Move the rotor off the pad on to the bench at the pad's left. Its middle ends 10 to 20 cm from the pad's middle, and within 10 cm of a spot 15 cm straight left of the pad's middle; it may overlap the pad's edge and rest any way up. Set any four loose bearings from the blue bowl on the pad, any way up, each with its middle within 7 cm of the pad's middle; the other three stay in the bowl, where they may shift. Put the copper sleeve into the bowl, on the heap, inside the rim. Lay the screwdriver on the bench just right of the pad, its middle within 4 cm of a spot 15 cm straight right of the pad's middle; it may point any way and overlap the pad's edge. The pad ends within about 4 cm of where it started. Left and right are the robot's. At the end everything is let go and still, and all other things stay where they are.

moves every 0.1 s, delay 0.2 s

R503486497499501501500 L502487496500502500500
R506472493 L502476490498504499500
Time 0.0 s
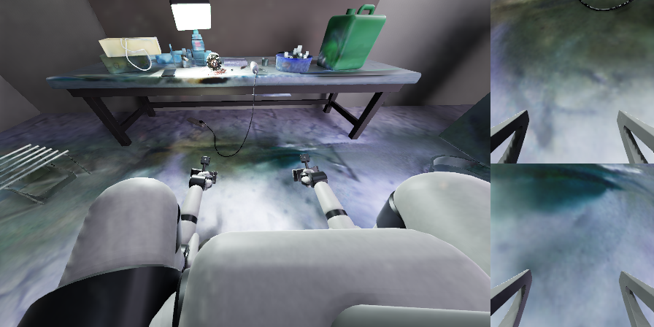C546 R588657385516566573597476500089e577604269 L443658382485567573598522500089e456604265

R510452491500503502500 L505460485498507498500
R514445487499504503500 L506454480497509498500
R513442486498504503500 L505451477497509498500
R511445485497503503500 L502451478497509499500
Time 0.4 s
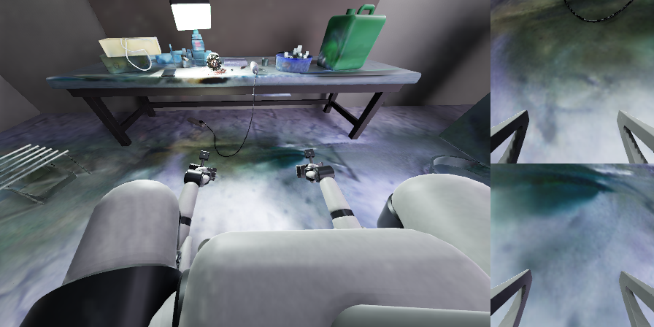C546 R591644383517568572598478497089e579604267 L445645379492567573598520492089e451604261

R510444486498503503500e505496506 L505451479497509499500
R511440488499503503500e505493511 L506450479497509498500
R511437489500503503500 L506449480497509498500
R509438489499503503500 L505448481497510499500
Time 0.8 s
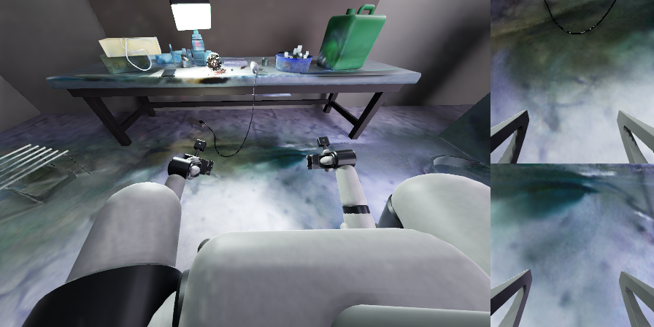C546 R596623376518572567598482493089e582602267 L448623371503569572596517479089e441600256

R508439488499503503500 L506445483498510499500
R514438489503501501500 L505444483498509499500
R512458491499502500500 L503466489498505499500
R515458491501501499500 L502461490499505499500e483455494
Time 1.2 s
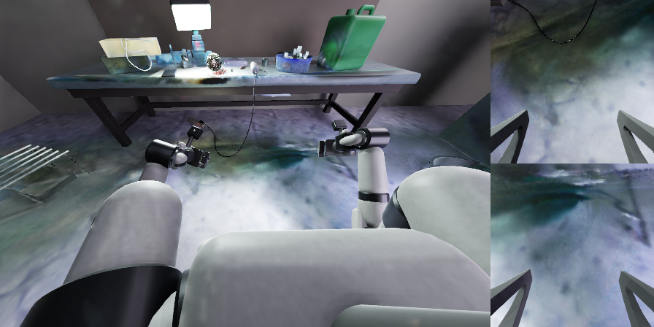C546 R599601372515573567599489489089e587596272 L451603363515571569593514465089e432593256

R502472494499500501500 L502475491498504499500e486458491
R503481494496504500500 L493486496
R504472493499501501500 L499476491498502500500
R503475493498501501500 L498480491497502499500
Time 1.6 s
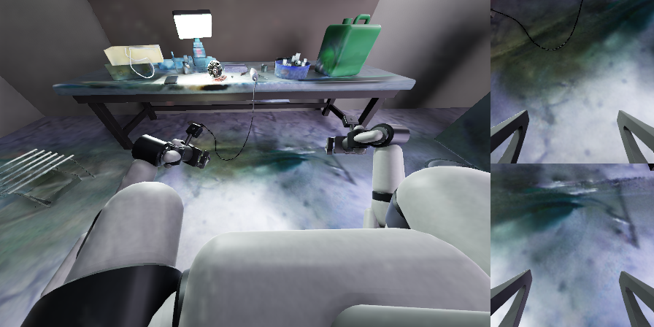C546 R599597365516572568599489488089e588594266 L451599354522571567590512458089e424588249

R506480494495504499500 L494484498
R505470493499501500500 L500475491498503500500
R504474493499501502500 L498479490497502500500
R504481494496503500500 L495484497
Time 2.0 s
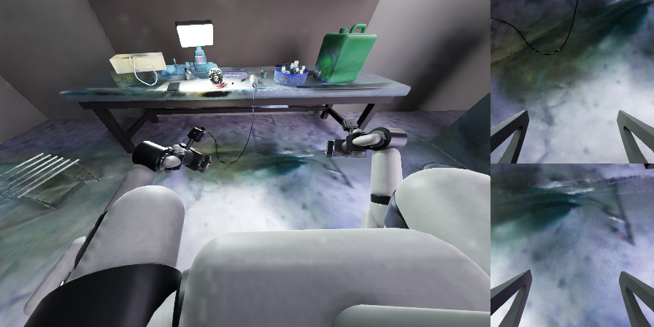C546 R603602367516573566599491487089e590597269 L455605356526572565588510454089e425589249

R504471493499501500500 L502475491498503499500
R504475492498501501500 L499478491497502500500e490458492
R504480494496503500500 L495484498
R505470493499501500500 L501475491498503500500
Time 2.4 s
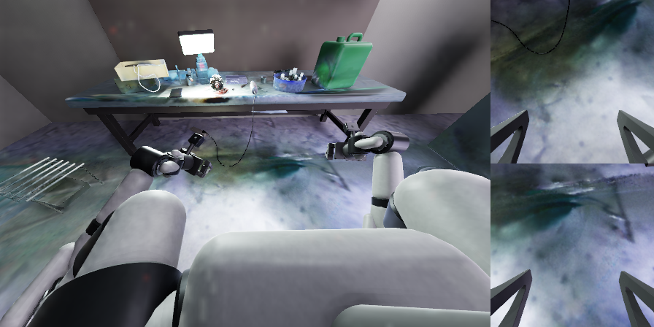C546 R604604367516574565598493484089e588598269 L455606357529572562586509449089e421586249

R505474493499502501500 L498479490498502499500
R504481495496503500500 L497484496
R504471493499500500500 L504477489497504499500
R504475492498501501500 L500478490497503500500e492458494
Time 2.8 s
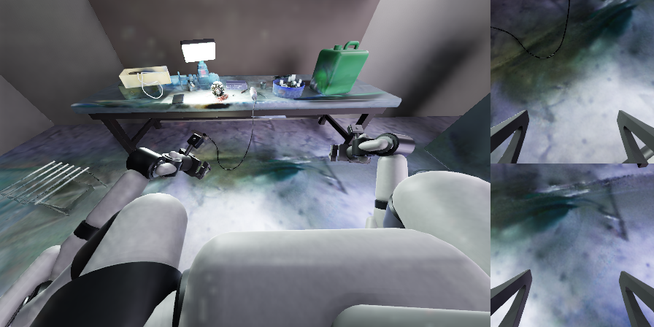C545 R604602366516575564598494483089e586595269 L452604356530572563585510448089e416580247

R503481495496503500500 L497483497
R502471494499500501500 L502476489497504499500
R504473493499501501500 L498479490497502499500
R505479495497503499500 L497484498
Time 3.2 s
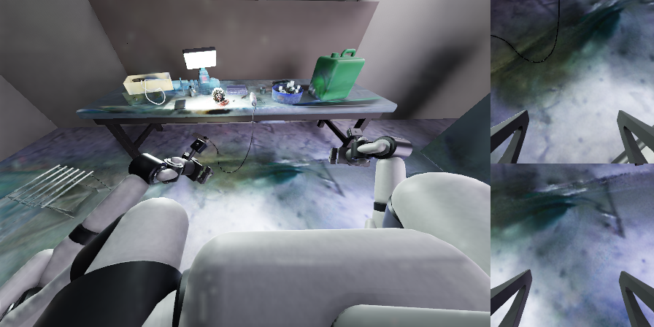C545 R602604366516577562598495481089e583595269 L452607355536573559581507442089e411576247

R504471493499501501500 L503476490498504499500e495460494
R503473492497502502500 L497476492e493457494
R512460490501501500500 L500461490499505500500
R503471494499501500500 L503477489497503499500
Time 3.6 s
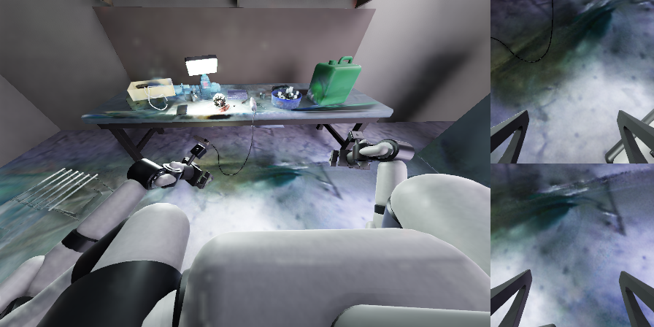C546 R607612360515578561598497480089e586601264 L455615347538573557579506439089e415580239

R503480495495504500500 L499486495
R504471493499501501500 L503476489497503499500
R504474492498501501500 L496475493
R504480494495503499500 L497484498
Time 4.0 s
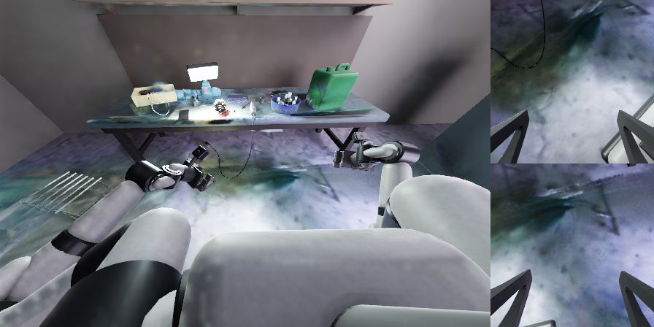C545 R611609357516578561597498477089e588598262 L461613344543573553575504434089e414574238

R503471493499500501500 L503477489497504499500
R504474493499502502500 L495476493e496459495
R505481494496503500500 L496484498e495458500
R502471494499500501500 L503478488497503498500
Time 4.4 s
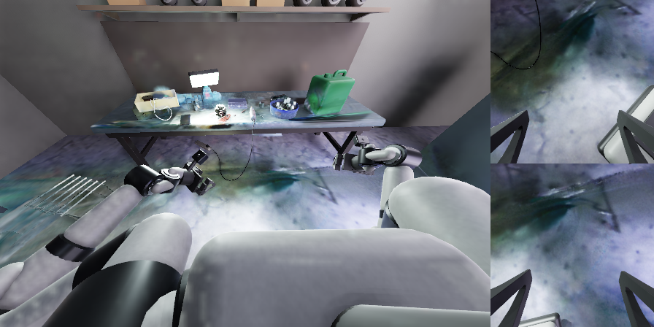C545 R612611353515579560597499476089e588599258 L459615339545573551572504431089e413572233

R505473493498501501500 L497477492
R505481495496503499500 L498484498
R500480496496502500500 L500487493497501499500
R503470493497502502500 L494474494499502501500e498463496
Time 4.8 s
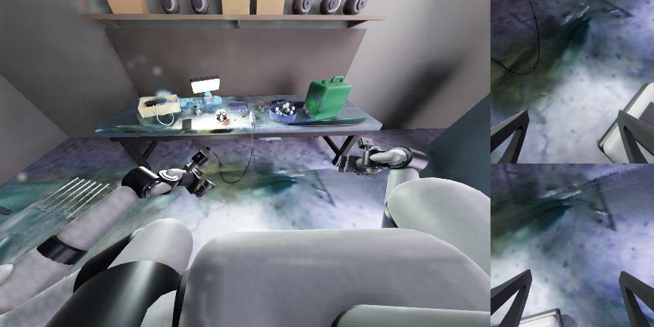C546 R614614351516580558596500473089e587600256 L461619337549572548568502427089e411571233

R504475494 L496477497e498473497
R502487496497502500500 L499492496
R500495497e501497499 L497497499
R500499498e502504498 L494496503
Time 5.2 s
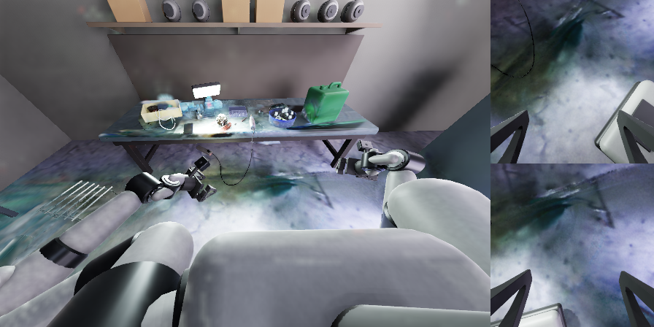C545 R616614352517581556596501471089e587598259 L463620339552573545565501424089e411568236

R500501498e503506498 L494498503e497502501
R500501498e503508498 L495499502e497503501
R500501498e503508498 L496500502e498505501
R500501499e503508498 Le499508500
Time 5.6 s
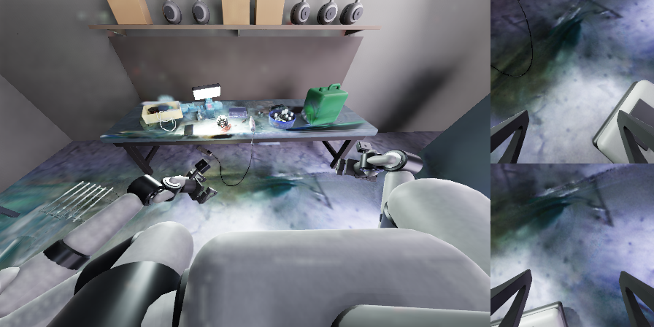C546 R615620348516582555596501471089e586603255 L462626333551573546566501425089e412573230

Re503508498 Le499508499
Re503508498 Le499507500
Re504508498 Le499507500
Re504508498 Le499508500
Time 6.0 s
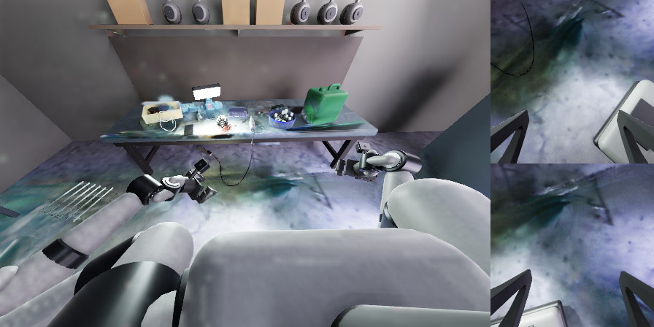C546 R615621348516582554596500471089e586603255 L461626333550573546566501425089e411573230

Re504508498 Le500508499
Re504508498 Le500508499
B505501499
B510502499
B515502500
B518503500
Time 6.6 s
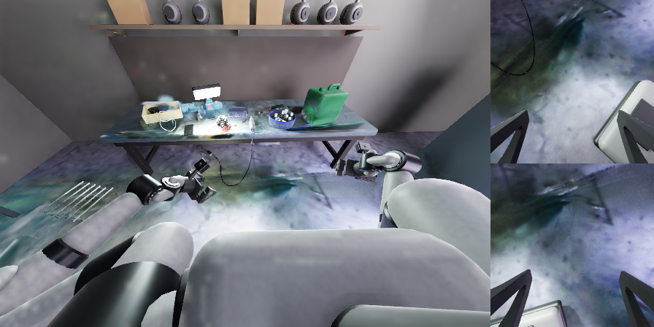C546 R615621348516582554596500471089e586603255 L461626334550573546567501426089e411573231

B519504500
B519504500
B519504500
B519504500
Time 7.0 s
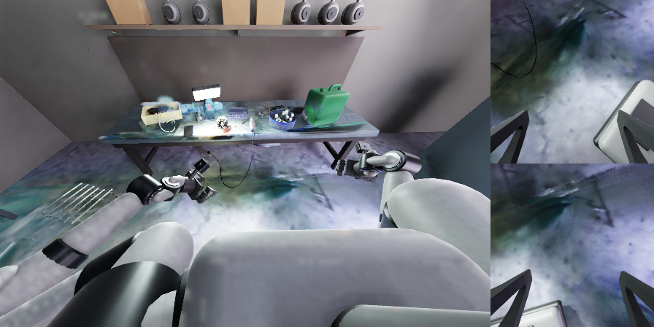C545 R620616353517582554595500470089e591598261 L467622341551573545566501425089e415568239

B519504500
B519504500
B519504500
B519503500
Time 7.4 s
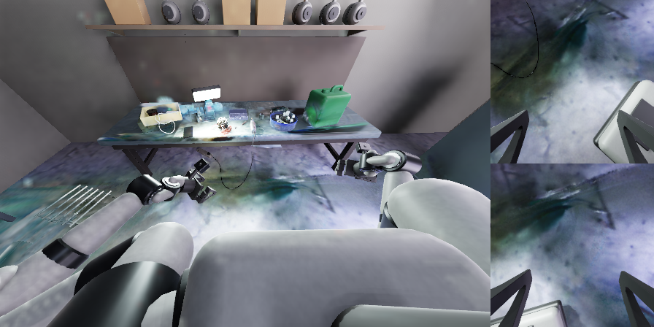C546 R613623352516582554596500472089e585605259 L460628337550573546567501426089e411575233

B519503500
B519503500
B519504500
B519504500
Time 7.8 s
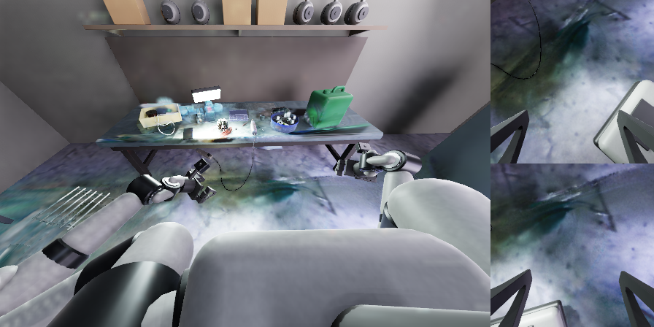C546 R613620352517582554596500471089e585602259 L460625338550573546566501425089e410572235

B519504500
B519504500
B519504500
B519504500
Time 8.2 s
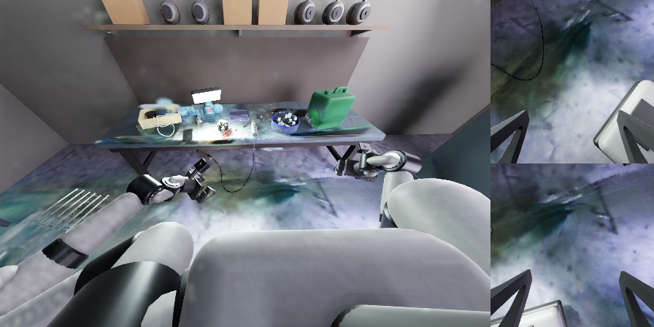C545 R615618355516582554596500471089e586600262 L461623341550573546567501426089e412570237

B519504500
B520504500
B520504500
B520504500
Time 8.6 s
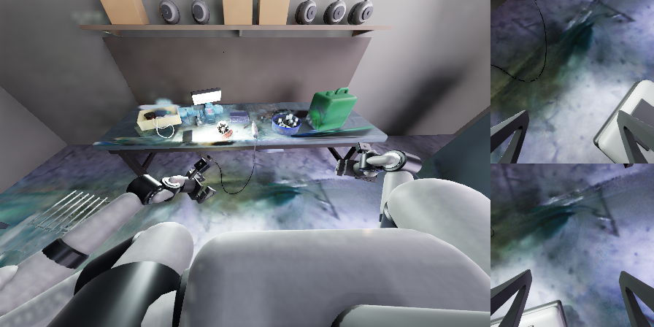C544 R614616352516582554596500471089e586598259 L461621337550573546567501426089e411567234

B519504500
B519504500
B519503500
B519503500
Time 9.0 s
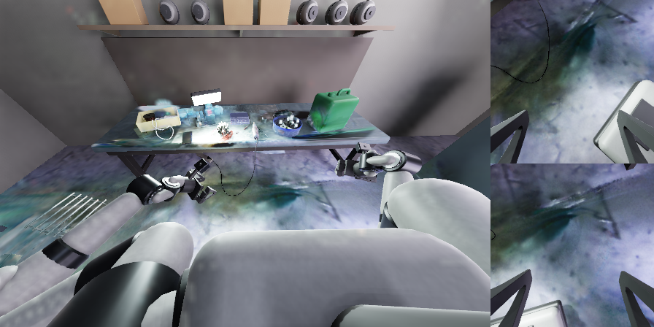C546 R614617352516582554596500471089e586600259 L461623337550573546567501426089e411569234

B519503500
B519504500
B519504500
B519504500
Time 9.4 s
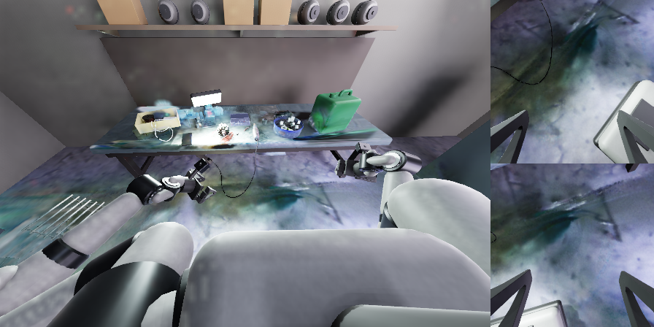C545 R614617352517582554596500471089e586599259 L461623338550573546566501425089e411569235

B519504499
B519504500
B519504500
B519504500
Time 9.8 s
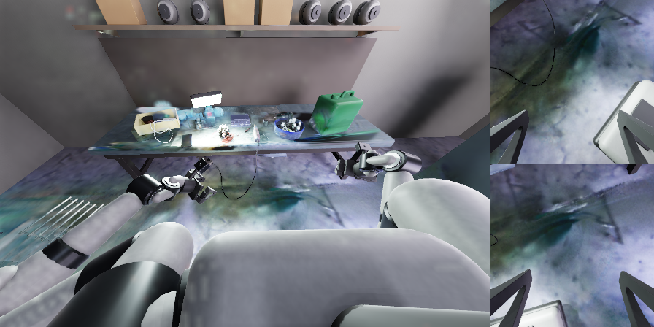C546 R615622357516582554596500471089e587605264 L462628342550573546567501426089e412574239

B519504500
B519504500
B519504500
B519504500
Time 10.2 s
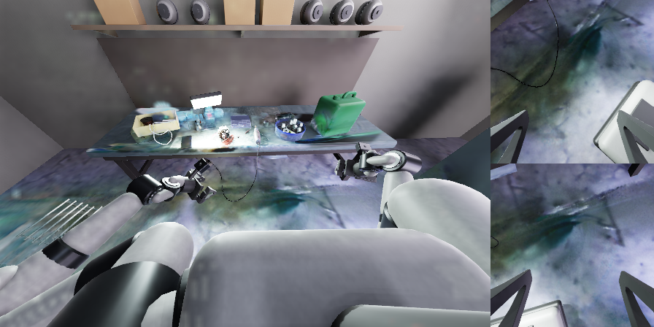C545 R616619354516582554596500471089e588601261 L462625340550573546567501425089e412571236

B519503500
B519503500
B519503500
B519504500
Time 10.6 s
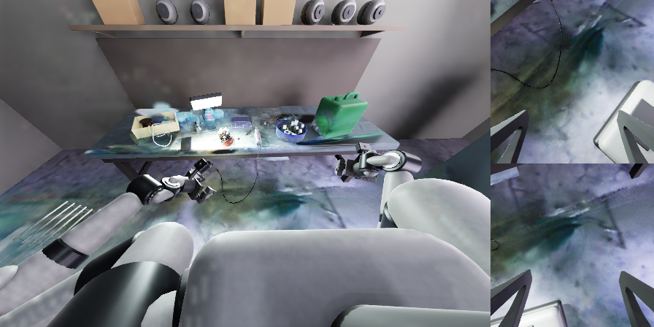C546 R616620350517582554596500471089e588602257 L463626336550573546566501425089e412572233

B519504500
B519504500
B520504500
B520504500
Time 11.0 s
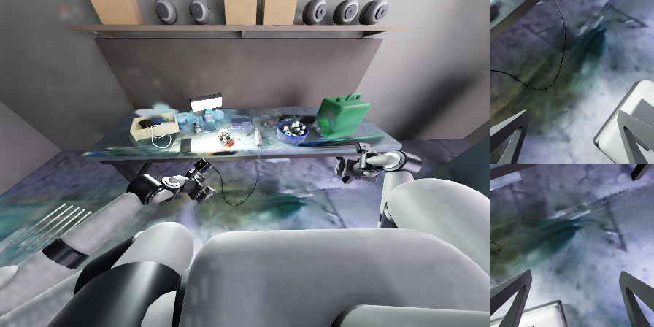C545 R614617354517582554596500471089e586599261 L461622340550573546566501425089e411569237

B520504500
B519504500
B519504500
B519504500
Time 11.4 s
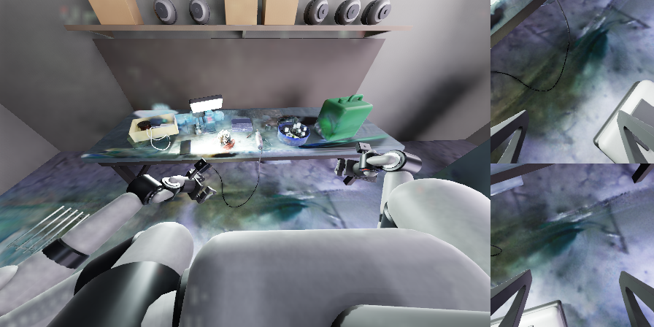C546 R615621350517582554595500470089e585603258 L461627337551573545566501425089e410573235

B519504499
B519504500
B519504500
B519503500
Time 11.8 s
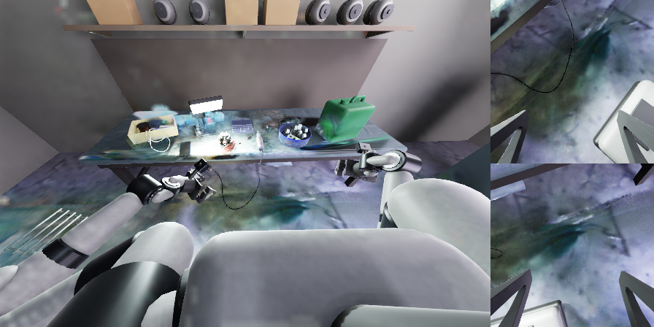C546 R615624349517582554596500470089e587606257 L462630336551573546566501425089e411576233

B519503500
B519503500
B519504500
B519504500
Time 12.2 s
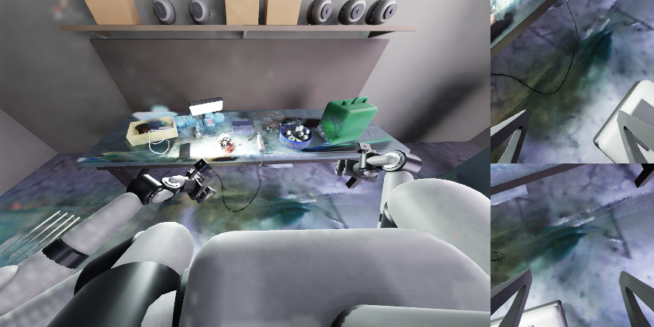C546 R616619352516582554596500471089e588602259 L462625337550573546567501426089e413571234

B519504500
B519504500
B519504500
B519504500
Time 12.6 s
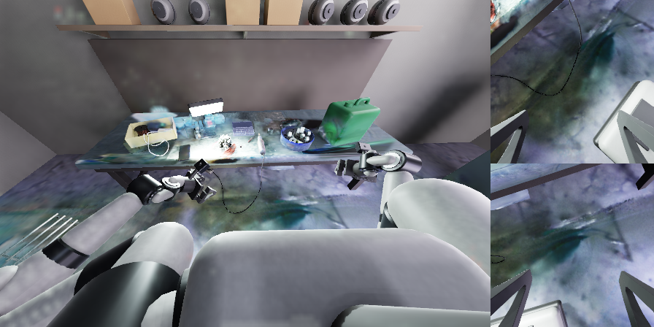C545 R615620352517582554595500470089e586603260 L462626340551573545566501425089e411572237

B519504500
B520504500
B520504500
B520504499
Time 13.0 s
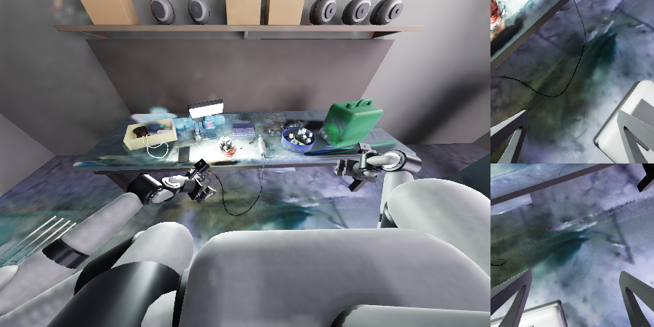C545 R616618353516582554596500472089e588600260 L462623338550573546567501426089e413570235

B519504499
B519504500
B519503500
B519503500
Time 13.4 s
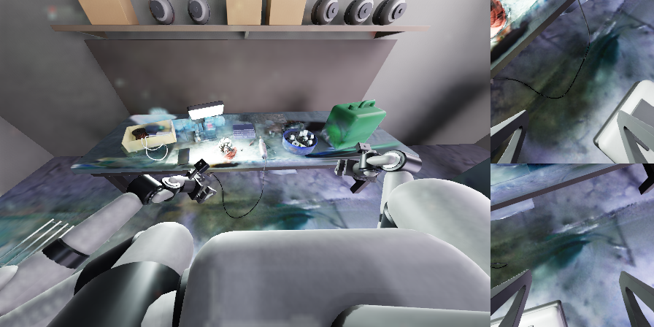C545 R619619351516582554596500471089e591601258 L465624337550573546567501426089e416571234

B519503500
B519504500
B519504500
B519504500
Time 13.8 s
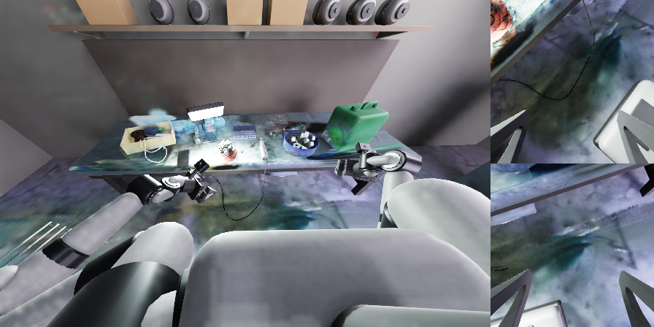C545 R615617352516582554596500471089e587599259 L461623337550573546567501426089e412569234

B519504500
B519504500
B519504500
B519504500
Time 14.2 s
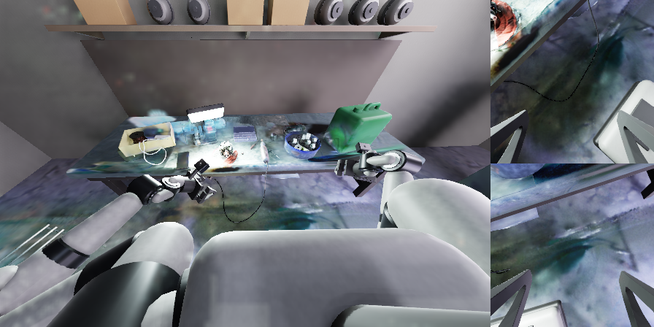C545 R615618350516582554596500471089e587600257 L462623336550573546567501426089e412570233

B519504500
B519504500
B519504500
B519504500
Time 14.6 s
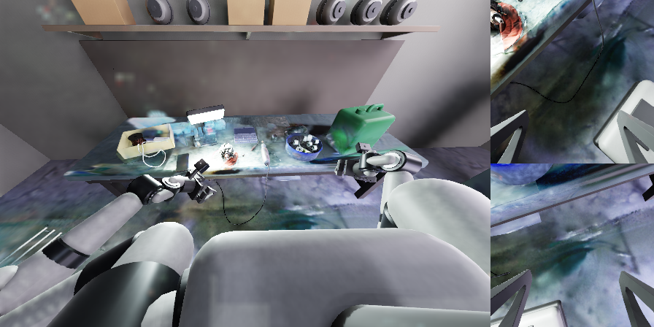C546 R611617349517582554595500470089e581600256 L457623337551573545566501425089e406569234

B519503500
B519503500
B519503500
B519504500
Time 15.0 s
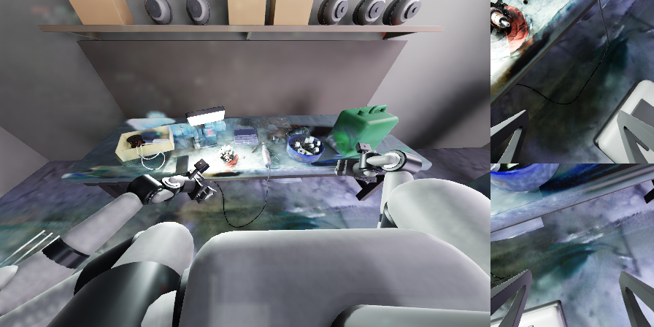C546 R613620347517582554596500470089e584602254 L459625334551573545566501425089e409572231

B519504500
B520504500
B520504500
B520504500
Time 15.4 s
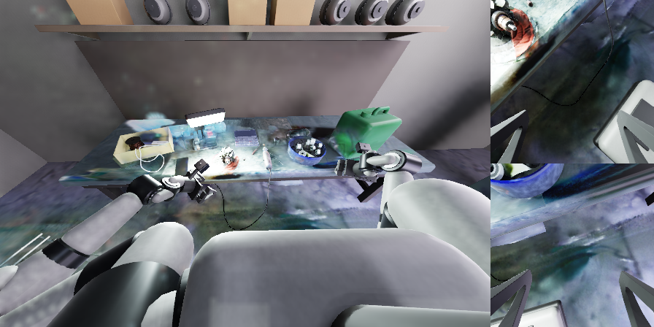C545 R615620351517582554596500471089e586603258 L461626337551573546566501425089e411572234

B519504500
B519504500
B519504500
B519504500
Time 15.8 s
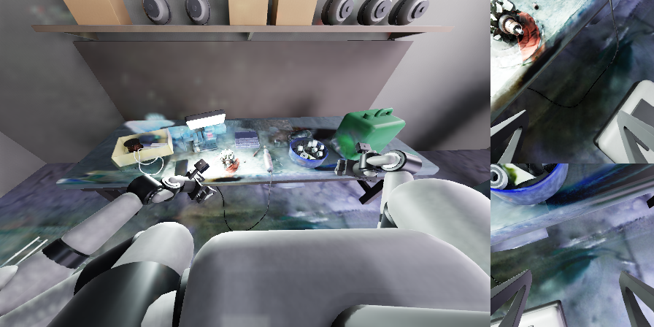C545 R615618354516582554596500471089e587601261 L461624339550573546567501426089e412570236

B519504500
B519504500
B519504500
B519503500
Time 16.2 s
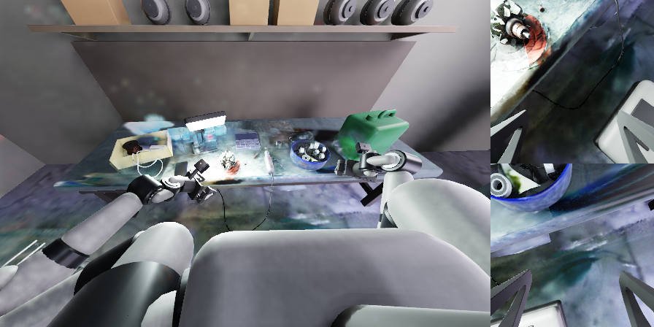C546 R617619353516582554596500472089e589602260 L463625338550573546567501426089e414571235

B519503500
B519503500
B519504500
B519504500
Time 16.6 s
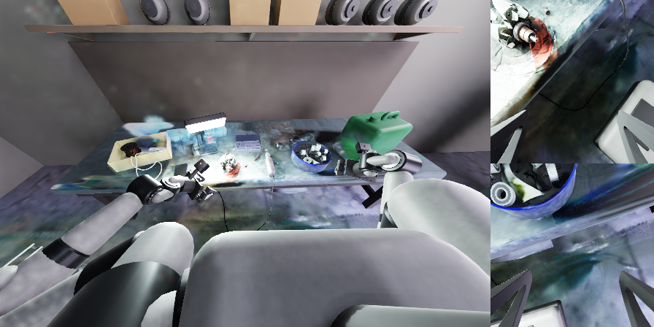C545 R619622355517582554596500471089e590604262 L466627342551573546566501425089e415573239

B519504500
B519504500
B519504500
B519504500
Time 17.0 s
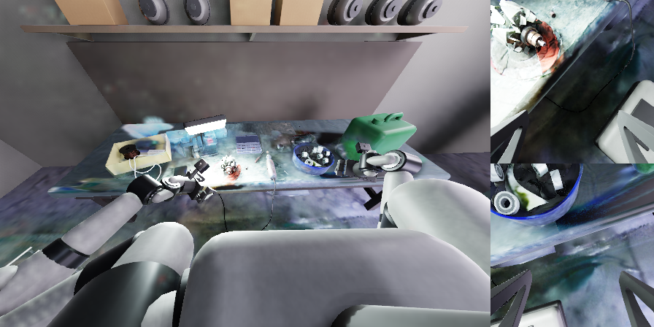C545 R611621353516582554596500471089e583603260 L458626339550573546567501425089e408572235

B520504500
B520504500
B520504500
B519504500
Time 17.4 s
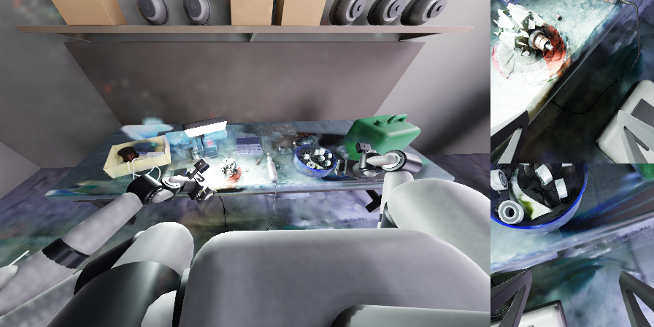C546 R616619353517582554596500471089e587602261 L462625340551573546566501425089e412571237

B519504500
B519504500
B519503499
B519503500
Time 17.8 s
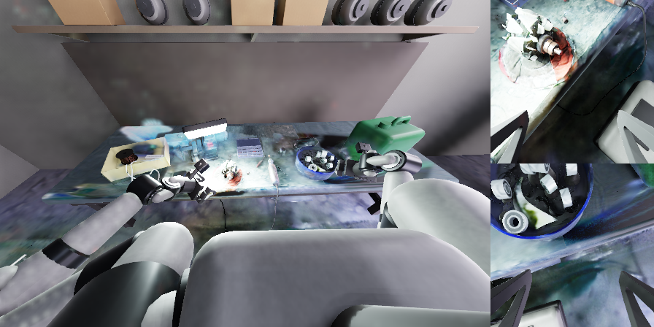C545 R613615359516582554596500472089e586597266 L460620344550573546567501426089e411567240

B519503500
B519504500
B519504500
B519504500
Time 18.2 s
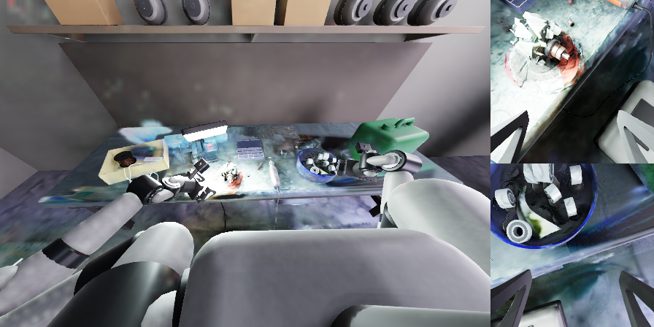C546 R620620355516582554596500472089e593602262 L467626340550573546567501426089e418572237

B519504500
B519504500
B519504500
B519504500
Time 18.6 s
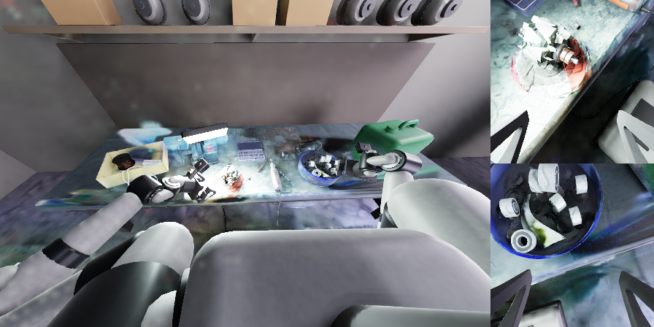C545 R613619350517582554596500471089e585601257 L459625336550573546567501425089e409571233

B519504500
B519504500
B519504500
B519504500
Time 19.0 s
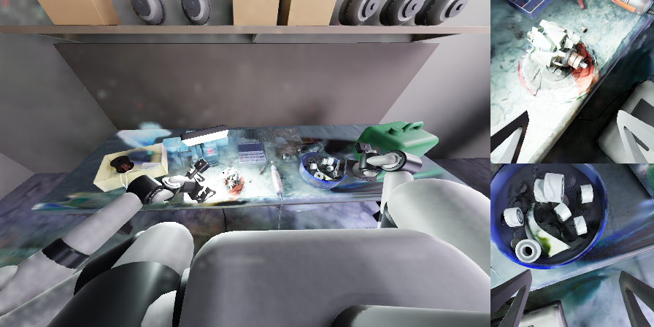C546 R615619349517582554596500471089e586602257 L461625336550573546566501425089e411571233

B519504500
B519503500
B520503500
B520503500
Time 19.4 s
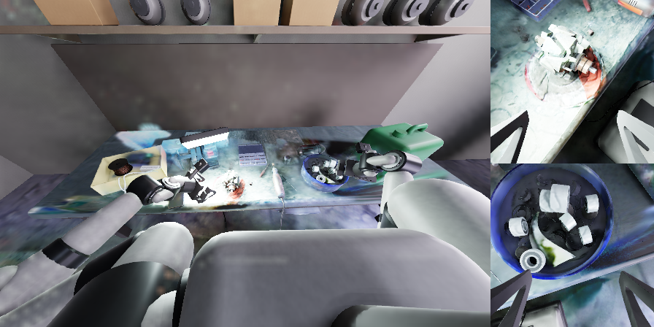C546 R614618349517582554596500471089e585601257 L460624336551573546566501425089e410570233

B520504500
B519504500
B519504500
B514503500
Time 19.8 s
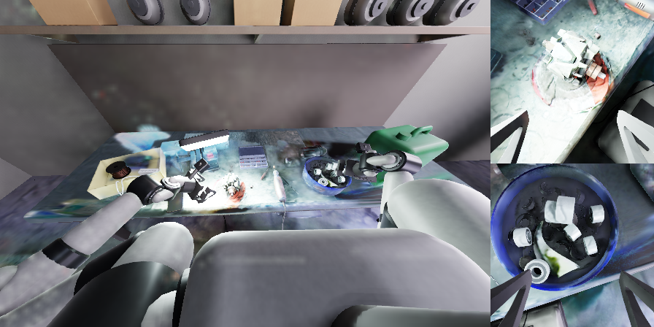C546 R611619351516582554596500471089e582601258 L457625337550573546567501426089e407571233

B509502500
B505501500
hold
hold
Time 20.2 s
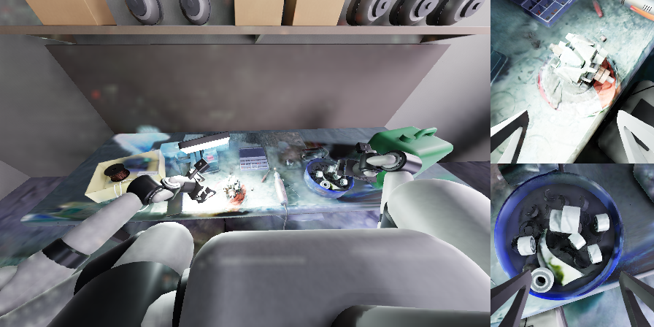C546 R615620352516582554596500472089e587602259 L461625337550573546567501426089e412572234

hold
hold
R499500503500500500476 L506502504501506498500
R499501507500501500476 L511505509502512496500
R499503512500503500487 L512506514503516495500
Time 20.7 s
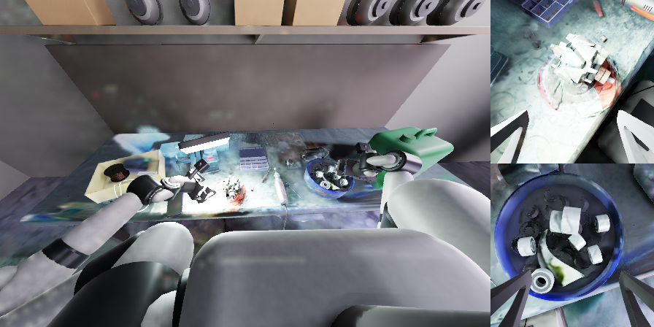C546 R615620352516583554596500472084e587602260 L462626337552573546566500425089e412571235

R499501516501504500500 L511503518504516495500
R498501520502504500500 L511501520505517495500
R498501520501504500500 L511497523506517495500
R498500514 L508492520506510496500
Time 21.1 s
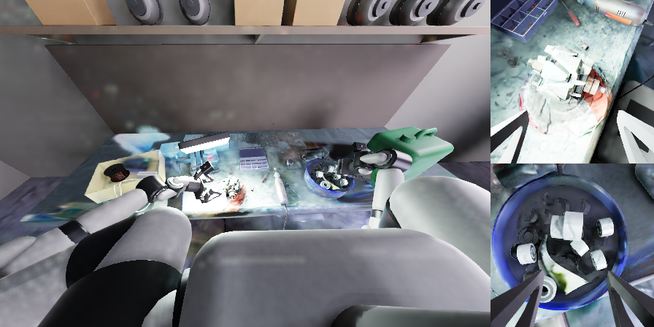C546 R614622356518583553595499468064e584602263 L468631340567566534549495413089e410566244

R499498511 L509494514504508496500
R501499509501502499500e488500510 L509500510503509496500
R500500509e485501511 L508502511502508496500
R494499508 L507499510502507497500
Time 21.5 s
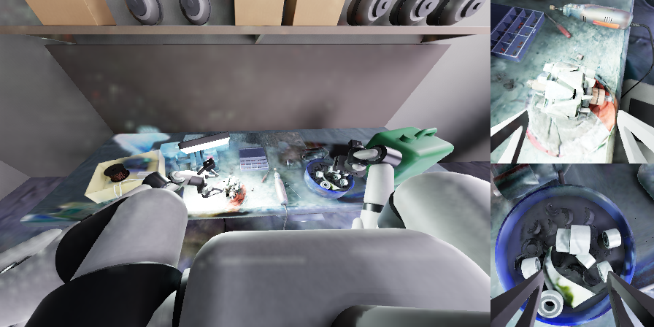C546 R614623361521583552594499465064e581602268 L471631345575561526534498406089e413572250

R495496507502500501500 L507497508503506497500
R499498504 L506498507502505498500
R500499504 L506501505501506498500
R500498504 L506500506502506498500
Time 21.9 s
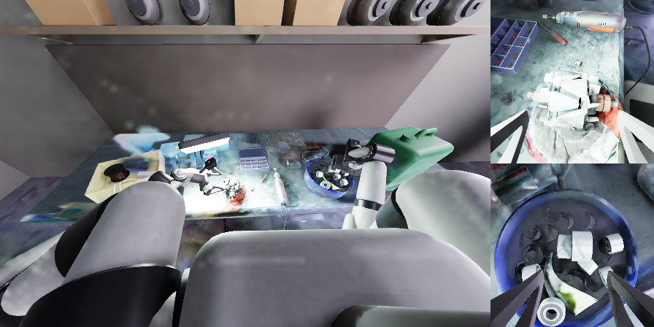C546 R613624363521582552593499463064e577602271 L474632348579557521526499403089e416577253

R500498504500501500500e492499507 L505499507502505498500
R500498504e493499506 L504498504501503498500
R497498503 L501498502
R498498502
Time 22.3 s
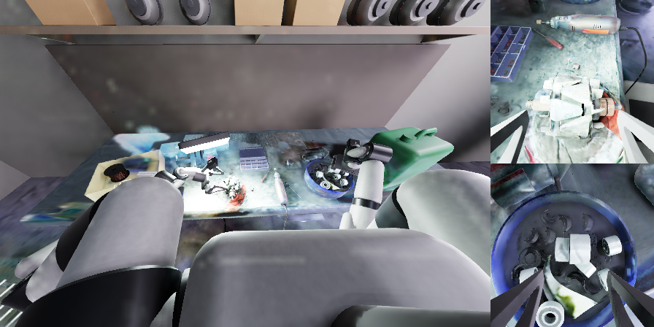C546 R614624364523582552592498462064e576602272 L476633350582555516519500402089e419580256

R500498500
hold
hold
L500499502
hold
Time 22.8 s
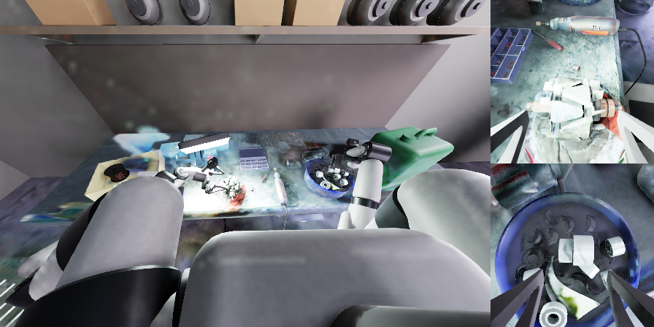C546 R614624364522582552593499462064e575602272 L476633350583554516518500402089e419580257

hold
hold
hold
R502507506 L506502501
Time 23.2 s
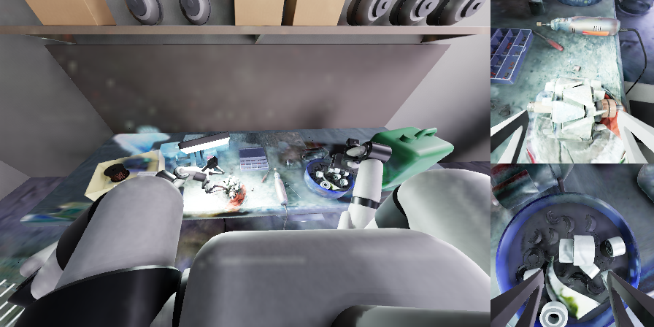C546 R613624364522582552593499462064e575602273 L476633351583554516518500402089e420580257

R504514511 L513505502
R505519514 L517508502
R507518514 L516509502
R507514513 L513509504
R505512511e496497507 L514508504
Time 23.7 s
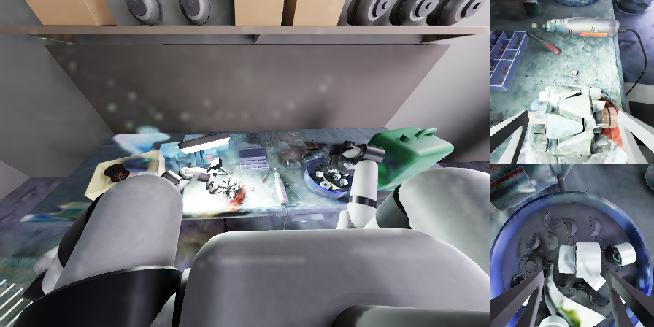C546 R614630368521583552592500462064e576602274 L481635351583554514517500401089e422583258

R504507508e495498506 L511508504
R500506507 L509506504
R498503506 L505504504
R498502505 L503502503
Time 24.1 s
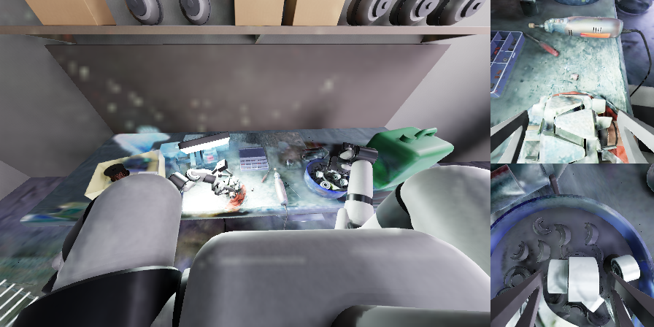C546 R617634371523583551592498462064e575601276 L486638351583554514517500401089e424585259

R498501504501500500460 L501501502500499501460
R498500503501500500460 L500501502500499501460
R499500502501500500460 L500500501500499500460
R500501501500500500460 L500501501500499500460
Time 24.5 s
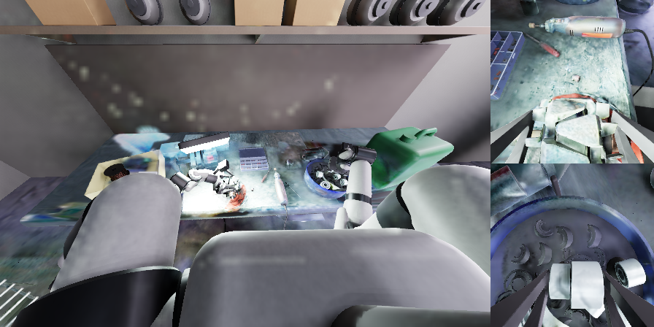C546 R617635372522583552592499462046e575600276 L487639352583554514517500401078e425586260

R500500501501500500460 L500501501500499500460
R500500501501500500460
R498491500 L498492499
R496481499 L497484497
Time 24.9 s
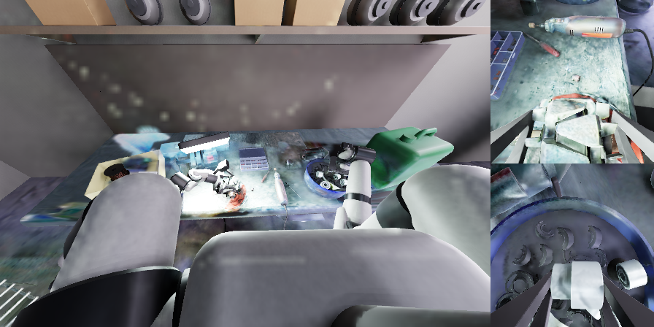C546 R617635372523582552592499461042e575600277 L487639352583554514517500401078e425586260

R495477498 L495480496
R497474500 L495475495
R500482500 L499475500502501498490
R502490500 L504476505504502497490
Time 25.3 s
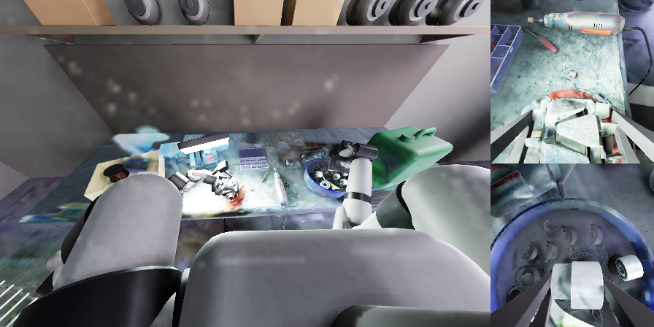C546 R615631372522583552593500462042e574600277 L485639350581557514519498402078e423584258

R501496500 L507476508505502497490
R502496499 L507476508505502497490
R502496499 L507476508505502497490
R502496499 L507476508505502497490
R501496500 L506478508504502497490
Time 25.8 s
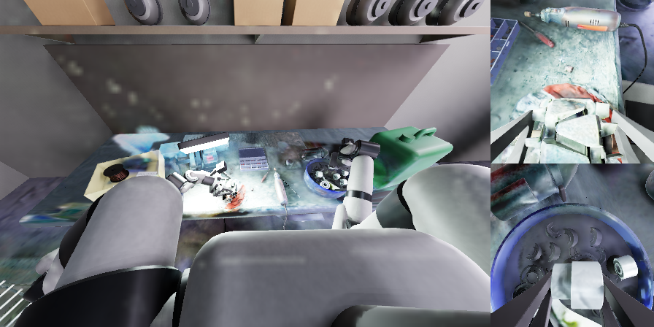C546 R614628372522582552593499462042e574600278 L483639348580558514519496402078e422583257

R501497500 L504483506503501498490
R500497501 L502489504
R500498501 L502494501
hold
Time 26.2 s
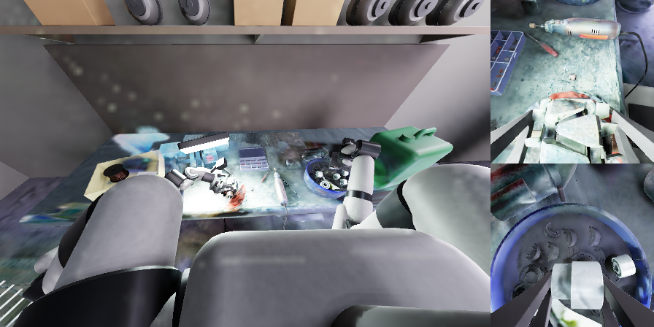C546 R615628372522582552592499462042e574600278 L485634350581556515518499402078e421582258

hold
hold
R485500498500496500490 L486499501500493500490
R471499497500493500490 L473500500500487500490
R460502496500490501490 L467503500500484501490
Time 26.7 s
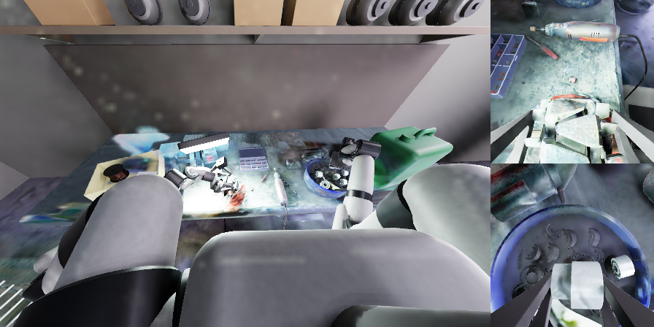C546 R615627372522582553592499462042e574600277 L485633350582555516519499402078e421582257

R461505495499491501490 L468509497499485502490
R461506493499491500490 L474509493498487500490
R473504495500494500490 L485505494498491500490
R473503496500494501490 L482504497499491501490
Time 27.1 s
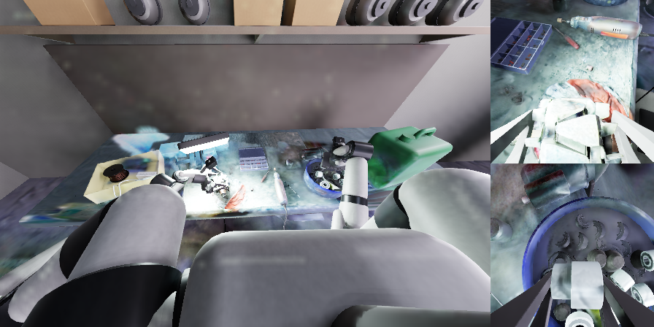C546 R601626371516582556596499473042e572603274 L473632351577555532538501407078e417579250

R469503496500493500490 L477502499500488501490
R459503496500490501490 L472503500500486501490
R473503495499494501490 L479506498499491501490
R475504495499494500490 L481507495499491501490
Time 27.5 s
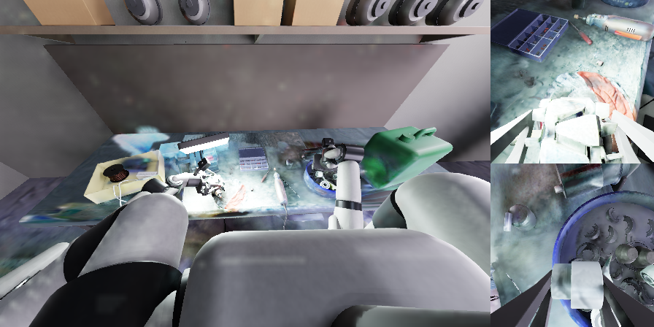C546 R591626370512581558598499481042e571605271 L467632350573554541549500413078e415578246

R467505495500492500490 L477505496499489501490
R459505495500490500490 L470504499500486502490
R475504496500495500490 L478504499500491502490
R476504496500495500490 L481506497499491501490
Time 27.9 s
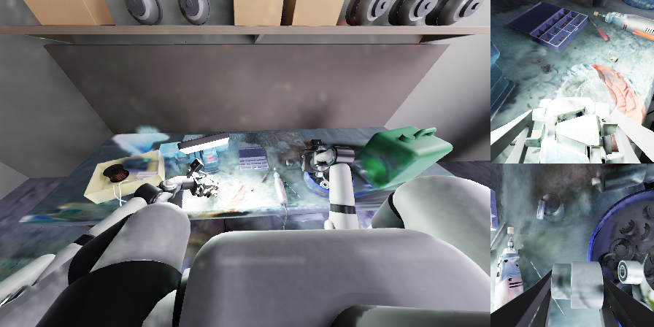C546 R576627368503581559600501493041e569607268 L458632350566554553563500422078e415577240

R470504496501493500490 L479506496499489501490
R460504496501490500490 L472506499500486502490
R476504497501494500490 L479505500500490502490
R477504497500494499490 L490510498500496501490
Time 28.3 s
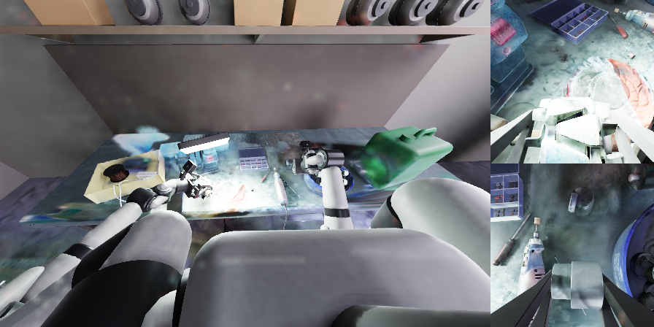C546 R564628366497581559600501503041e567608265 L450633349557555561573499432078e415578236

R471505497501493499490 L494514498
R461506496501491500490e492502495 L493518499
R477504497501495500490 L491512501
R473504496500494501490 L493505503
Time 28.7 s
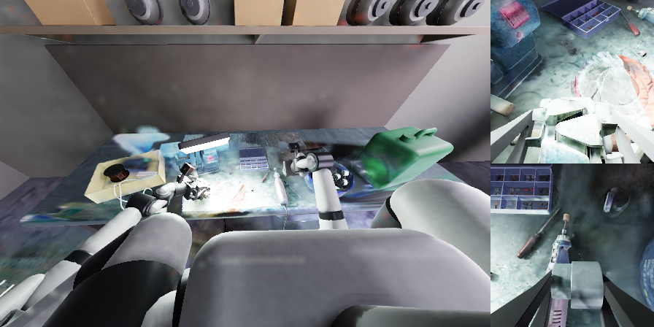C546 R552630365492580559599501513041e566608264 L448637349555555563576498436078e416580234

R465504497501492501490 L496502504
R458505497501490501490 L495506503
R477505498500495499490 L494507500
R477504498500494499490 L494504500500499502514
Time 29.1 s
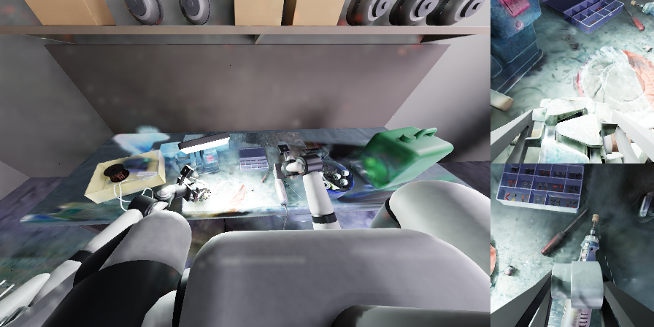C546 R540631363485580558597502523041e564609263 L447640349554555564577499436078e417581235

R470503499501493500490 L495504499500500502512
R461504498502491500490 L495504499500500502512
R475505498501494499490 L491519491495498503500
R475503499501494500490 L492529484492498502500
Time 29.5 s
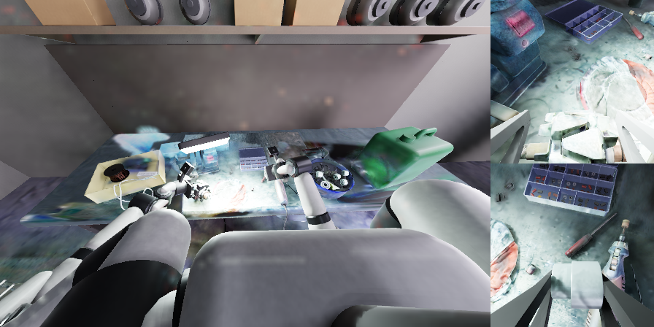C546 R528633361479580557595501532041e563608264 L448634353555550567576503435088e417581236

R470503499501493500490e491499503 L495524486494499501500
R460503497501491500490e489498504 L496514492496499501500
R470503497500493501490 L497506497
R472503498501493501490 L495498493
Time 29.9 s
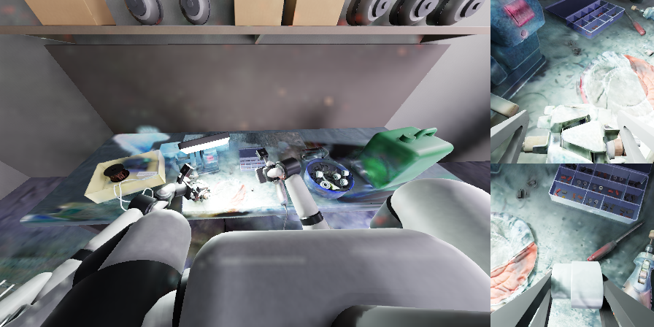C546 R519634360476579556592500540041e562608265 L447638351554552565577501436089e417581235

R467503499501492501490 L491493489
R458504496501490501490 L488490486
R471501498501494501490 L493493490
R472501499501494501490 L492492490499500500500
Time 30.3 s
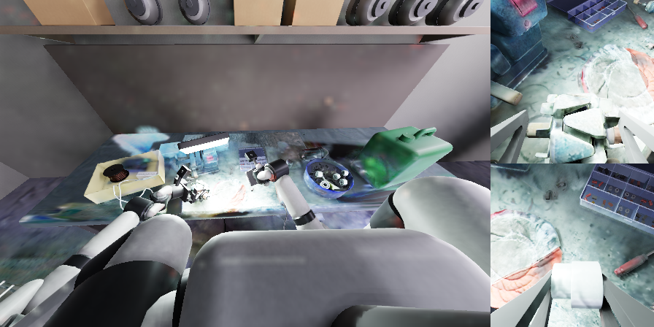C546 R505636358469579553587500550041e560607267 L443638347553554565577501437090e417580232

R466502498501492501490 L489488488498499501500
R458503496501490501490 L487486486
R471501498501493501490 L494493488e508506485
R472501499501493501490 L499498491495497501500e508508491
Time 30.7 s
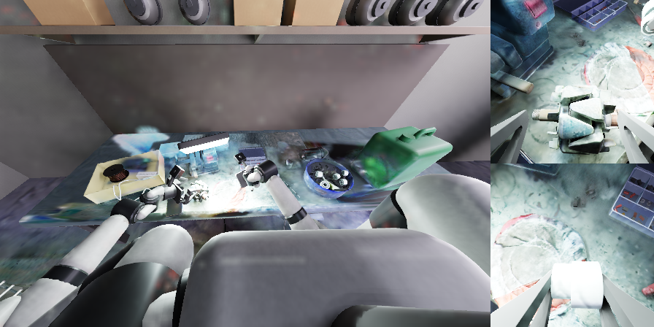C546 R493638357464579550581500558041e557606270 L438633344551556566578502438090e417579227

R466502498501492501490 L498496496493493503500
R457502495501490501490e483494510 L496491501494493506500
R470500497501493501490 L495494502496495504500
R476506499501495501490 L497492503496495503500
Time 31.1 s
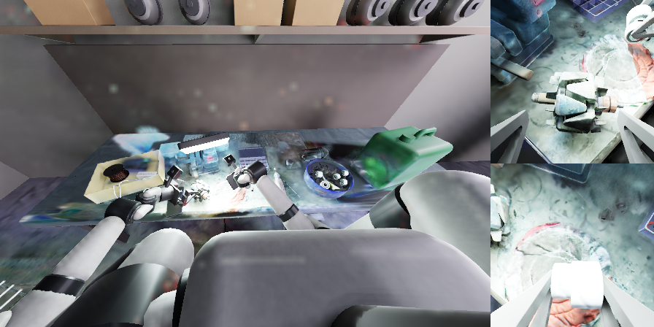C546 R482639355459578547575500566041e554604274 L437633340546563563581500442090e419581224

R479514499501495500490 L495491503496493504500e502503505
R479515496500494500490 L497490504497495504500e502503505
R487513497500496501490 L499492504499497502500
R494511500 L498495503
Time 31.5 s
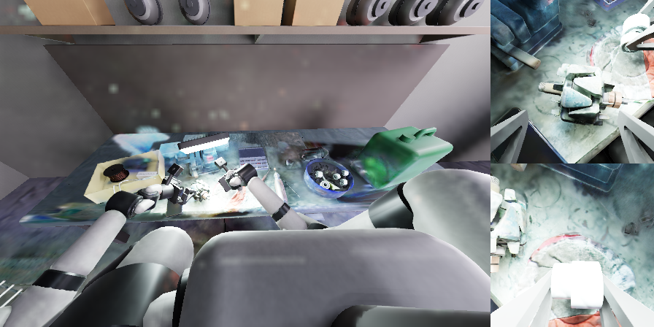C546 R473643355456578544571499571041e550603275 L436632340538570561585499448090e419581225

R496511499 L500495503
R496511498 L499496502
R497510498 L499496502
R497507498 L500497502
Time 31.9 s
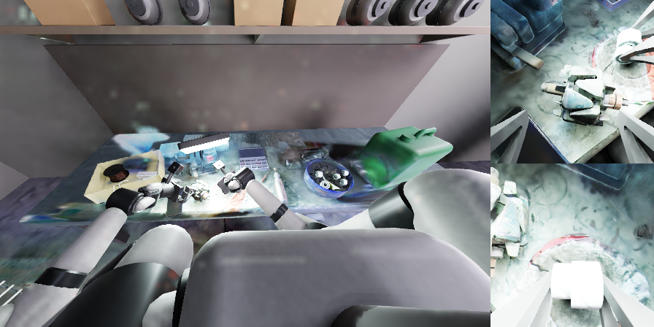C546 R471647355455578544569499572041e549602276 L435631340536571561586500450090e419581225

R497506499 L500497502
R497508498 L500497501
R498509498
R497506498
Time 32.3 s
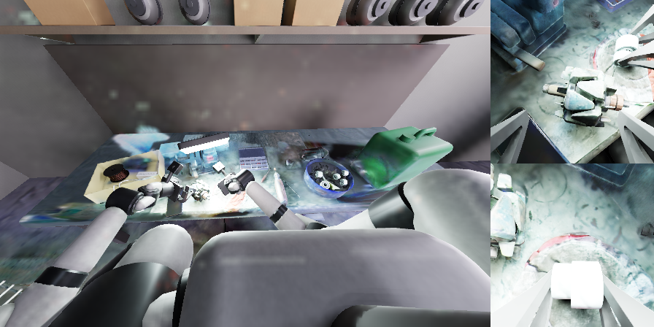C546 R471650355455577544569499572041e549602276 L435631341536570562586500450090e419581225

R498503499500500501523
R497501499500500501523
R498501499500500501521
R498502498
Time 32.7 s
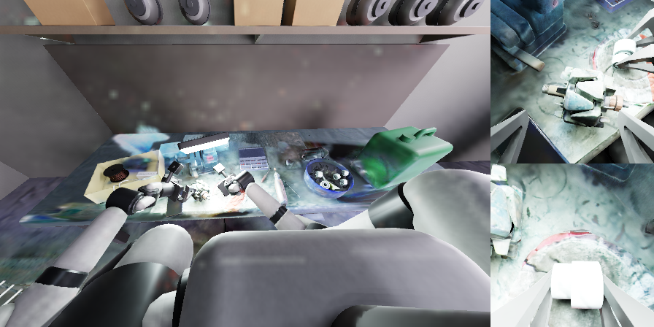C546 R471651355455577544569499572050e549603275 L435630341536570562586500450090e419581225

R499504498
R499502498
R499502498
hold
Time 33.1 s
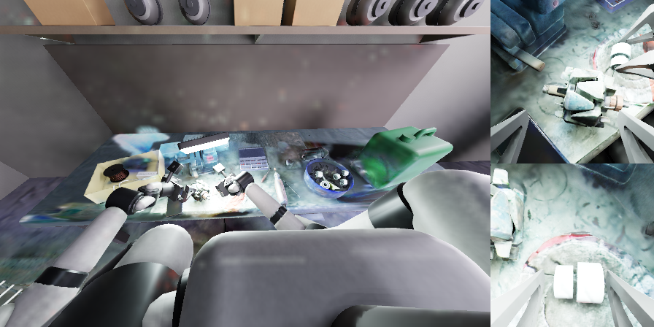C546 R471651355454577545569499572062e549603275 L435630341536570562586500450090e419581225

hold
hold
hold
hold
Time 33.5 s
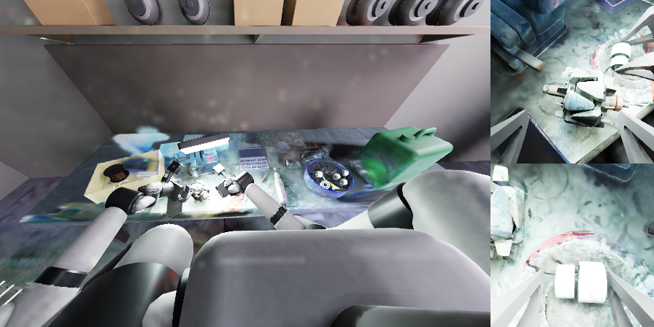C546 R471652354454577544569499572062e549603275 L435630341536570562586500450090e419581225

R502485500
R504471500
R517472499498499498469
R530482497496499495469
R540493494495499493481
R526496496497500496500
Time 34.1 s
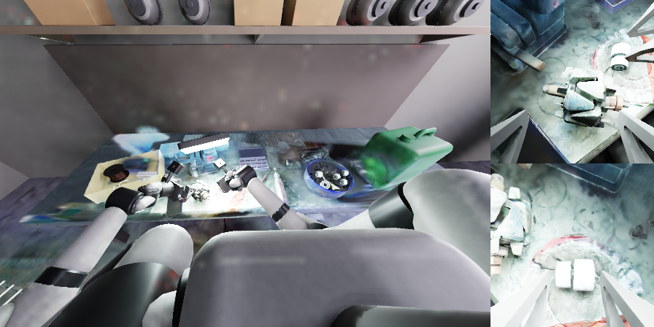C546 R474643354455578543569500572041e551602276 L435630341536570562586500450090e419581225

R525498497497500497500
R531500495496500496500
R542502496495500494500
R530501497497500495500
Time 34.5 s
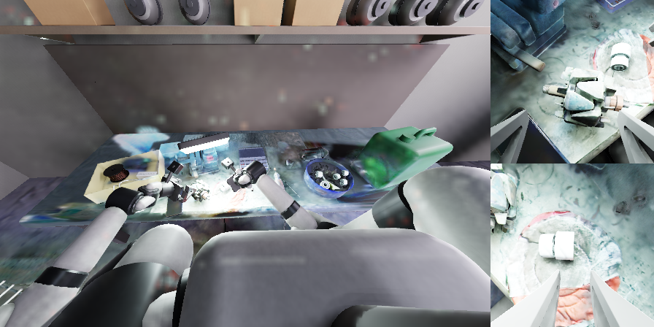C546 R485642353459583539569500572030e558602276 L435630341536570562586500450090e419581225

R527500497497499496500
R529500495496499496500
R533499498496500495500
R526500497497500496500
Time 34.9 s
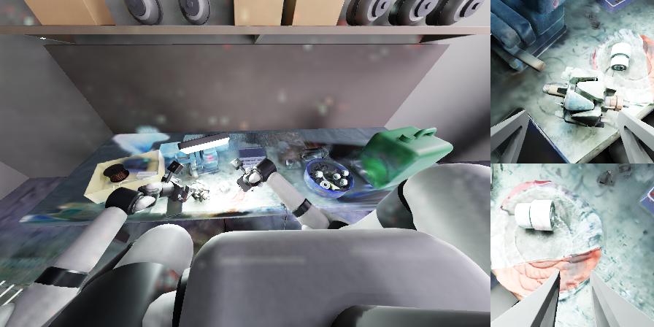C546 R497643352464587535569500573030e565601277 L435630341536570562586500450090e419581225

R518499497498500498500
R516499497498500498500e516491504
R514498497e515490506
R514497501500500497500
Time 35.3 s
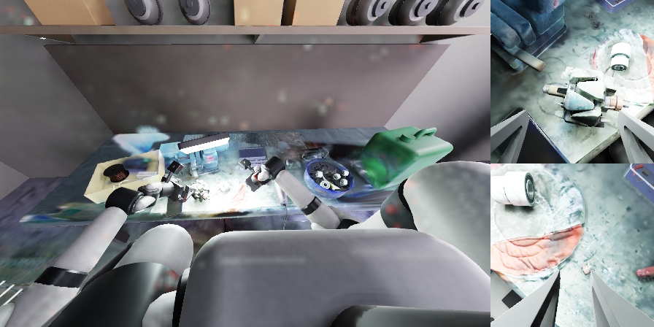C546 R506644351467589531569500572030e571599277 L435630341536570562586500450090e419581225

R513499502
R510498501499500498500
R510497500
R509497500
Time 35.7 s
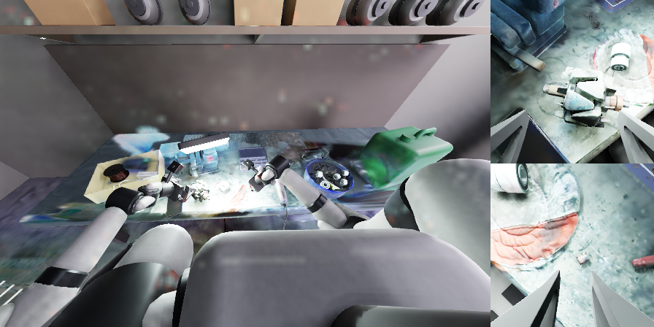C546 R510645351469590530569500572030e575597278 L435630341536570562586500450090e419581225

R508498498
R505498498
R502497499e504495504
R501498498e503495504
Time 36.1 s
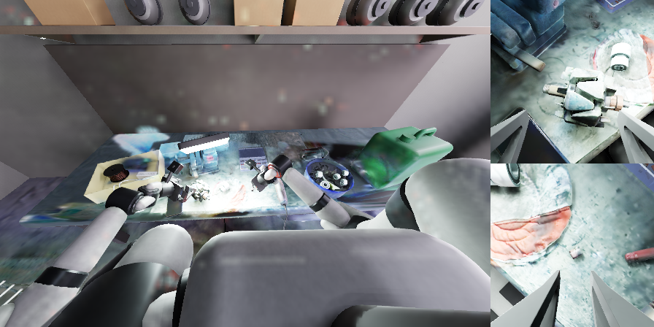C546 R512644351470591530569499572030e577596279 L435630341536570562586500450090e419581225

R503497502
R502499501
hold
hold
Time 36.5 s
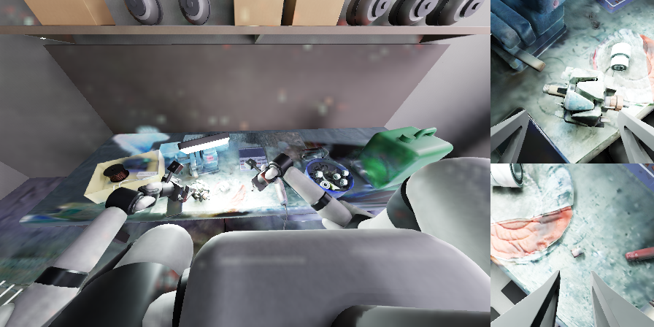C546 R512644351469591529569500572030e578596279 L435630341536570562586500450090e419581225

hold
hold
hold
hold
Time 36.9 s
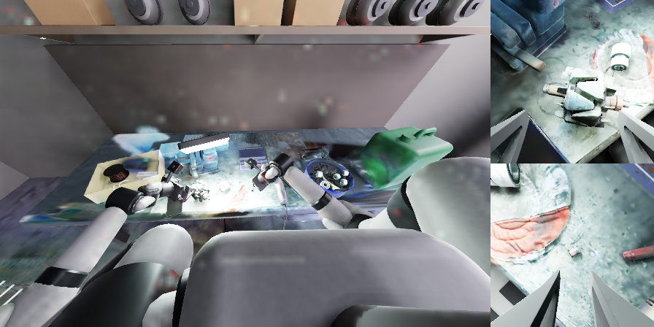C546 R513643351470591530569499572030e578595279 L435630341536570562586500450090e419581225

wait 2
R495509504
R491517508
R492513505
R492507505
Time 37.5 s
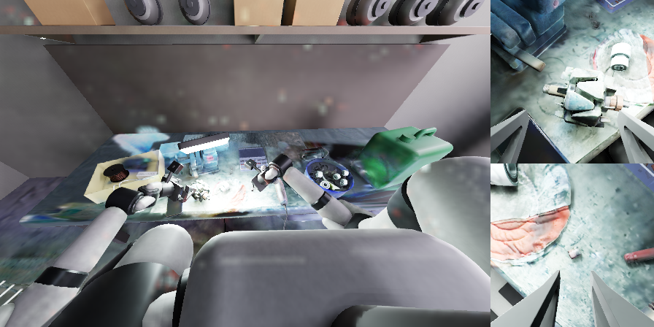C546 R513647352470591529569500572030e578595280 L435630341536570562586500450090e419581225

R493508507
R493511506e495496508
R495505502e498495507
R497502503
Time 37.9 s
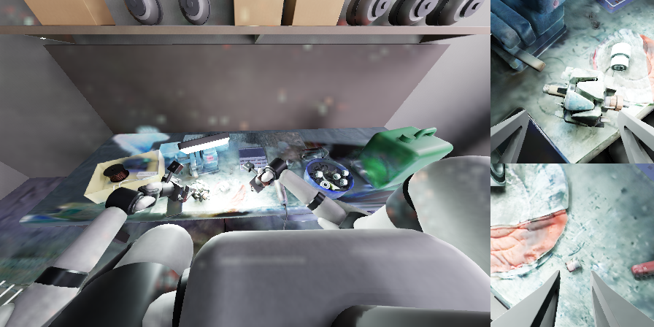C546 R511652354470591529569499572030e576595281 L435630341536570562586500450090e419581225

R498503503
R498507500
R497504499
R497503501
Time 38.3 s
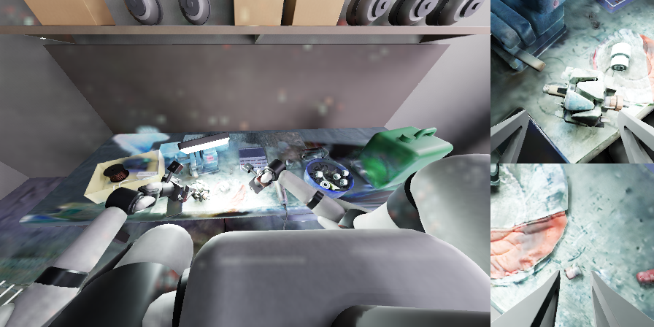C546 R510654354470591529569499572030e575594282 L435630341536570562586500450090e419581225

R497504501
R497504500
R497502499
R496501499
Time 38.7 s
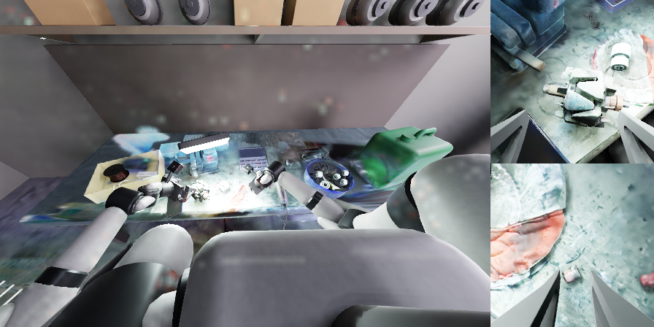C546 R510656355471591530569499572030e575594282 L435630341536570562586500450090e419581225

R497501499499499500469
R497501499499500500469
R497500499499500500481
R498500499499500500481
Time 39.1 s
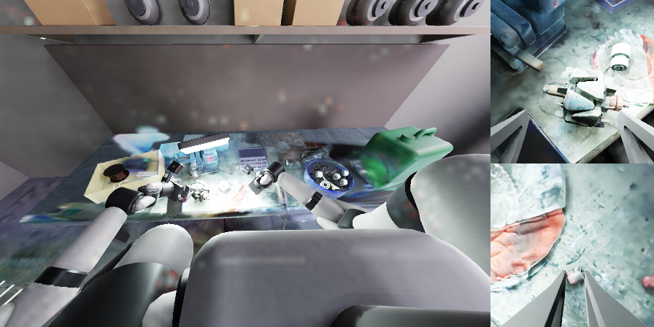C546 R510657355471591530569499572019e575594282 L435630341536570562586500450090e419581225

R499499499500500500481
hold
hold
hold
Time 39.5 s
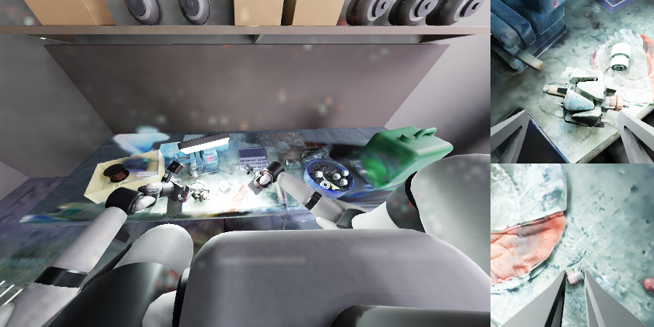C546 R510657355471591530569499572019e574594282 L435630341536570562586500450090e419581225

hold
R500485499 L508499502500501500460
R500471499 L517500504499502501460
R510465506501502501490 L525500507499503501463
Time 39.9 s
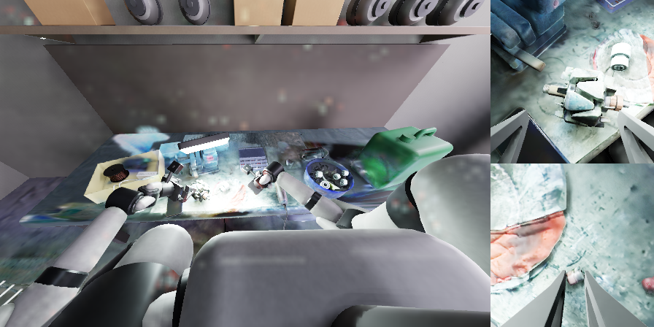C546 R510657354471591529569499572019e575594282 L435630341535570562587500450083e419581226

R525468512503505500490 L526497509499503501483
R534473513503507499490 L525496509499503501500
R520484507502504499490 L516496506
R520489506501504500490e513493500 L516496506500502501500
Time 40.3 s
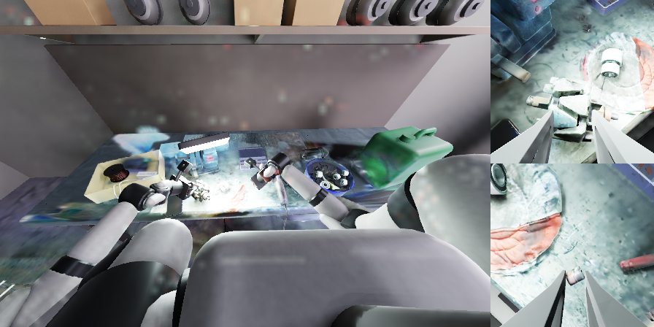C546 R514645356471591531572500570019e577594282 L444631343536572560585500448038e418581230

R527488507501506501490e516493498 L521499507499502502500
R539483514503508500490 L529498507499503501500
R527485512503505499490 L517494508
R524489507501505499490 L516494508500502501500e494490518
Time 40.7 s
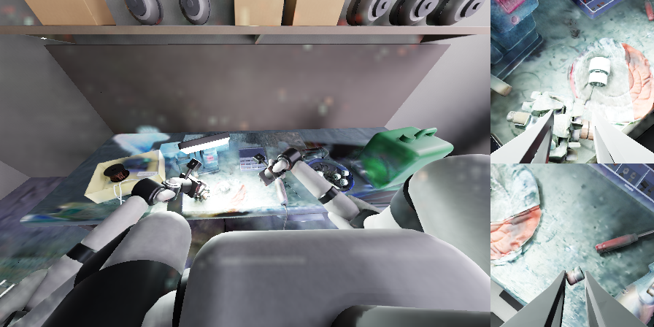C546 R521642357471591531576501565019e582593281 L451632344537573558584500446038e417581234

R528489508501506500490 L521498508499502502500e495491522
R538486513503508500490 L525498508499503502500
R526491508502505500490 L514494509
R524495505501504501490 L514496510501501501500
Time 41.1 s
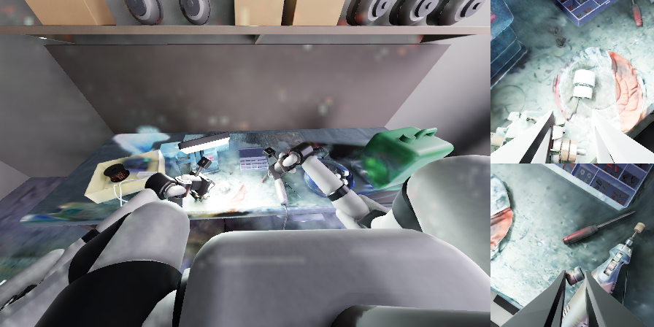C546 R535636363475589538582498557019e586592280 L462631347539574555582499443038e416579242

R528495506501505502490 L519500509499502501500
R538492512502508500490 L525500509499503501500e506501522
R524492509502505500490 L514495510
R521495508501504501490e513490499 L514496510501501502500
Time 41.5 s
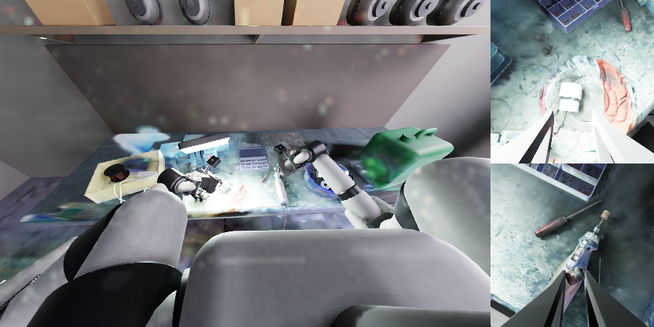C546 R547634366479589541586498550019e590590278 L470632349540575552580499440038e417580248

R529497509501506502490e515488498 L518501509499501502500
R544496514503508499490 L526502509499502500500
R532492513504506499490 L516498509
R525495509502505501490 L515499508500500501500e508501516
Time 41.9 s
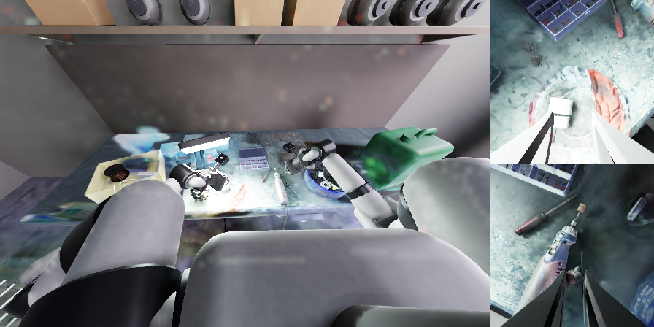C546 R556634369480588542590500544019e594588277 L478632351540576551579499438038e420582254

R529495511502506502490 L519503508498499502500e512503519
R538495513502507501490 L525503509
R527496509501505500490 L518498509500500501500
R524496510502505500490 L517501507500499502500
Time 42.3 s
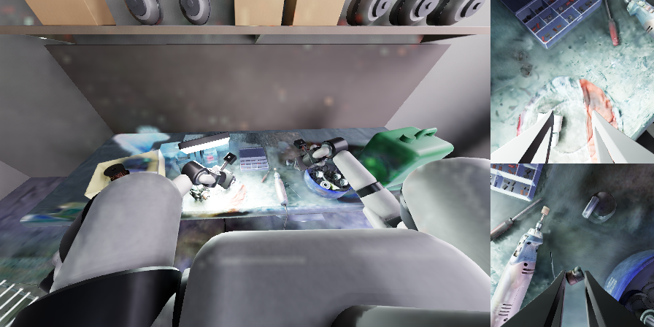C546 R569632373483587546593498536019e598586276 L485633354539577549579499439038e425585260

R529494513503506501490 L519505508499497502500
R538492515503507501490e510486502 L527506507498497501500
R528492511502505500490e509487503 L519502506
R527492511503505500490 L518501507500499501500
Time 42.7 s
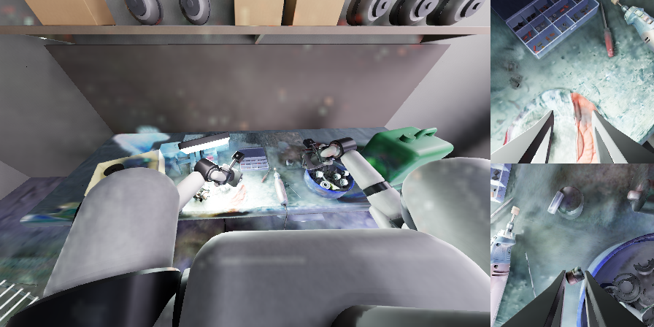C546 R580633376487587548596499529019e600584276 L493635357537579549581500441038e431589265

R531492514504506501490 L519505508499498502500
R538492514503508501490 L526508507498498502500e534517509
R528491511502506500490 L520503506e528515504
R526494513503505500490 L527505505498498499500
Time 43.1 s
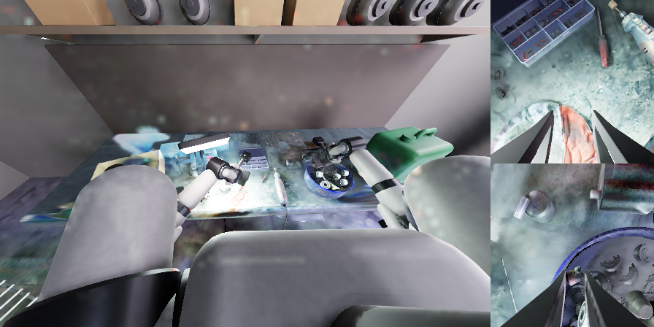C546 R591633379490586550598500521019e602581277 L500637360533580549582501443038e440593270

R528500514503505500490 L527512505497497501500
R528501511503505500490 L527509505498498501500
R514503508503503500490 L525504505498499500500
R505506506 L517503507e527506504
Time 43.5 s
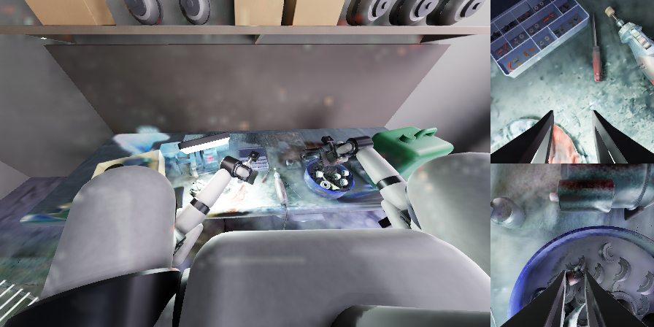C546 R602634382493586551599500513019e602579278 L510640362531582548584500446038e451598273

R502509504 L517504505499499502500e527507501
R500508504 L518506500
R499506504 L513506501498499500500
R498502504 L507504500
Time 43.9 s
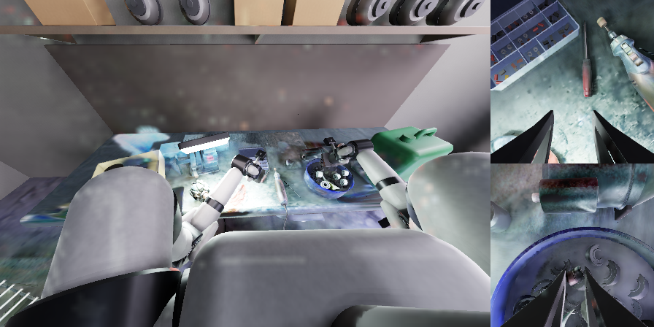C546 R606637384495585553599499511019e602579279 L517641365529583548585501448038e461600275

R499501504 L507502500
R499502503 L506503500
R499503503 L508504500499499501500e515503497
R499502504 L509503501e517504497
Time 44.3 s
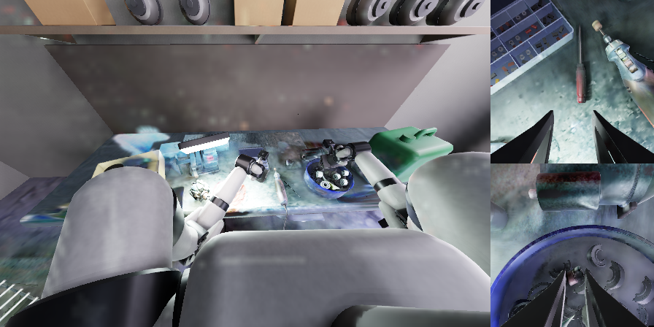C546 R605640384495585553599499511019e601580279 L519642366529583547586500449038e465601276

R498503503 L512503498
R499500503501499500514 L504504499
R499498503501499500514 L502503498
R500497503501500500512 L501502499
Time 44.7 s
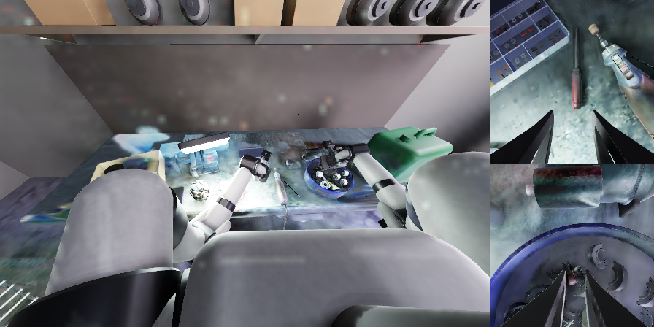C546 R605642384495585553599499511019e601580279 L522642367527583548586501450038e469602276

R500496504 L501502499
R500496504 L501502499
R501497503 L501502499
R501497503 L501502499
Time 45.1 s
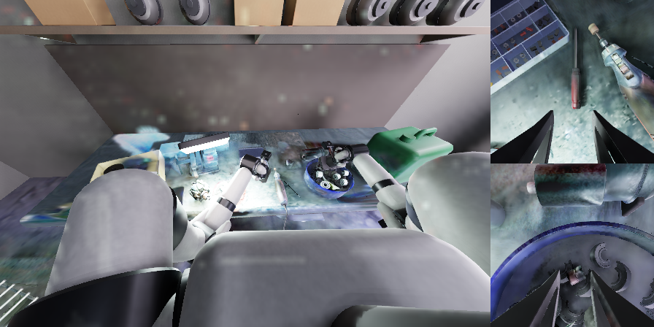C546 R605642384494585552599500512031e601580279 L522643367527583548586501450038e469602276

R501497502
R500497502
R500498501
R500498501
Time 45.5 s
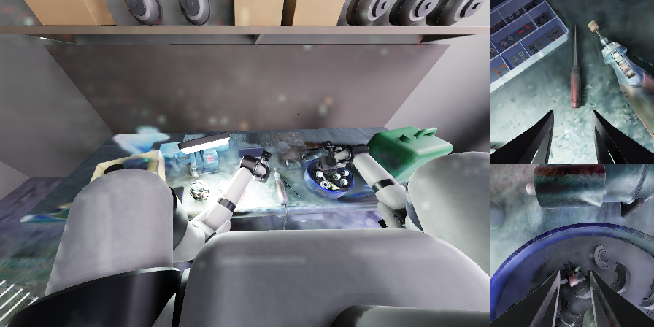C546 R605642384494585553599500511031e601580279 L522643366527584547586500450038e469601276

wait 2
R500486500500502500500 L506506507
R500472499499505500500 L511514514
R495467489499507501506 L511514515
R491471479499508500506 L510508515
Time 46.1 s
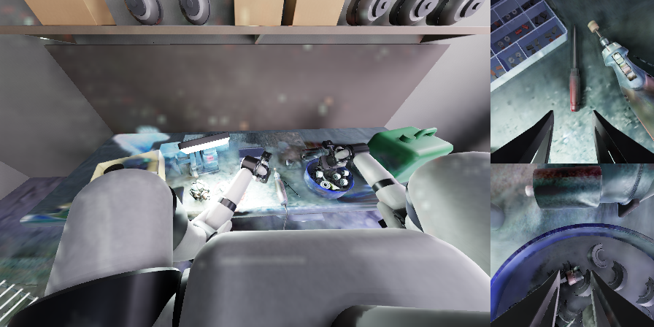C546 R605639384496585553600499509031e600581279 L523647368527584547586500450038e470601277

R487483473498508501500 L508506513
R485501465496507502500 L504507508e512498503
R484505466497506502500 L501504506e509500499
R486506470497504501500e474530484 L502505502
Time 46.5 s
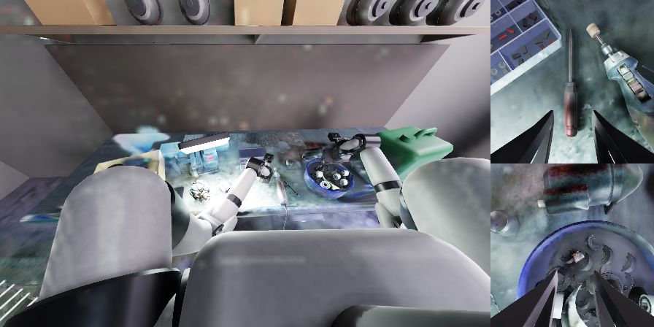C546 R603626378503584553600498497036e598587275 L527652372527584547586500449038e474599280

R488506476498503501500e474524489 L501505500
R491503484499503502500 L499504500
R492503486499502502500 L499503501
R497501487 L499502501
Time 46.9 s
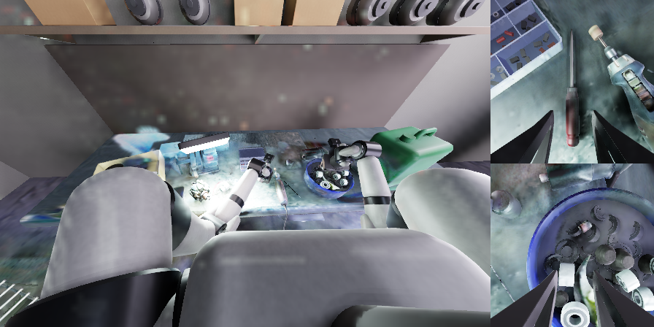C546 R599627368506586551600499491036e590597269 L528654373528584547586500449038e476599280

R497501487498502500500 L499502500
R497502488e487508497 L499501501
R497501490499502500500 L498502500
R496502491 L498502500
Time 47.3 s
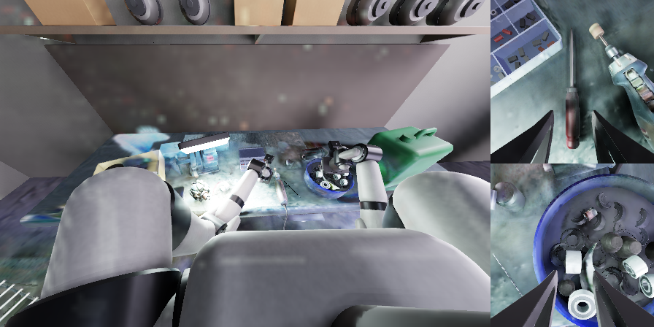C546 R598628364506586551599499489036e586600267 L528655373528584547586500449038e476599280

R497502491 L498502501
R498501493 L498503500
R500500495 L498503500
R501501496 L499501501500499500462
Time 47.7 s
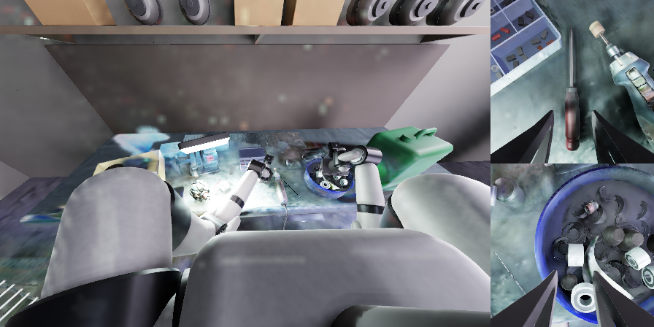C546 R596628362507586551599499487036e584602266 L528656373528584547586500449038e476599280

R501501497 L499500501500499500462
R501500497 L499499501500499500476
R501500497 L498499501500499501486
R500500498 L498499501500499501486
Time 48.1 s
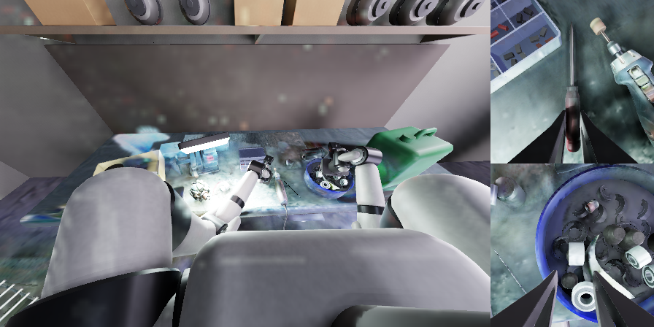C546 R596628361507586551599499487036e584602266 L528657373528584547586500449014e477599280

L499499500500499500486
L498499501
hold
hold
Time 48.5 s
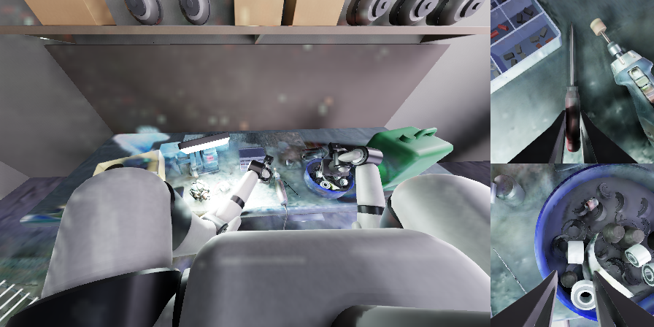C546 R596628361507586550599499487036e584602265 L528657373528584547586500450014e477599280

hold
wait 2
R500506503 L494490492
R501512507 L488480484
R502516510 L482480476500504501490
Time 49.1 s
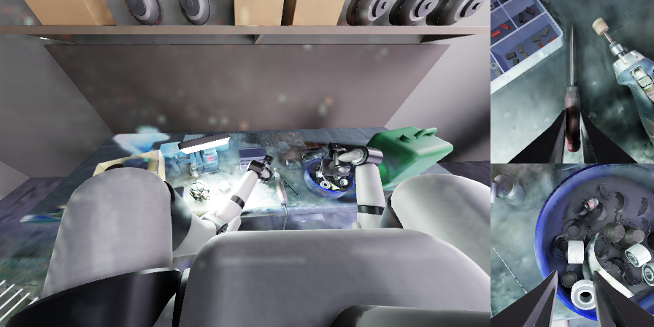C546 R596628361507586550599499487036e584602265 L527656373527584547587500450014e476600279

R502515511500499500500 L482488469499508501490
R502511510 L483496472499508500490
R502507509e495500505 L483501471499510500490
R502506509e492501505 L484502467499514500490
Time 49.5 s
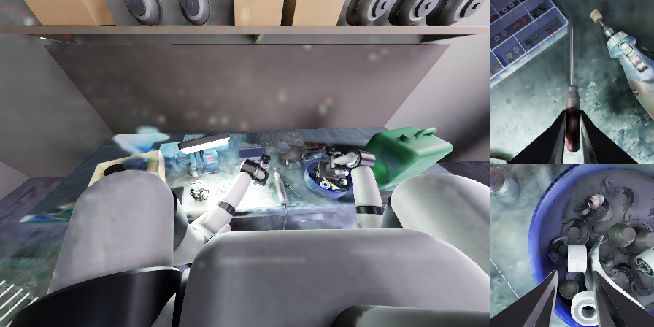C546 R596635363506587549599500488036e585601265 L520648365528583548585502447014e467602273

R497508509 L481503465498515500490
R496507508 L478504466499515500490
R500505507 L479502466499515500490
R499503507 L482502466498514500490
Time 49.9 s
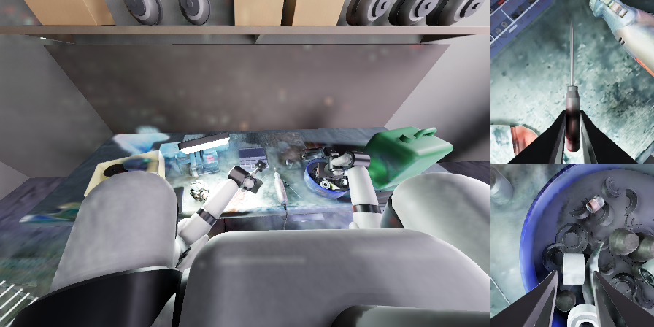C546 R597638365507587549599499488036e584601267 L513648354535584542575502434014e452601267

R499502507 L488513476498509500490
R499502506 L495523485499506500490
R499501506 L500523490498503500490
R500501505 L499518493
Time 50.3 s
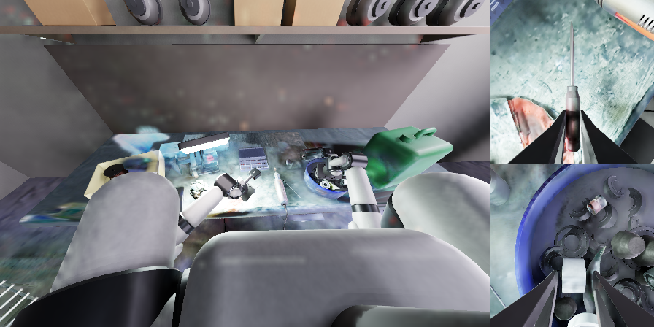C546 R597640366507587549599499488036e584601267 L508650345541583537564502424014e439596262

R500500504501500500464e495501502 L501507497499501500516
R499499504501499500464e495501502 L503502497500502499516
R497498503501499501478 L504500497500502499515
R498498502500500501481 L503500497
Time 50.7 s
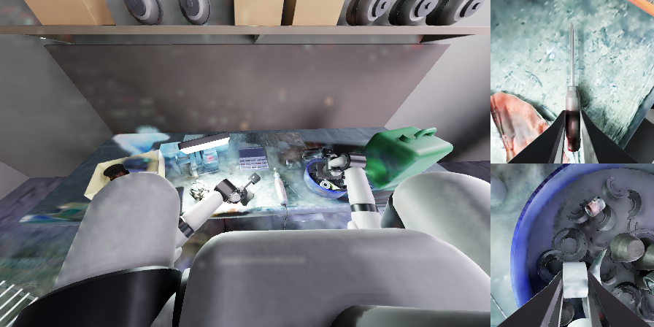C546 R598641367507587549599498488021e583601268 L507656343541584536564501423021e439596261

R499498502501500501481 L502501496
R499499501500500501481 L502501496
L502500498
R498486500 L501488499
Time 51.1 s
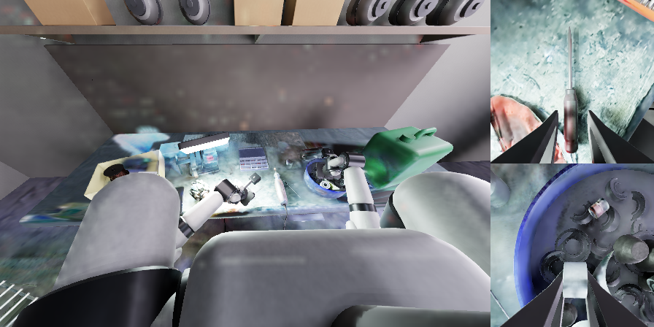C546 R597641367507587549599499488019e583602268 L508656343542583535563501422029e439596261

R497472499 L500475499
R497465501 L500468501
R497466502 L499468504
R498481501 L496482504
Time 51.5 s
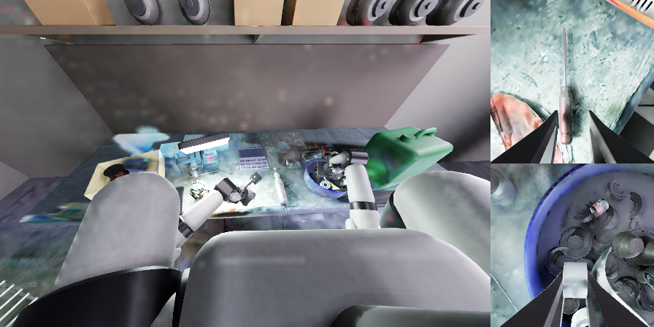C546 R596636366506587548599500489019e582601269 L508651342542584534562500422029e438595261

R500492501 L498492502
R501498500 L498498501
L498498501
L498498501
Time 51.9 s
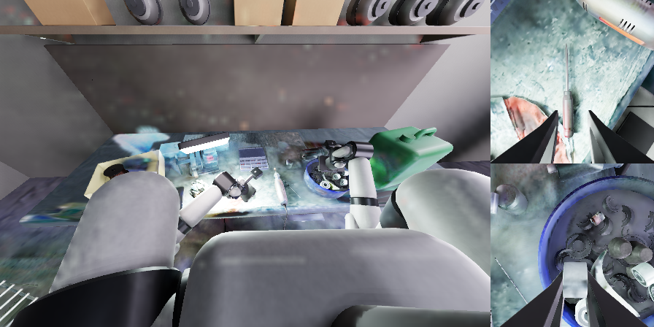C546 R595629367506587549599500489019e582601271 L508645342542584535562501422029e437594262

L498498501
L498498502
L498498502
hold
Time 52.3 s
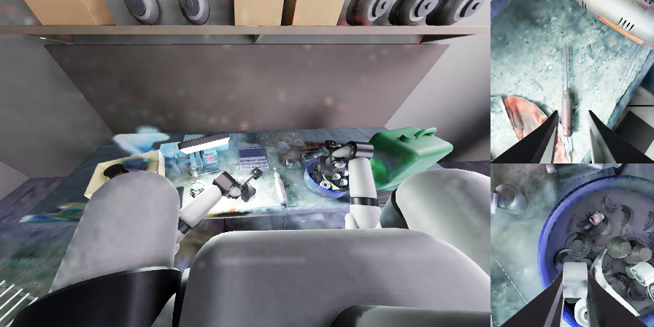C546 R596629367506587549599500488019e582601271 L508645342543584534562500422029e437594262

hold
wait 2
R486500497501497500490 L491491504501498500500
R471500494502494500490 L483483509501496499500
R460501493501491501490 L476479510502496498500
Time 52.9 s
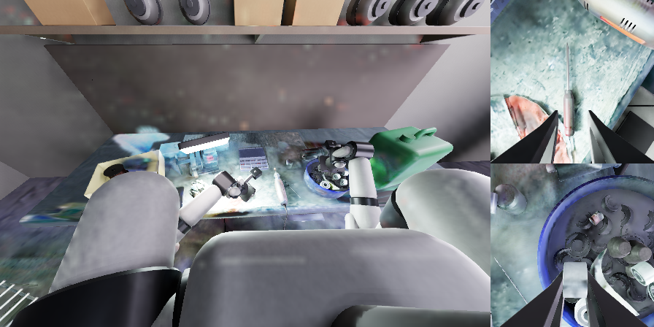C546 R595629367506587550599499488019e581601271 L507645343542584534563501422029e436594262

R459506491500491501490 L475483505501496498500
R463503491501492500490 L475486502501496498500
R474502494501494500490 L485491500500498498500
R474504494501494500490 L483493498500498498500e486491492
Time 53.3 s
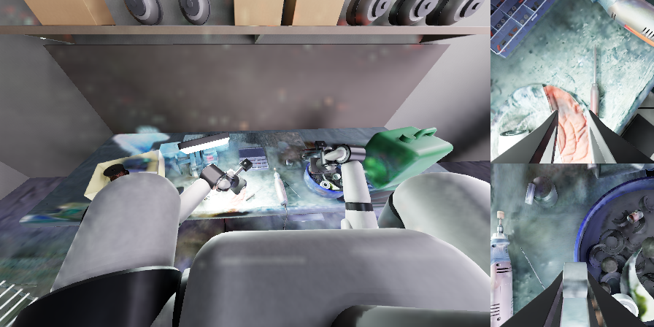C546 R581629365500585552600501499019e579603268 L497636348540582541568503427029e432592260

R468504494501493500490 L476493498501497497500e483489488
R461504493502492500490 L466490502503495499500
R476503495502495500490 L479496498501497499500
R475502496502495500490 L482498495500498498500
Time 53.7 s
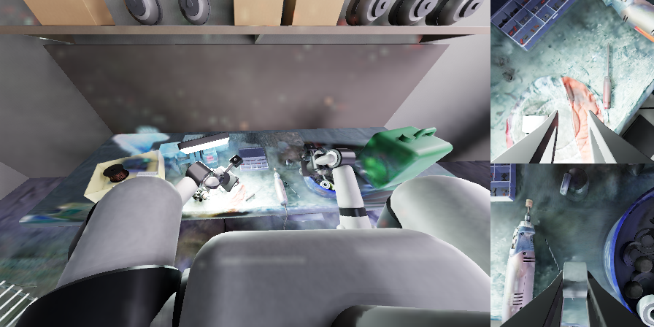C546 R569630362494585552600501509019e578605265 L487632349541580544572502430029e427589257

R469503495502493500490e490504493 L476497495501497497500
R460505493502491501490 L468496497502496498500e484487481
R472504494501494502490 L482501492e487487488
R473503495501494501490 L479503493500498499500
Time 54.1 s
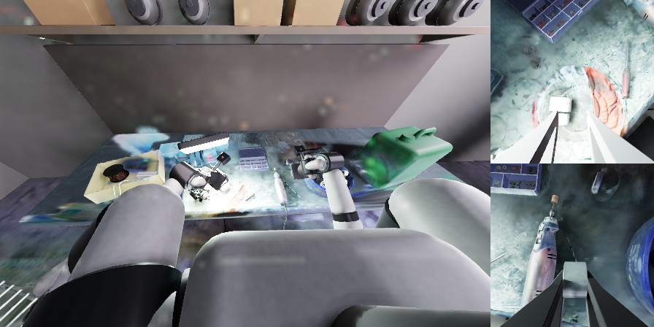C546 R558631359491584553598500518019e575606262 L476629349540578549576503435029e423587251

R468502496502493500490 L473500495501496498500
R460503494503492501490 L469502492501496498500
R476502497502495500490 L483505490
R476503495502495500490 L483507489500498498500e494493483
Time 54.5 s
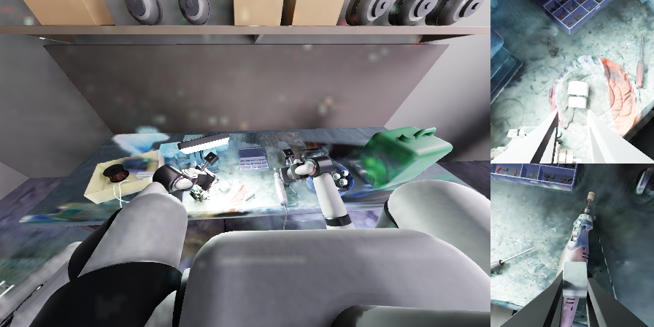C546 R545633357484584552596502527019e573607261 L464628348538576553579504439029e419583244

R469504495502493500490 L476505490501497497500e495493480
R462506493502492501490 L467506491501496498500
R476505496501495500490e491502497 L479510490499497498500
R477504496502495500490e491502497 L481509490499497498500
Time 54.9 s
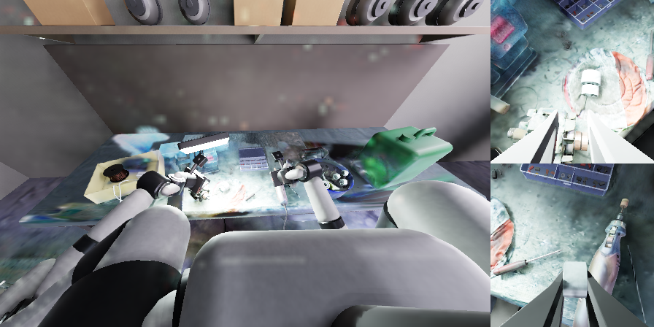C546 R533634354478582553593502536019e572608260 L455627346537573557581504442029e417581237

R467504494501493501490 L476505491500497497500
R457506490501491502490 L468504492501496497500
R474504496501494501490 L479508491500496497500
R475502497502495500490 L487507492500497497500
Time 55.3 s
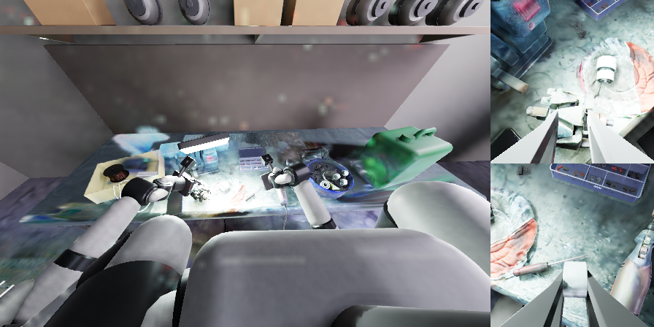C546 R522636351473581552590501544019e569608260 L444628344536572559584504445029e418581231

R468502497503493500490 L488504495e502499491
R459503493502491501490 L484502496501498498500e502499492
R476502497502495501490e490500501 L489504495
R475501499502495501490e488501501 L497504495
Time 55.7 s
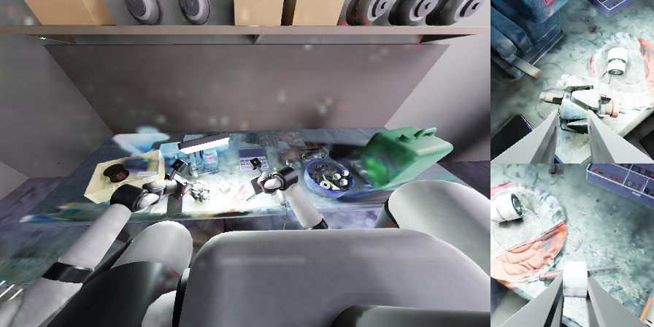C546 R510639348468581550585502552019e567608261 L437629342535570562586502449029e419582227

R465502495502493502490 L501503497
R456505490501490502490 L500501498
R472503495501494501490 L500501498
R474500498502494501490 L500501498
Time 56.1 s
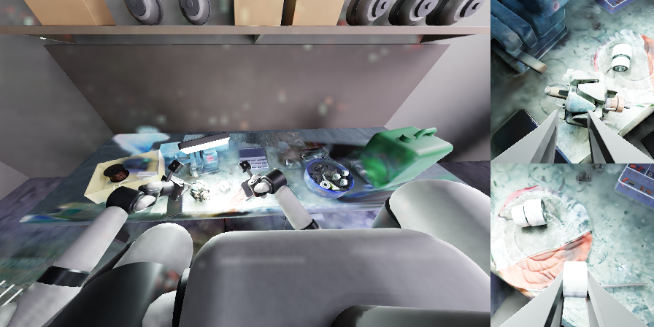C546 R498640346464580548581501559019e563608262 L435630341535570562586502449029e420582226

R466501496503492501490 L501502498
R458503492502491501490 L501502499
R472501496501494501490e487499502
R477505498502495502490
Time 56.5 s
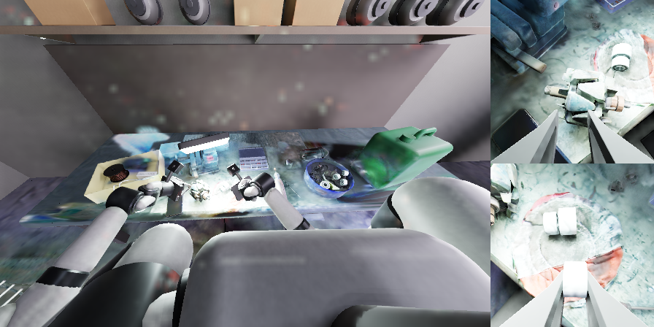C546 R487642344459579546575500566019e560607264 L435630341535570562586502449029e420582225

R478512497502495502490
R478516493500495501490
R488514495500497500490
R493511499
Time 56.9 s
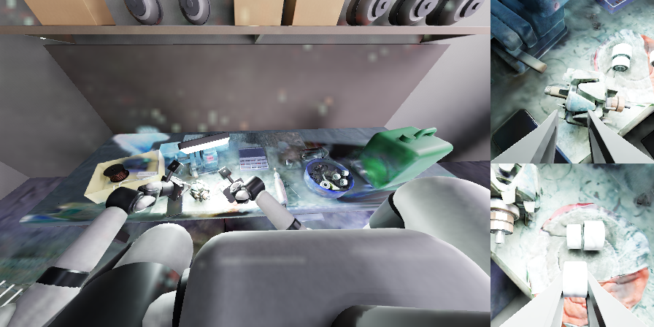C546 R479646343456578545571499571019e557607265 L435630341535570562586502449029e420582225

R495512498
R496511498
R496508498
R497506498
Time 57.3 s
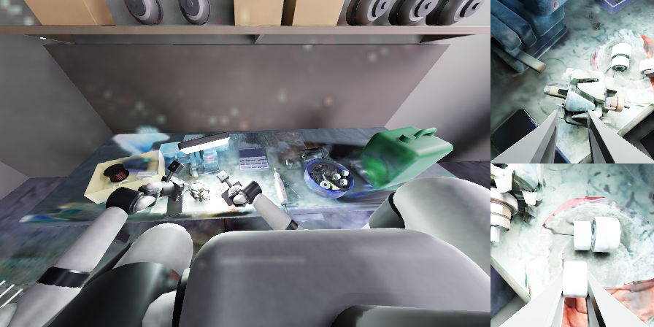C546 R477651343456578545570499572019e556607265 L435630341535570562586501449029e420582225

R497505498
R497506499
R498508499
R498506499
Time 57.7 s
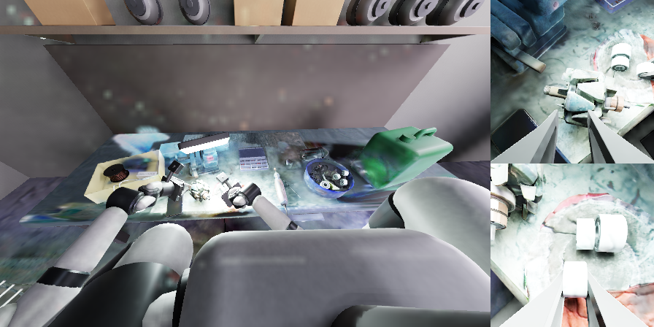C546 R476653342456578545570498572019e556607265 L435630341535570562586501449029e420582225

R498502499500499501521
R498501498500499501521
R498500499500499501519
R498501499
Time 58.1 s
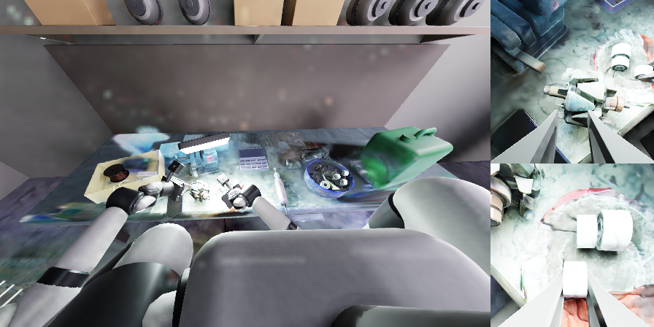C546 R476655342456578544569499572028e556607265 L435630341535570562586501449029e420582225

R498501499e498501495
R498501499
R498500498
R498498499
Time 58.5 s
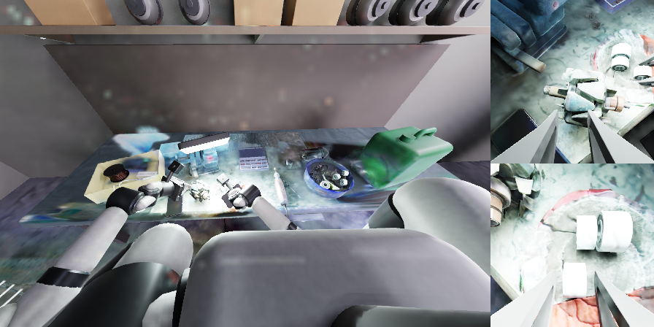C546 R476655342455578544569499572038e555607265 L435630341535570562586501449029e420582225

R499498500
hold
hold
hold
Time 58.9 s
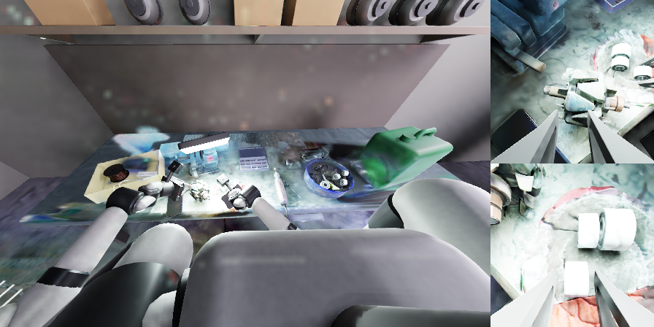C546 R476656342455578544569499572038e555607264 L435630341535570562586501449029e420582225

hold
R500485500
R500471500
R515462501500503500496
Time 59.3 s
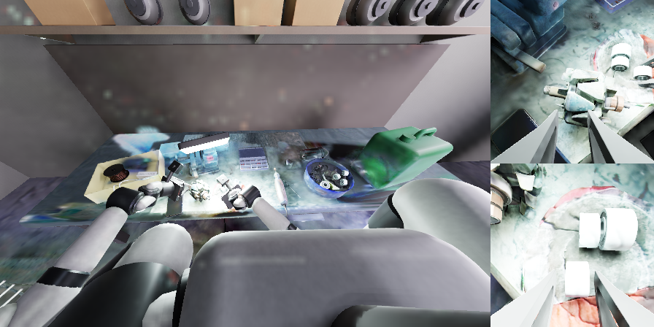C546 R476655342455578544569500572038e555607264 L435630341535570562586501449029e420582225

R529461503499505499500
R540477504499507498500
R543495503499507497500
R543501501498506497500
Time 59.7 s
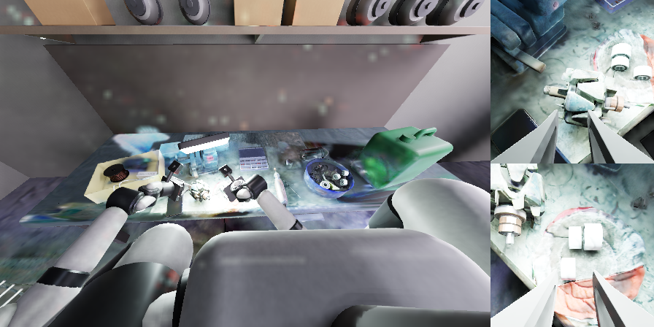C546 R482640343455577546572501569035e557608264 L435630341535570562586501449029e420582225

R529503498497504498500
R527501500498504499500
R531500499497505500500
R541499501498506498500
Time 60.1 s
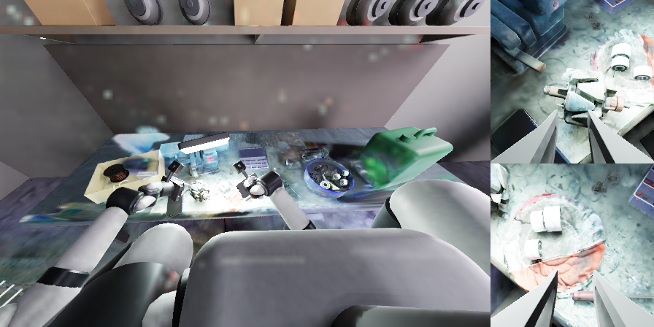C546 R495638346460578549577500563035e563608261 L435630341535570562586501449029e420582225

R526501498498503498500
R525501497497503499500
R532500499497505500500
R541498502498507499500
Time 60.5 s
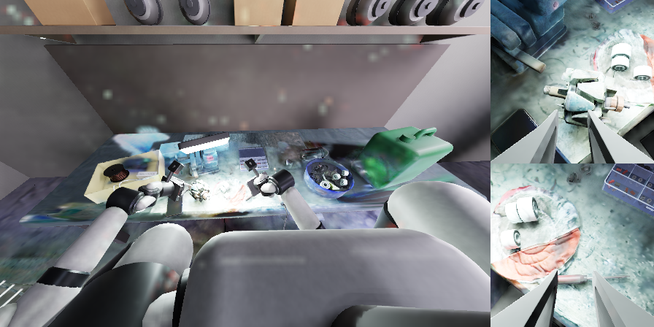C546 R507637347464578550581500558035e567608259 L435630341535570562586501449029e420582225

R525500498498503499500e515496498
R524500497497503499500e516496499
R534498501498505498500
R544495506499507497500
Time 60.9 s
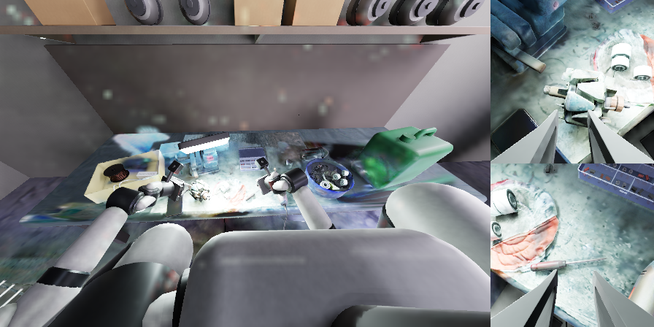C546 R518636347466580550585503553035e572608256 L435630341535570562586501449029e420582225

R526499500499504498500
R523500497498503499500
R530499498497505500500
R541497502498506499500
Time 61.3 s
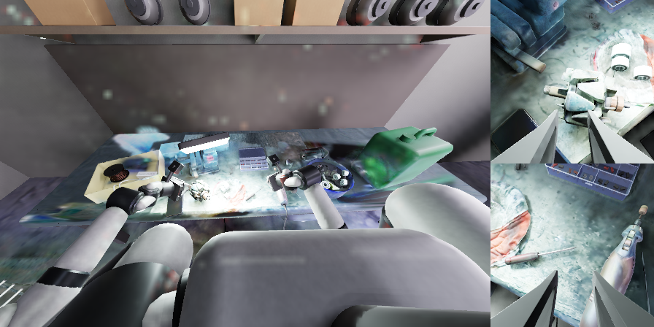C546 R531634350472580553589501546035e576607256 L435630341535570562586501449029e420582225

R524498500498503499500e515494500
R523500498497503499500e516493500
R532498501498505499500
R545496505499508497500
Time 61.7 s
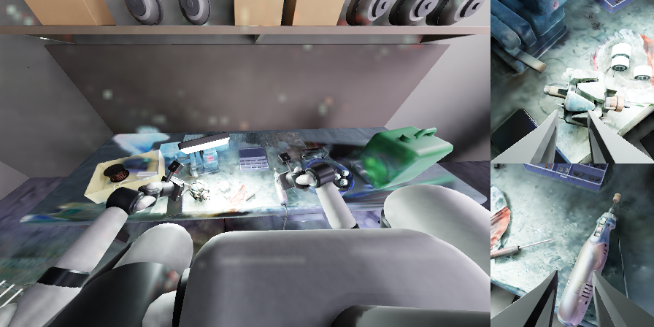C546 R541633351475581553591502541035e580607254 L435630341535570562586501449029e420582225

R525499499498504499500
R522498499498503499500
R530498499497504499500e515492500
R540497501498506499500e519490501
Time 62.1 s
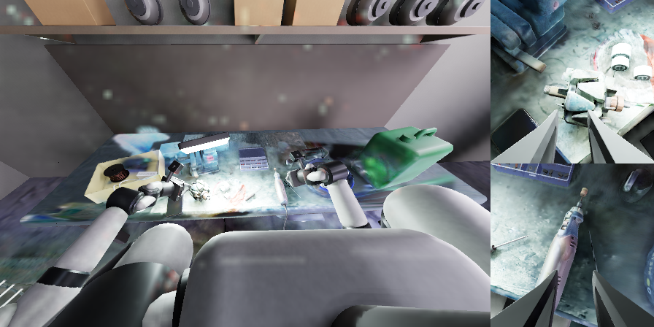C546 R554632353480581555594501533035e584605254 L435630341535570562586501449029e420582225

R528500501498504498500
R528498503499504498500
R531497503498505499500
R541496504498507498500
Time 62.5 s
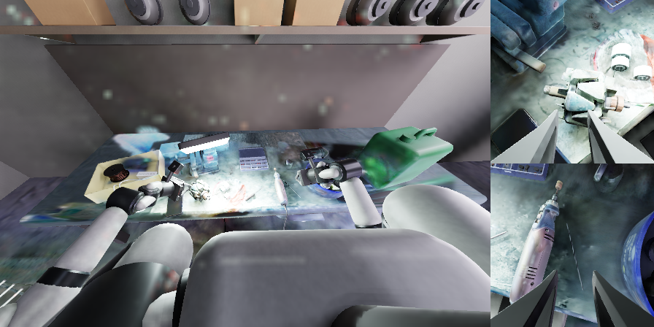C546 R565631353483583554596502527035e588603254 L435630341535570562586501449029e420582225

R525498501498504499500
R525498500498504500500e515489501
R531498501498505500500e518487502
R546495505499507497500
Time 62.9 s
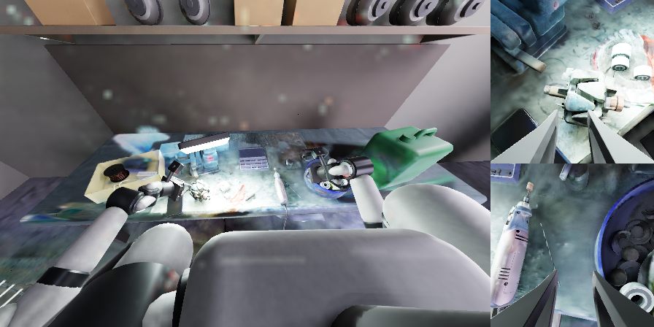C546 R577630355488583555598500520035e591602254 L435630341535570562586501449029e420582225

R529495504499504498500
R525496503499504499500
R530496503499505500500
R541496504498507499500
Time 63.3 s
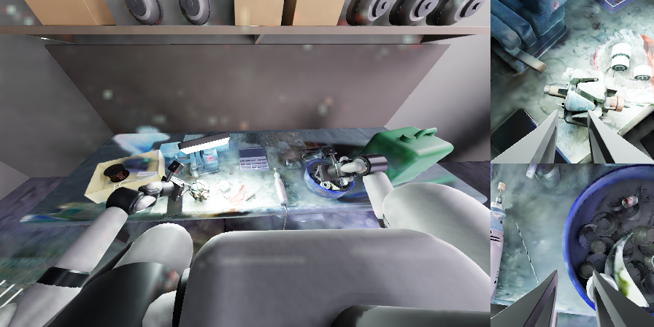C546 R589629356492584553599501513035e597597255 L435630341535570562586501449029e420582225

R527495504499504499500e515486504
R525495504500503500500e515485503
R534495503499505499500
R544495504498507498500
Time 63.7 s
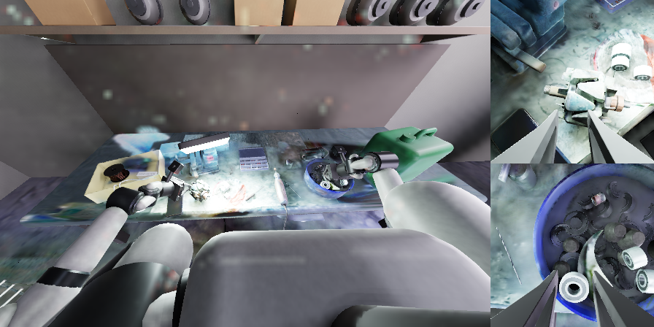C546 R600629357494585552600502507035e600594256 L435630341535570562586501449029e420582225

R527494504499504498500
R527493504500504498500
R529495504500505499500
R534494504499506499500e514483505
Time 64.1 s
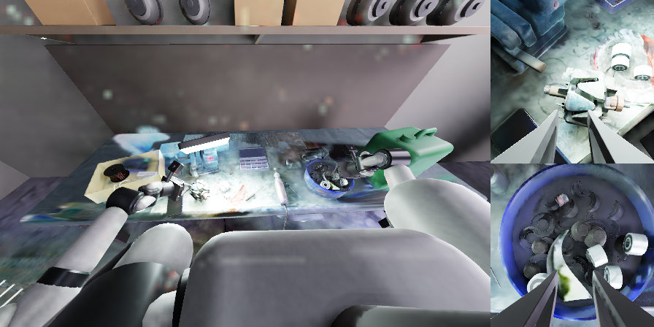C546 R612628358499586551600501501035e604590258 L435630341535570562586501449029e420582225

R526493504500504499500e513483504
R521493503500503498500
R516497501
R513497501499502499500
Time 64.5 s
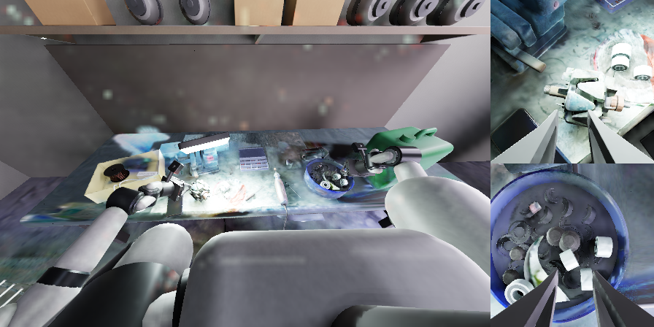C546 R622627360502586551600501495035e607586259 L435630341535570562586501449029e420582225

R511497501
R510497502499502500500
R510498501
R509497501e507489501
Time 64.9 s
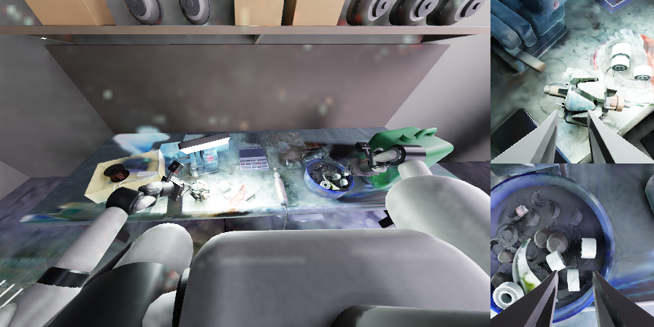C546 R626627360504586550600500492035e609584260 L435630341535570562586501449029e420582225

R509497501500501499500e508489500
R508497500
R505498500
R502498500
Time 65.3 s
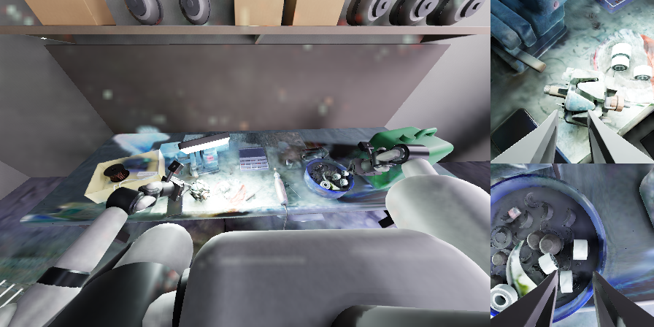C546 R629626361504586550600500491035e610582260 L435630341535570562586501449029e420582225

R502498500
R503498500
R503498500
R502498500
hold
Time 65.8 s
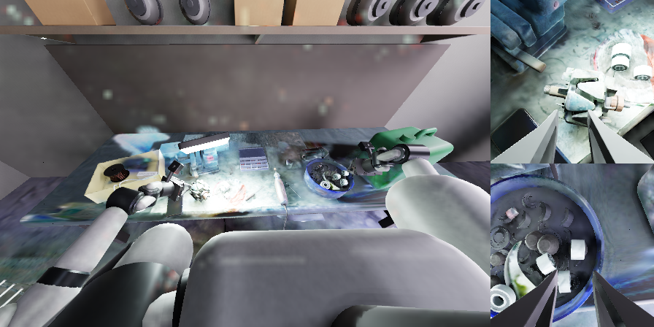C546 R629626361505586550600500491035e611581260 L435630341535570562586501449029e420582225

hold
hold
R501509507
R502520515
R503524516
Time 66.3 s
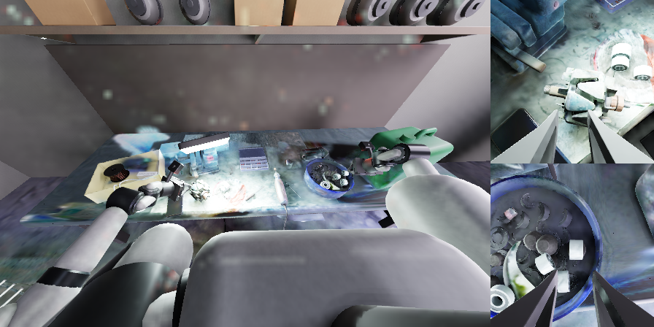C546 R630627361505586550600500490035e611581261 L435630341535570562586501449029e420582225

R502520516
R499513514
R498510510
R499504507
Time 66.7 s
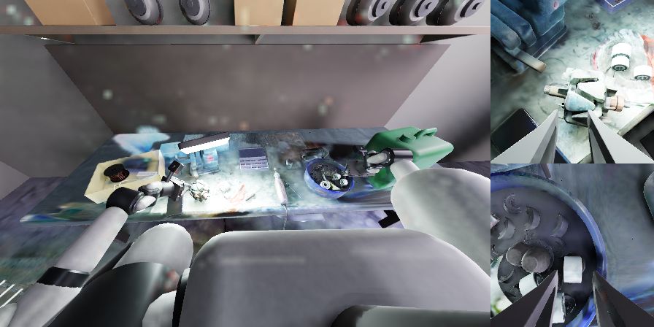C546 R631636366506587549599498490035e610579266 L435630341535570562586501449029e420582225

R498503504
R498501503500499501465
R497501501500499501465
R498500501500499501479
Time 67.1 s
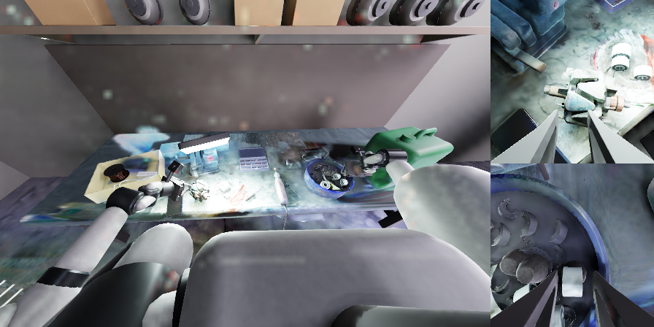C546 R631638368506587550599499490028e609579268 L435630341535570562586501449029e420582225

R498500500500500501489
R498503498500500501485
R498504498500500501483
R498503498500500500483
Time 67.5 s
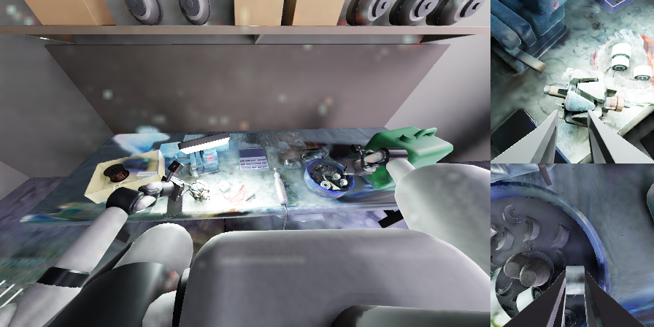C546 R631637370506586551600499491017e609579269 L435630341535570562586501449029e420582225

R498503498499500500483
R497493497
R495482497
R495476498
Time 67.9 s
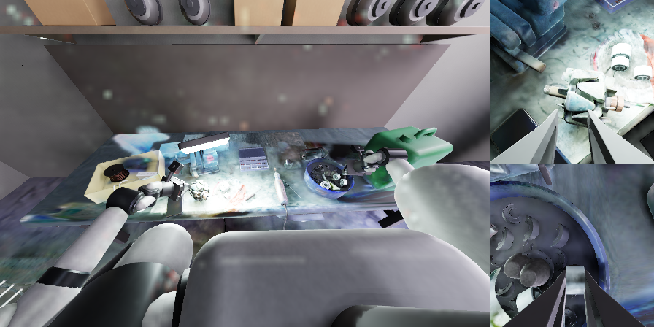C546 R631637369506586550600499490017e609579268 L435630341535570562586501449029e420582225

R499471501
R501479502
R503487502
R503493501
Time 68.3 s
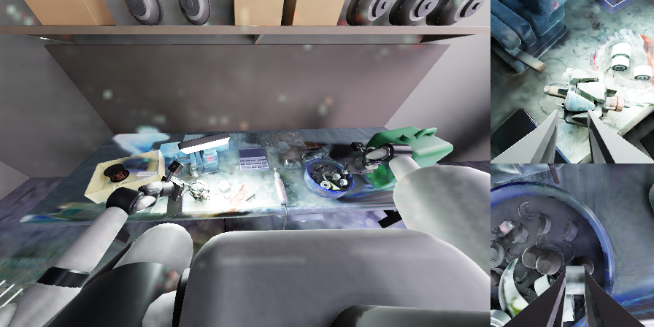C546 R628631368504587549600500491017e609579268 L435630341535570562586501449029e420582225

R503494501
R503494501
R503494501
R502494501
R502495501
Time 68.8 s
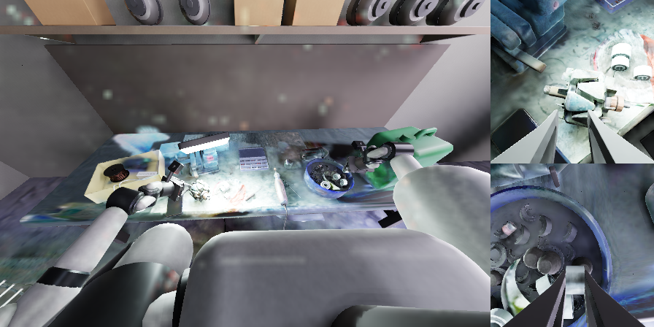C546 R628630368505587549600500491017e609579267 L435630341535570562586501449029e420582225

R501496501
R501497501
R500498501
R500498501
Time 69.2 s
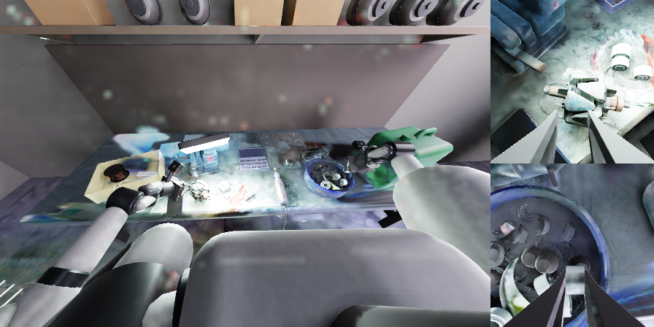C546 R629630368505587549600499490017e609579267 L435630341535570562586501449029e420582225

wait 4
R485499499501497501490
R471499498502495501490
R462501495501493501490
R461508492499494501490
R460508492499494501490
R472505495500496501490
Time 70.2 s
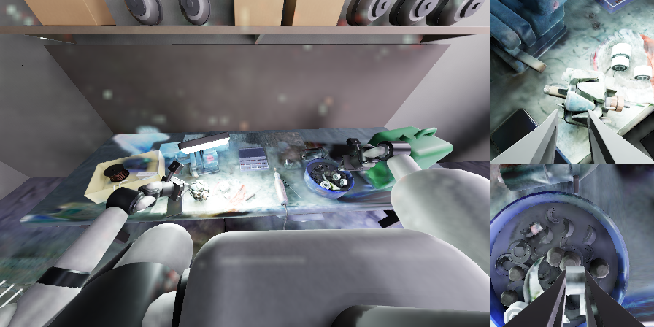C546 R621627368503585553600499497017e609581265 L435630341535570562586501449029e420582225

R471506495500495502490
R466506494499494501490
R457506493499493502490
R470505495500495502490
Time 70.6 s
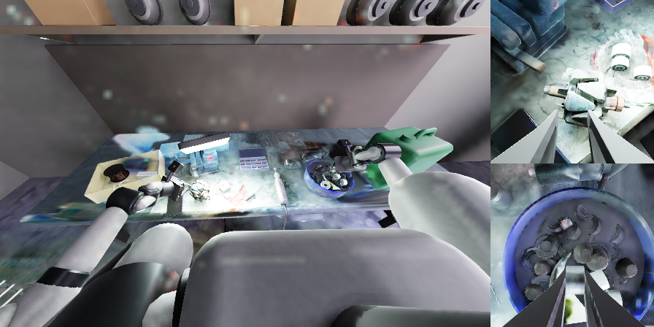C546 R608627367499584553600499504017e607585263 L435630341535570562586501449029e420582225

R472505495500496501490
R466505494500495501490e487514497
R457505494500493502490
R471506495500495502490
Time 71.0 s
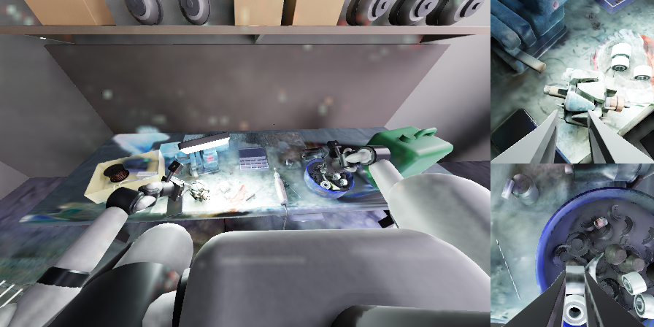C546 R595627365494584554599499512017e604588262 L435630341535570562586501449029e420582225

R472506495500495501490
R469505495500495500490
R458505495500493501490
R472504496500495501490
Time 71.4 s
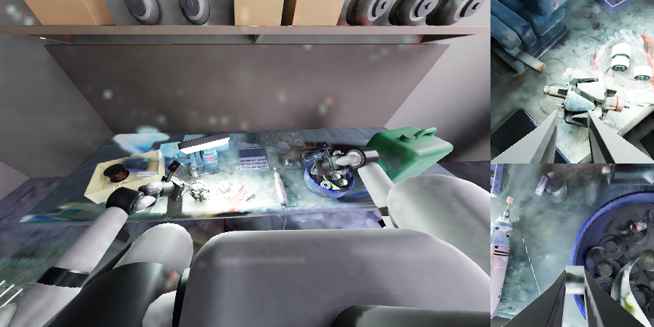C546 R583628363489583554598501519017e601592262 L435630341535570562586501449029e420582225

R475504496500496500490e487510499
R470504496501495500490e484512500
R455507494500492503490
R468507494499495502490
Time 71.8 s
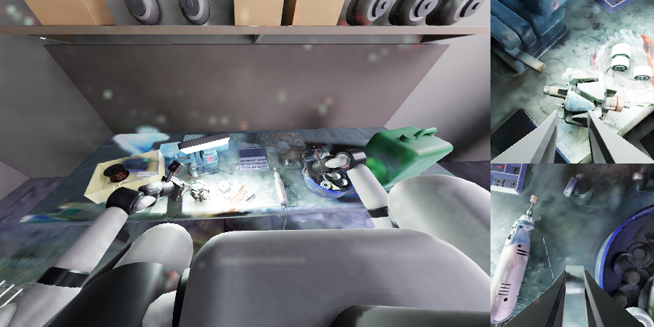C546 R572629362486583554597499526017e598594262 L435630341535570562586501449029e420582225

R473504497500496501490
R469504497501495500490
R459505495501493501490
R473501500502496501490
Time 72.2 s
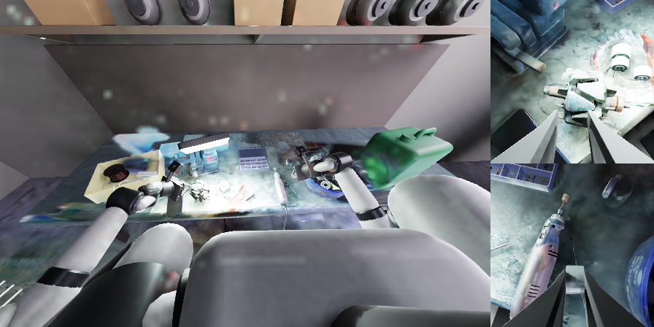C546 R559632359480583552594501534017e593597262 L435630341535570562586501449029e420582225

R474500501503496501490e487507502
R469501500503495500490e485507502
R454504495501492503490
R469503497500495502490
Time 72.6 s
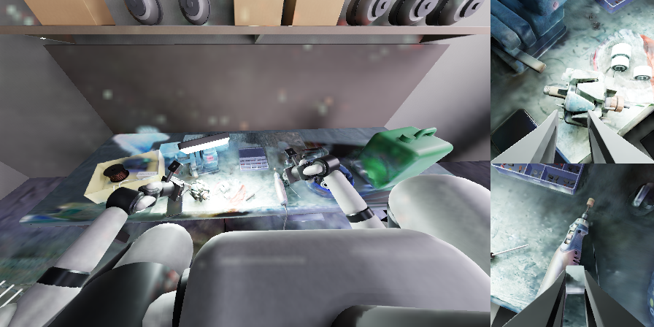C546 R550633359479582553592499539017e591599263 L435630341535570562586501449029e420582225

R474501501502496501490
R470503500502495500490
R459505496501493501490e482506505
R474503500501496501490e484506503
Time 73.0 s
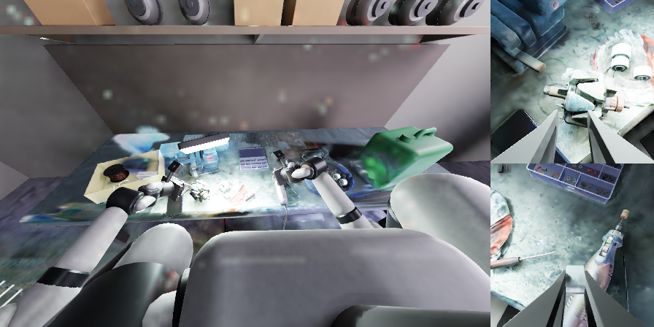C546 R534635356471581551588501548017e586600265 L435630341535570562586501449029e420582225

R471503498500496502490
R465507495500494501490
R458507494500493501490
R474500501502496501490
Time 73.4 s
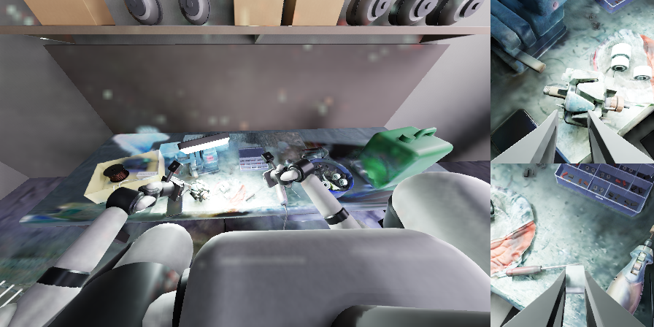C546 R523636355467580550584501554017e581602266 L435630341535570562586501449029e420582225

R474499502502496501490
R468503499502495500490e481503505
R458504496501493501490e477504505
R468502497500495502490
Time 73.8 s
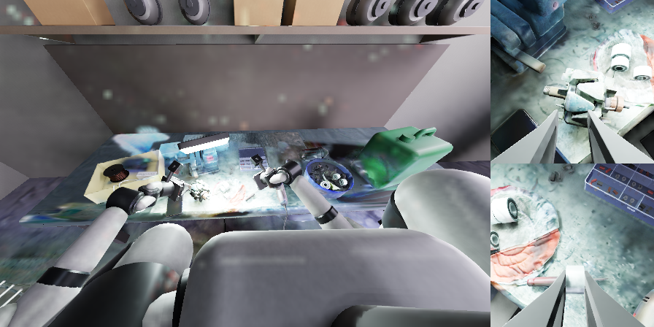C546 R511638354464579549580500560017e577602269 L435630341535570562586501449029e420582225

R470504496500495501490
R466503498502494501490
R457502496502492502490
R470500498501495502490
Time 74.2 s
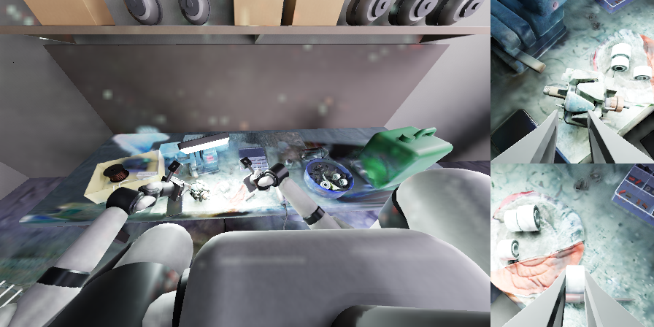C546 R499640352460579546576500565017e571603271 L435630341535570562586501449029e420582225

R477507500501496501490e485502501
R478513499501496501490e485503499
R477515495500496501490
R484515494499497501490
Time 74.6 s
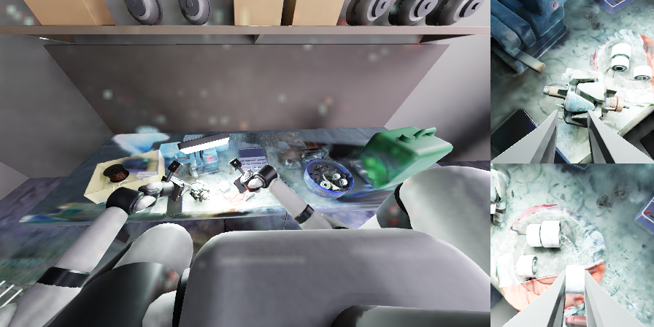C546 R489642353457578546571498570017e566603273 L435630341535570562586501449029e420582225

R492514498
R496513498
R495511497
R495509497
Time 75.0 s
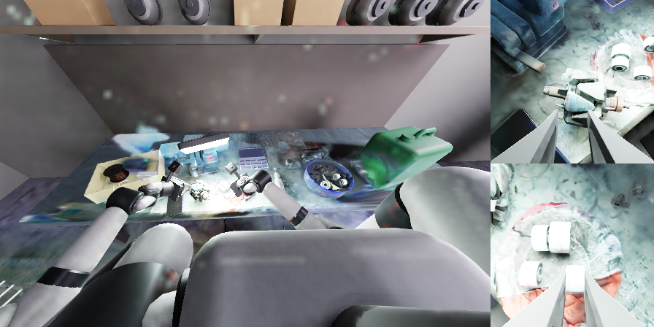C546 R486647352456578545570498572017e564603273 L435630341535570562586501449029e420582225

R495507497
R495506497
R495507497
R495509497
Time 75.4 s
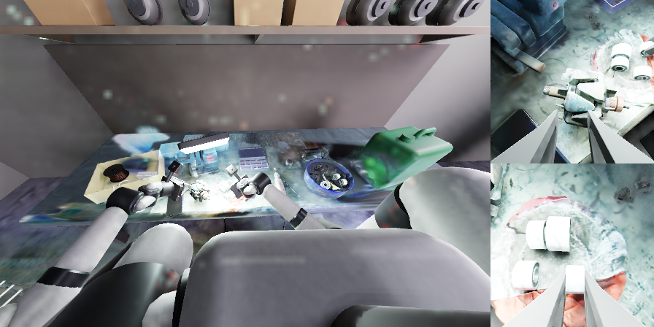C546 R486651352456578545570498572017e564603273 L435630341535570562586501449029e420582225

R495507497
R495503497500499501521
R495500498500499501521
R495500498500499501519
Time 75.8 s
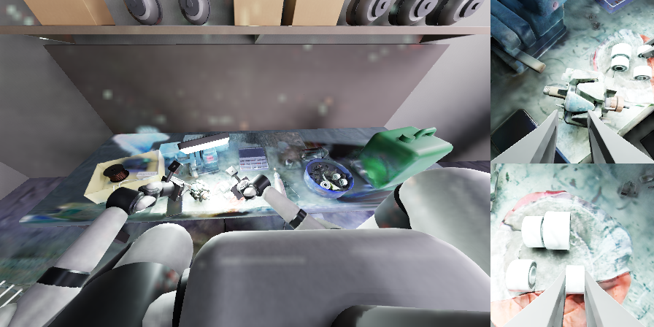C546 R486653352456578545570498572018e563603273 L435630341535570562586501449029e420582225

R495500497
R495500497
R496501497
R497501498
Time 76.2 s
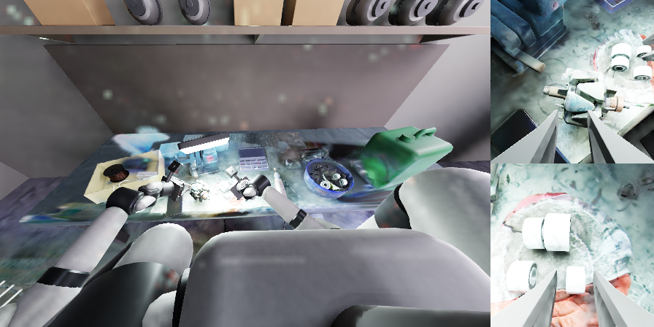C546 R485653352455577545569498572036e563603272 L435630341535570562586501449029e420582225

hold
hold
hold
hold
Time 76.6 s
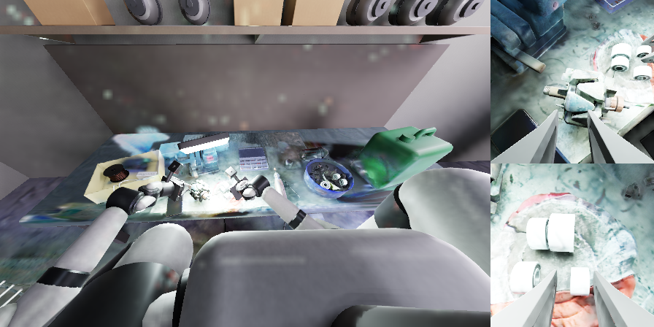C546 R485653351455577544569499572036e563604272 L435630341535570562586501449029e420582225

R500487499
R500474500
R506457495
R514451490
R517459489
R518475489
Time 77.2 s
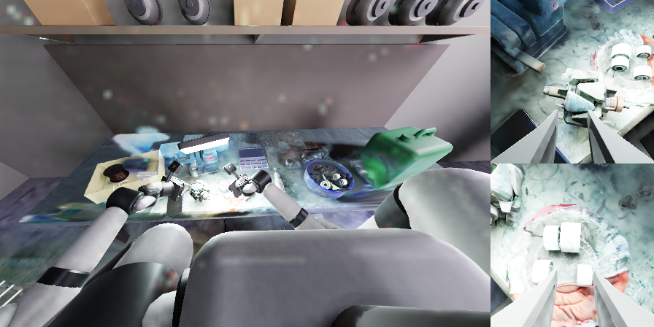C546 R485642349453577543569501573036e564603272 L435630341535570562586501449029e420582225

R514490494
R509497499
R506501501
R506501501
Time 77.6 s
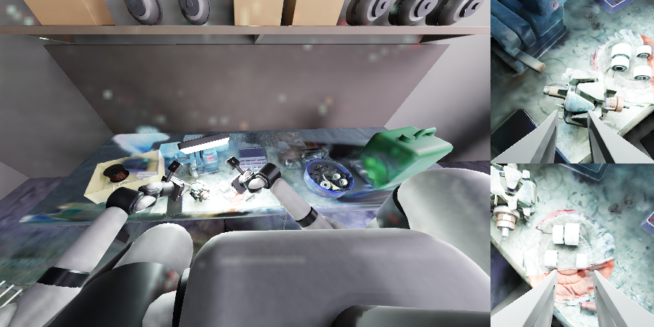C546 R488632346453576544568500573036e567603271 L435630341535570562586501449029e420582225

R505501500
R505501501
R504501500
R503500501
R501500500
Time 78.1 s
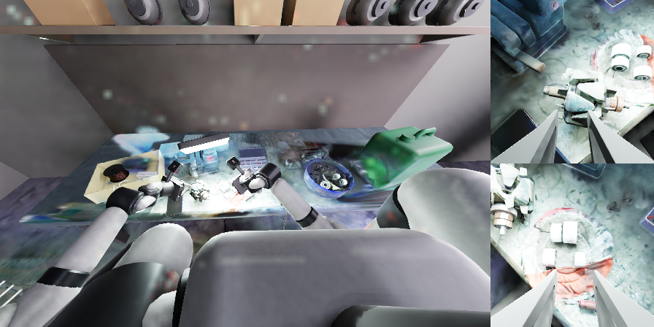C546 R489632346454577544569499573036e567603271 L435630341535570562586501449029e420582225

hold
hold
hold
hold
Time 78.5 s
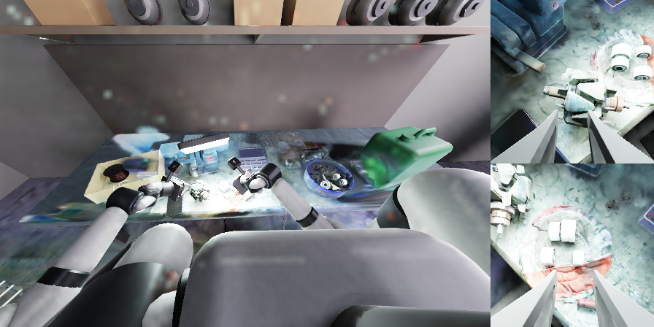C546 R490633346455577544569499572036e568603271 L435630341535570562586501449029e420582225

hold
hold
hold
hold
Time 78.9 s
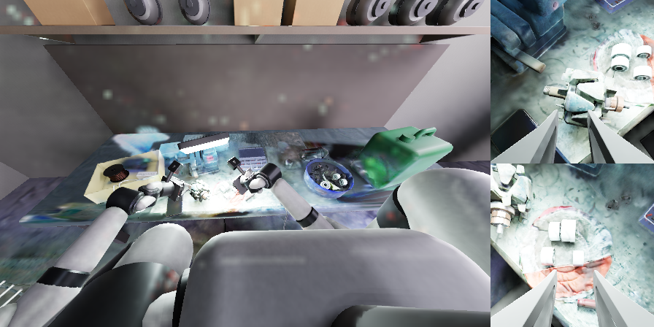C546 R490633346455577544569499572036e568603271 L435630341535570562586501449029e420582225

hold
hold
hold
hold
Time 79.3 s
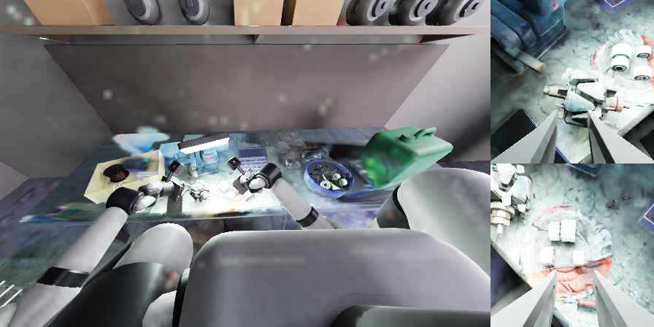C546 R490633346455577544569499572036e568603271 L435630341535570562586501449029e420582225

hold
hold
hold
hold
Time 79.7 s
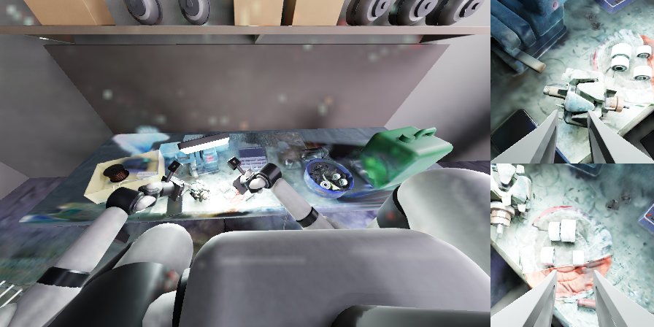C546 R490633346455577544569499572036e568603271 L435630341535570562586501449029e420582225

done
